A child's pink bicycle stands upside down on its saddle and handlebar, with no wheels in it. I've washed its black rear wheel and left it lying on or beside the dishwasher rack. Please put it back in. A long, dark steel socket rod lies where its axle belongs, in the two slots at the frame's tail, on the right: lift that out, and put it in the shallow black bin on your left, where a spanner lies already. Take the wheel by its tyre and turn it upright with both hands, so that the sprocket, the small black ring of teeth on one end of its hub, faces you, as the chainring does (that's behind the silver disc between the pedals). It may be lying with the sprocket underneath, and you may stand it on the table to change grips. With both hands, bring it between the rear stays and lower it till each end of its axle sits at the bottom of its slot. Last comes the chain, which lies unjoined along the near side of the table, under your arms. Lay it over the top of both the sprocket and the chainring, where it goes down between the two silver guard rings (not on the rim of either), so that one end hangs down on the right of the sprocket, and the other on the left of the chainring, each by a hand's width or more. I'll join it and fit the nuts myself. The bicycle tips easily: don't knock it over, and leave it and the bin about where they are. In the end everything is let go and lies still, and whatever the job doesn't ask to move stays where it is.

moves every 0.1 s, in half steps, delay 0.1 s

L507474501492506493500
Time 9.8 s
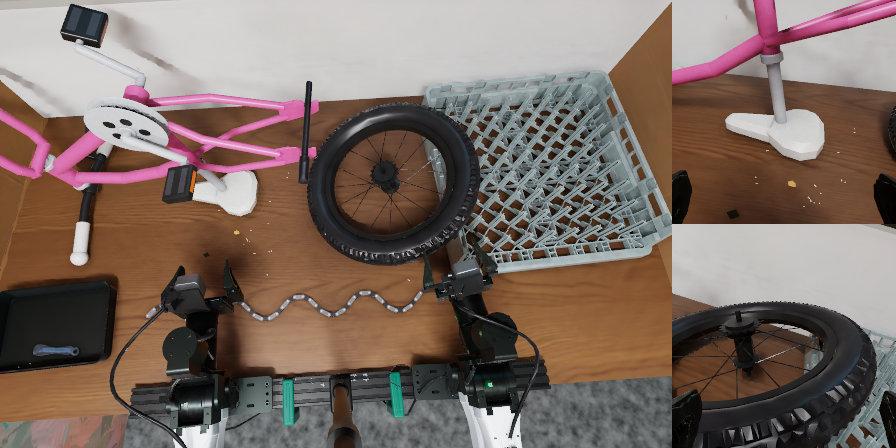C570 R549686307479503598595477521090 L429690302490514599599491511090

L517450503481514485500
L530404505476522474500
L540366509480530465500
L555348515479536457486
L567344522473542451486
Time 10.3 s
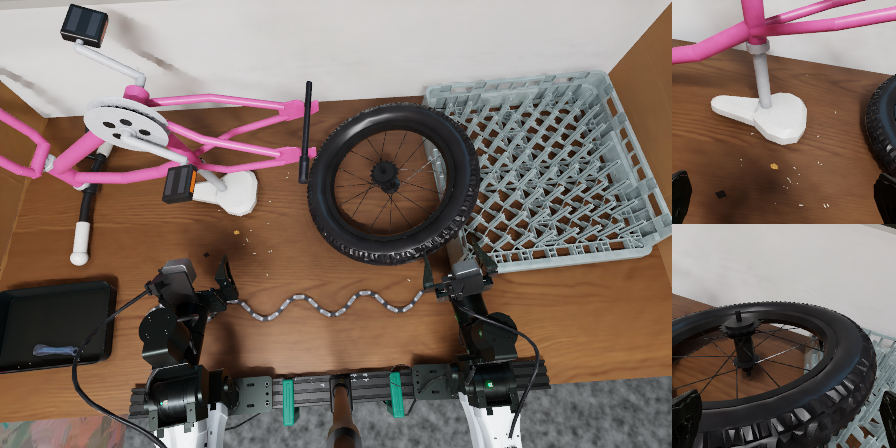C570 R549686307479503598595477521090 L432680302501534594598481506087

L583346537468544449482
L593352548466542450488
L604370560461538453484
L613388566458536456489
L612414572457530463487
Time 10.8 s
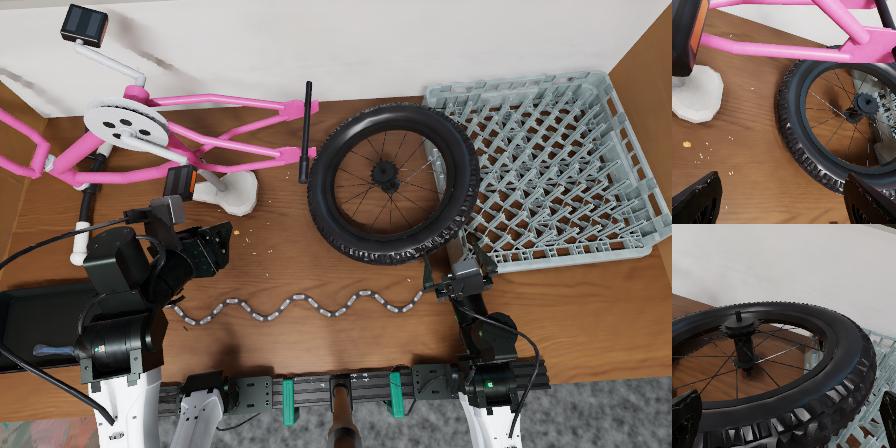C570 R549686307479503598595477521090 L448655309535557574588452494058

L605434573460524469491
L596458566465518475500
L588470561472514480500
L572488547481510485500
L560498539487506488500
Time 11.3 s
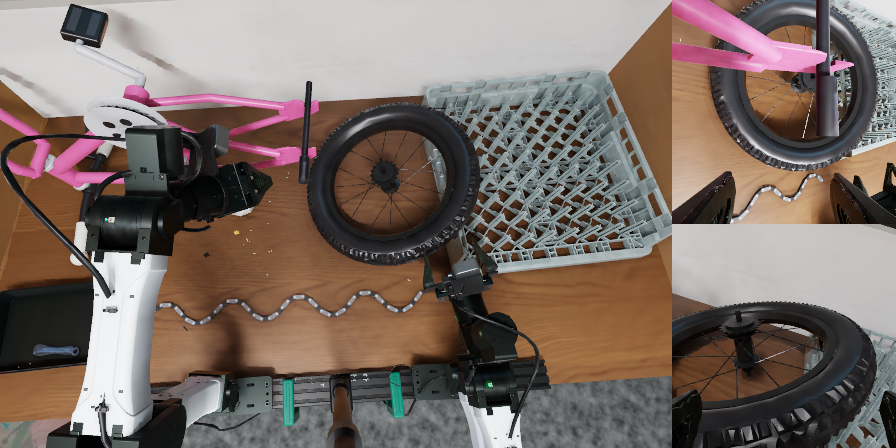C570 R549686307479503598595477521090 L468649323554568549579439498047

L539496521493504490500
L523486511498502492500
L514480506502502495500
L513478504504502494500
L513484503
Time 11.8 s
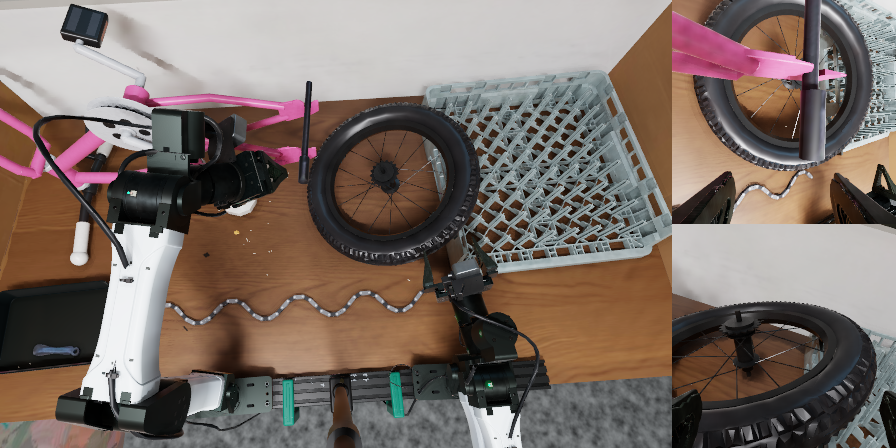C570 R549686307479503598595477521090 L473651326556570545578437500047

L513488503
L511488504
L508492503
L504496503
hold
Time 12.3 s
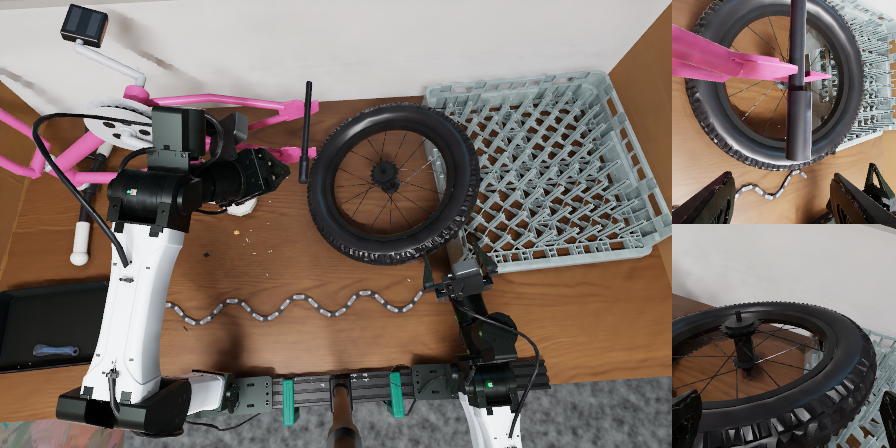C570 R549686307479503598595477521090 L474649327558568544576435499047

hold
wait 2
L513512512
L527526522
L531540522
L525556519491496504500
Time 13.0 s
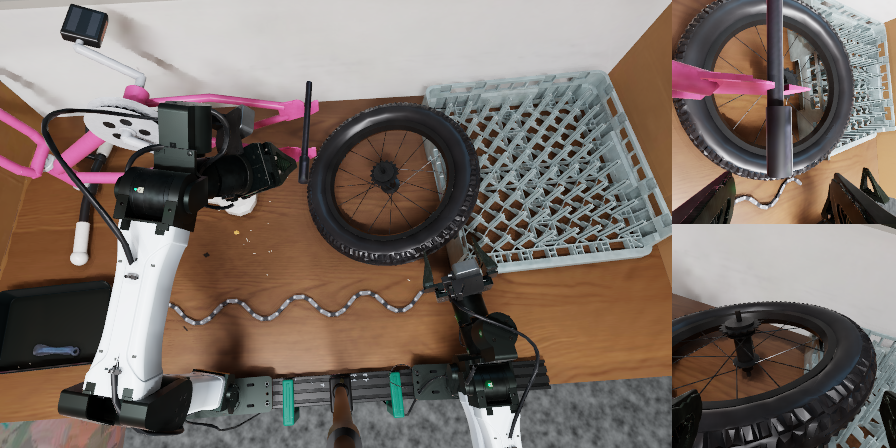C570 R549686307479503598595477521090 L478648330561565546575434495047

L518562518487494506500
L513562518490494507500
L510558515490494507500
L508556512490494507500
L501548506490494507500
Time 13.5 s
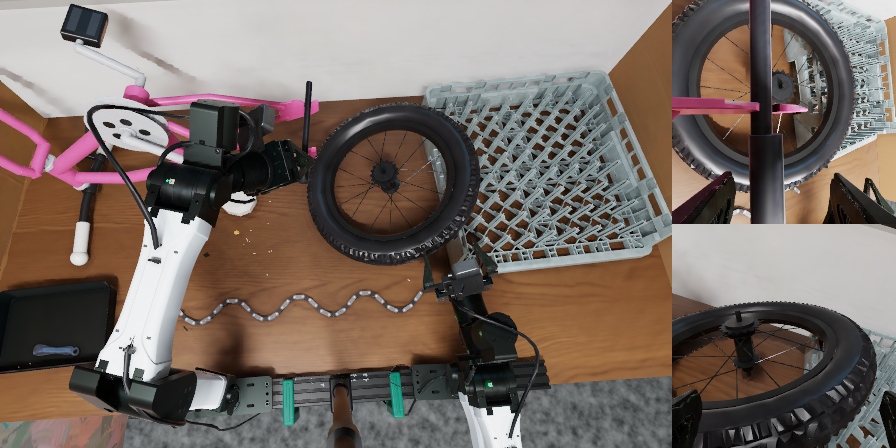C570 R549686307479503598595477521090 L484653334561565545574433495047

L494540501492494506500
L489534501492494506500
L490532498494494505500
L490530498494496505500
L489530496492496506500
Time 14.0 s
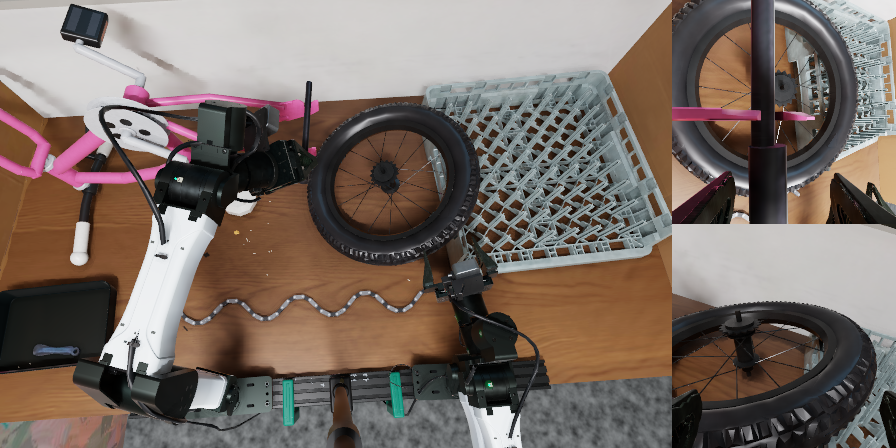C570 R549686307479503598595477521090 L485656335561565545574433496047

L490520498496496504460
L492514497496498504460
L494510496497498504477
L496508497497498504482
L496508497496498502482
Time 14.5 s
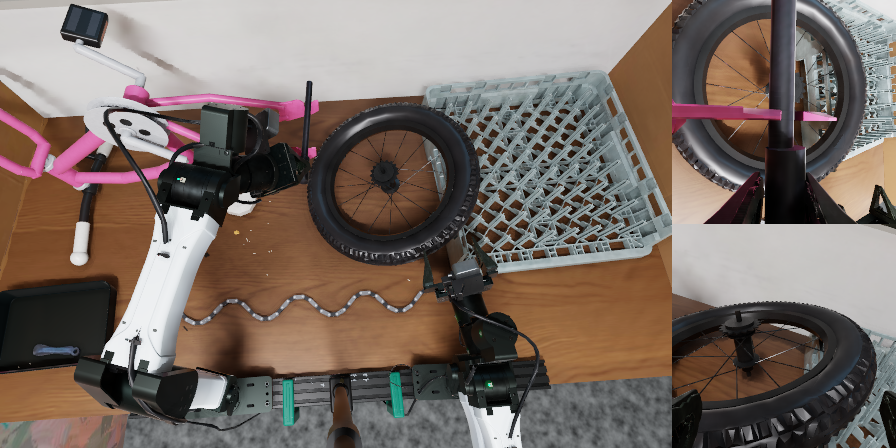C570 R549686307479503598595477521090 L484658335560567545575434498019

L496508497498500501482
L496506497
L498506496
L496508497
L496506497
L498506496
L499504498
L499504498
L499504498
L499504498
L497504499
L499504498
L499504498
L499504498
L499504498
L499504498
L499484498504500503490
L499464498510500502490
L498442501517500503490
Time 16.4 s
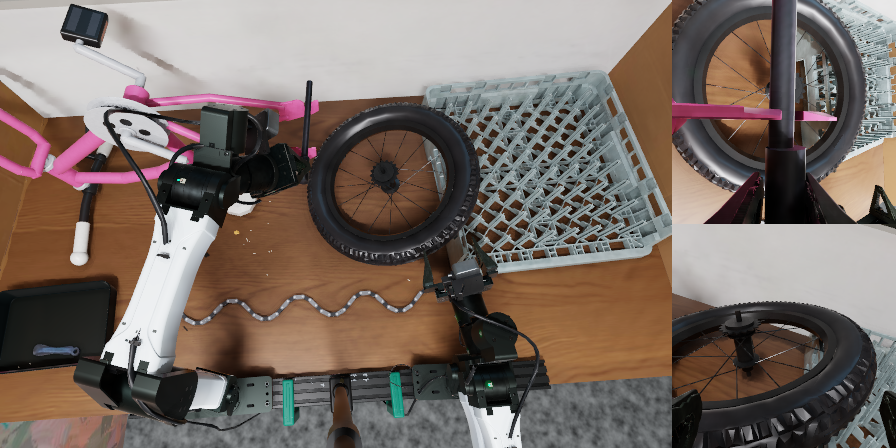C570 R549686307479503598595477521090 L484658335560567545575434498019

L498418501524500504490
L498396505532500502490
L499376512540500500490
L499356516548500498490
L501344515553500498490
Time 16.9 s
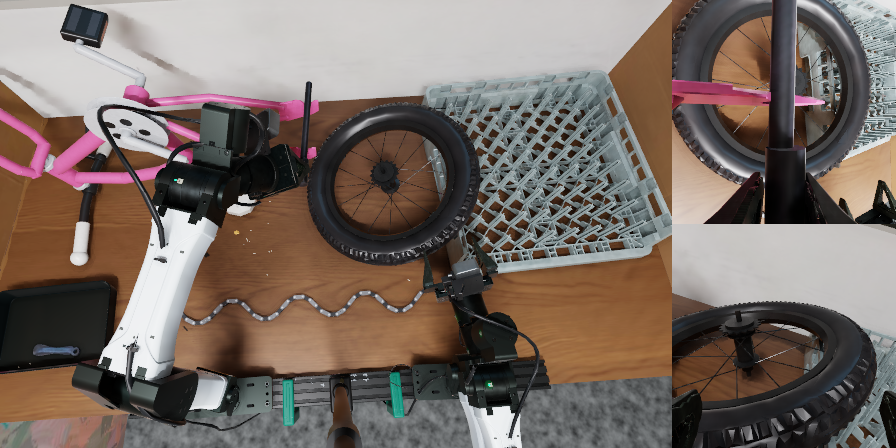C570 R549686307479503598595477521090 L484654333556569546578438497019

L477374489550492502490
L454402462549486505490
L425432439552476510490
L404450429552466514490
L384468424553456521490
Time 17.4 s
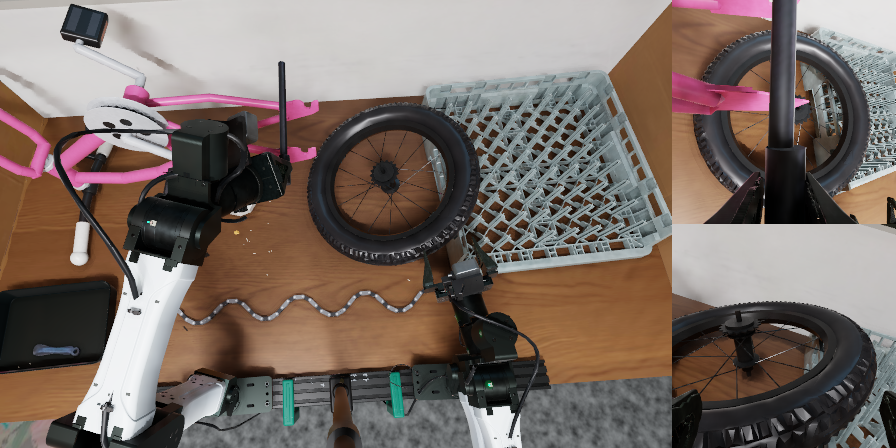C570 R549686307479503598595477521090 L475646327546561564583444493019

L366478424556448523490
L353484424557442525490
L345486423556438528490
L341494427548436525490
L340500430540434522490
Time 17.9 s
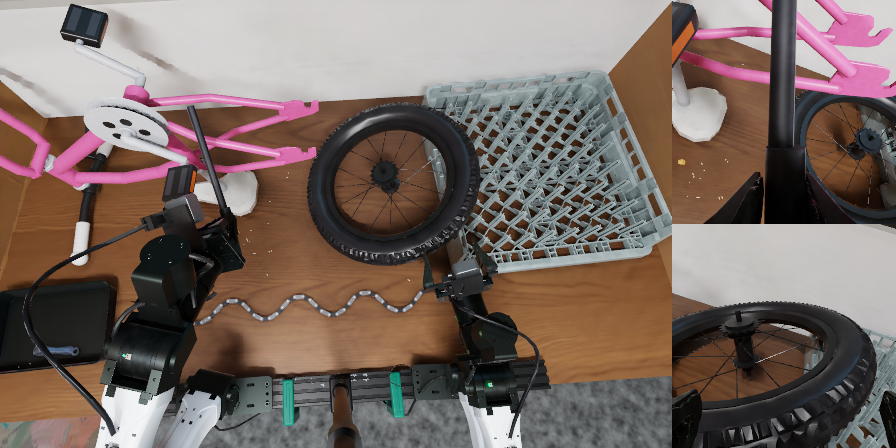C570 R549686307479503598595477521090 L448655309512546588590458509019

L344508439523438515490
L352518444509444509490
L363528450494454501490
L384536455483466493490
L395538468479478488490
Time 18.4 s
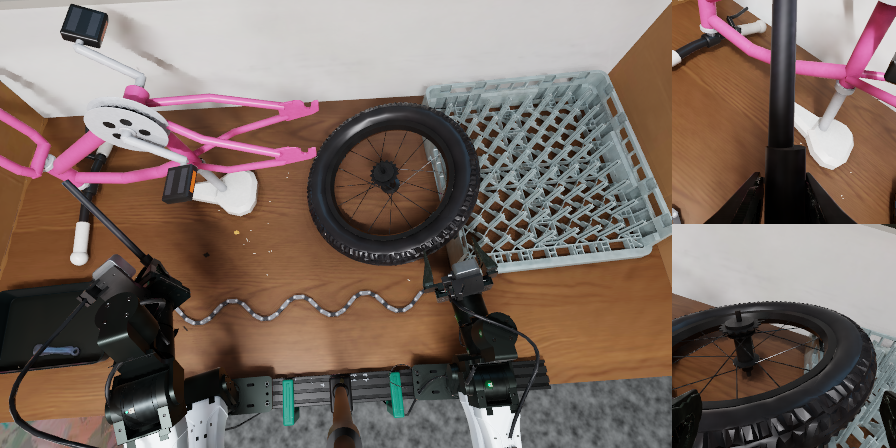C570 R549686307479503598595477521090 L410670293464548580576466555019

L394544477473484487490
L390550477471486486490
L384546477470484488490
L374538476472482494490
L361528476473480500490
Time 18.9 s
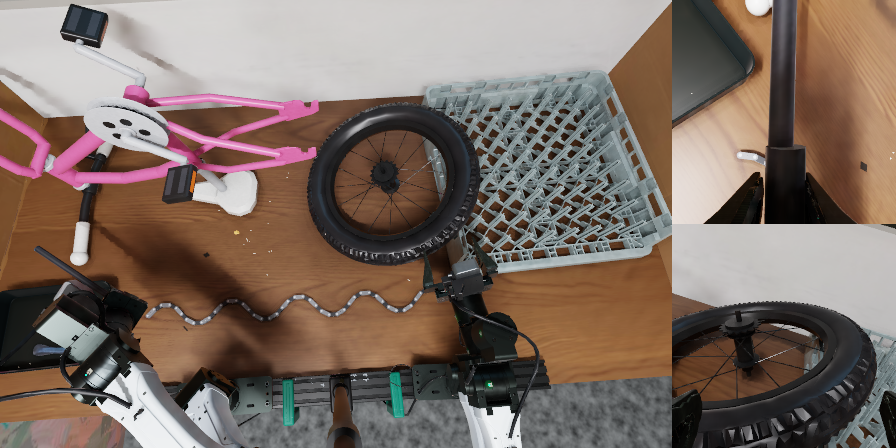C570 R549686307479503598595477521090 L387695281461579548552476582019

L351512478478480509490
L347502480479478515490
L359498481482480518490
L367498484485482519490
L384490491490486521490
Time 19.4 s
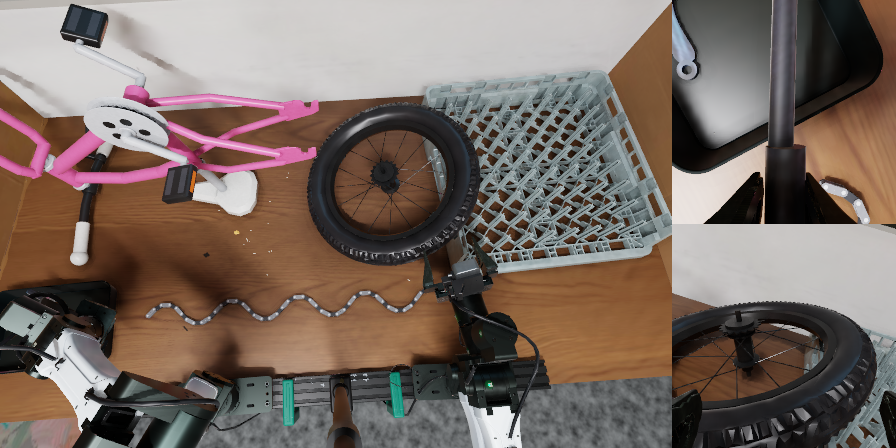C570 R549686307479503598595477521090 L368713271467592521537492593019

L395484496495488521490
L416466506500492522490
L427452514505496524490
L434444520510498524490
L436442523512500523490
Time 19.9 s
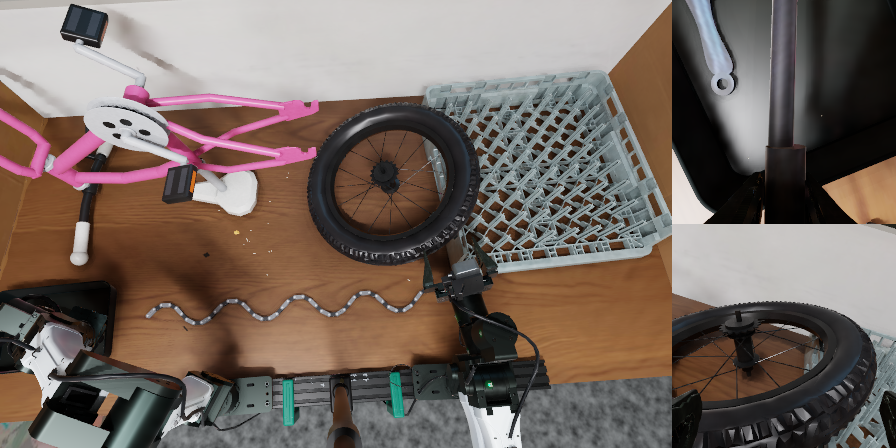C570 R549686307479503598595477521090 L361720267467594511531500595019

L437442522512500523490
L437444522512500523490
L450452520510500520490
L470468512505500511490
L487484506
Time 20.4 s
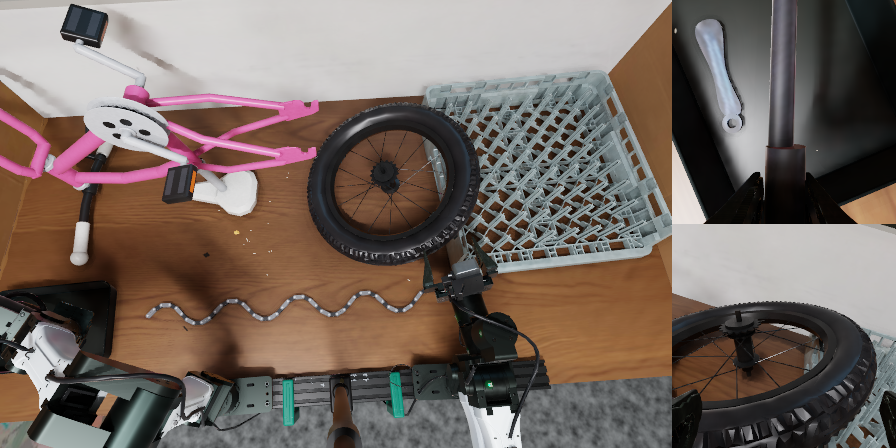C570 R549686307479503598595477521090 L354714269459590514531499595019

L493492504
L498496501
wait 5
L496524497
L491546491
L495568489
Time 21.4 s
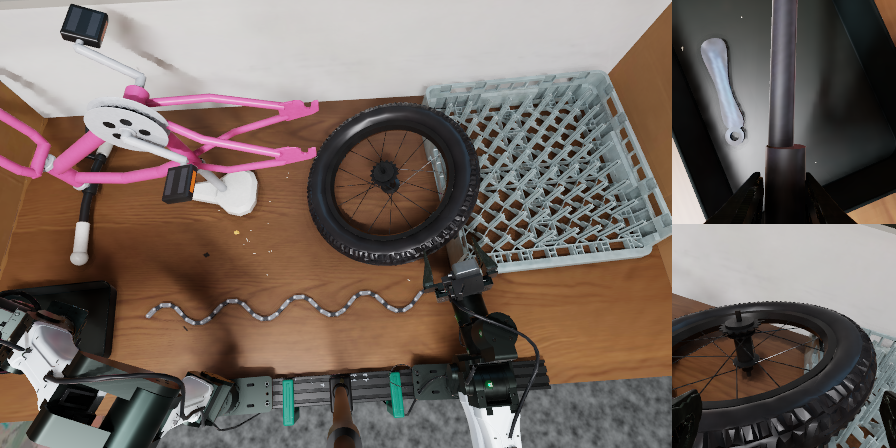C570 R549686307479503598595477521090 L350712270455588515531499595019

L514590484497500490490
L525594488496500488490
L526588489497500490490
L527576491497500490490
L529568490497500490490
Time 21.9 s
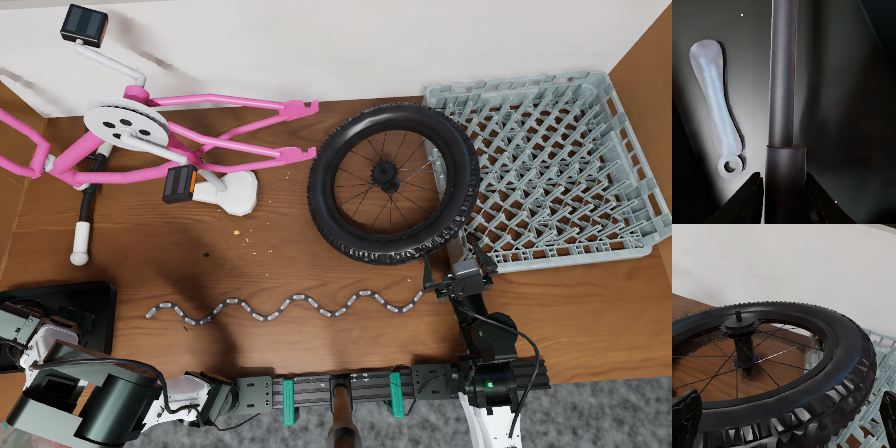C570 R549686307479503598595477521090 L347724269453587515530499595019

L529552490497500490490
L527538491498500492490
L525528492498500492490
L523526493498500492490
L525526492498500492516
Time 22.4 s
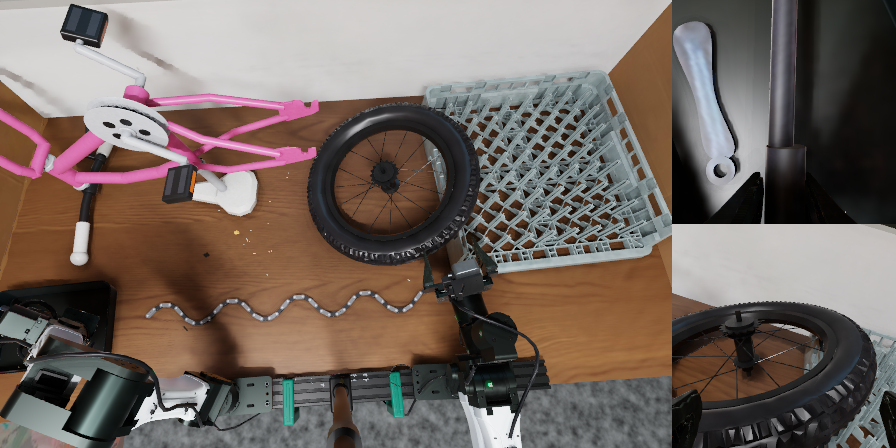C570 R549686307479503598595477521090 L348728269454588515530499595019

L525524492498500492516
L521522494499500494513
L518518496499502494500
L513512498
L506506499
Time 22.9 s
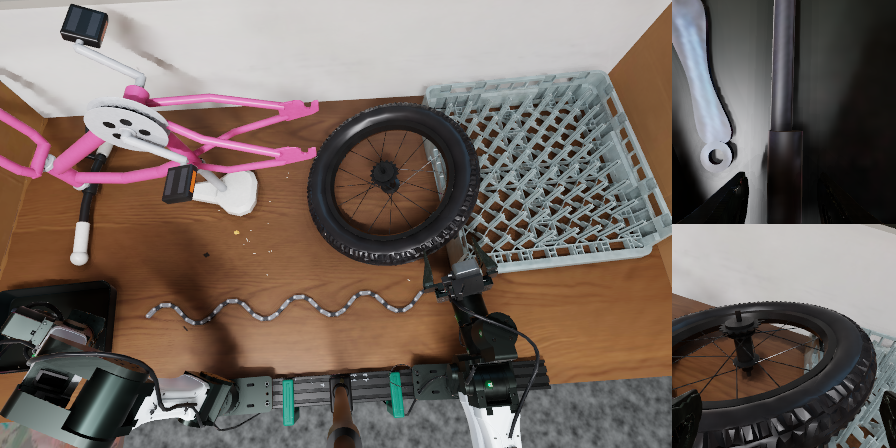C570 R549686307479503598595477521090 L350730268456589515530499595034

L504504498
L504504498
L502502499
hold
hold
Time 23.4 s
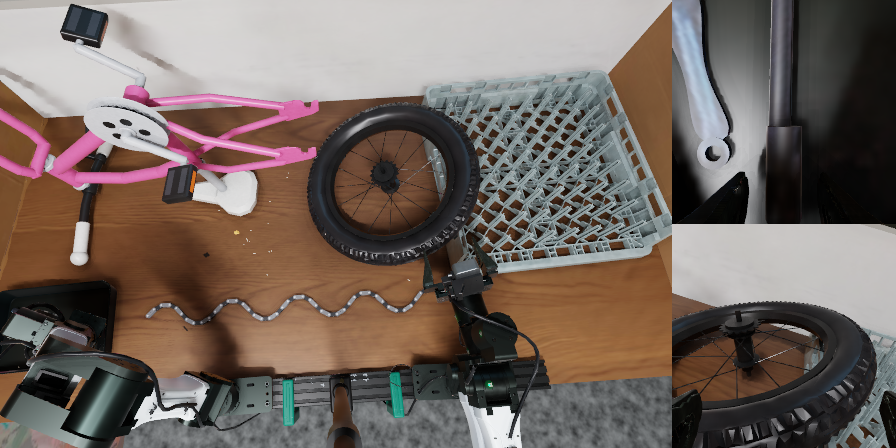C570 R549686307479503598595477521090 L351731268457589515531499595034

hold
R512486514482500500500 L492478502502498508500
R526472530467500501500 L485456505504498513500
R539442552448496503500 L475430508507498523500
R541416564441490507500 L465410511508500530500
R538414590440482510500 L463402512510500533500
R538418608444476512500 L459400512510498533500
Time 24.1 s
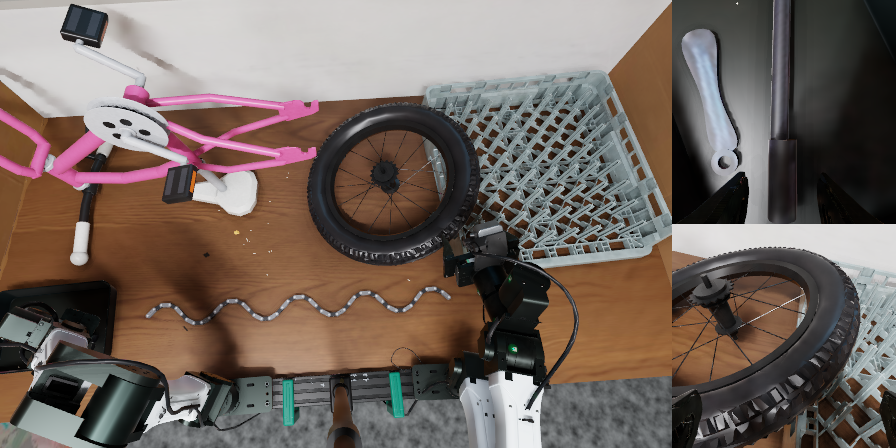C570 R559683314484540590597489522090 L348724269450585518531498595034

R536446630445474516500 L489414523512502519500
R536464645451474518500 L517428534513506503500
R528492656457476521500 L558450554518512482500
R527504663464478522500 L584462574524518468500
R518520648473482522500 L613472591530522456500
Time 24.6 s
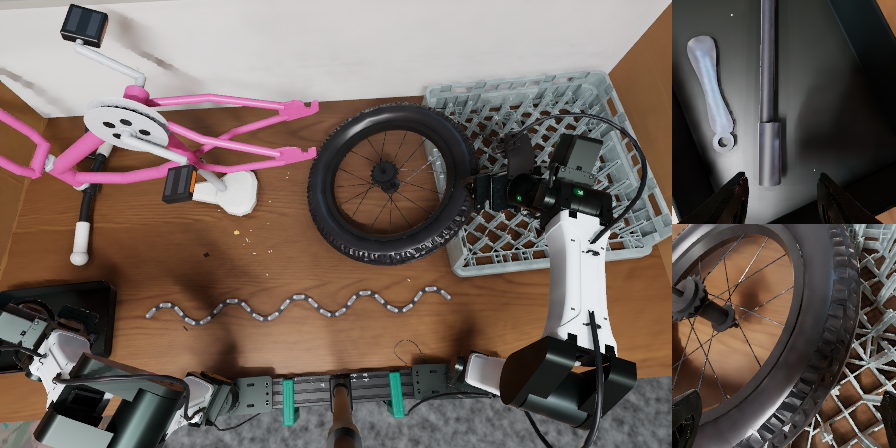C570 R567680340466575557593518531090 L355717271455587522533494594034

R510530636479484521500 L626476600532524448500
R500528607487486518500 L638476606533526445511
R497524593494488514500 L644478605531526442511
R490522570497490513500 L653478600528528439514
R482520558499490512500 L657482596524530437509
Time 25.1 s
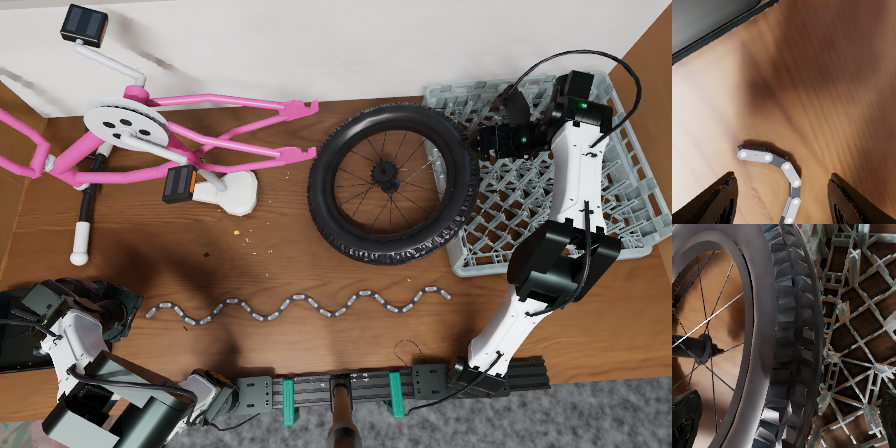C570 R572688362455580540589535531090 L387720286500593536541467585047

R478510538500492509500 L663482589519532439514
R478504522504492507500 L668480582513534440510
R481496512503494505500 L674472572507534447516
R482496509503494505500 L677468564503534452512
R482496509504494504500 L677464559502528459516
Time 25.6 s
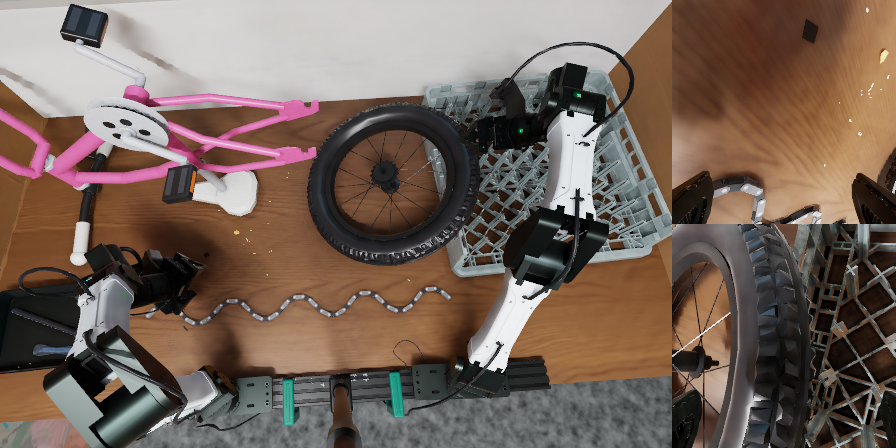C570 R572690367453579538588537531090 L423720299544583533546447572071

R484500508503494505500 L676464558499524462511
R486502507503494505500 L673466561499516462511
R492502506 L675472560496510462506
R495502503 L665476558494506461500
L656480549489502461500
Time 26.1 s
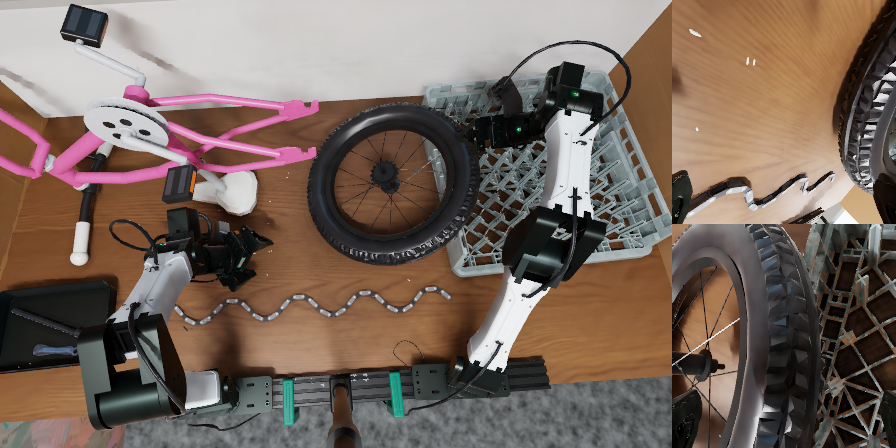C570 R570690368450578538586539534090 L460716310566571525548435559090

L635486542487500464500
L619486537488498466500
L596490531487498473500
L581492524487498478500
L555488517490498485500
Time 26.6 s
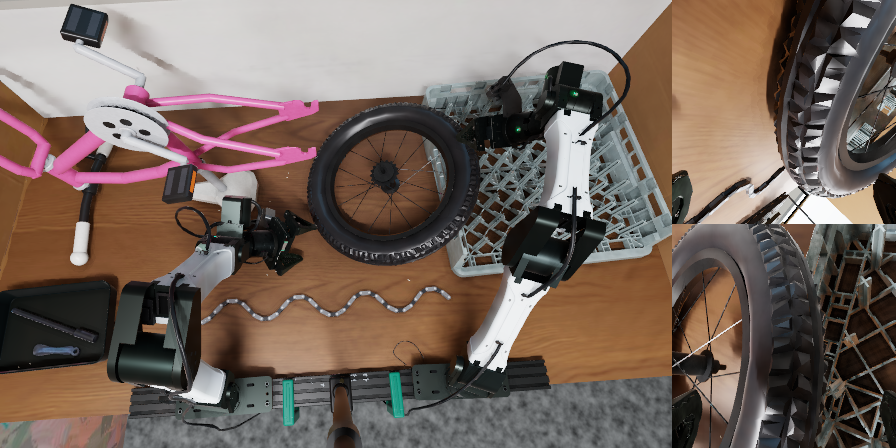C570 R569690368449577538585539534090 L484717318579558522537428558090

L534482514495498489500
L521478512498500492500
L519478511
L518480509502502495500
L517480512504502496500
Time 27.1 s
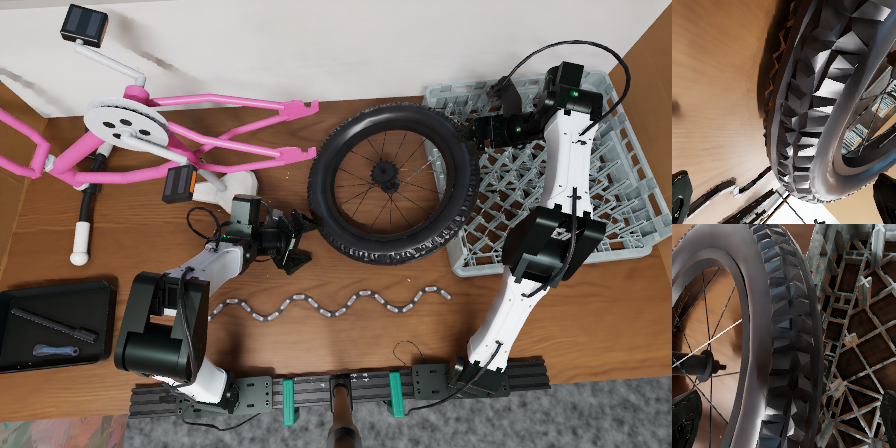C570 R569690368449577538585539534090 L487718319580556521533429563090

L513484509
L510488506
L505494502
L503496501
hold
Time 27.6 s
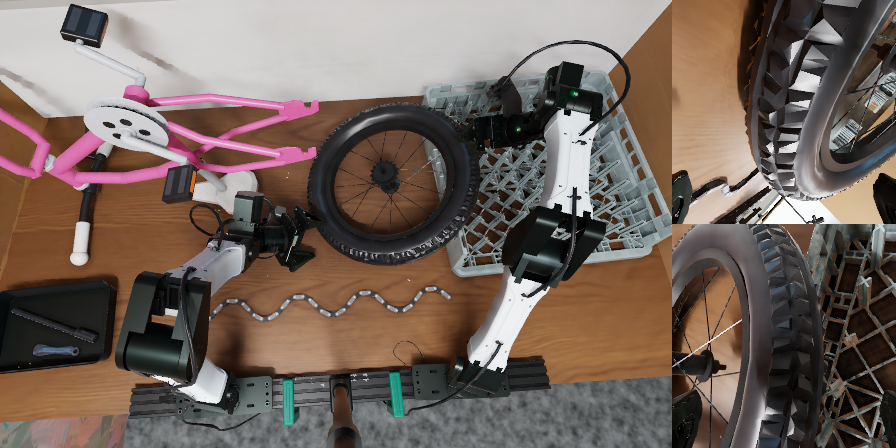C570 R569690368449577538585539534090 L489716320582554521532428561090

hold
R491518509 L518510504
R479534517 L537522511
R470550517 L544536507
R466562508489502501500 L539544507491496504500
R476560505487504502492 L530538510492494506493
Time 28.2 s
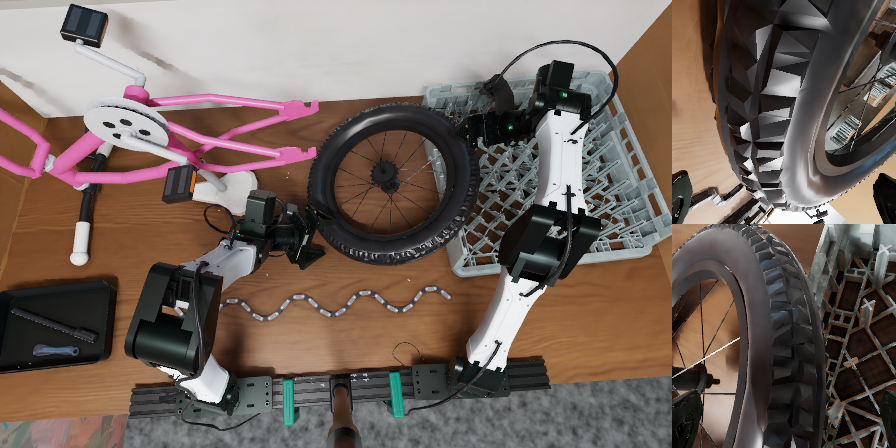C570 R566692372449576541585536538090 L496717321584551520532425558090

R483558502487506502492 L524534513495492507493
R489556501487506502492 L515530513496492506492
R492554497487506500500 L513528512496492506495
R494548496488506499495 L507526510496494506494
R494546496488504499500 L505522511496494506500
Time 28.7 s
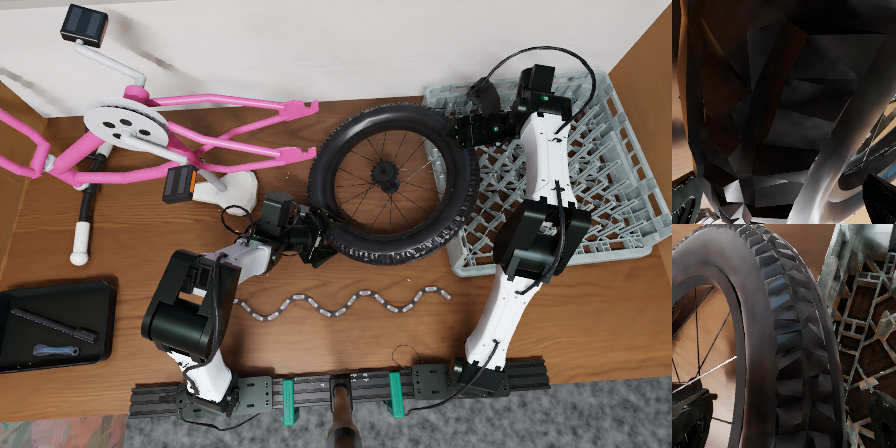C570 R562697375449575541585537538078 L502721322583552519532426559078

R496542493488504499495 L503520510498494505496
R499540494490504498500 L502518508498494505500
R501536493490504498500 L499518507498494505500
R500534491488504499500 L498516505498496505500
R502532490490504498500 L495514507500496504500
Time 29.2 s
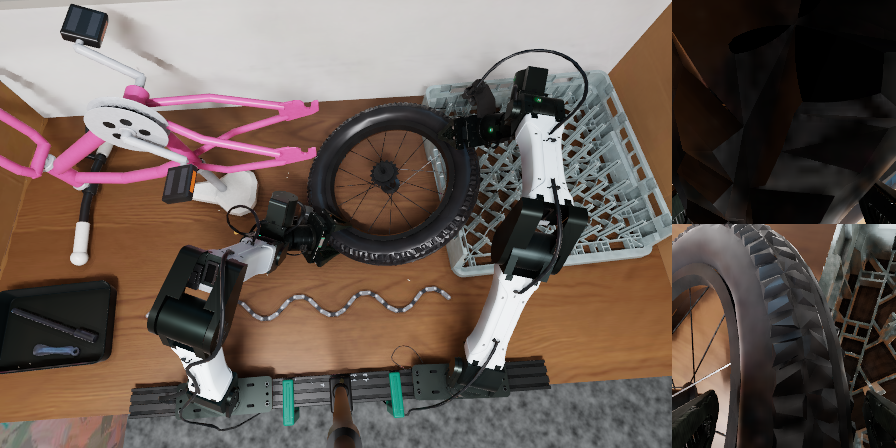C570 R561699376449576541585537537073 L504723323583552519532427560074

R502532490490504498500 L494514505501496506500
R502530490491504500460 L494514505500496504460
R502528490491504500460 L494514505500496504460
R502524490491504500460 L496504506502496504460
R502524490491504500460 L496504506502496504460
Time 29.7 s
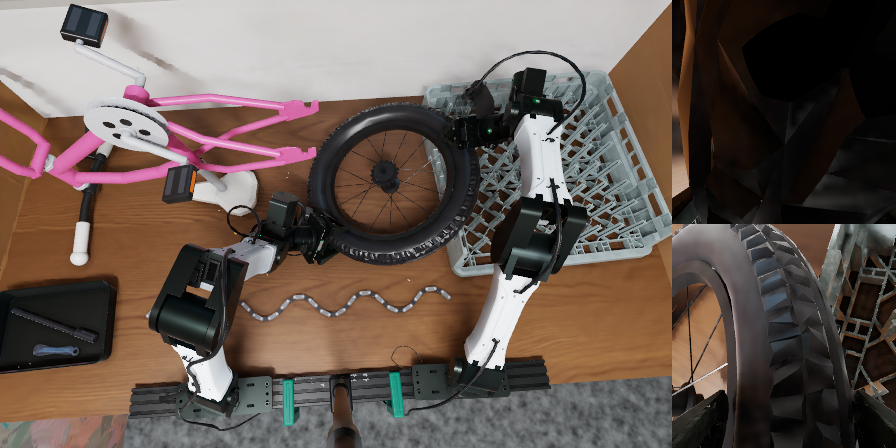C570 R561700376449576541585537537062 L504724323583553519532428562059

R503522492491504500460 L496504506504496503460
R503522492491502500490 L496504506
R503522492491502500490 L496504506
R503522492493502499490 L496506506
R503522492493502499490 L496504506
R501520493493502499490 L496504506
R500520491491502500490 L496504506
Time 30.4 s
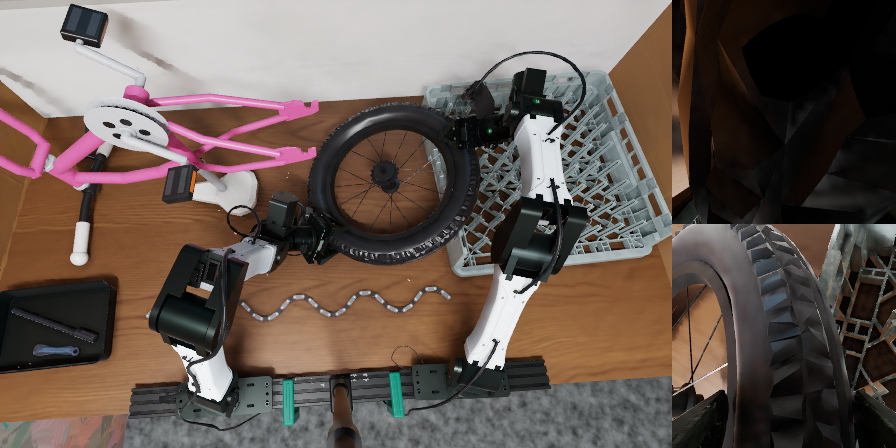C570 R561700376449576541585537537062 L504724323583553519532428562059

R501520493491502500490 L496506506
R501520493493502499490 L496506506
R502520495493502499490 L496506506
R501520493491502500490 L496506506
R501520493493502499490 L496504506
R502520495493502499490 L496504506
R500520491491502500490 L496504506
R500500491494502501490 L498486505504496504490
R500478491 L498468505506496504490
R504450487498502501490 L500440500508496503490
R506420481 L503414496508498503490
R513390471506504499490 L505394493513500503490
R517362467516506501490 L510382497521502501490
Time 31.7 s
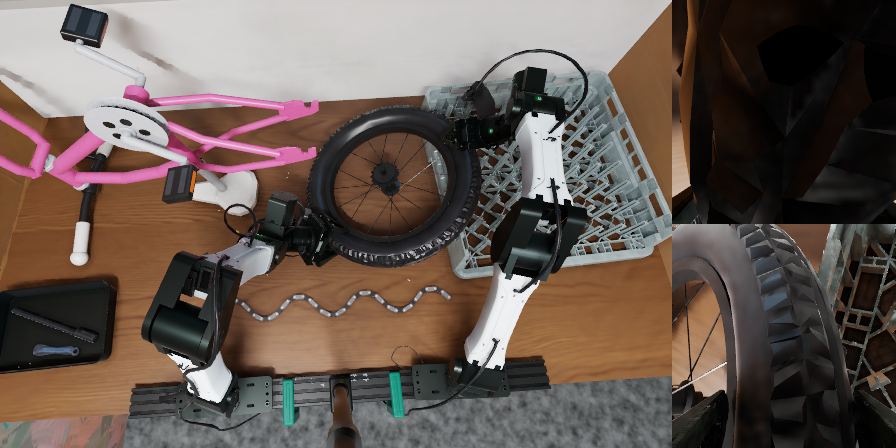C570 R561700373450579536586539533062 L503720320582555516534431564059

R522336460528508502490 L514378502528506497490
R527310446535510498490 L518374504535510494490
R529288437547512496490 L522374509542516490490
R527272433556512497490 L522374513550518488490
R515266432565508497490 L521380519555522486490
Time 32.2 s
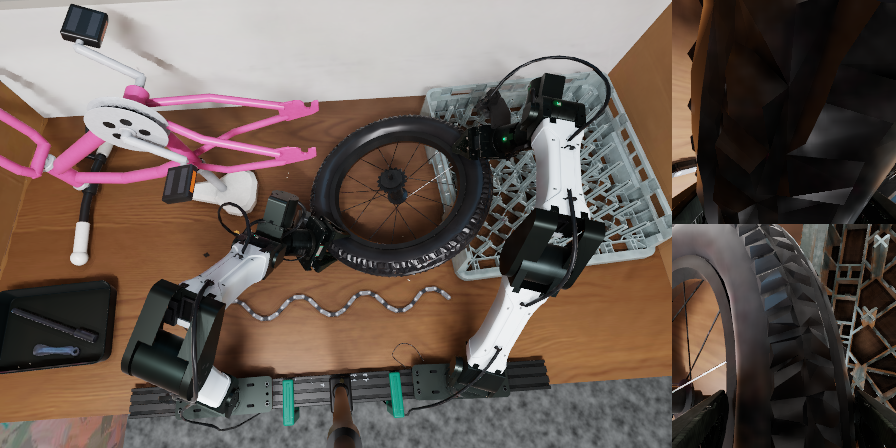C570 R567694361455582535589540521062 L503712314580558514538432563059

R510268430572506496490 L516386519557522485490
R506278423575506494490 L517396521559524484490
R502288419576506491490 L515404521561524483490
R497296412577504488490 L516412523563524482490
R492304408578504486490 L516418523564526481490
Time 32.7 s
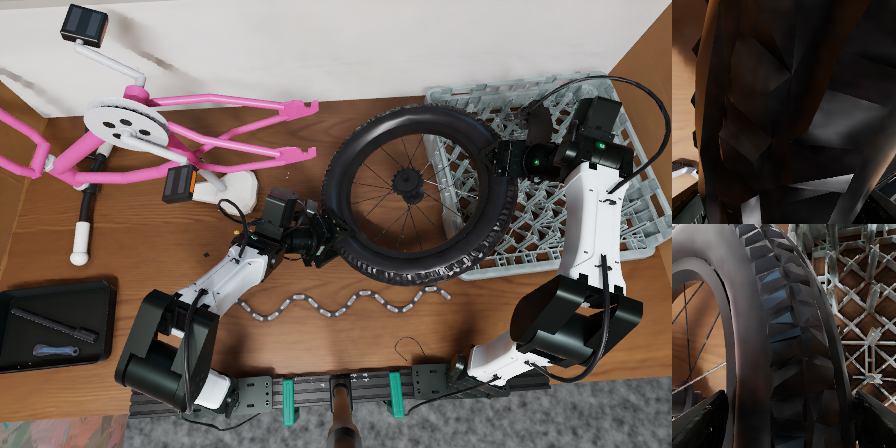C570 R574676347466574558594532514062 L506705315584552516542419542059

R483318403579500483490 L520426521566528480490
R477330400581498480490 L521436519566532480490
R472346394581498475490 L523444520568534480490
R467356389582498472490 L521448521570534479490
R460370384585496469490 L521450523572534480490
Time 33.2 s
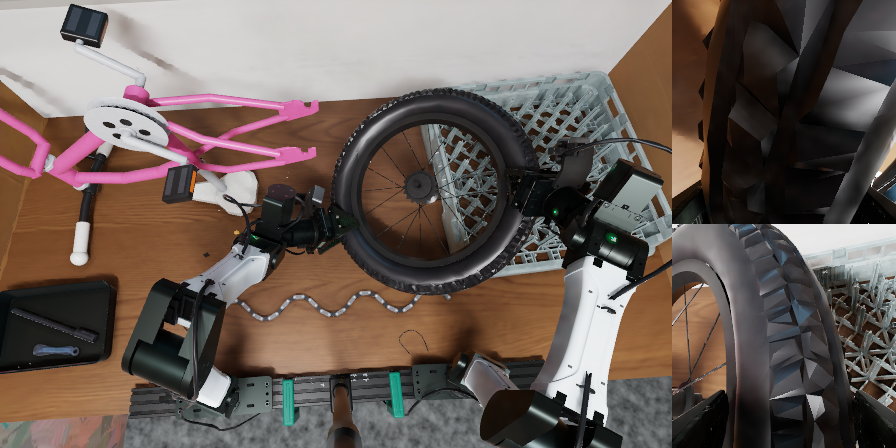C570 R578662330482552583597522506062 L509702321589540521539408509059

R453380383584496467490 L521450523573532481490
R446398386583492465490 L517456521573528481490
R442410393581490462490 L512458521573526481490
R434436403577486462490 L502472513570520483490
R429456410568484462490 L492486502564516486490
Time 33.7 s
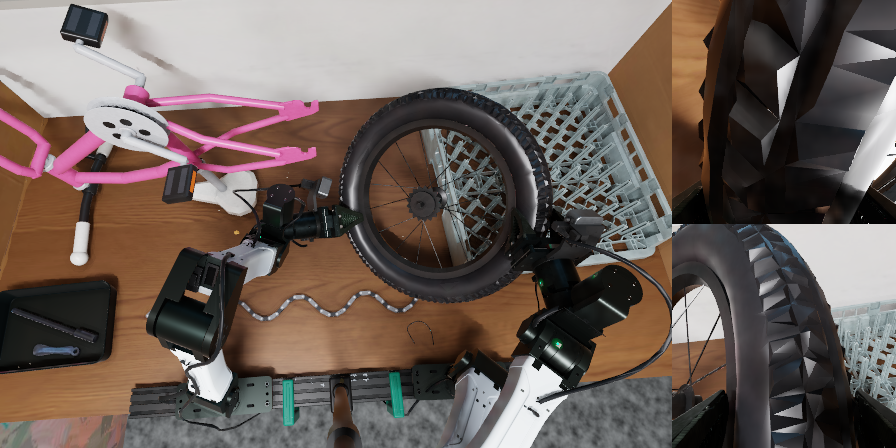C570 R577658312497515599599513501062 L512703328594523523530410468059

R429480428556480463490 L483508484551512490490
R429494444543478465490 L479524475539508494490
R437494462532478466490 L479530472527506496490
R444492472526480467490 L484532472519506497490
R451480478522482469490 L491520478516508496490
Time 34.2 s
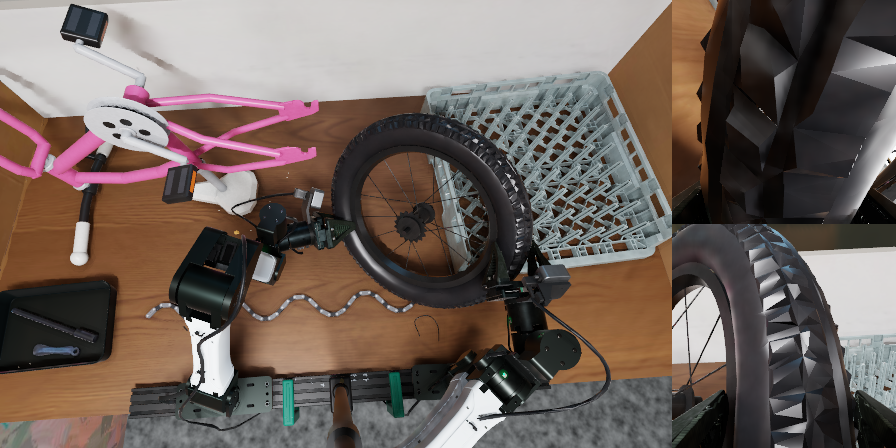C570 R572670303494492600600507506062 L508713328595515528528419449059

R454470480522484469490 L496510482516508496490
R458470483515486468490 L496506484515508499490
R462470486513486467490 L496506484514510502490
R462470487510486466490 L496504484515510504490
R462472487511486468490 L499504485515510504490
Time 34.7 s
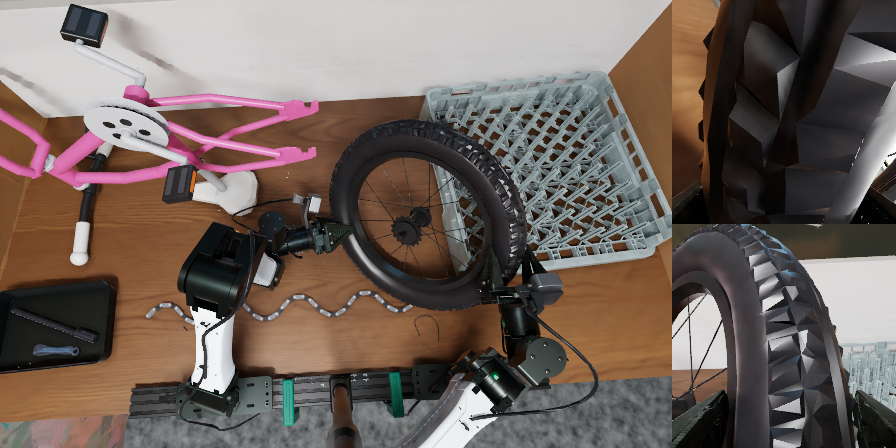C570 R571670302494486599599507507062 L507714327595511529526418448059

R462472487511486468490 L498504483515510504490
R462472487511486468490 L497504486515510504490
R463472489509486469490 L499504485515508504490
R466474490507486470490 L501504484513508503490
R469476491507488470490 L500506487513508503490
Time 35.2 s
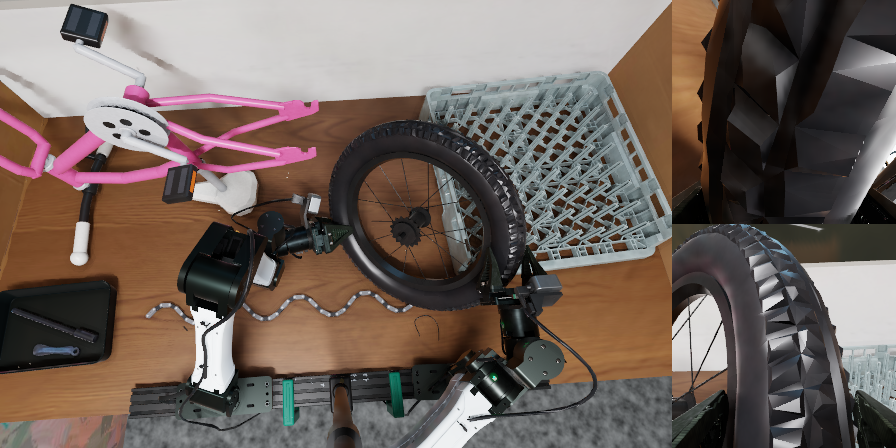C570 R570670301493485599600506508062 L507714327595511529525419447059

R472480494505488470490 L501506488511508504490
R473480495505488473490 L501506488511508504490
R475482495505490473490 L502506490511506504490
R475482495503490474490 L502506490511506504490
R475482495503490474490 L502506490511506504490
R475482495505490473490 L502506490511506504490
R475482495505490473490 L502506490511506504490
R475482495504490476490 L502506490511506504490
R475482495504490476490 L502506490511506504490
R476482496504490476490 L502506490511506504490
R478482495504490476490 L502506490509506504490
R478482495504490476490 L504506489509506504490
R471478492505488470490 L502506490511506504490
R465474488508486467490 L503504492511506504490
R462468486511482463490 L503506492509506504490
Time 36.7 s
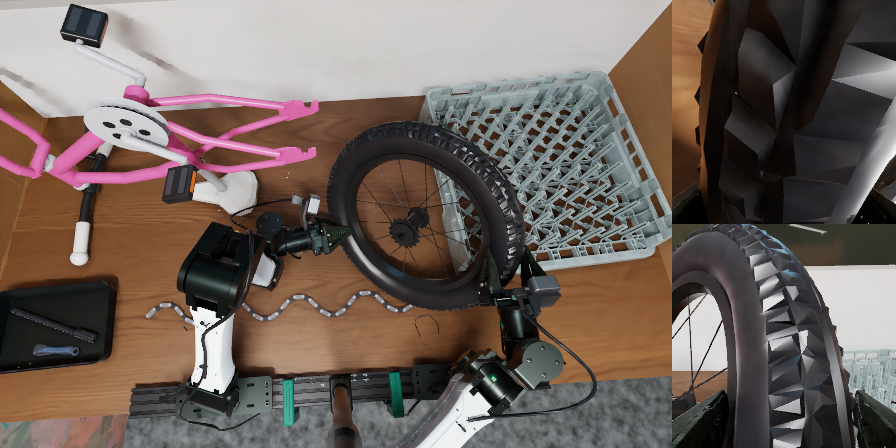C570 R569669301492484598600504509062 L506714327595511528525420446059

R456464484514480462490 L503506492508506503490
R455468482514482462490 L505506493508504503532
R462476483511484468490 L505508497504500504532
R471484487507488474490 L487504496502498504526
R483496493503494483490 L466496495491494500500
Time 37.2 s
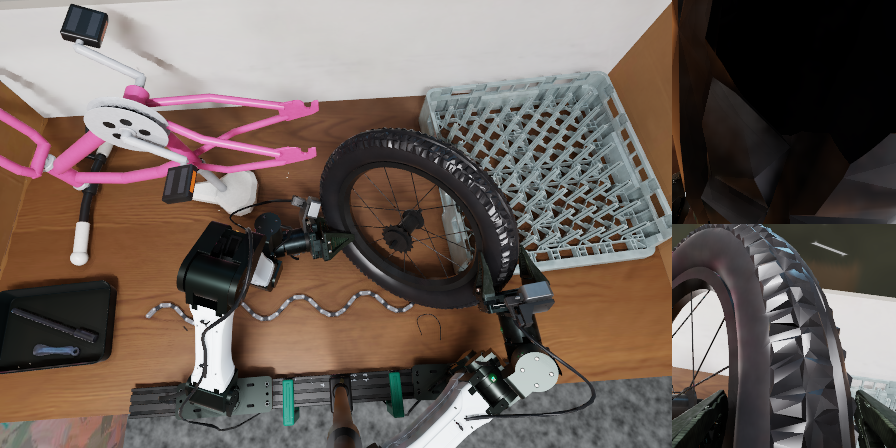C570 R564664299482478596598489516063 L506715324597510524523425438089

R485498496502494486490 L443488488488494499500
R490500498501496488490 L428480485488492499500
R496504500500498491490 L413444492505480506500
R499506503499500494490 L411418491521474514500
R501506502 L415380486541472524500
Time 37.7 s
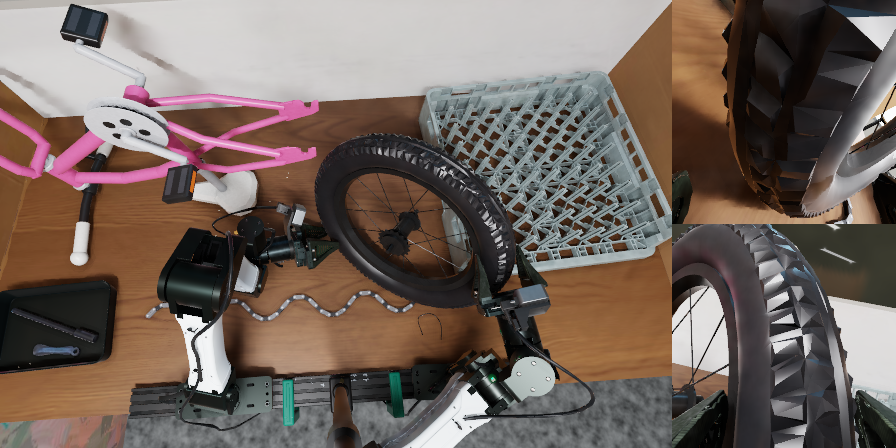C570 R562663298478477595597484519063 L496714319596514525527427438090

R501506502 L418362487555470529500
R501506502 L426352486566472534500
R501506502 L433354486570472537500
R504506503 L446352487571478540500
R504506503 L460342491574484541500
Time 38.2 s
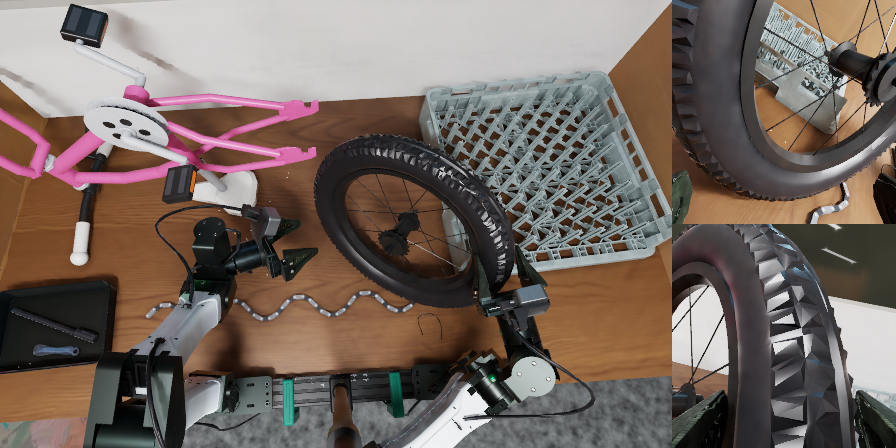C570 R562662298477478595597484519063 L484687311590521538543458420090

R504506503 L483324506580494545500
R504506503 L500316513582502548500
R504506503 L529334532574512550500
R504506503 L554352547569522553500
R504506503 L571398579552524550500
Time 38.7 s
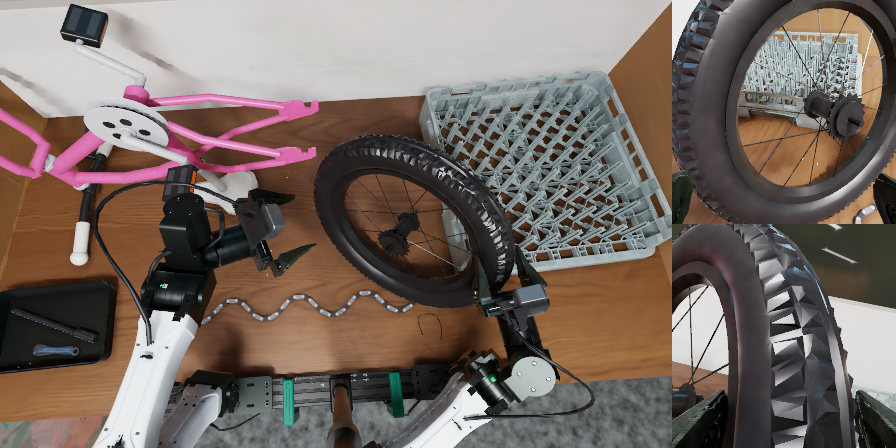C570 R562662298477478595597484519063 L487654309588527538536512407090

R504506503 L573438602539522547500
R504506503 L567482616525516541500
R504506503 L557504619517512534500
R504506503 L543518608509504527500
R504506503 L533522598502498521500
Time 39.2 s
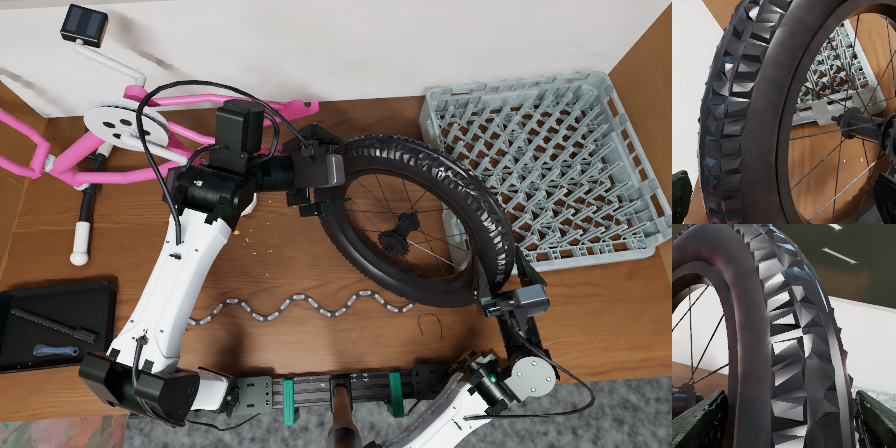C570 R562662298477478595597483520063 L505647327587545523505537407090

R504506503 L522524576498492514500
R504506503 L516524564496488511500
R504506503 L504514538493486508500
R504506503 L495502522491484504500
R504506503 L491494513490484503500
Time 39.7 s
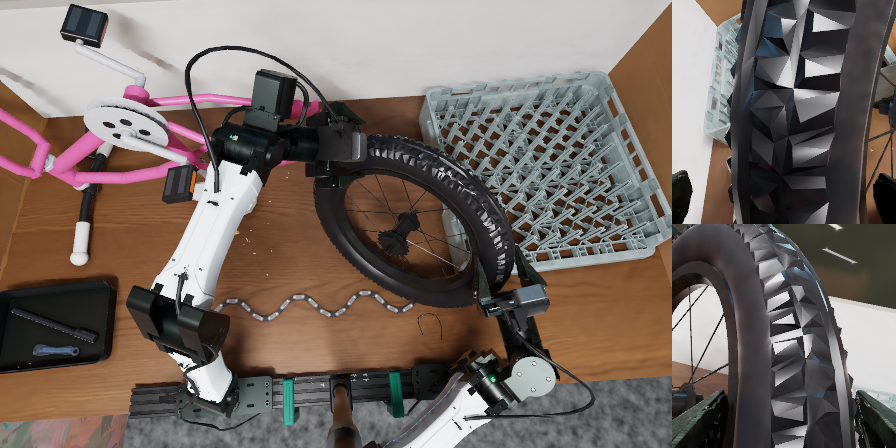C570 R562662298477478595597483520063 L511654339584551519497540408090

R504506503 L490492512490482503500
R504506503 L490492512490482503500
R504506503 L489496510488482504500
R504506503 L491496509489484501500
R504506503 L492498506489488501500
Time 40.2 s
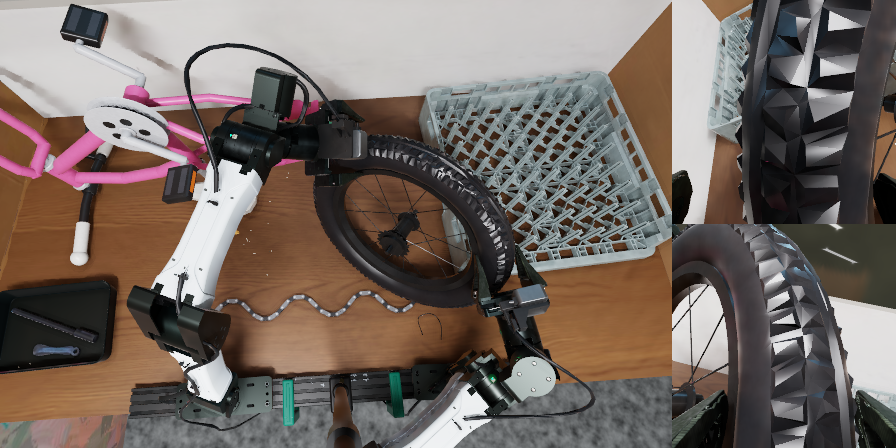C570 R562662298477478595597483520063 L510653340583552521499540408090

R504506503 L496498504491490500500
R504506503 L496498504495494498500
R504506503 L497498504
R504506503
R504506503
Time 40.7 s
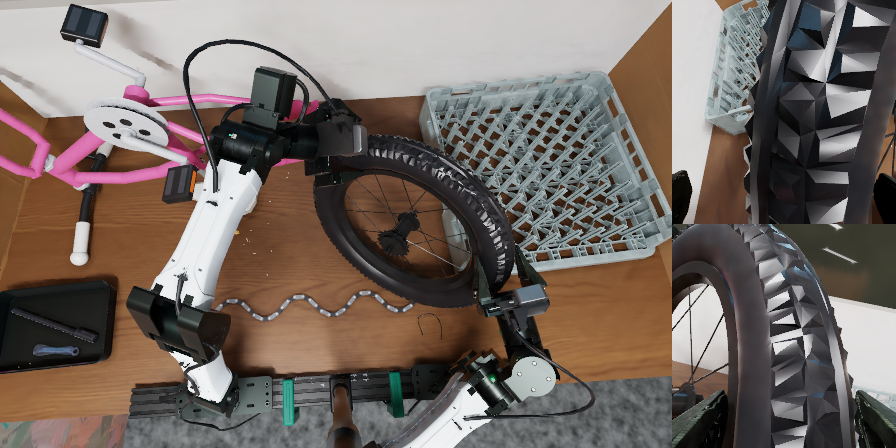C570 R562662298477478595597483520063 L510653340582553523503536407090

R504506503
R504506503 L508502494504502498500
R504506503 L519506488505504497500
R504506503 L521512483506504495500
R501506502 L521514474504504496500
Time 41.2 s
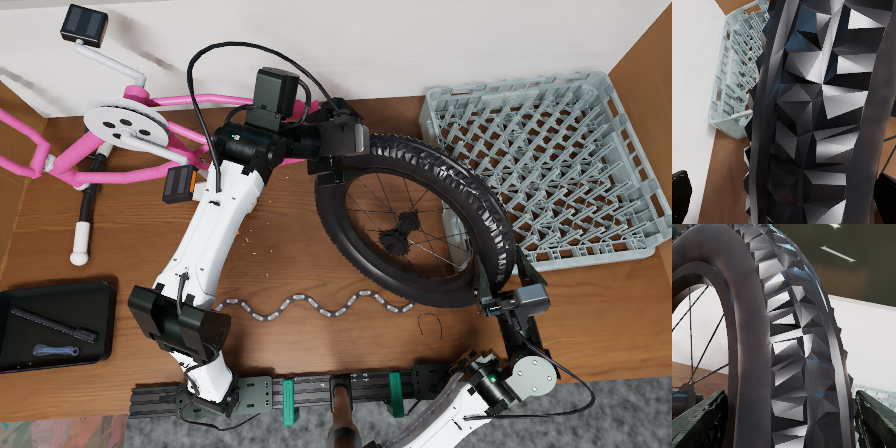C570 R562663298478478595597484519063 L511653341583551524503538408090

R501504502 L511510472
R501506502 L505498473
R501506502 L500492478
R503506501 L499492480
R504506503 L500494482
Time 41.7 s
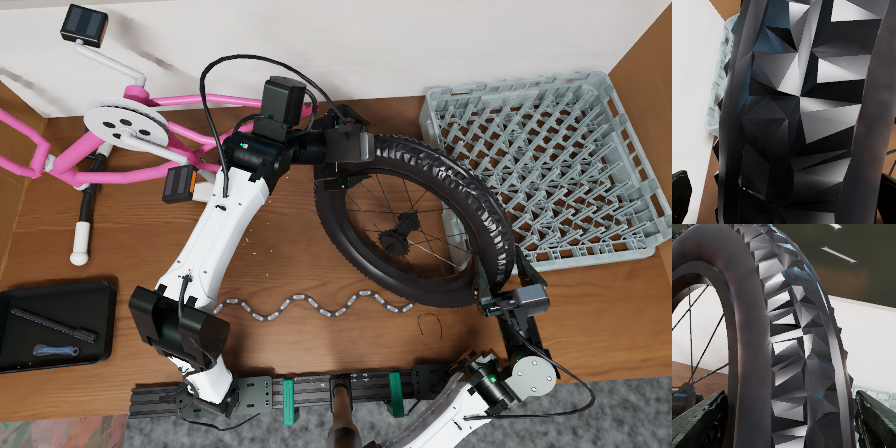C570 R562663298477478595597484519063 L514656340584549523503539408090

R504506503 L500496482
R504508503 L499494485501502502460
R504508503 L500496491500502500460
R504508503 L498500496500502500460
R504506503 L498498501502500499460
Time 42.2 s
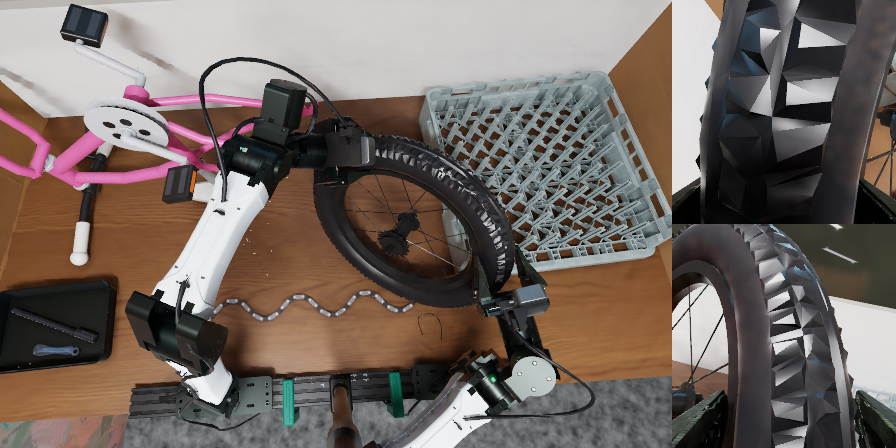C570 R562662298477478595597483520063 L514655338584550522502538408062

R504506503 L498498501502500499460
R504506503 L498498501500500500460
R505506502
R505506502
R504508503
R505508502
R504506503
R504508503
R504506503
R504506503
R505506502
R505506502
R504508503
R504508503
R505506502
R507482501496506493490 L506484504497504495490
R511456499493508490490 L513474509494506492490
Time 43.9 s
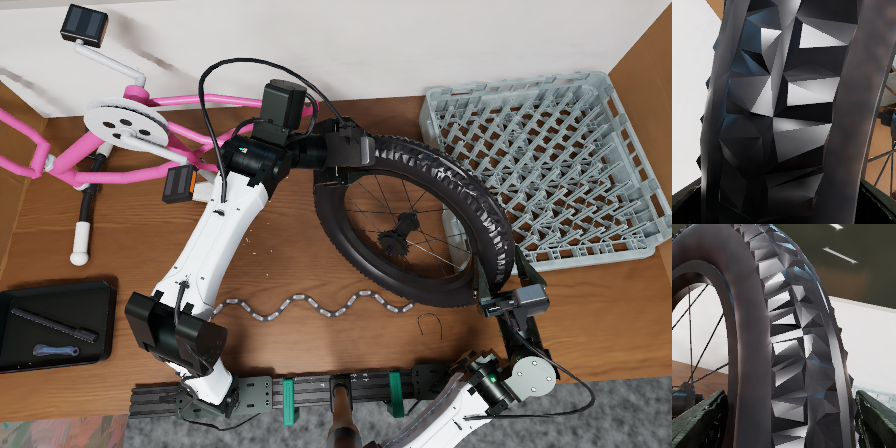C570 R562662298477478595597483520063 L514655338584550523502538408062

R513422498490508485490 L522458509490510485490
R510388493492508479490 L522440509489510479490
R512358492501508470490 L523408506496510470490
R511344495505506469490 L521390503502508468490
R512358501505502473490 L515394499504504471490
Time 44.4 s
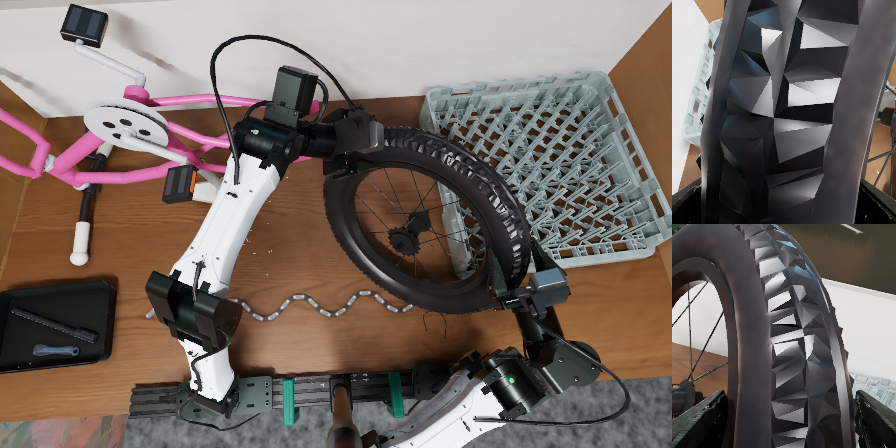C570 R566653298479492597596480519063 L519653340586548515501527404062

R512374505504498476490 L510406497503500474490
R513394507507496479490 L504416496504496476490
R510402506510492479490 L504422494506494477490
R500424500508494485490 L496434491507496483490
R490442494506496490490 L487446487505498488490
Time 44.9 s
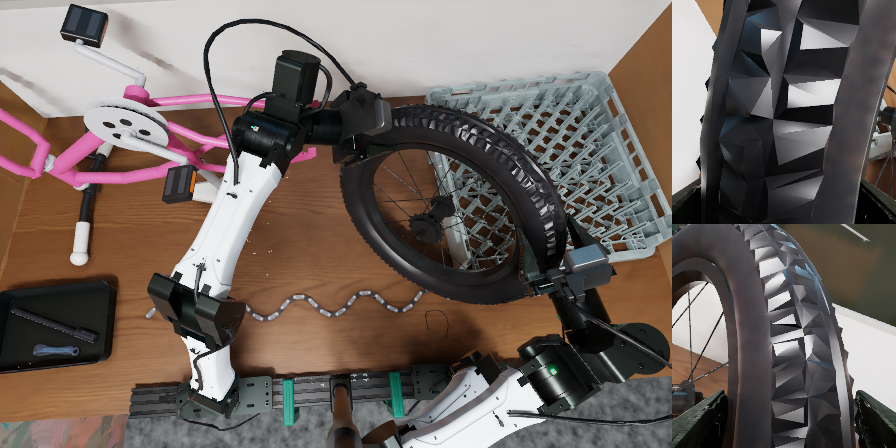C570 R571637301476495597593469522063 L523643342591538517507526404062

R484452490505498493490 L479450486506498490490
R484454490505498493490 L479450486506500490490
R484452490507498492490 L479450486507500492490
R484452490507498492490 L479448486507498492490
R485458492506498495490 L480452487507500492490
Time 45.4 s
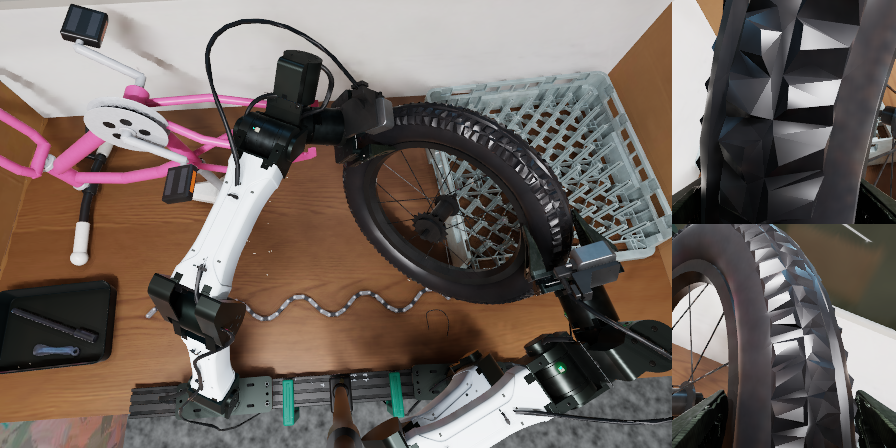C570 R571635301475495597592468522063 L523642342591538517508525404062

R488470495504500496490 L483462488507500492490
R495488498 L492478493504502494490
L498490496
R503506501 L501494497
R503506501 L499494498
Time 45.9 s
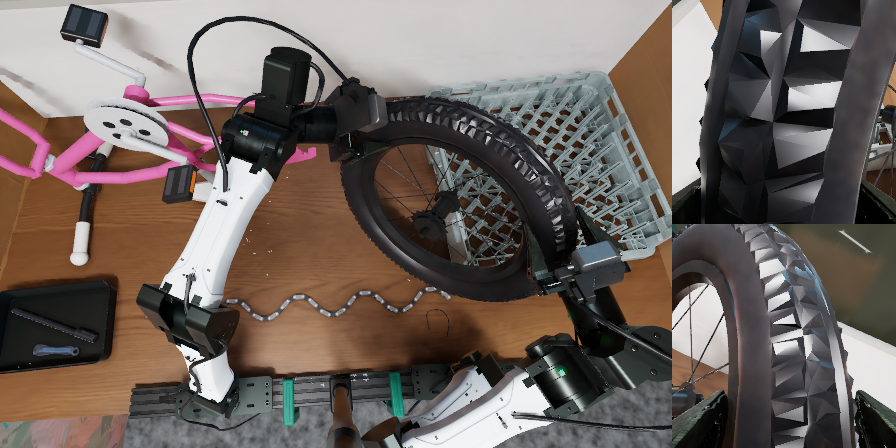C570 R569630300474493596591465522063 L521637340592535519509527404062

R504506503 L501494497
R504506503 L501496497
R505506502 L502496499
R505506502 L502496499
R504506503 L502496499
R505506502
R505506502 L502496499
R505506502
R505506502
R504506503
R511486517502496499490 L500480504505496497490
R517466534504490496490 L499462512506490495490
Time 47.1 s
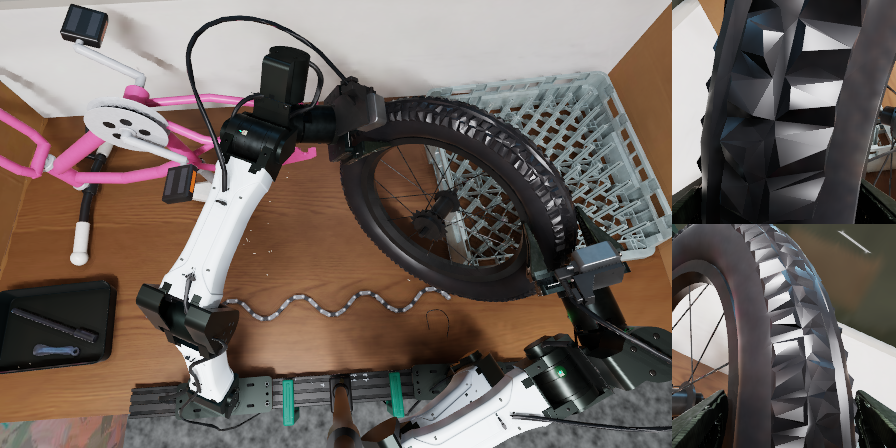C570 R569629300474493596591464522063 L521637340592534519509527404062

R522442554507484492490 L496444518509482491490
R521420561510480488490 L492428520513478489490
R514402569514476484490 L484414521517472489490
R507394572516474483490 L477406521520468490490
R498394577517472485490 L470408521521466492490
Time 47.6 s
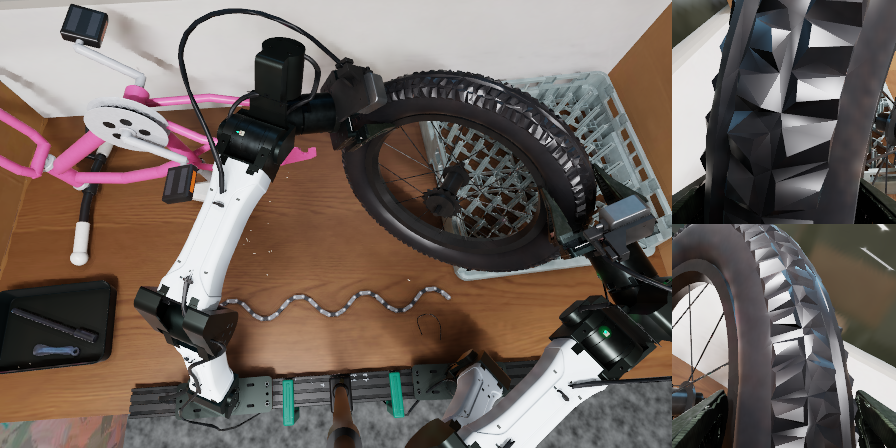C570 R574621313459492591585461534063 L521629346591527530523527407062

R495400579515474486490 L465410520521466492490
R484402580518472487490 L456412520523464493490
R478402580518472487490 L451414518523464493490
R472410574517476489490 L450420516522466496490
R468416565517478489490 L449426514521470496490
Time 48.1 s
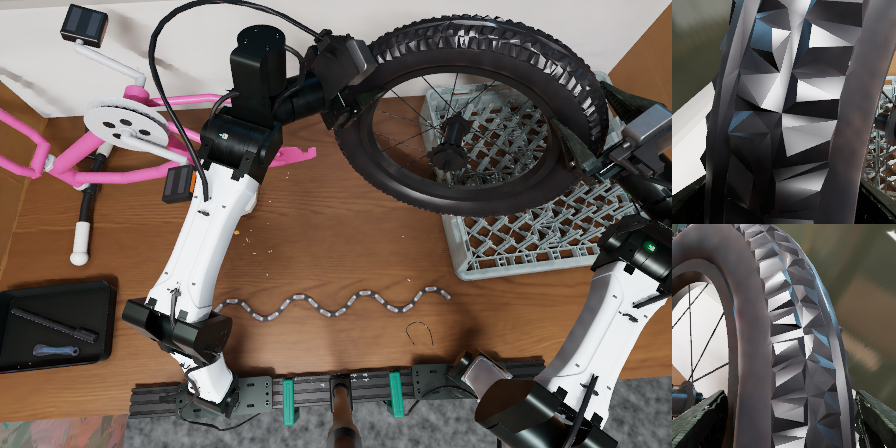C570 R572608334439489579573453550063 L513617354583519552545531416062

R469424554518482491490 L455432509521474498490
R471426546518484491490 L461434506521476498490
R475430530516488492490 L467438501522480500490
R479432521516492492490 L471440496521482501490
R487442504515496495490 L481448489519488502490
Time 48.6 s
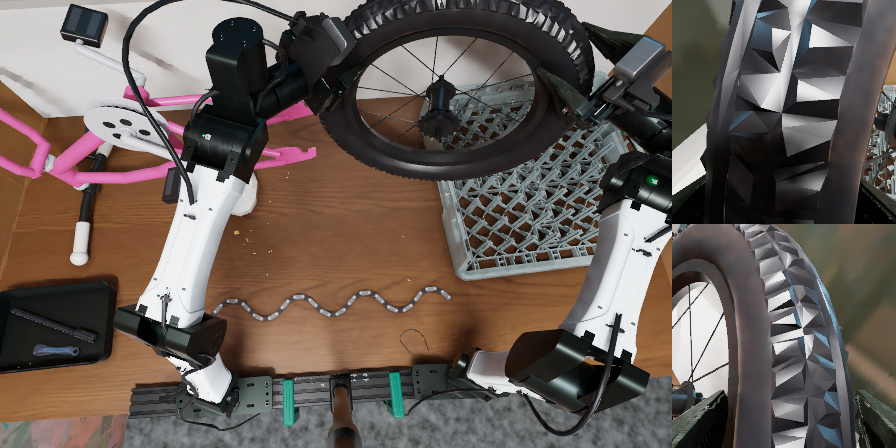C570 R566601348428488568563448558063 L505611360575514564558533425062

R494450492513500496490 L489454487517492503490
R497456486512504496490 L495458485517494503490
R499456485512504496490 L495460485515494504490
R499456485512504496490 L495460485515494504490
R499458485512504496490 L496460484515494504490
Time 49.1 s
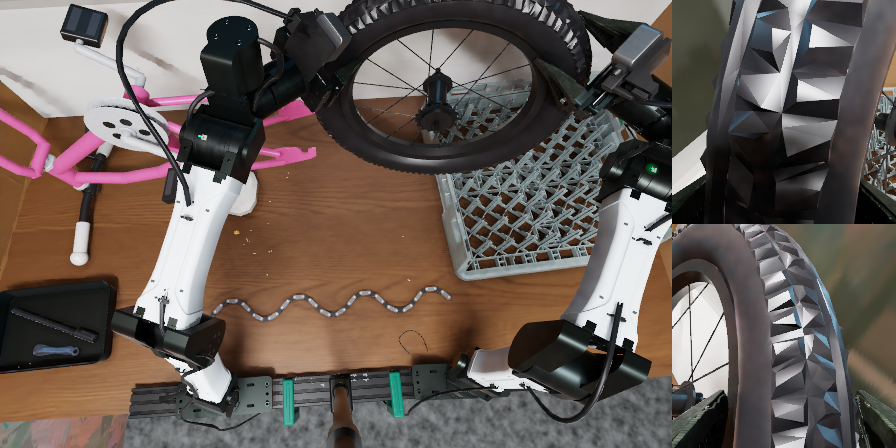C570 R564599349426487567562447558063 L504610360574512566560533427062

R499462485512504496490 L496464487515494504490
R502474490508504498490 L498474492513496504490
R502484495506504499490 L501484497510496506490
R503492496 L503492501507498505490
R502496499 L503498501504498504490
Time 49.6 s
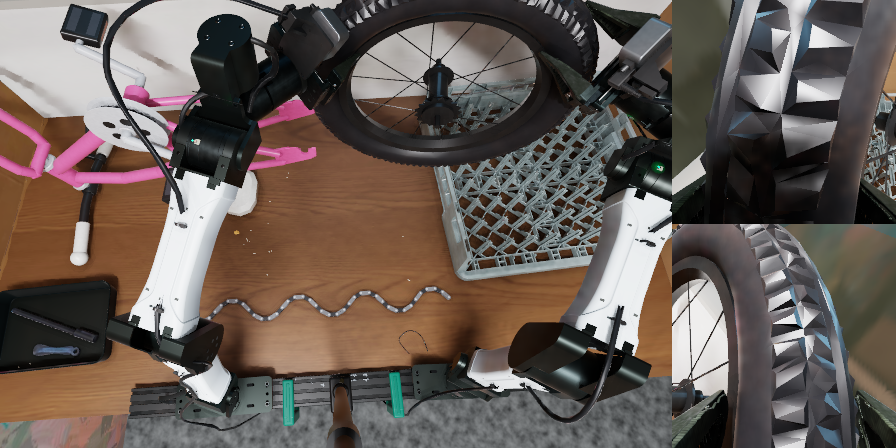C570 R564595348426486566561444556063 L502604358573509568561537430062

R502498499 L504506503
L504508503
L502508504
L500508504
L500506504
L502508504
L502506504
L502506504
L502506504
L502506504
R487506491 L487508496
R474510484497498504490 L474510488500500504490
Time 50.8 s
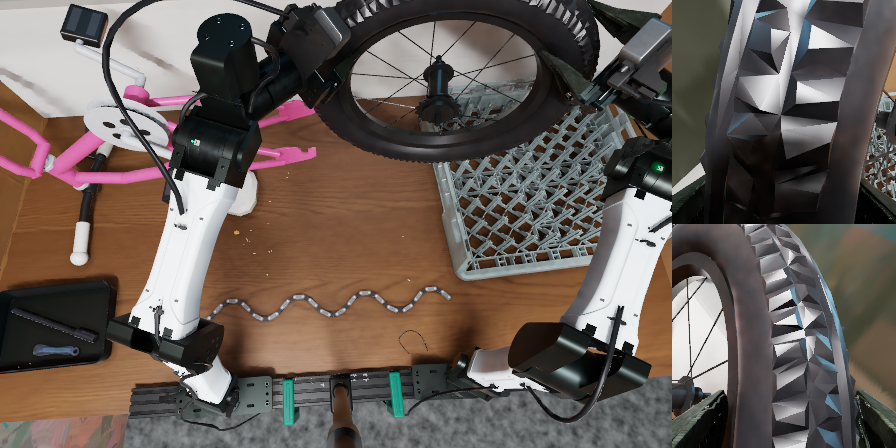C570 R564594348427485566561442555063 L502604358572509569561539431062

R455520487496498506490 L454516485498498505490
R441530494496496509490 L437520485497498508490
R428540507496494511490 L420526493497496508490
R426550517496492513490 L418532501498496510490
R427556523494492514490 L418538505496496509490
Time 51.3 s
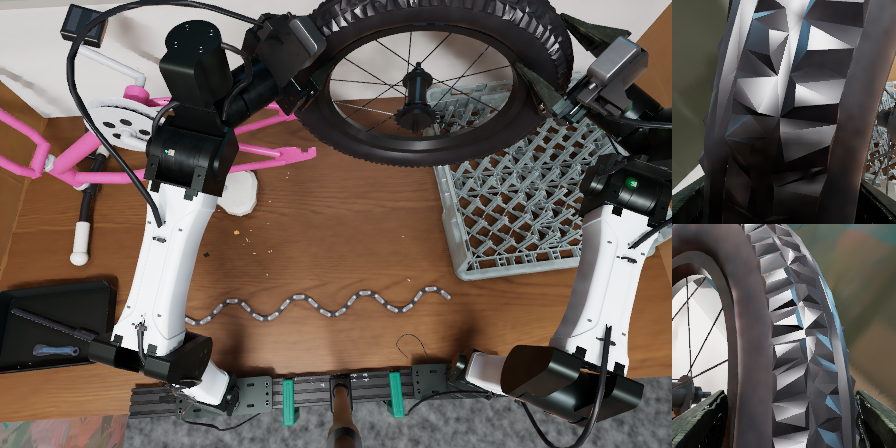C570 R555597345427482566562443554063 L493604356570511570560543433062

R426558526493494513490 L419540507496496509490
R425556524493494513490 L419540507495496507490
R424552522495494512490 L419536504497496508490
R423550520496494511490 L419534504499496507490
R423550520496494511490 L419534503498496505490
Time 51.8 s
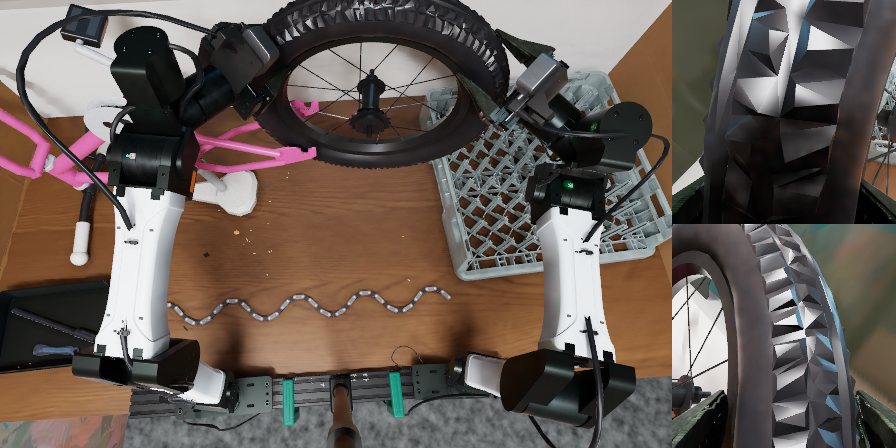C570 R539606350426477563564447556063 L477609357567515573560547435062

R422552519496494509490 L419536504498498505490
R423554520496494509490 L420540506498498505490
R428558520495496507490 L425544506
R431562523495494507490 L428550507497498504490
R440564523496496504490 L437556509
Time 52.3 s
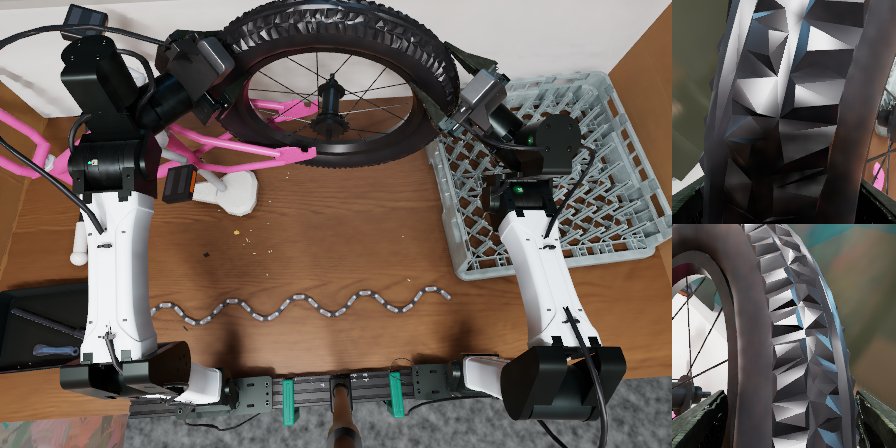C570 R524612351426472561565448556063 L462612358564516575559552438062

R446566522493496504490 L446560509496498500490
R461564520492496502490 L459562507
R469562518492496502490 L468560507
R478552518492496502490 L477548507
R484544517491496500490 L483542506495500498490
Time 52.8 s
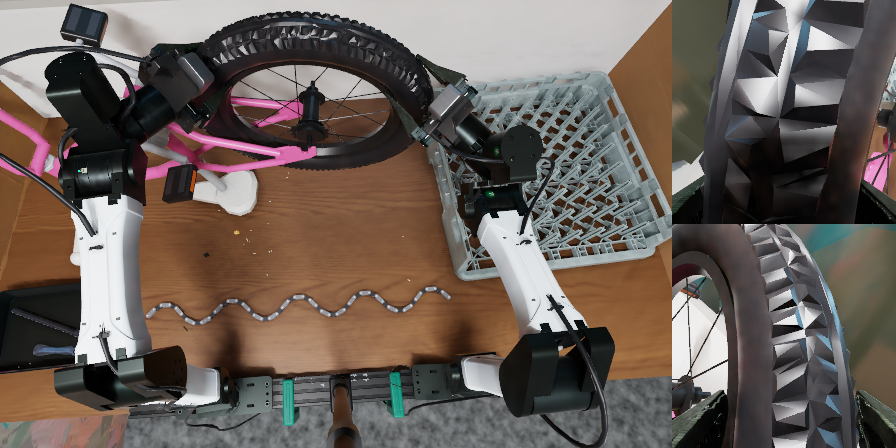C570 R517618352425470559565448556063 L454617358564515576559553440062

R488538517491498500490 L486536507495500498490
R489534514492498502490 L487532506495500498490
R489534514492498502490 L487530506495500498490
R487534515491496500490 L487530506495500498490
R489532514491496500490 L490528507495500498490
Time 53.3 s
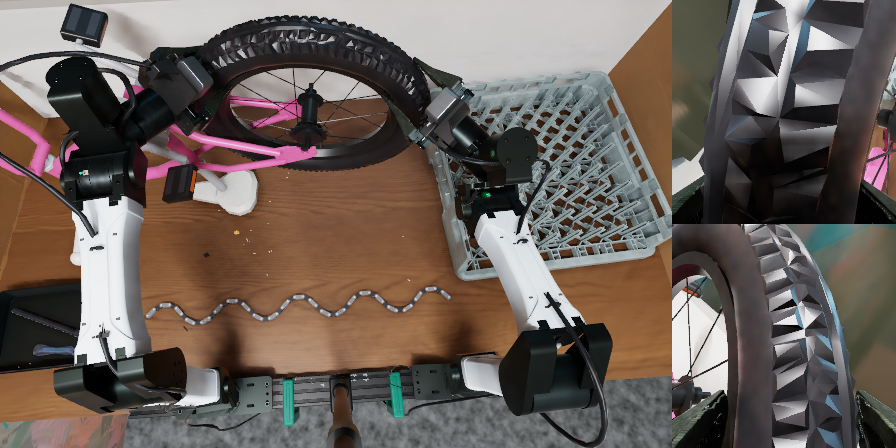C570 R516620352425470559565448556063 L453619358563515576559553440062

R495524512492498502490 L494522505
R501512506 L499508503
R502504504
R501502502
hold
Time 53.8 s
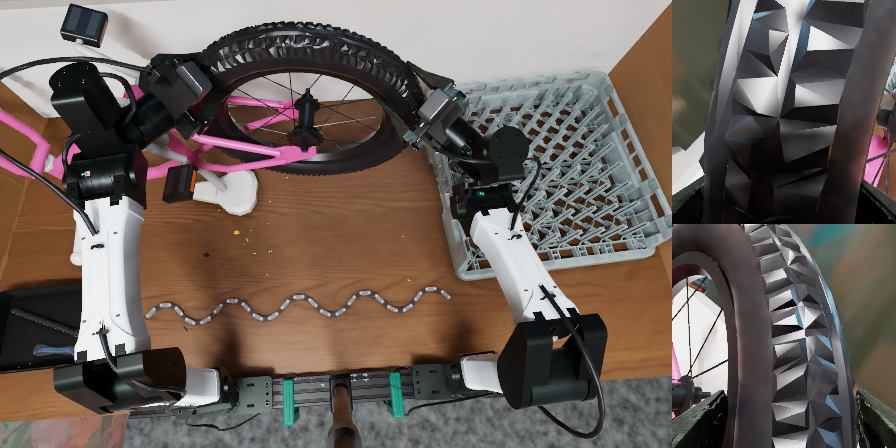C570 R514623353424471559564449558063 L452622358563517576560552439062

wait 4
R500506504 L504496503
R502508508500498504490 L503494505501502502490
R501518506 L503504505
R500522504 L504512503
R499522498 L504518500
R498528501 L503528501
R499524503 L501528502
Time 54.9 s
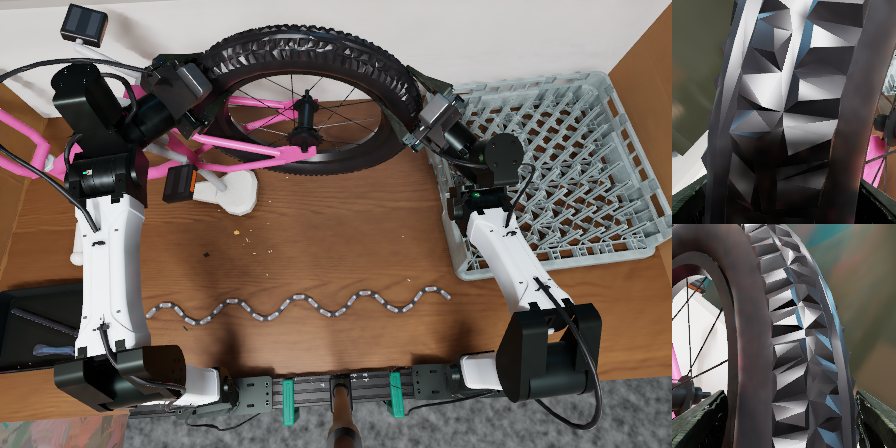C570 R515626354425469559565451558063 L452623359565516574558552438062

R497520504 L499526503497494504490
R499510498496500497490 L499516498496494504490
R499504494 L499508494496494504490
R499504498495500498490 L499508498493494504490
R500502500492500497490 L499508503491494504490
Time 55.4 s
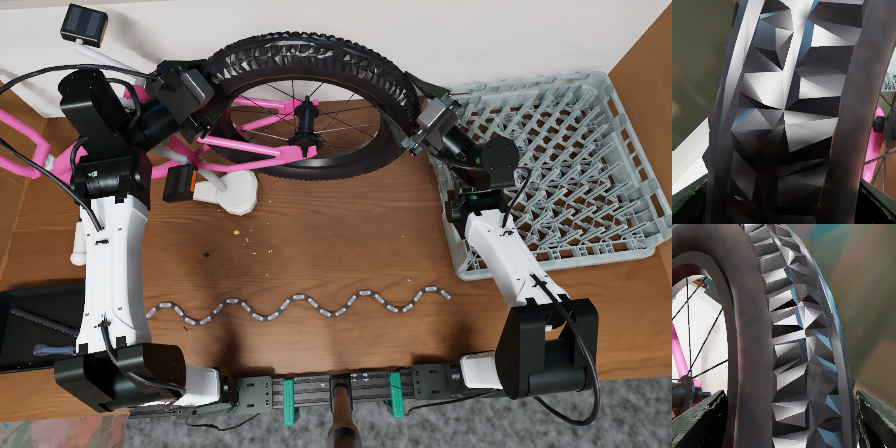C570 R515630354425471559565453559063 L452627359565517574559550437062

R502500504493500499490 L501506506493496504490
R502496504 L503502510494496505490
R499494503 L503500510496498504490
R498494501 L502500508
R498494501 L502502508
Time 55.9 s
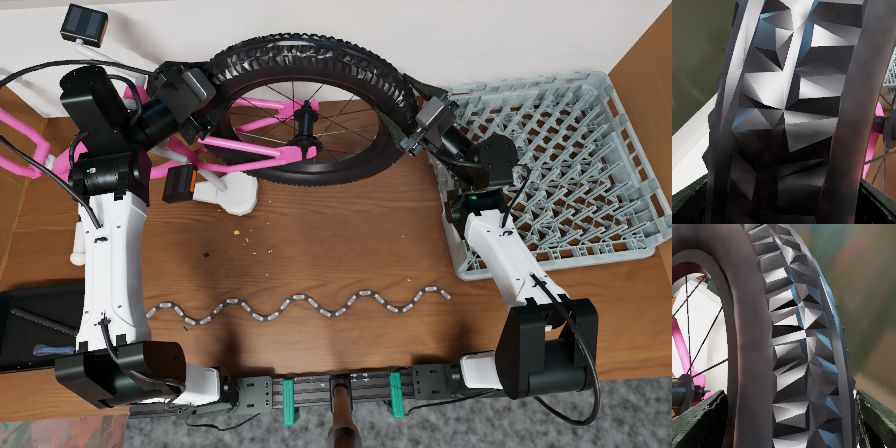C570 R515631355425473560565456561063 L452628359564521574559548435062

R498492501 L502502508
R498494501 L501502506
R497494499 L501504506
R497492499 L501504506
R497492499 L500504504
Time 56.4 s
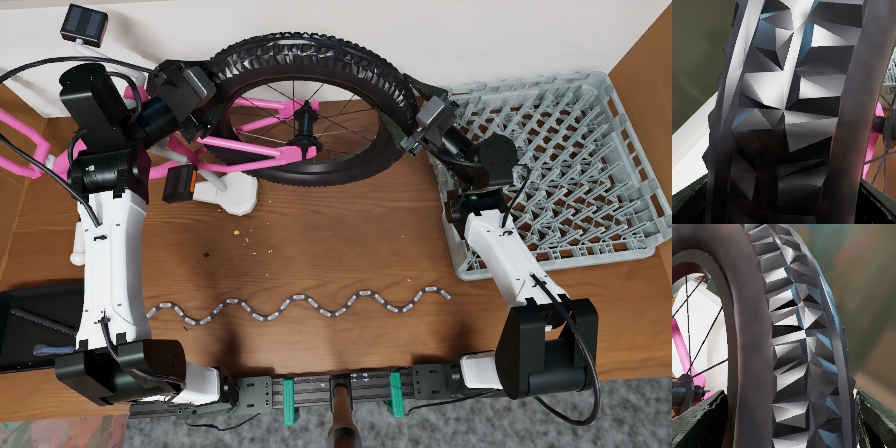C570 R515631355425473561566456562063 L452628359564522573558548435062

R499492498 L500504504
R499494498 L497504504
R499494498 L497504504
R499494498 L497504504
R499494498 L497504504
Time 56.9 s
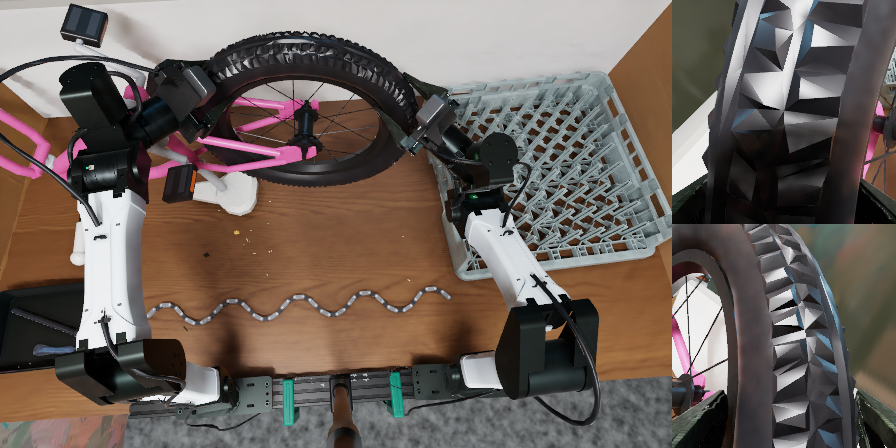C570 R515631355425474561565456562063 L452628360564522574559548435062

R498494496 L497502504
R498494496 L496502502
R498494496
R498494496
R498494496
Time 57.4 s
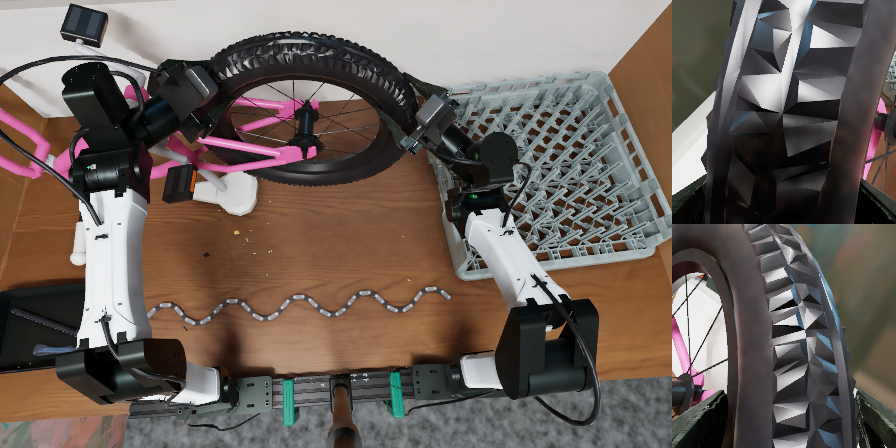C570 R515631356425474561565456561063 L452629360563523574559548435062

R498494496
R498498496 L502502499
R498500496 L502504499
R498500496500500500528 L500504500499500498530
R498500496500500500528 L501504497499500498530
R502504499498500501523 L499508498496500497523
R506538513482504504500 L499532498479496486500
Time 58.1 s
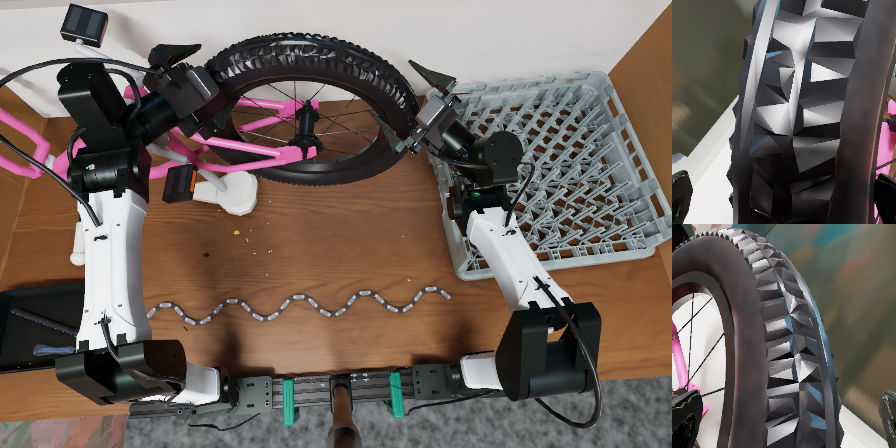C570 R514625353423470556562447558089 L452624360563519575553560440090

R507556523474506506500 L497542504472494480500
R508556525474506506500 L497544504470494479500
R529558508477506507500 L482538487472494480500
R544552489481506507500 L469526469475494481500
R560540468488504504500 L453508450481494485500
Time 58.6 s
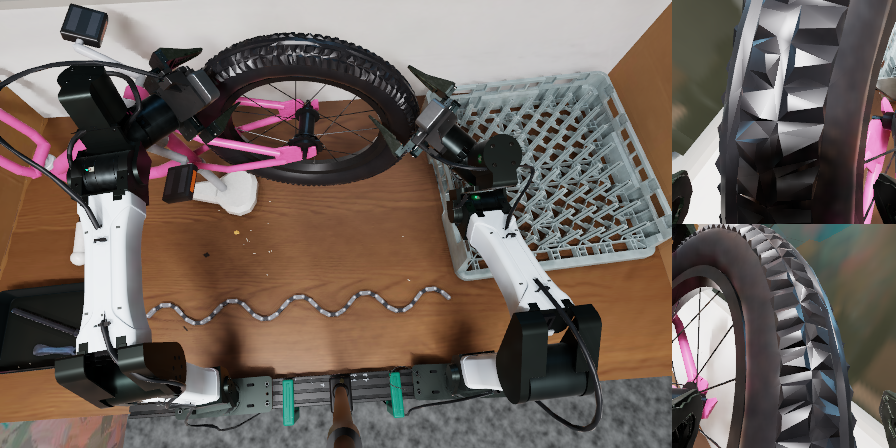C570 R515631353423473558563452561090 L451627359564521574554557438090

R563518446 L449486434489496487500
R552532429497500481500 L458498416487494502500
R540562424493502463500 L468520404482490513500
R532588417497506444500 L471542392478484529500
R529594414505508430500 L461552385478478540500
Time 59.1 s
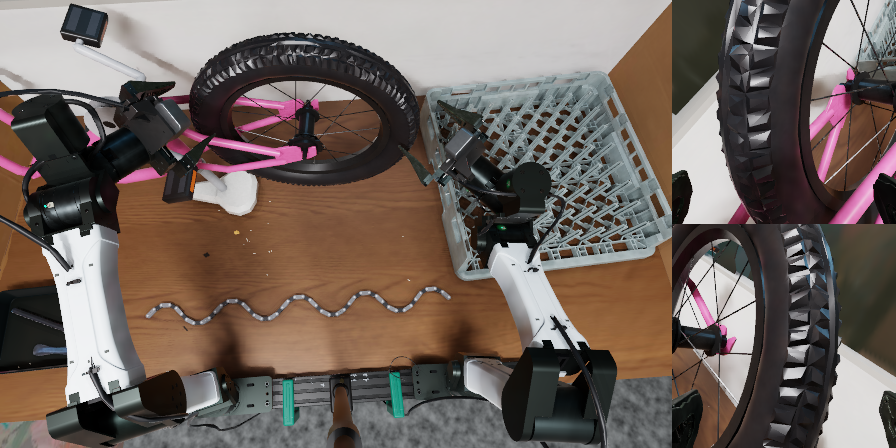C570 R528643343426488566564456563090 L443629342559531574556550434090

R526610413510508417500 L448570378473474549500
R526618418514506408500 L439582378471474555500
R522628420506498401494 L432602382464478554500
R523636426494492398494 L428614386459480552500
R522628424481480400494 L425632399453486546494
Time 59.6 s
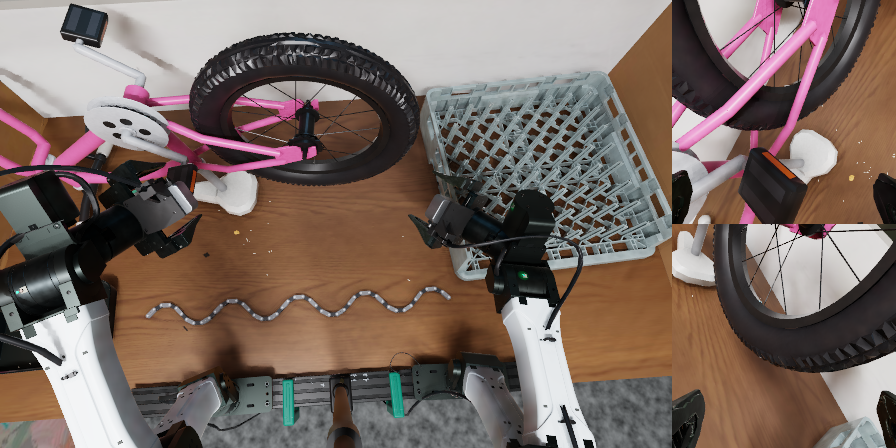C570 R535671322433535566540442571086 L436643313538560570548552430090

R520612423472470402500 L427644407448492539494
R523588426470464408500 L429656417443498533495
R529582428465464412500 L432662422440500528500
R533582428462466419500 L437664427437502527500
R535578431460470424500 L439666427436502523500
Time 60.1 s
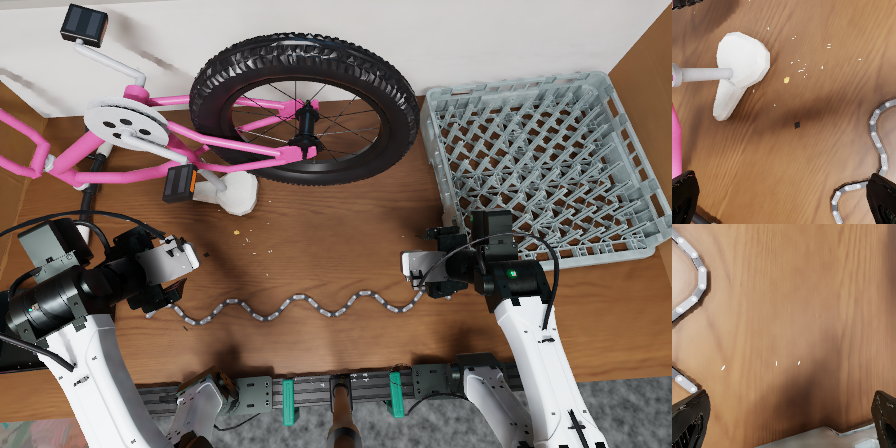C570 R539697299457585531493462592082 L423672294520586546538536415083

R536566442467474434500 L445658434438500524500
R532558448471478441500 L446648437443498524500
R528550457477482453500 L455626442449496523500
R525550461479486462500 L463612444454494521500
R520538472485494474500 L471592456464492518500
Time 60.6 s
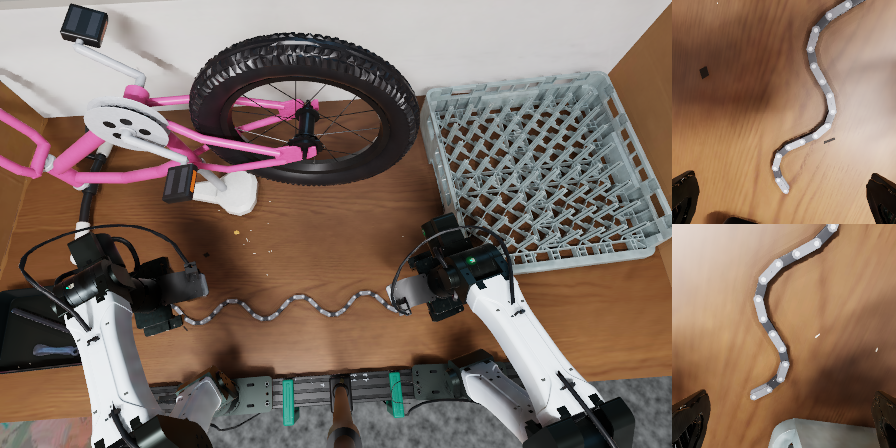C570 R544708286490599505467492594082 L414701282509599514530511405083

R514524479489498483500 L479578463470492515500
R509512487493500490500 L488550472479492511500
R505510488493500495500 L494530479485492505500
R503510487493498495500 L496516487490492503500
R503510487494498496500 L497514490492492502500
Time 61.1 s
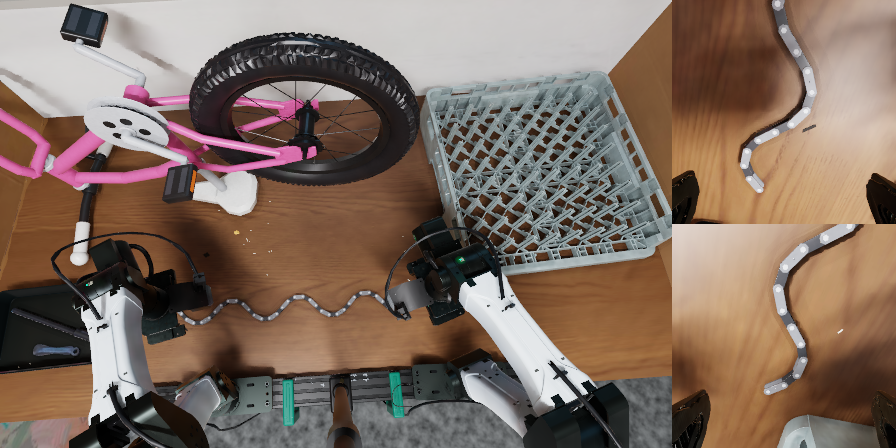C570 R546711284497600501466498594082 L411711277502600502529502404083

R502508490495498498500 L498514492492490502500
R501506493 L500514491492490502500
R501504497 L501510493494492501500
L500506496496494500500
hold
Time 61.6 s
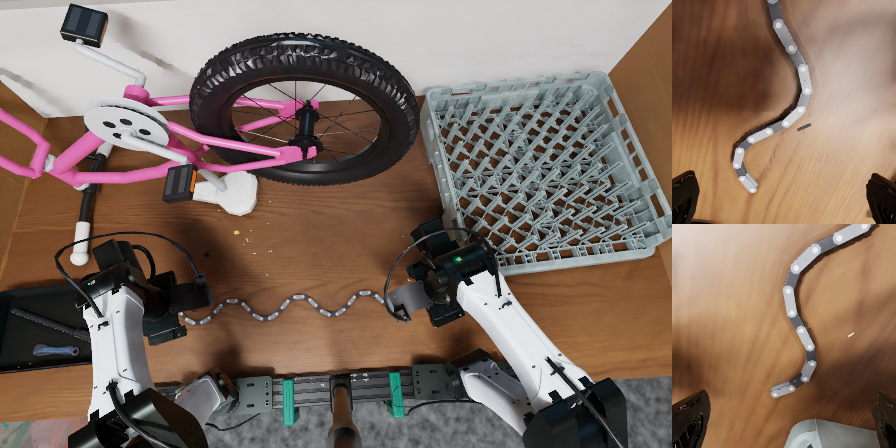C570 R546712283498600499465500594082 L411712276501600500531499405083

hold
hold
hold
hold
R487524497500490500480 L517522498500490500480
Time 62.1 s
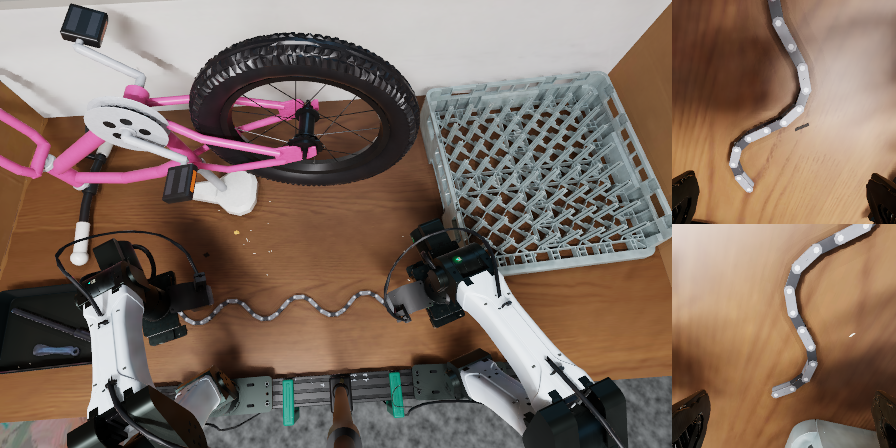C570 R546712283498600499465501594082 L411713275501600499533499406083

R475548495500482500480 L531546496500480500480
R470566493499476498477 L538564490499472498476
R470570493499476498486 L536566491500468500485
R477560494500482500488 L528556493500472500488
R486550494500488500494 L521548492499476498494
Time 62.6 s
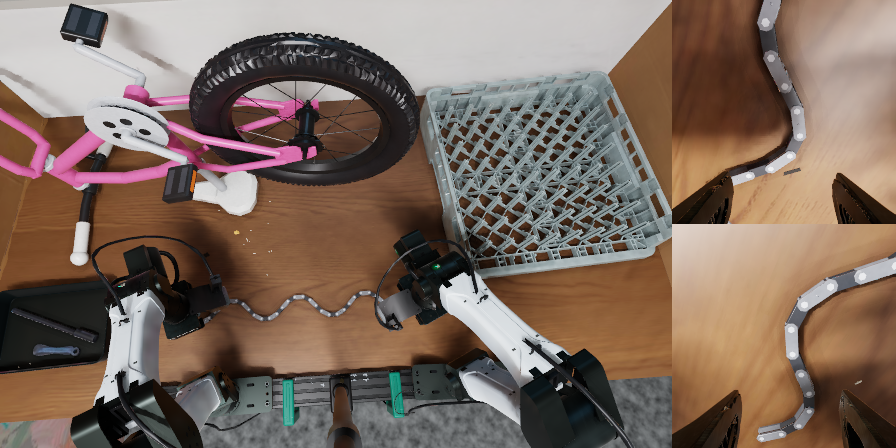C570 R542724282499600497454502589047 L417724275500600499542499409048

R490540498501492502495 L511542495499482498495
R491538500500494500500 L509538496497488499500
R494534501 L507534496497492499500
R494530501 L504530496
R495524503 L503524496
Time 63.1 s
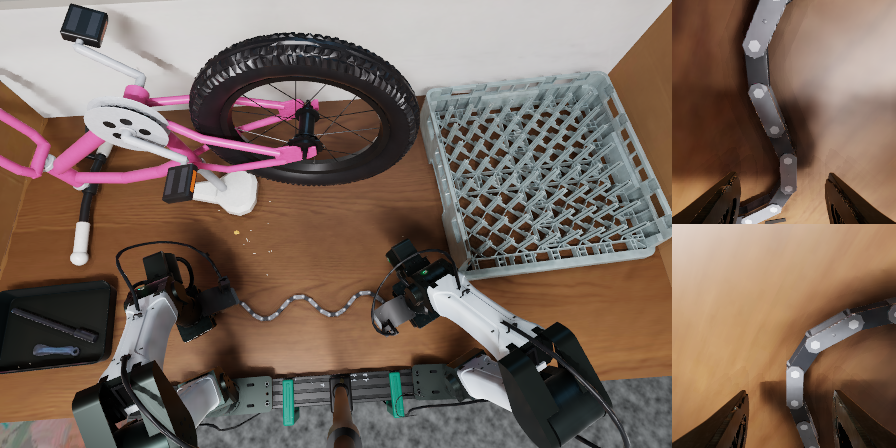C570 R541733281500600496450503587041 L419733275501600499550499413042

R495518503 L501520497
R495510503 L499512498
R496504504 L499504498
R496504504
R496504504
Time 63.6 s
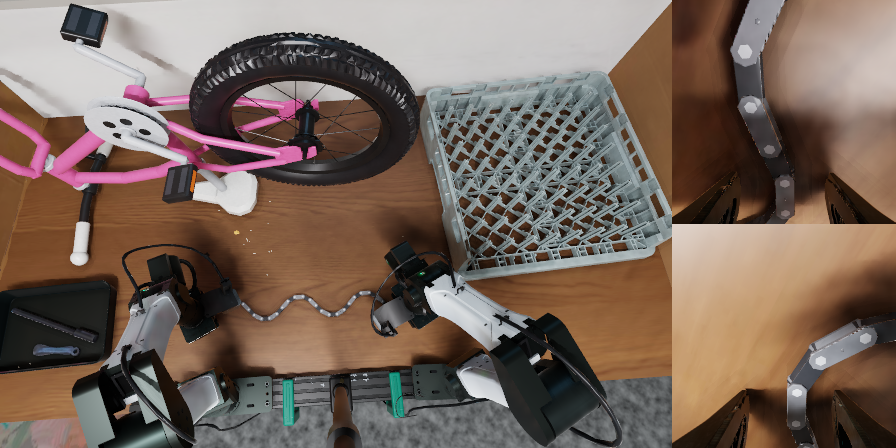C570 R541735281500600496450503587041 L419736274501600499551498414042

R496504504
R496504504
R496504504503498501460 L499500498500500500460
R496504504503498501460 L500500500500500500460
R497502499503498501484 L500500500500500500484
R498502501503498501491 L500500500500500500492
R497502499501498502491 L500500500500500500492
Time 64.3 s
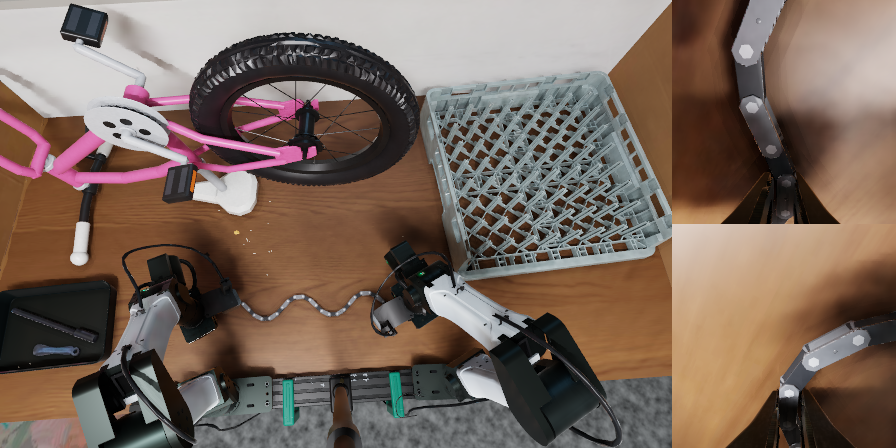C570 R540735281500600497450502586010 L419736274501600499551498414010

R497502499501498502491 L500500500500500500492
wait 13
R498496501 L500492500
R500488500 L498486501
R504474503 L495472503
R504460507 L492458506
R508440521509502504491 L484436521508502503492
R508422538514502506491 L476422537514502502492
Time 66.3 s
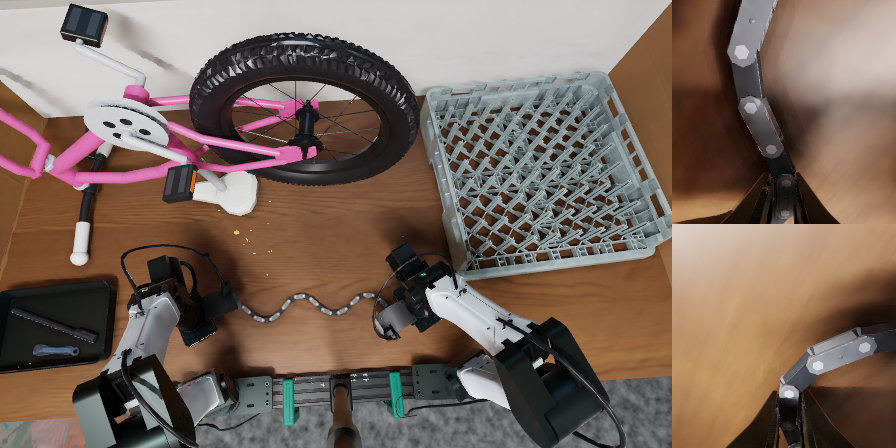C570 R542733278501600493448507585010 L420734271501600494551494414010

R521402552517510507491 L464402545519510502492
R531390558519516506491 L458390546519516502492
R545374567524520508491 L453372553524524504492
R554362573529520508491 L451360558529528504492
R552354581536520509491 L464350563534532505492
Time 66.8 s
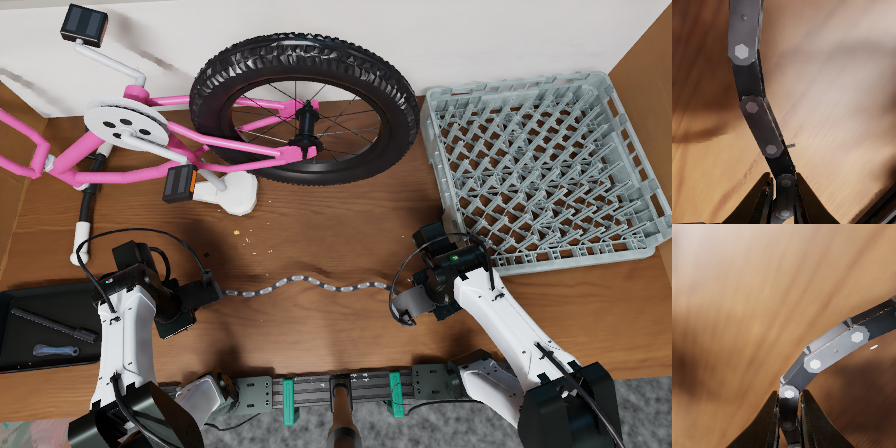C570 R550716283500600496458504591010 L413715275500600497547498412010

R544350583538520510491 L480346563539532507492
R530348583544520512491 L500342563543532510492
R531348585550524511491 L506336566549530513492
R533350584555528511491 L512332570554528518492
R536352581556530514491 L518334567557528521492
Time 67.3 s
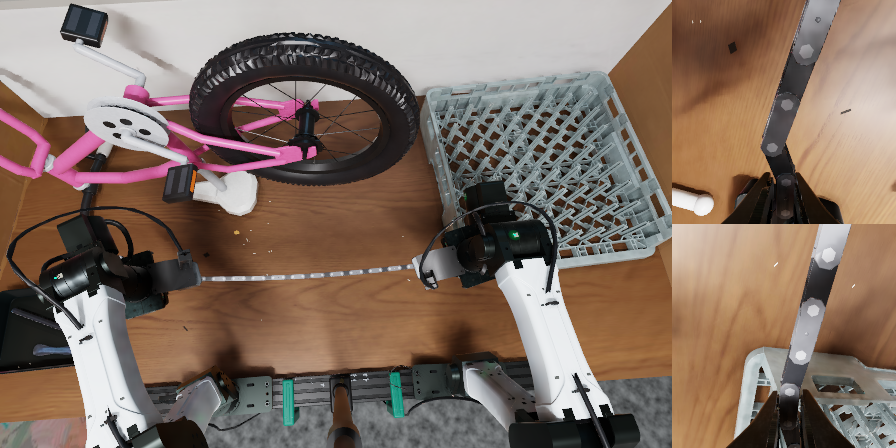C570 R556689300492598519472479594009 L411687287498598520529520406010

R533356580561532519491 L516336568561526523492
R528362578563534522491 L512338565564526526492
R520368575567528522491 L504340567569518526492
R514372569569524522492 L501344564572514524492
R504382558571520521491 L490348561573510522492
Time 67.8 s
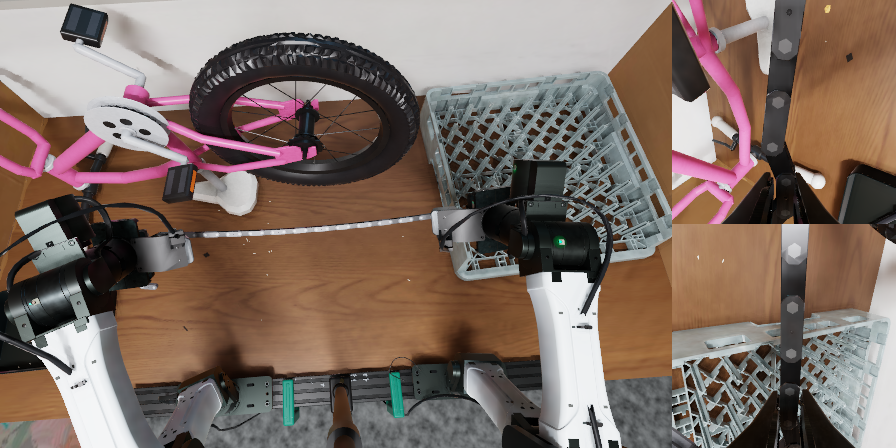C570 R558666318484581557491441580009 L413658303491581557509558419010

R495394549568520520492 L481352556572508520492
R478416536564520522492 L463362552567508518492
R463428529561522523492 L449368550566508516492
R445442516556526523492 L428378549563512518492
R435450508553532525492 L413390550557516516492
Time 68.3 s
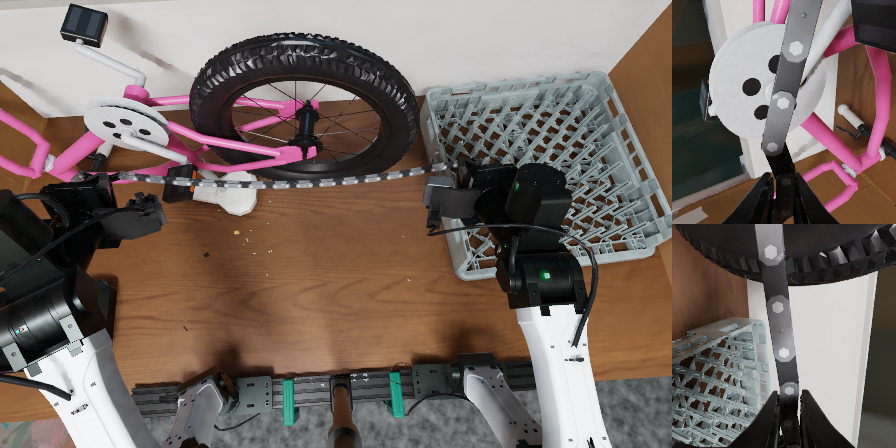C570 R549647333478540589503409541009 L407629320488540591494591459010

R426464495544536525492 L399412544546518515492
R427470487538540526492 L394422537536520513492
R429472479529542523492 L394418526529520514492
R436476478524542522492 L398408515528516515492
R448480477516540519492 L412410503522514513492
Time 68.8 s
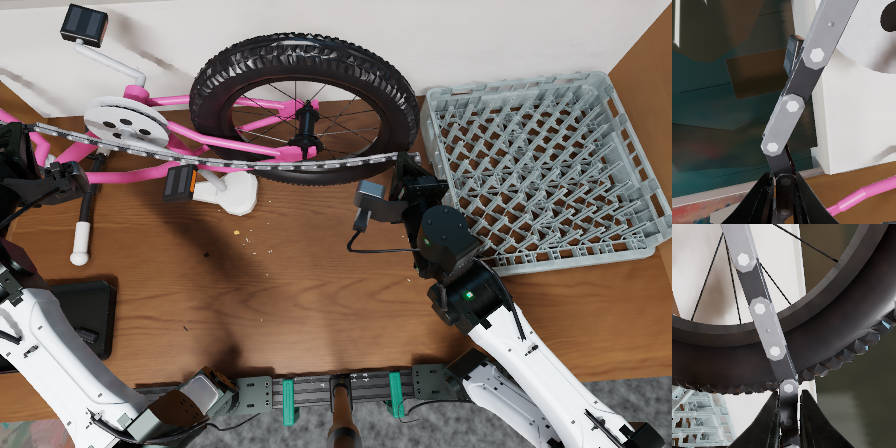C570 R522642332482510598517402513009 L384614331496511599483598488010

R458486474511538517492 L422416496518512513492
R473482478508534516492 L437424491513508513492
R485474483509532518492 L451428487512506514492
R509462491509528518492 L476438483511504513492
R528456497508526516492 L491452482507502510492
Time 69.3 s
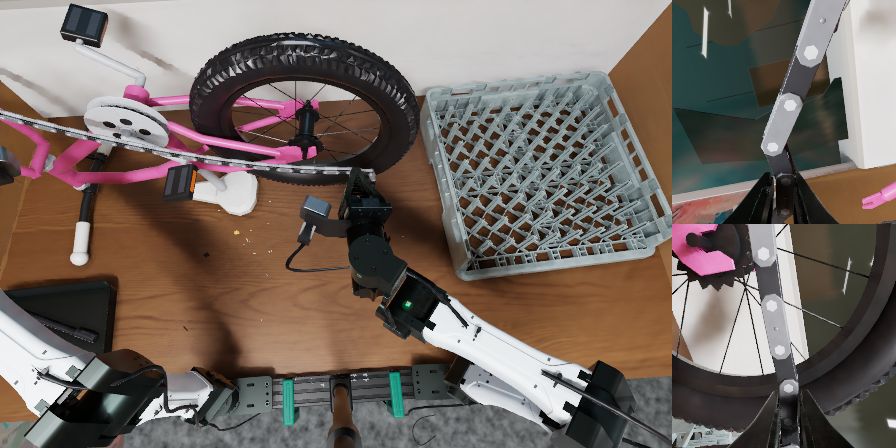C570 R505645327490505599520402507009 L368604334503504600478597497010

R537456502506522517492 L498462483505500506492
R538456504506520517492 L498466483505498506492
R536458505506520517492 L496470484504498504492
R536460505507520514492 L496472484504498504492
R535466503505518511492 L498476487
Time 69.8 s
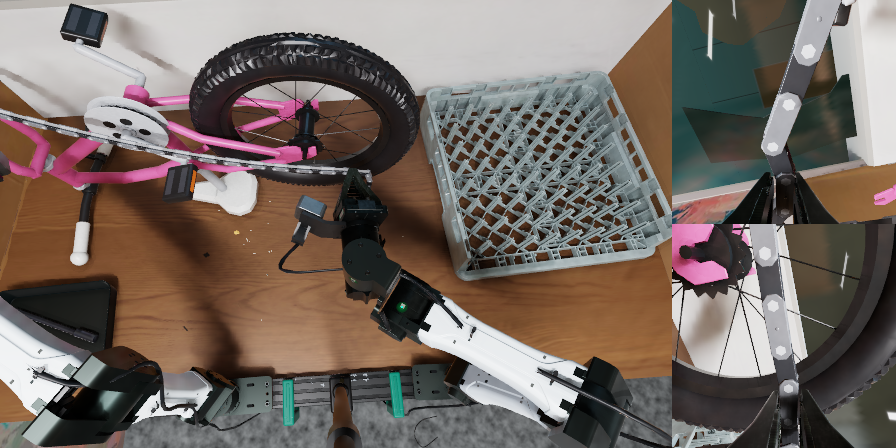C570 R505643327492503600524403505009 L367601333503502600476597498010

R530480503504516507492 L498488492
R526486503503512505492 L498494496
R521492503502510504492 L498498496
R519494502501508502492
R514494502501506502492 L495502498
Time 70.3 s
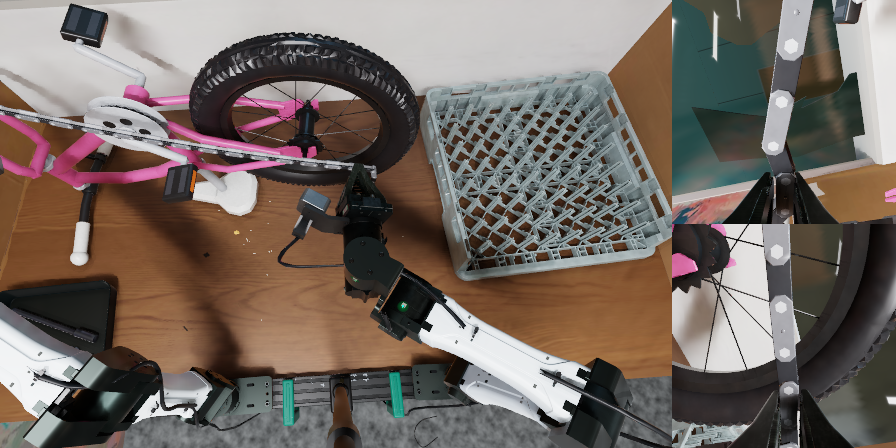C570 R507640327497501600527404502009 L368599332504501600475597500009

R512496501 L495500498
R510496502 L495500498
R509498500 L495500498
R509498500 L493500499
R506498499 L493500499
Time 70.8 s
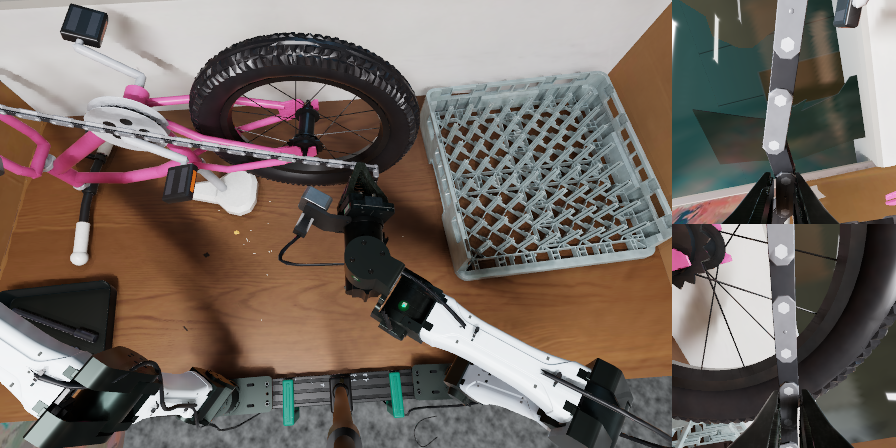C570 R508640327498501600528404502009 L368599332505501600475597500009

R506500499 L493500499
R504500500 L493500499
R504500500 L493500499
L493500499
L493500499
L493500499
L493500499
L493500499
L493500499
R503502514 L494500514
R503502528501502497492 L494502528
R501504547 L493502548
R496512560499502494492 L488512566501496497492
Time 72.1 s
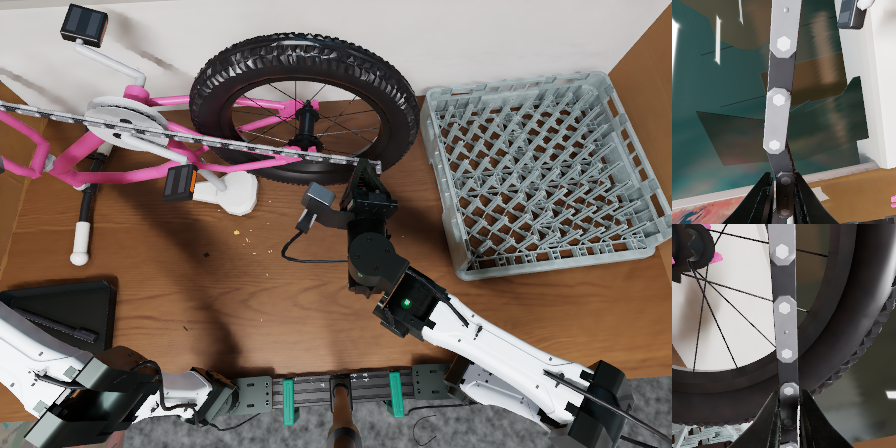C570 R509638329498499600530405500009 L370597333506500600474596501009

R489520568497502490492 L484520575499496494492
R488522571499500489492 L484522575501496493492
R488524566500500491492 L486518570503494496492
R489528563498498492492 L487518564503494496492
R487534551497498490492 L487522551501494497492
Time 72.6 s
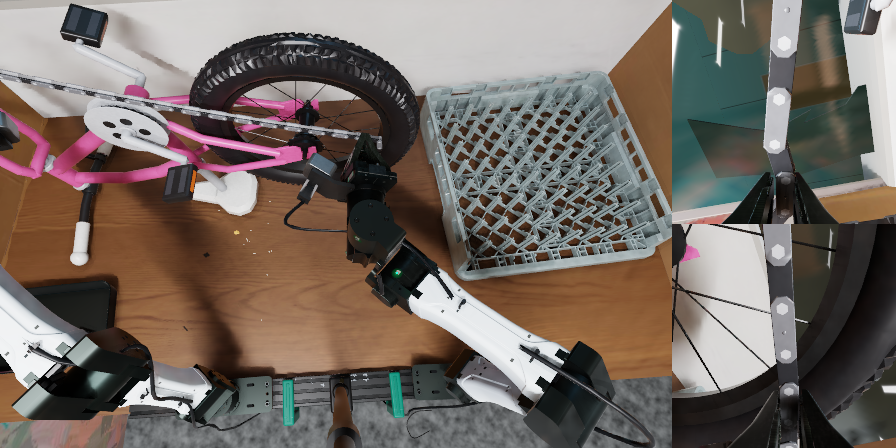C570 R510639340501498600530405498009 L370600346507500600476597502009

R487538542496496491492 L487524540501494497492
R487532529496496491492 L487518527502494499492
R487526520496496493492 L487514518500494500492
R485526514496496493492 L485516514499494498492
R485528514496496491492 L484516512499494498492
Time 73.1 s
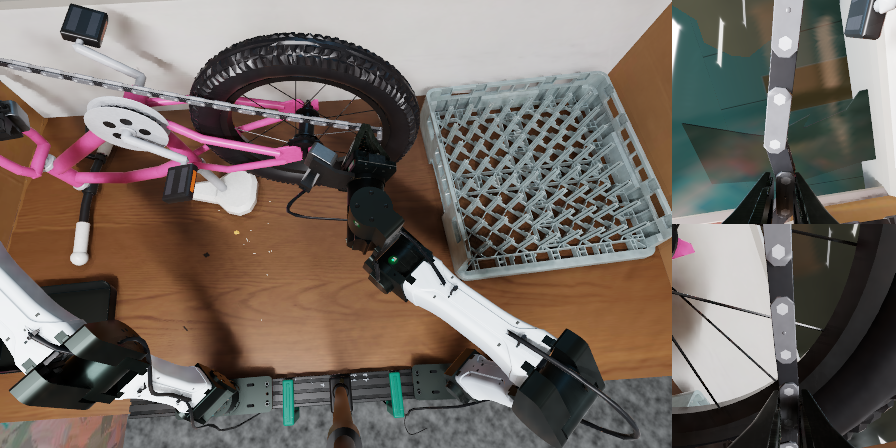C570 R510640345501497600530405497009 L370601350507499600476597503009

R485528514496496491492 L484516512499494498492
R485528514496496491492 L484516512499494498492
R487526511496496491492 L486516512499494498492
R492518506497498495492 L489512510
R492510502 L491506504
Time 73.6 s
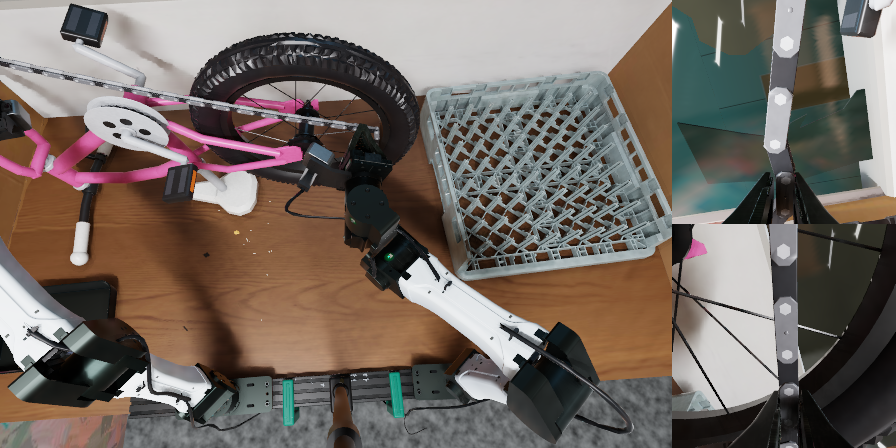C570 R509642347501498600527404498009 L369603352507500600476597502009

R491510500 L492504502
R493510499 L492504502
R495506498 L491502500
R495504498 L493498499
R495504498 L493498499
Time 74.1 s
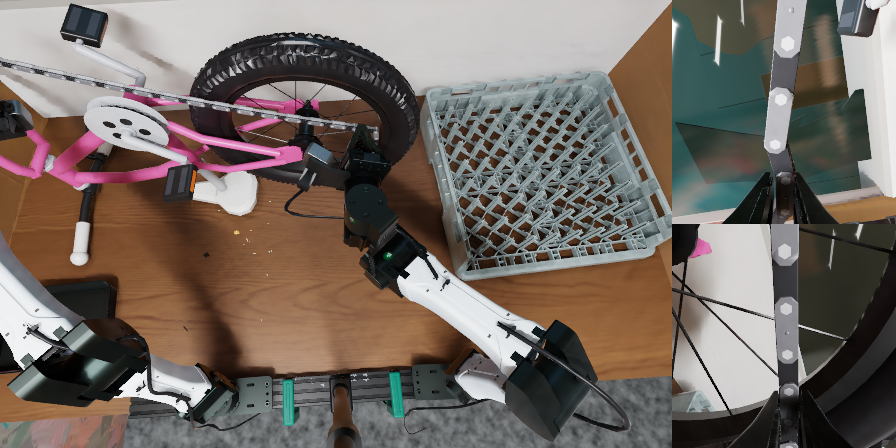C570 R509643347501498600526404498009 L369603352507500600477597502009

R496504497 L493498499
R496502497 L495498498
R496502497 L495498498
R496502497 L495500498
R496502497 L495500498
R496502497 L495500498
R496502497 L495498498
R496502497 L495498498
R496504497 L496506496
R496506497 L496514496
R497516499 L496524493
R499524498497496499492 L502520490
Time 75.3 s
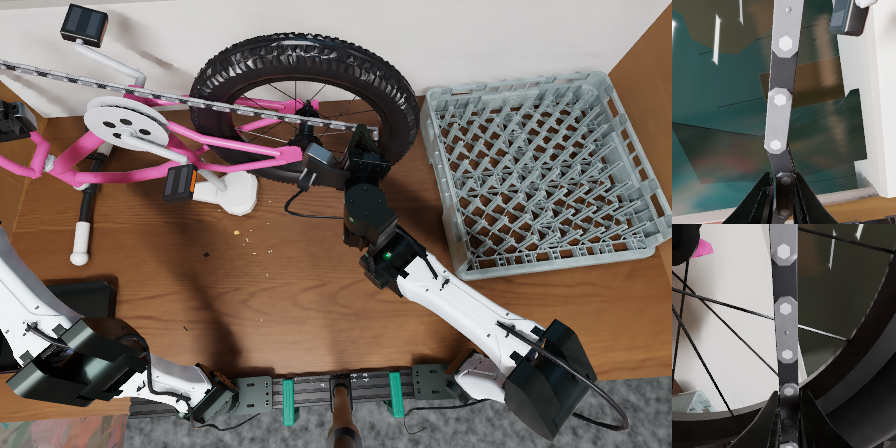C570 R509643347501498600526404498009 L368607353506500600477597501009

R498536496 L506520486
R498542496 L508518485
R497548499 L508520485502496504492
R496552500 L508522485
R496548500500496504492 L507524487503496496492
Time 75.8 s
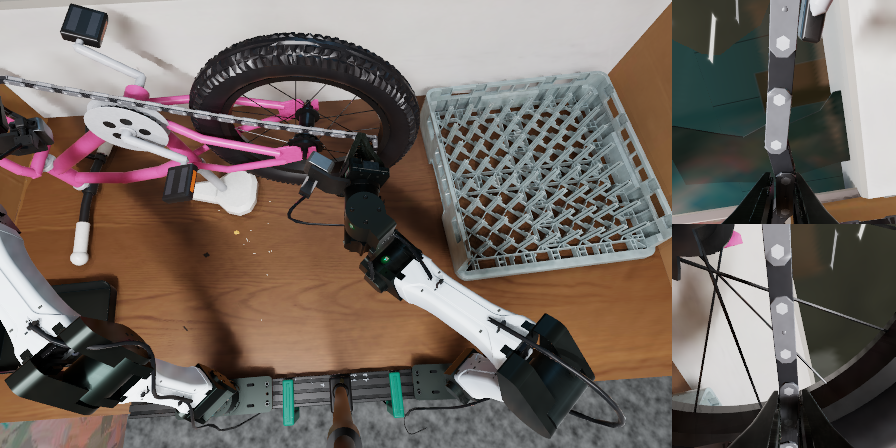C570 R509650347501499600526403499009 L368616353505501600478598500009

R495544498499496507492 L507524487503498492492
R490538498499496516492 L505534488500500478492
R488536499499496525492 L504542489500500464492
R483540497498496537492 L506560490498502447492
R479544497498496546492 L509574491497502432492
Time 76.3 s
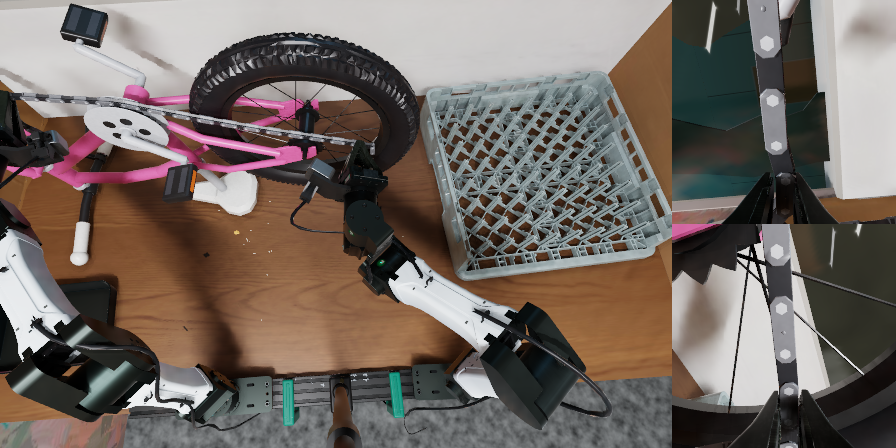C570 R508656347500497600534406497009 L367626353504499600488599501009

R473546495497496553492 L520582490497504421492
R470548495497496557492 L529584490495506413492
R470546495496498560492 L541580493496506411492
R470546493496498560492 L550574493497508408492
R467542492497496562492 L556566492496508406492
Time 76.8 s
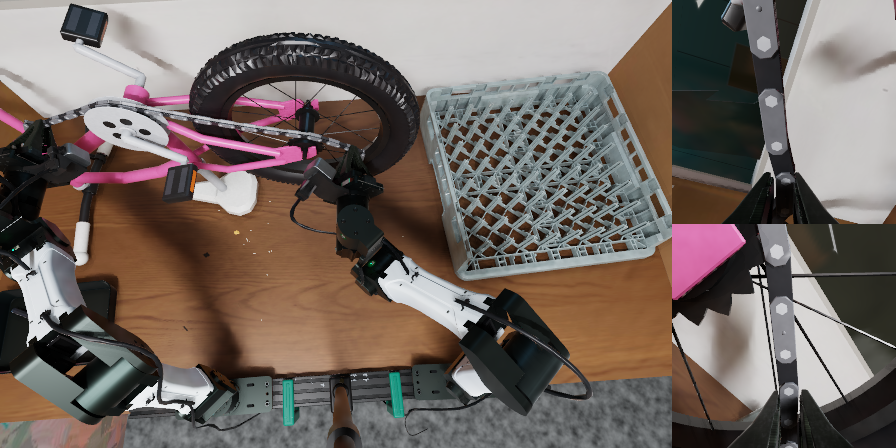C570 R504662348500496600562422497009 L370643352502498600535594501009

R465540493497496562492 L561560492496510406492
R462536492497496562492 L564552490496510406492
R461534493497496562492 L569550490496510406492
R459530494499496561492 L571540489495512409492
R459526494498496559492 L569534490496512411492
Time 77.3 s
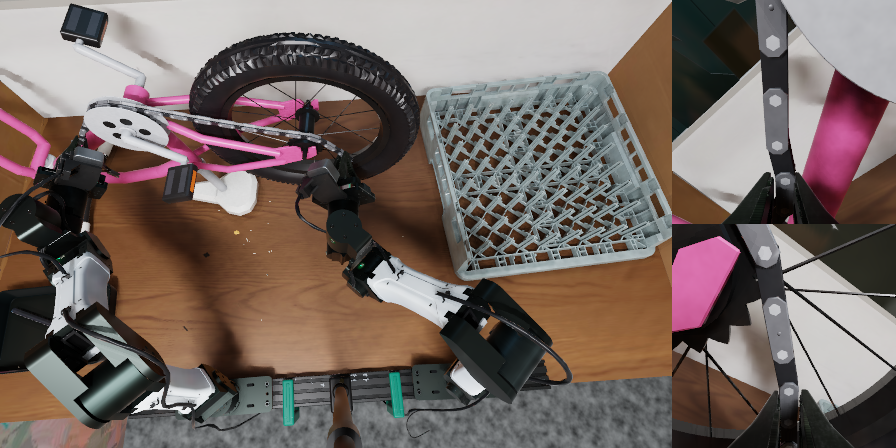C570 R499667348501497600587450497009 L379654352500497600579561502009

R462522495500496554492 L564524490496514419492
R463518494500496549492 L563520491497514426492
R463516494498494541492 L558516491496514437492
R466514495497494535492 L554512491496514446492
R470512493498494523492 L545510491496516464492
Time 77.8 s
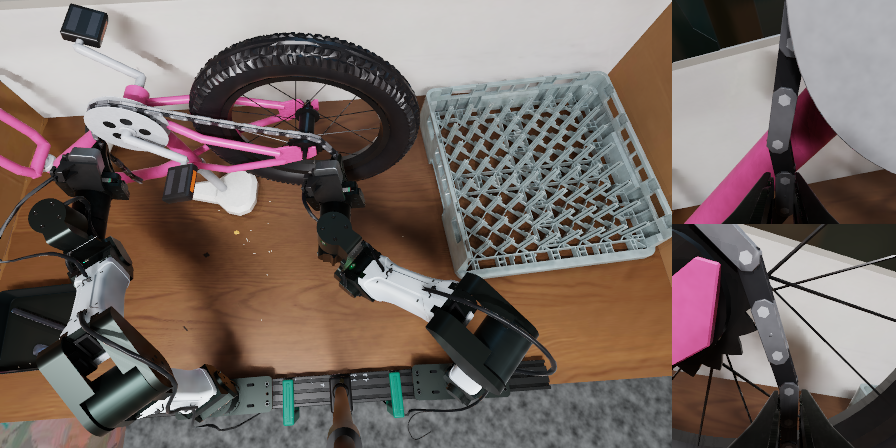C570 R495669348503496600598478496009 L387657352498497600598520503009

R470512495498494514492 L538508492496516478492
R470512495497494508492 L537508493496516488492
R470512495497494504492 L538508492495516494492
R472512494498494501492 L538508492496516497492
R472512494498492501492 L538508492495516498492
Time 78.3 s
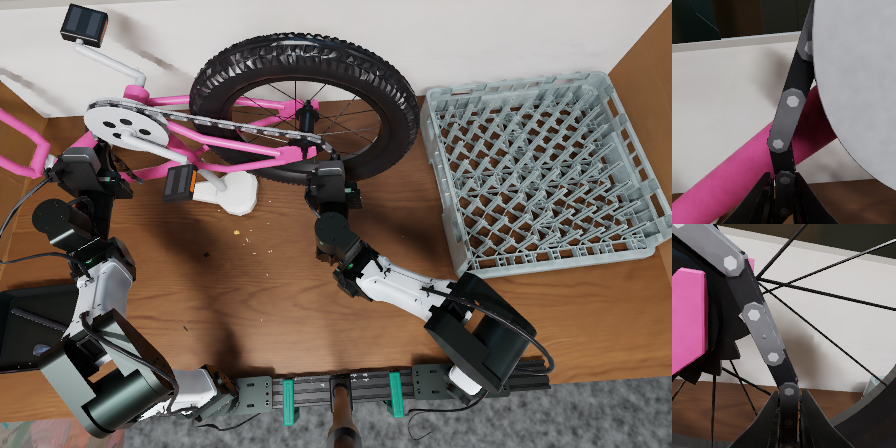C570 R494669348504496600599486496009 L387657352497497600600509503009

R478510495498494501492 L535508494495516498492
R482506496498494501492 L533508495496516500492
R485506496499494498492 L533508495497518499492
R490504498 L531506496497518499492
R491504500 L532508497497518499492
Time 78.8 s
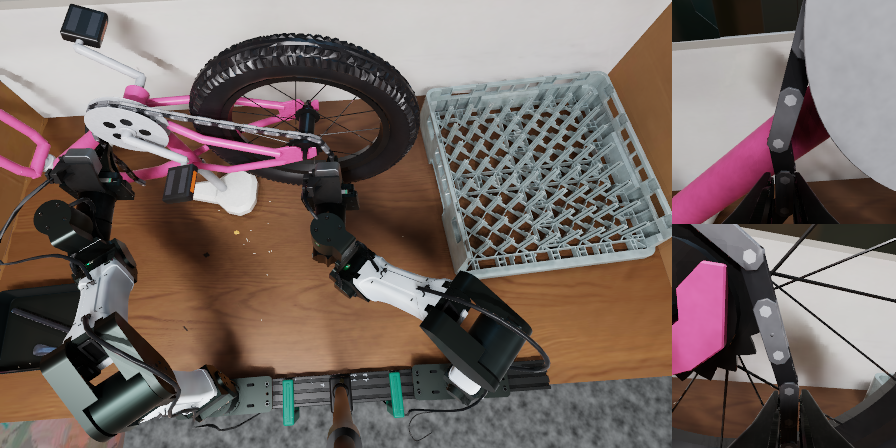C570 R493670348504497600599487496009 L388657351497497600600508503009

R491504500 L532508497497518499492
R491504500 L532508497497518499492
R493504499 L532508497496518500492
R493504499 L532508497496518500492
R493504499 L532506497498518501492
R495502498 L530506498498516501492
R496502500 L530508498498516501492
R496502500 L530508498498516501492
R496502500 L530508498498516501492
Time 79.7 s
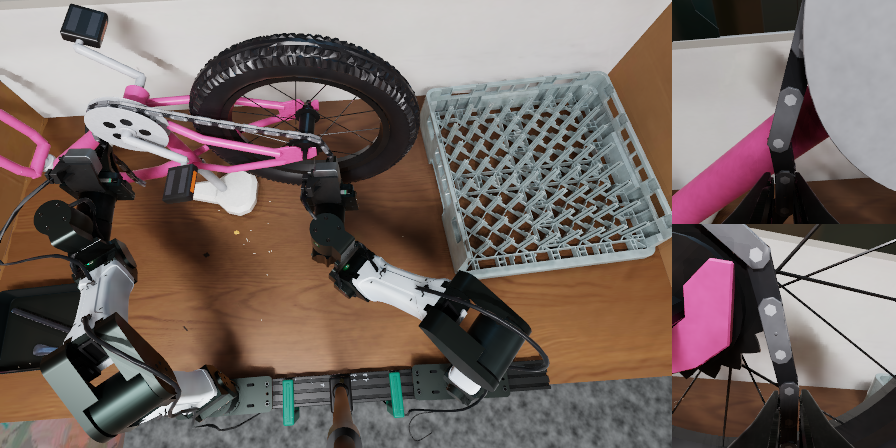C570 R493670348503497600599487496009 L388658351497498600600508503009

L529506499497516499492
L529508499496516500492
L529506499498516501492
L528506497498516501492
L529506499498516501492
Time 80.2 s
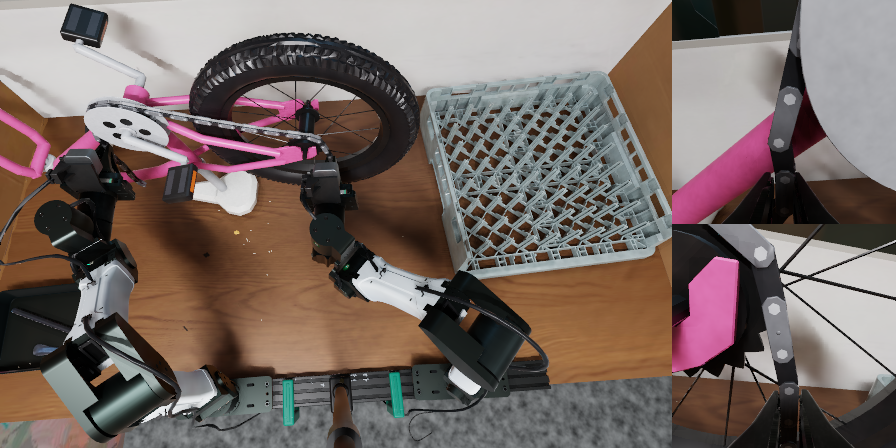C570 R492670348502497600599487497009 L388658351497498600600508503009

L529506499498516501492
L528506497498516501492
L529506499498516501492
L529506499498516501492
R502502499498500501522 L529506499498516501524
R502502499498500501522 L529506499498516501524
R502498499501500502516 L531502500498518501517
R500482500503500505500 L538490505501522502500
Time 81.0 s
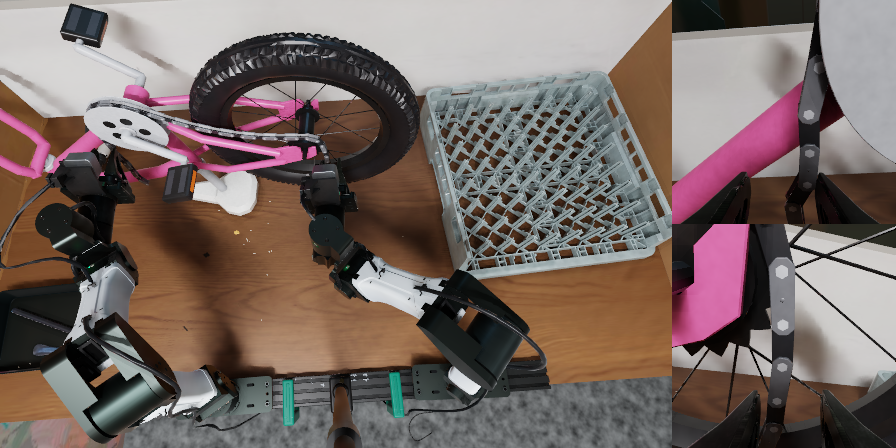C570 R492673347502499600599484498029 L387660350495499600600507506032

R500480500503500505500 L537490506501520502500
R500480500503500505500 L534488505502520504500
R501480479504500504500 L529488486502516504500
R500482460504500504500 L523488466502514504500
R499482436 L514492444502508504500
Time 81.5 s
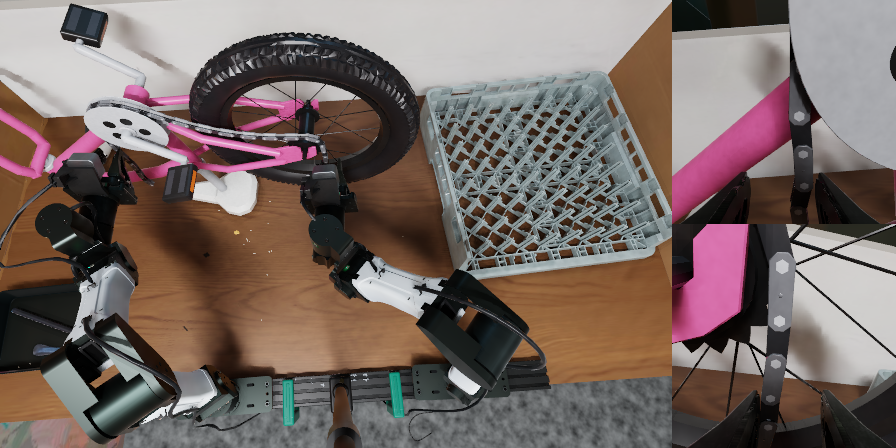C570 R492673347501499600599484499030 L390659349500499600600507500032

R501480421 L505502430
R511468410501500506500 L501500421495504498500
R521464403499498507500 L500490415492504497500
R532444390497486513517 L497464405490506498512
R539432385495478516517 L497446399488508499512
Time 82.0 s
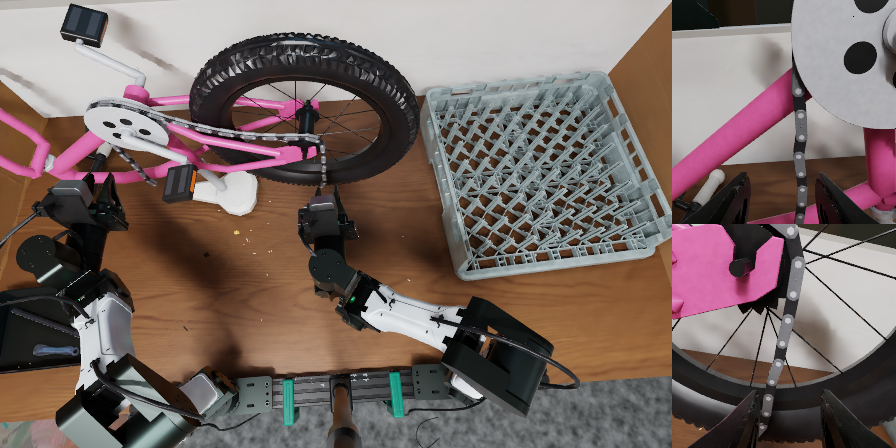C570 R491672330495501600598483505034 L389657333500502600600504500035

R541420390494472523522 L495424400489510501519
R537412399494466528514 L494392407495514507514
R530424416495464527507 L493378419501516511510
R520434428495464525500 L497382428504518513500
R509454442496468518500 L501404444504518512500
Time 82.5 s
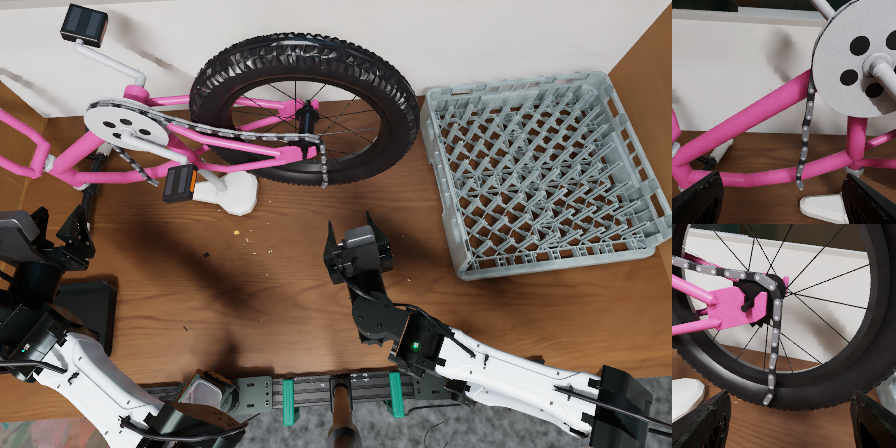C570 R499656309476505597597493524060 L384644312500514599600494501060

R502460450496470515500 L503420456504516512500
R497470468499480512500 L501440470502514513500
R493476481500488509500 L497456477501512511500
R493484490501492506500 L496472488504510512500
R494486492500494504500 L496478496504508513500
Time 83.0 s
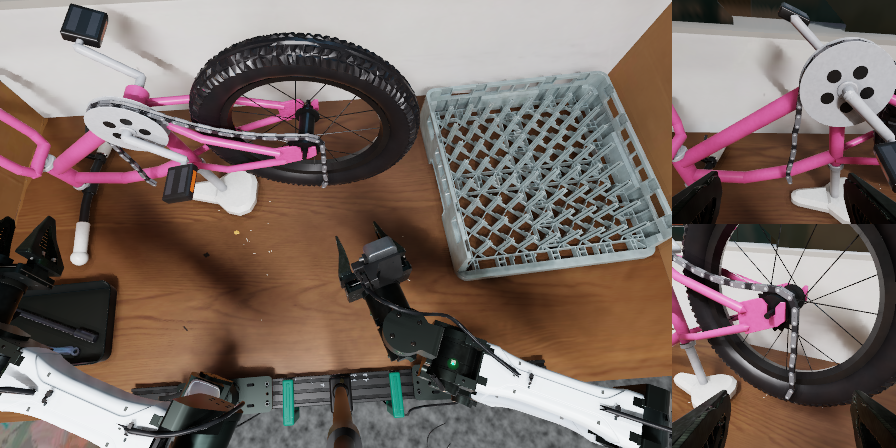C570 R501652302464505593593499536060 L384633304504516599600493497060

R495486494500496504500 L498486501504506509500
R496484493 L496488500504506507500
R497484495 L494490501503504505500
R500482496 L494490501503504505500
R502486499 L496492500
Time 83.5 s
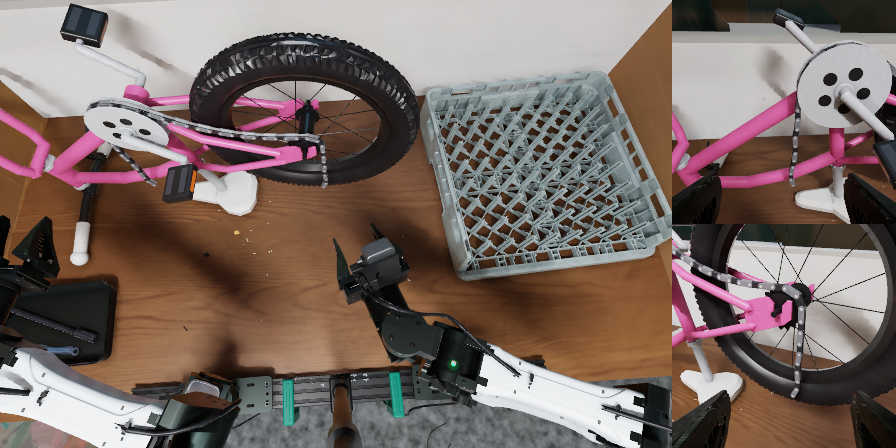C570 R500652301462506592592500538060 L384631303506515599600497495060

R502490499 L498494501
hold
hold
hold
hold
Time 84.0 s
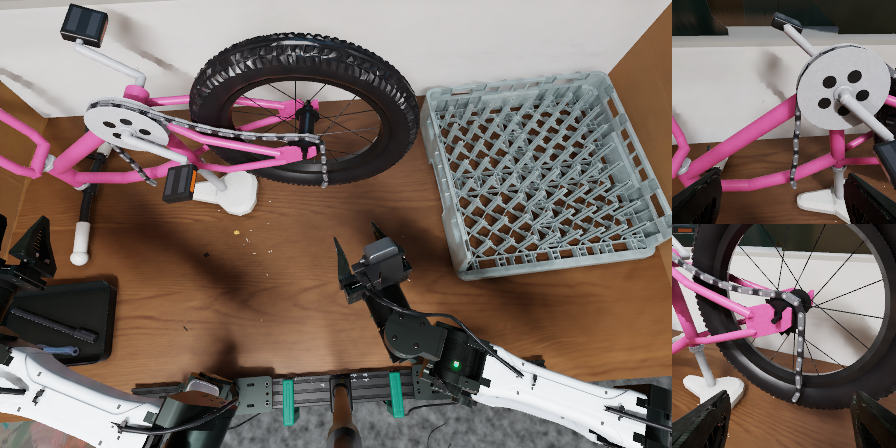C570 R500650301462505592592501538060 L384630303507514599600498493060

hold
hold
hold
hold
hold
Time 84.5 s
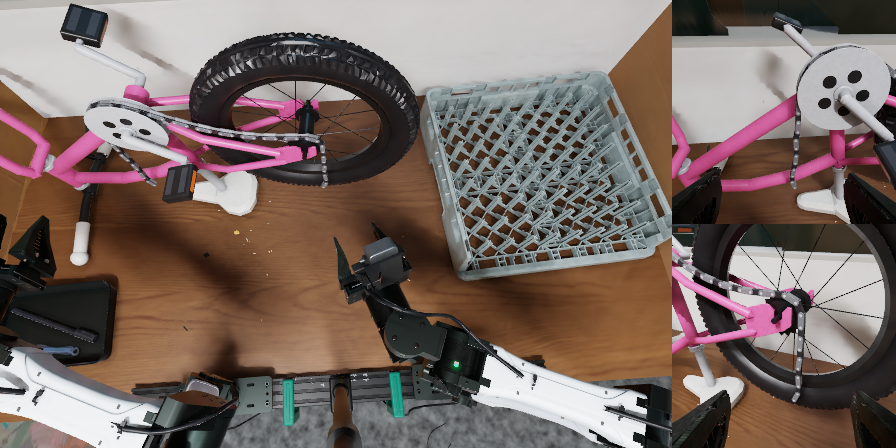C570 R500650301462505592592501538060 L384630303507514599600498493060

hold
hold
hold
hold
hold
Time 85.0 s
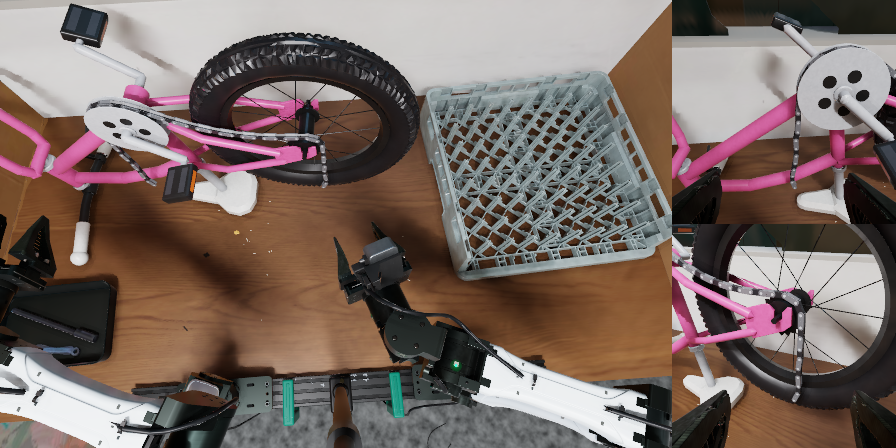C570 R500650301462505592592501538060 L384630303507514599600498493060

done
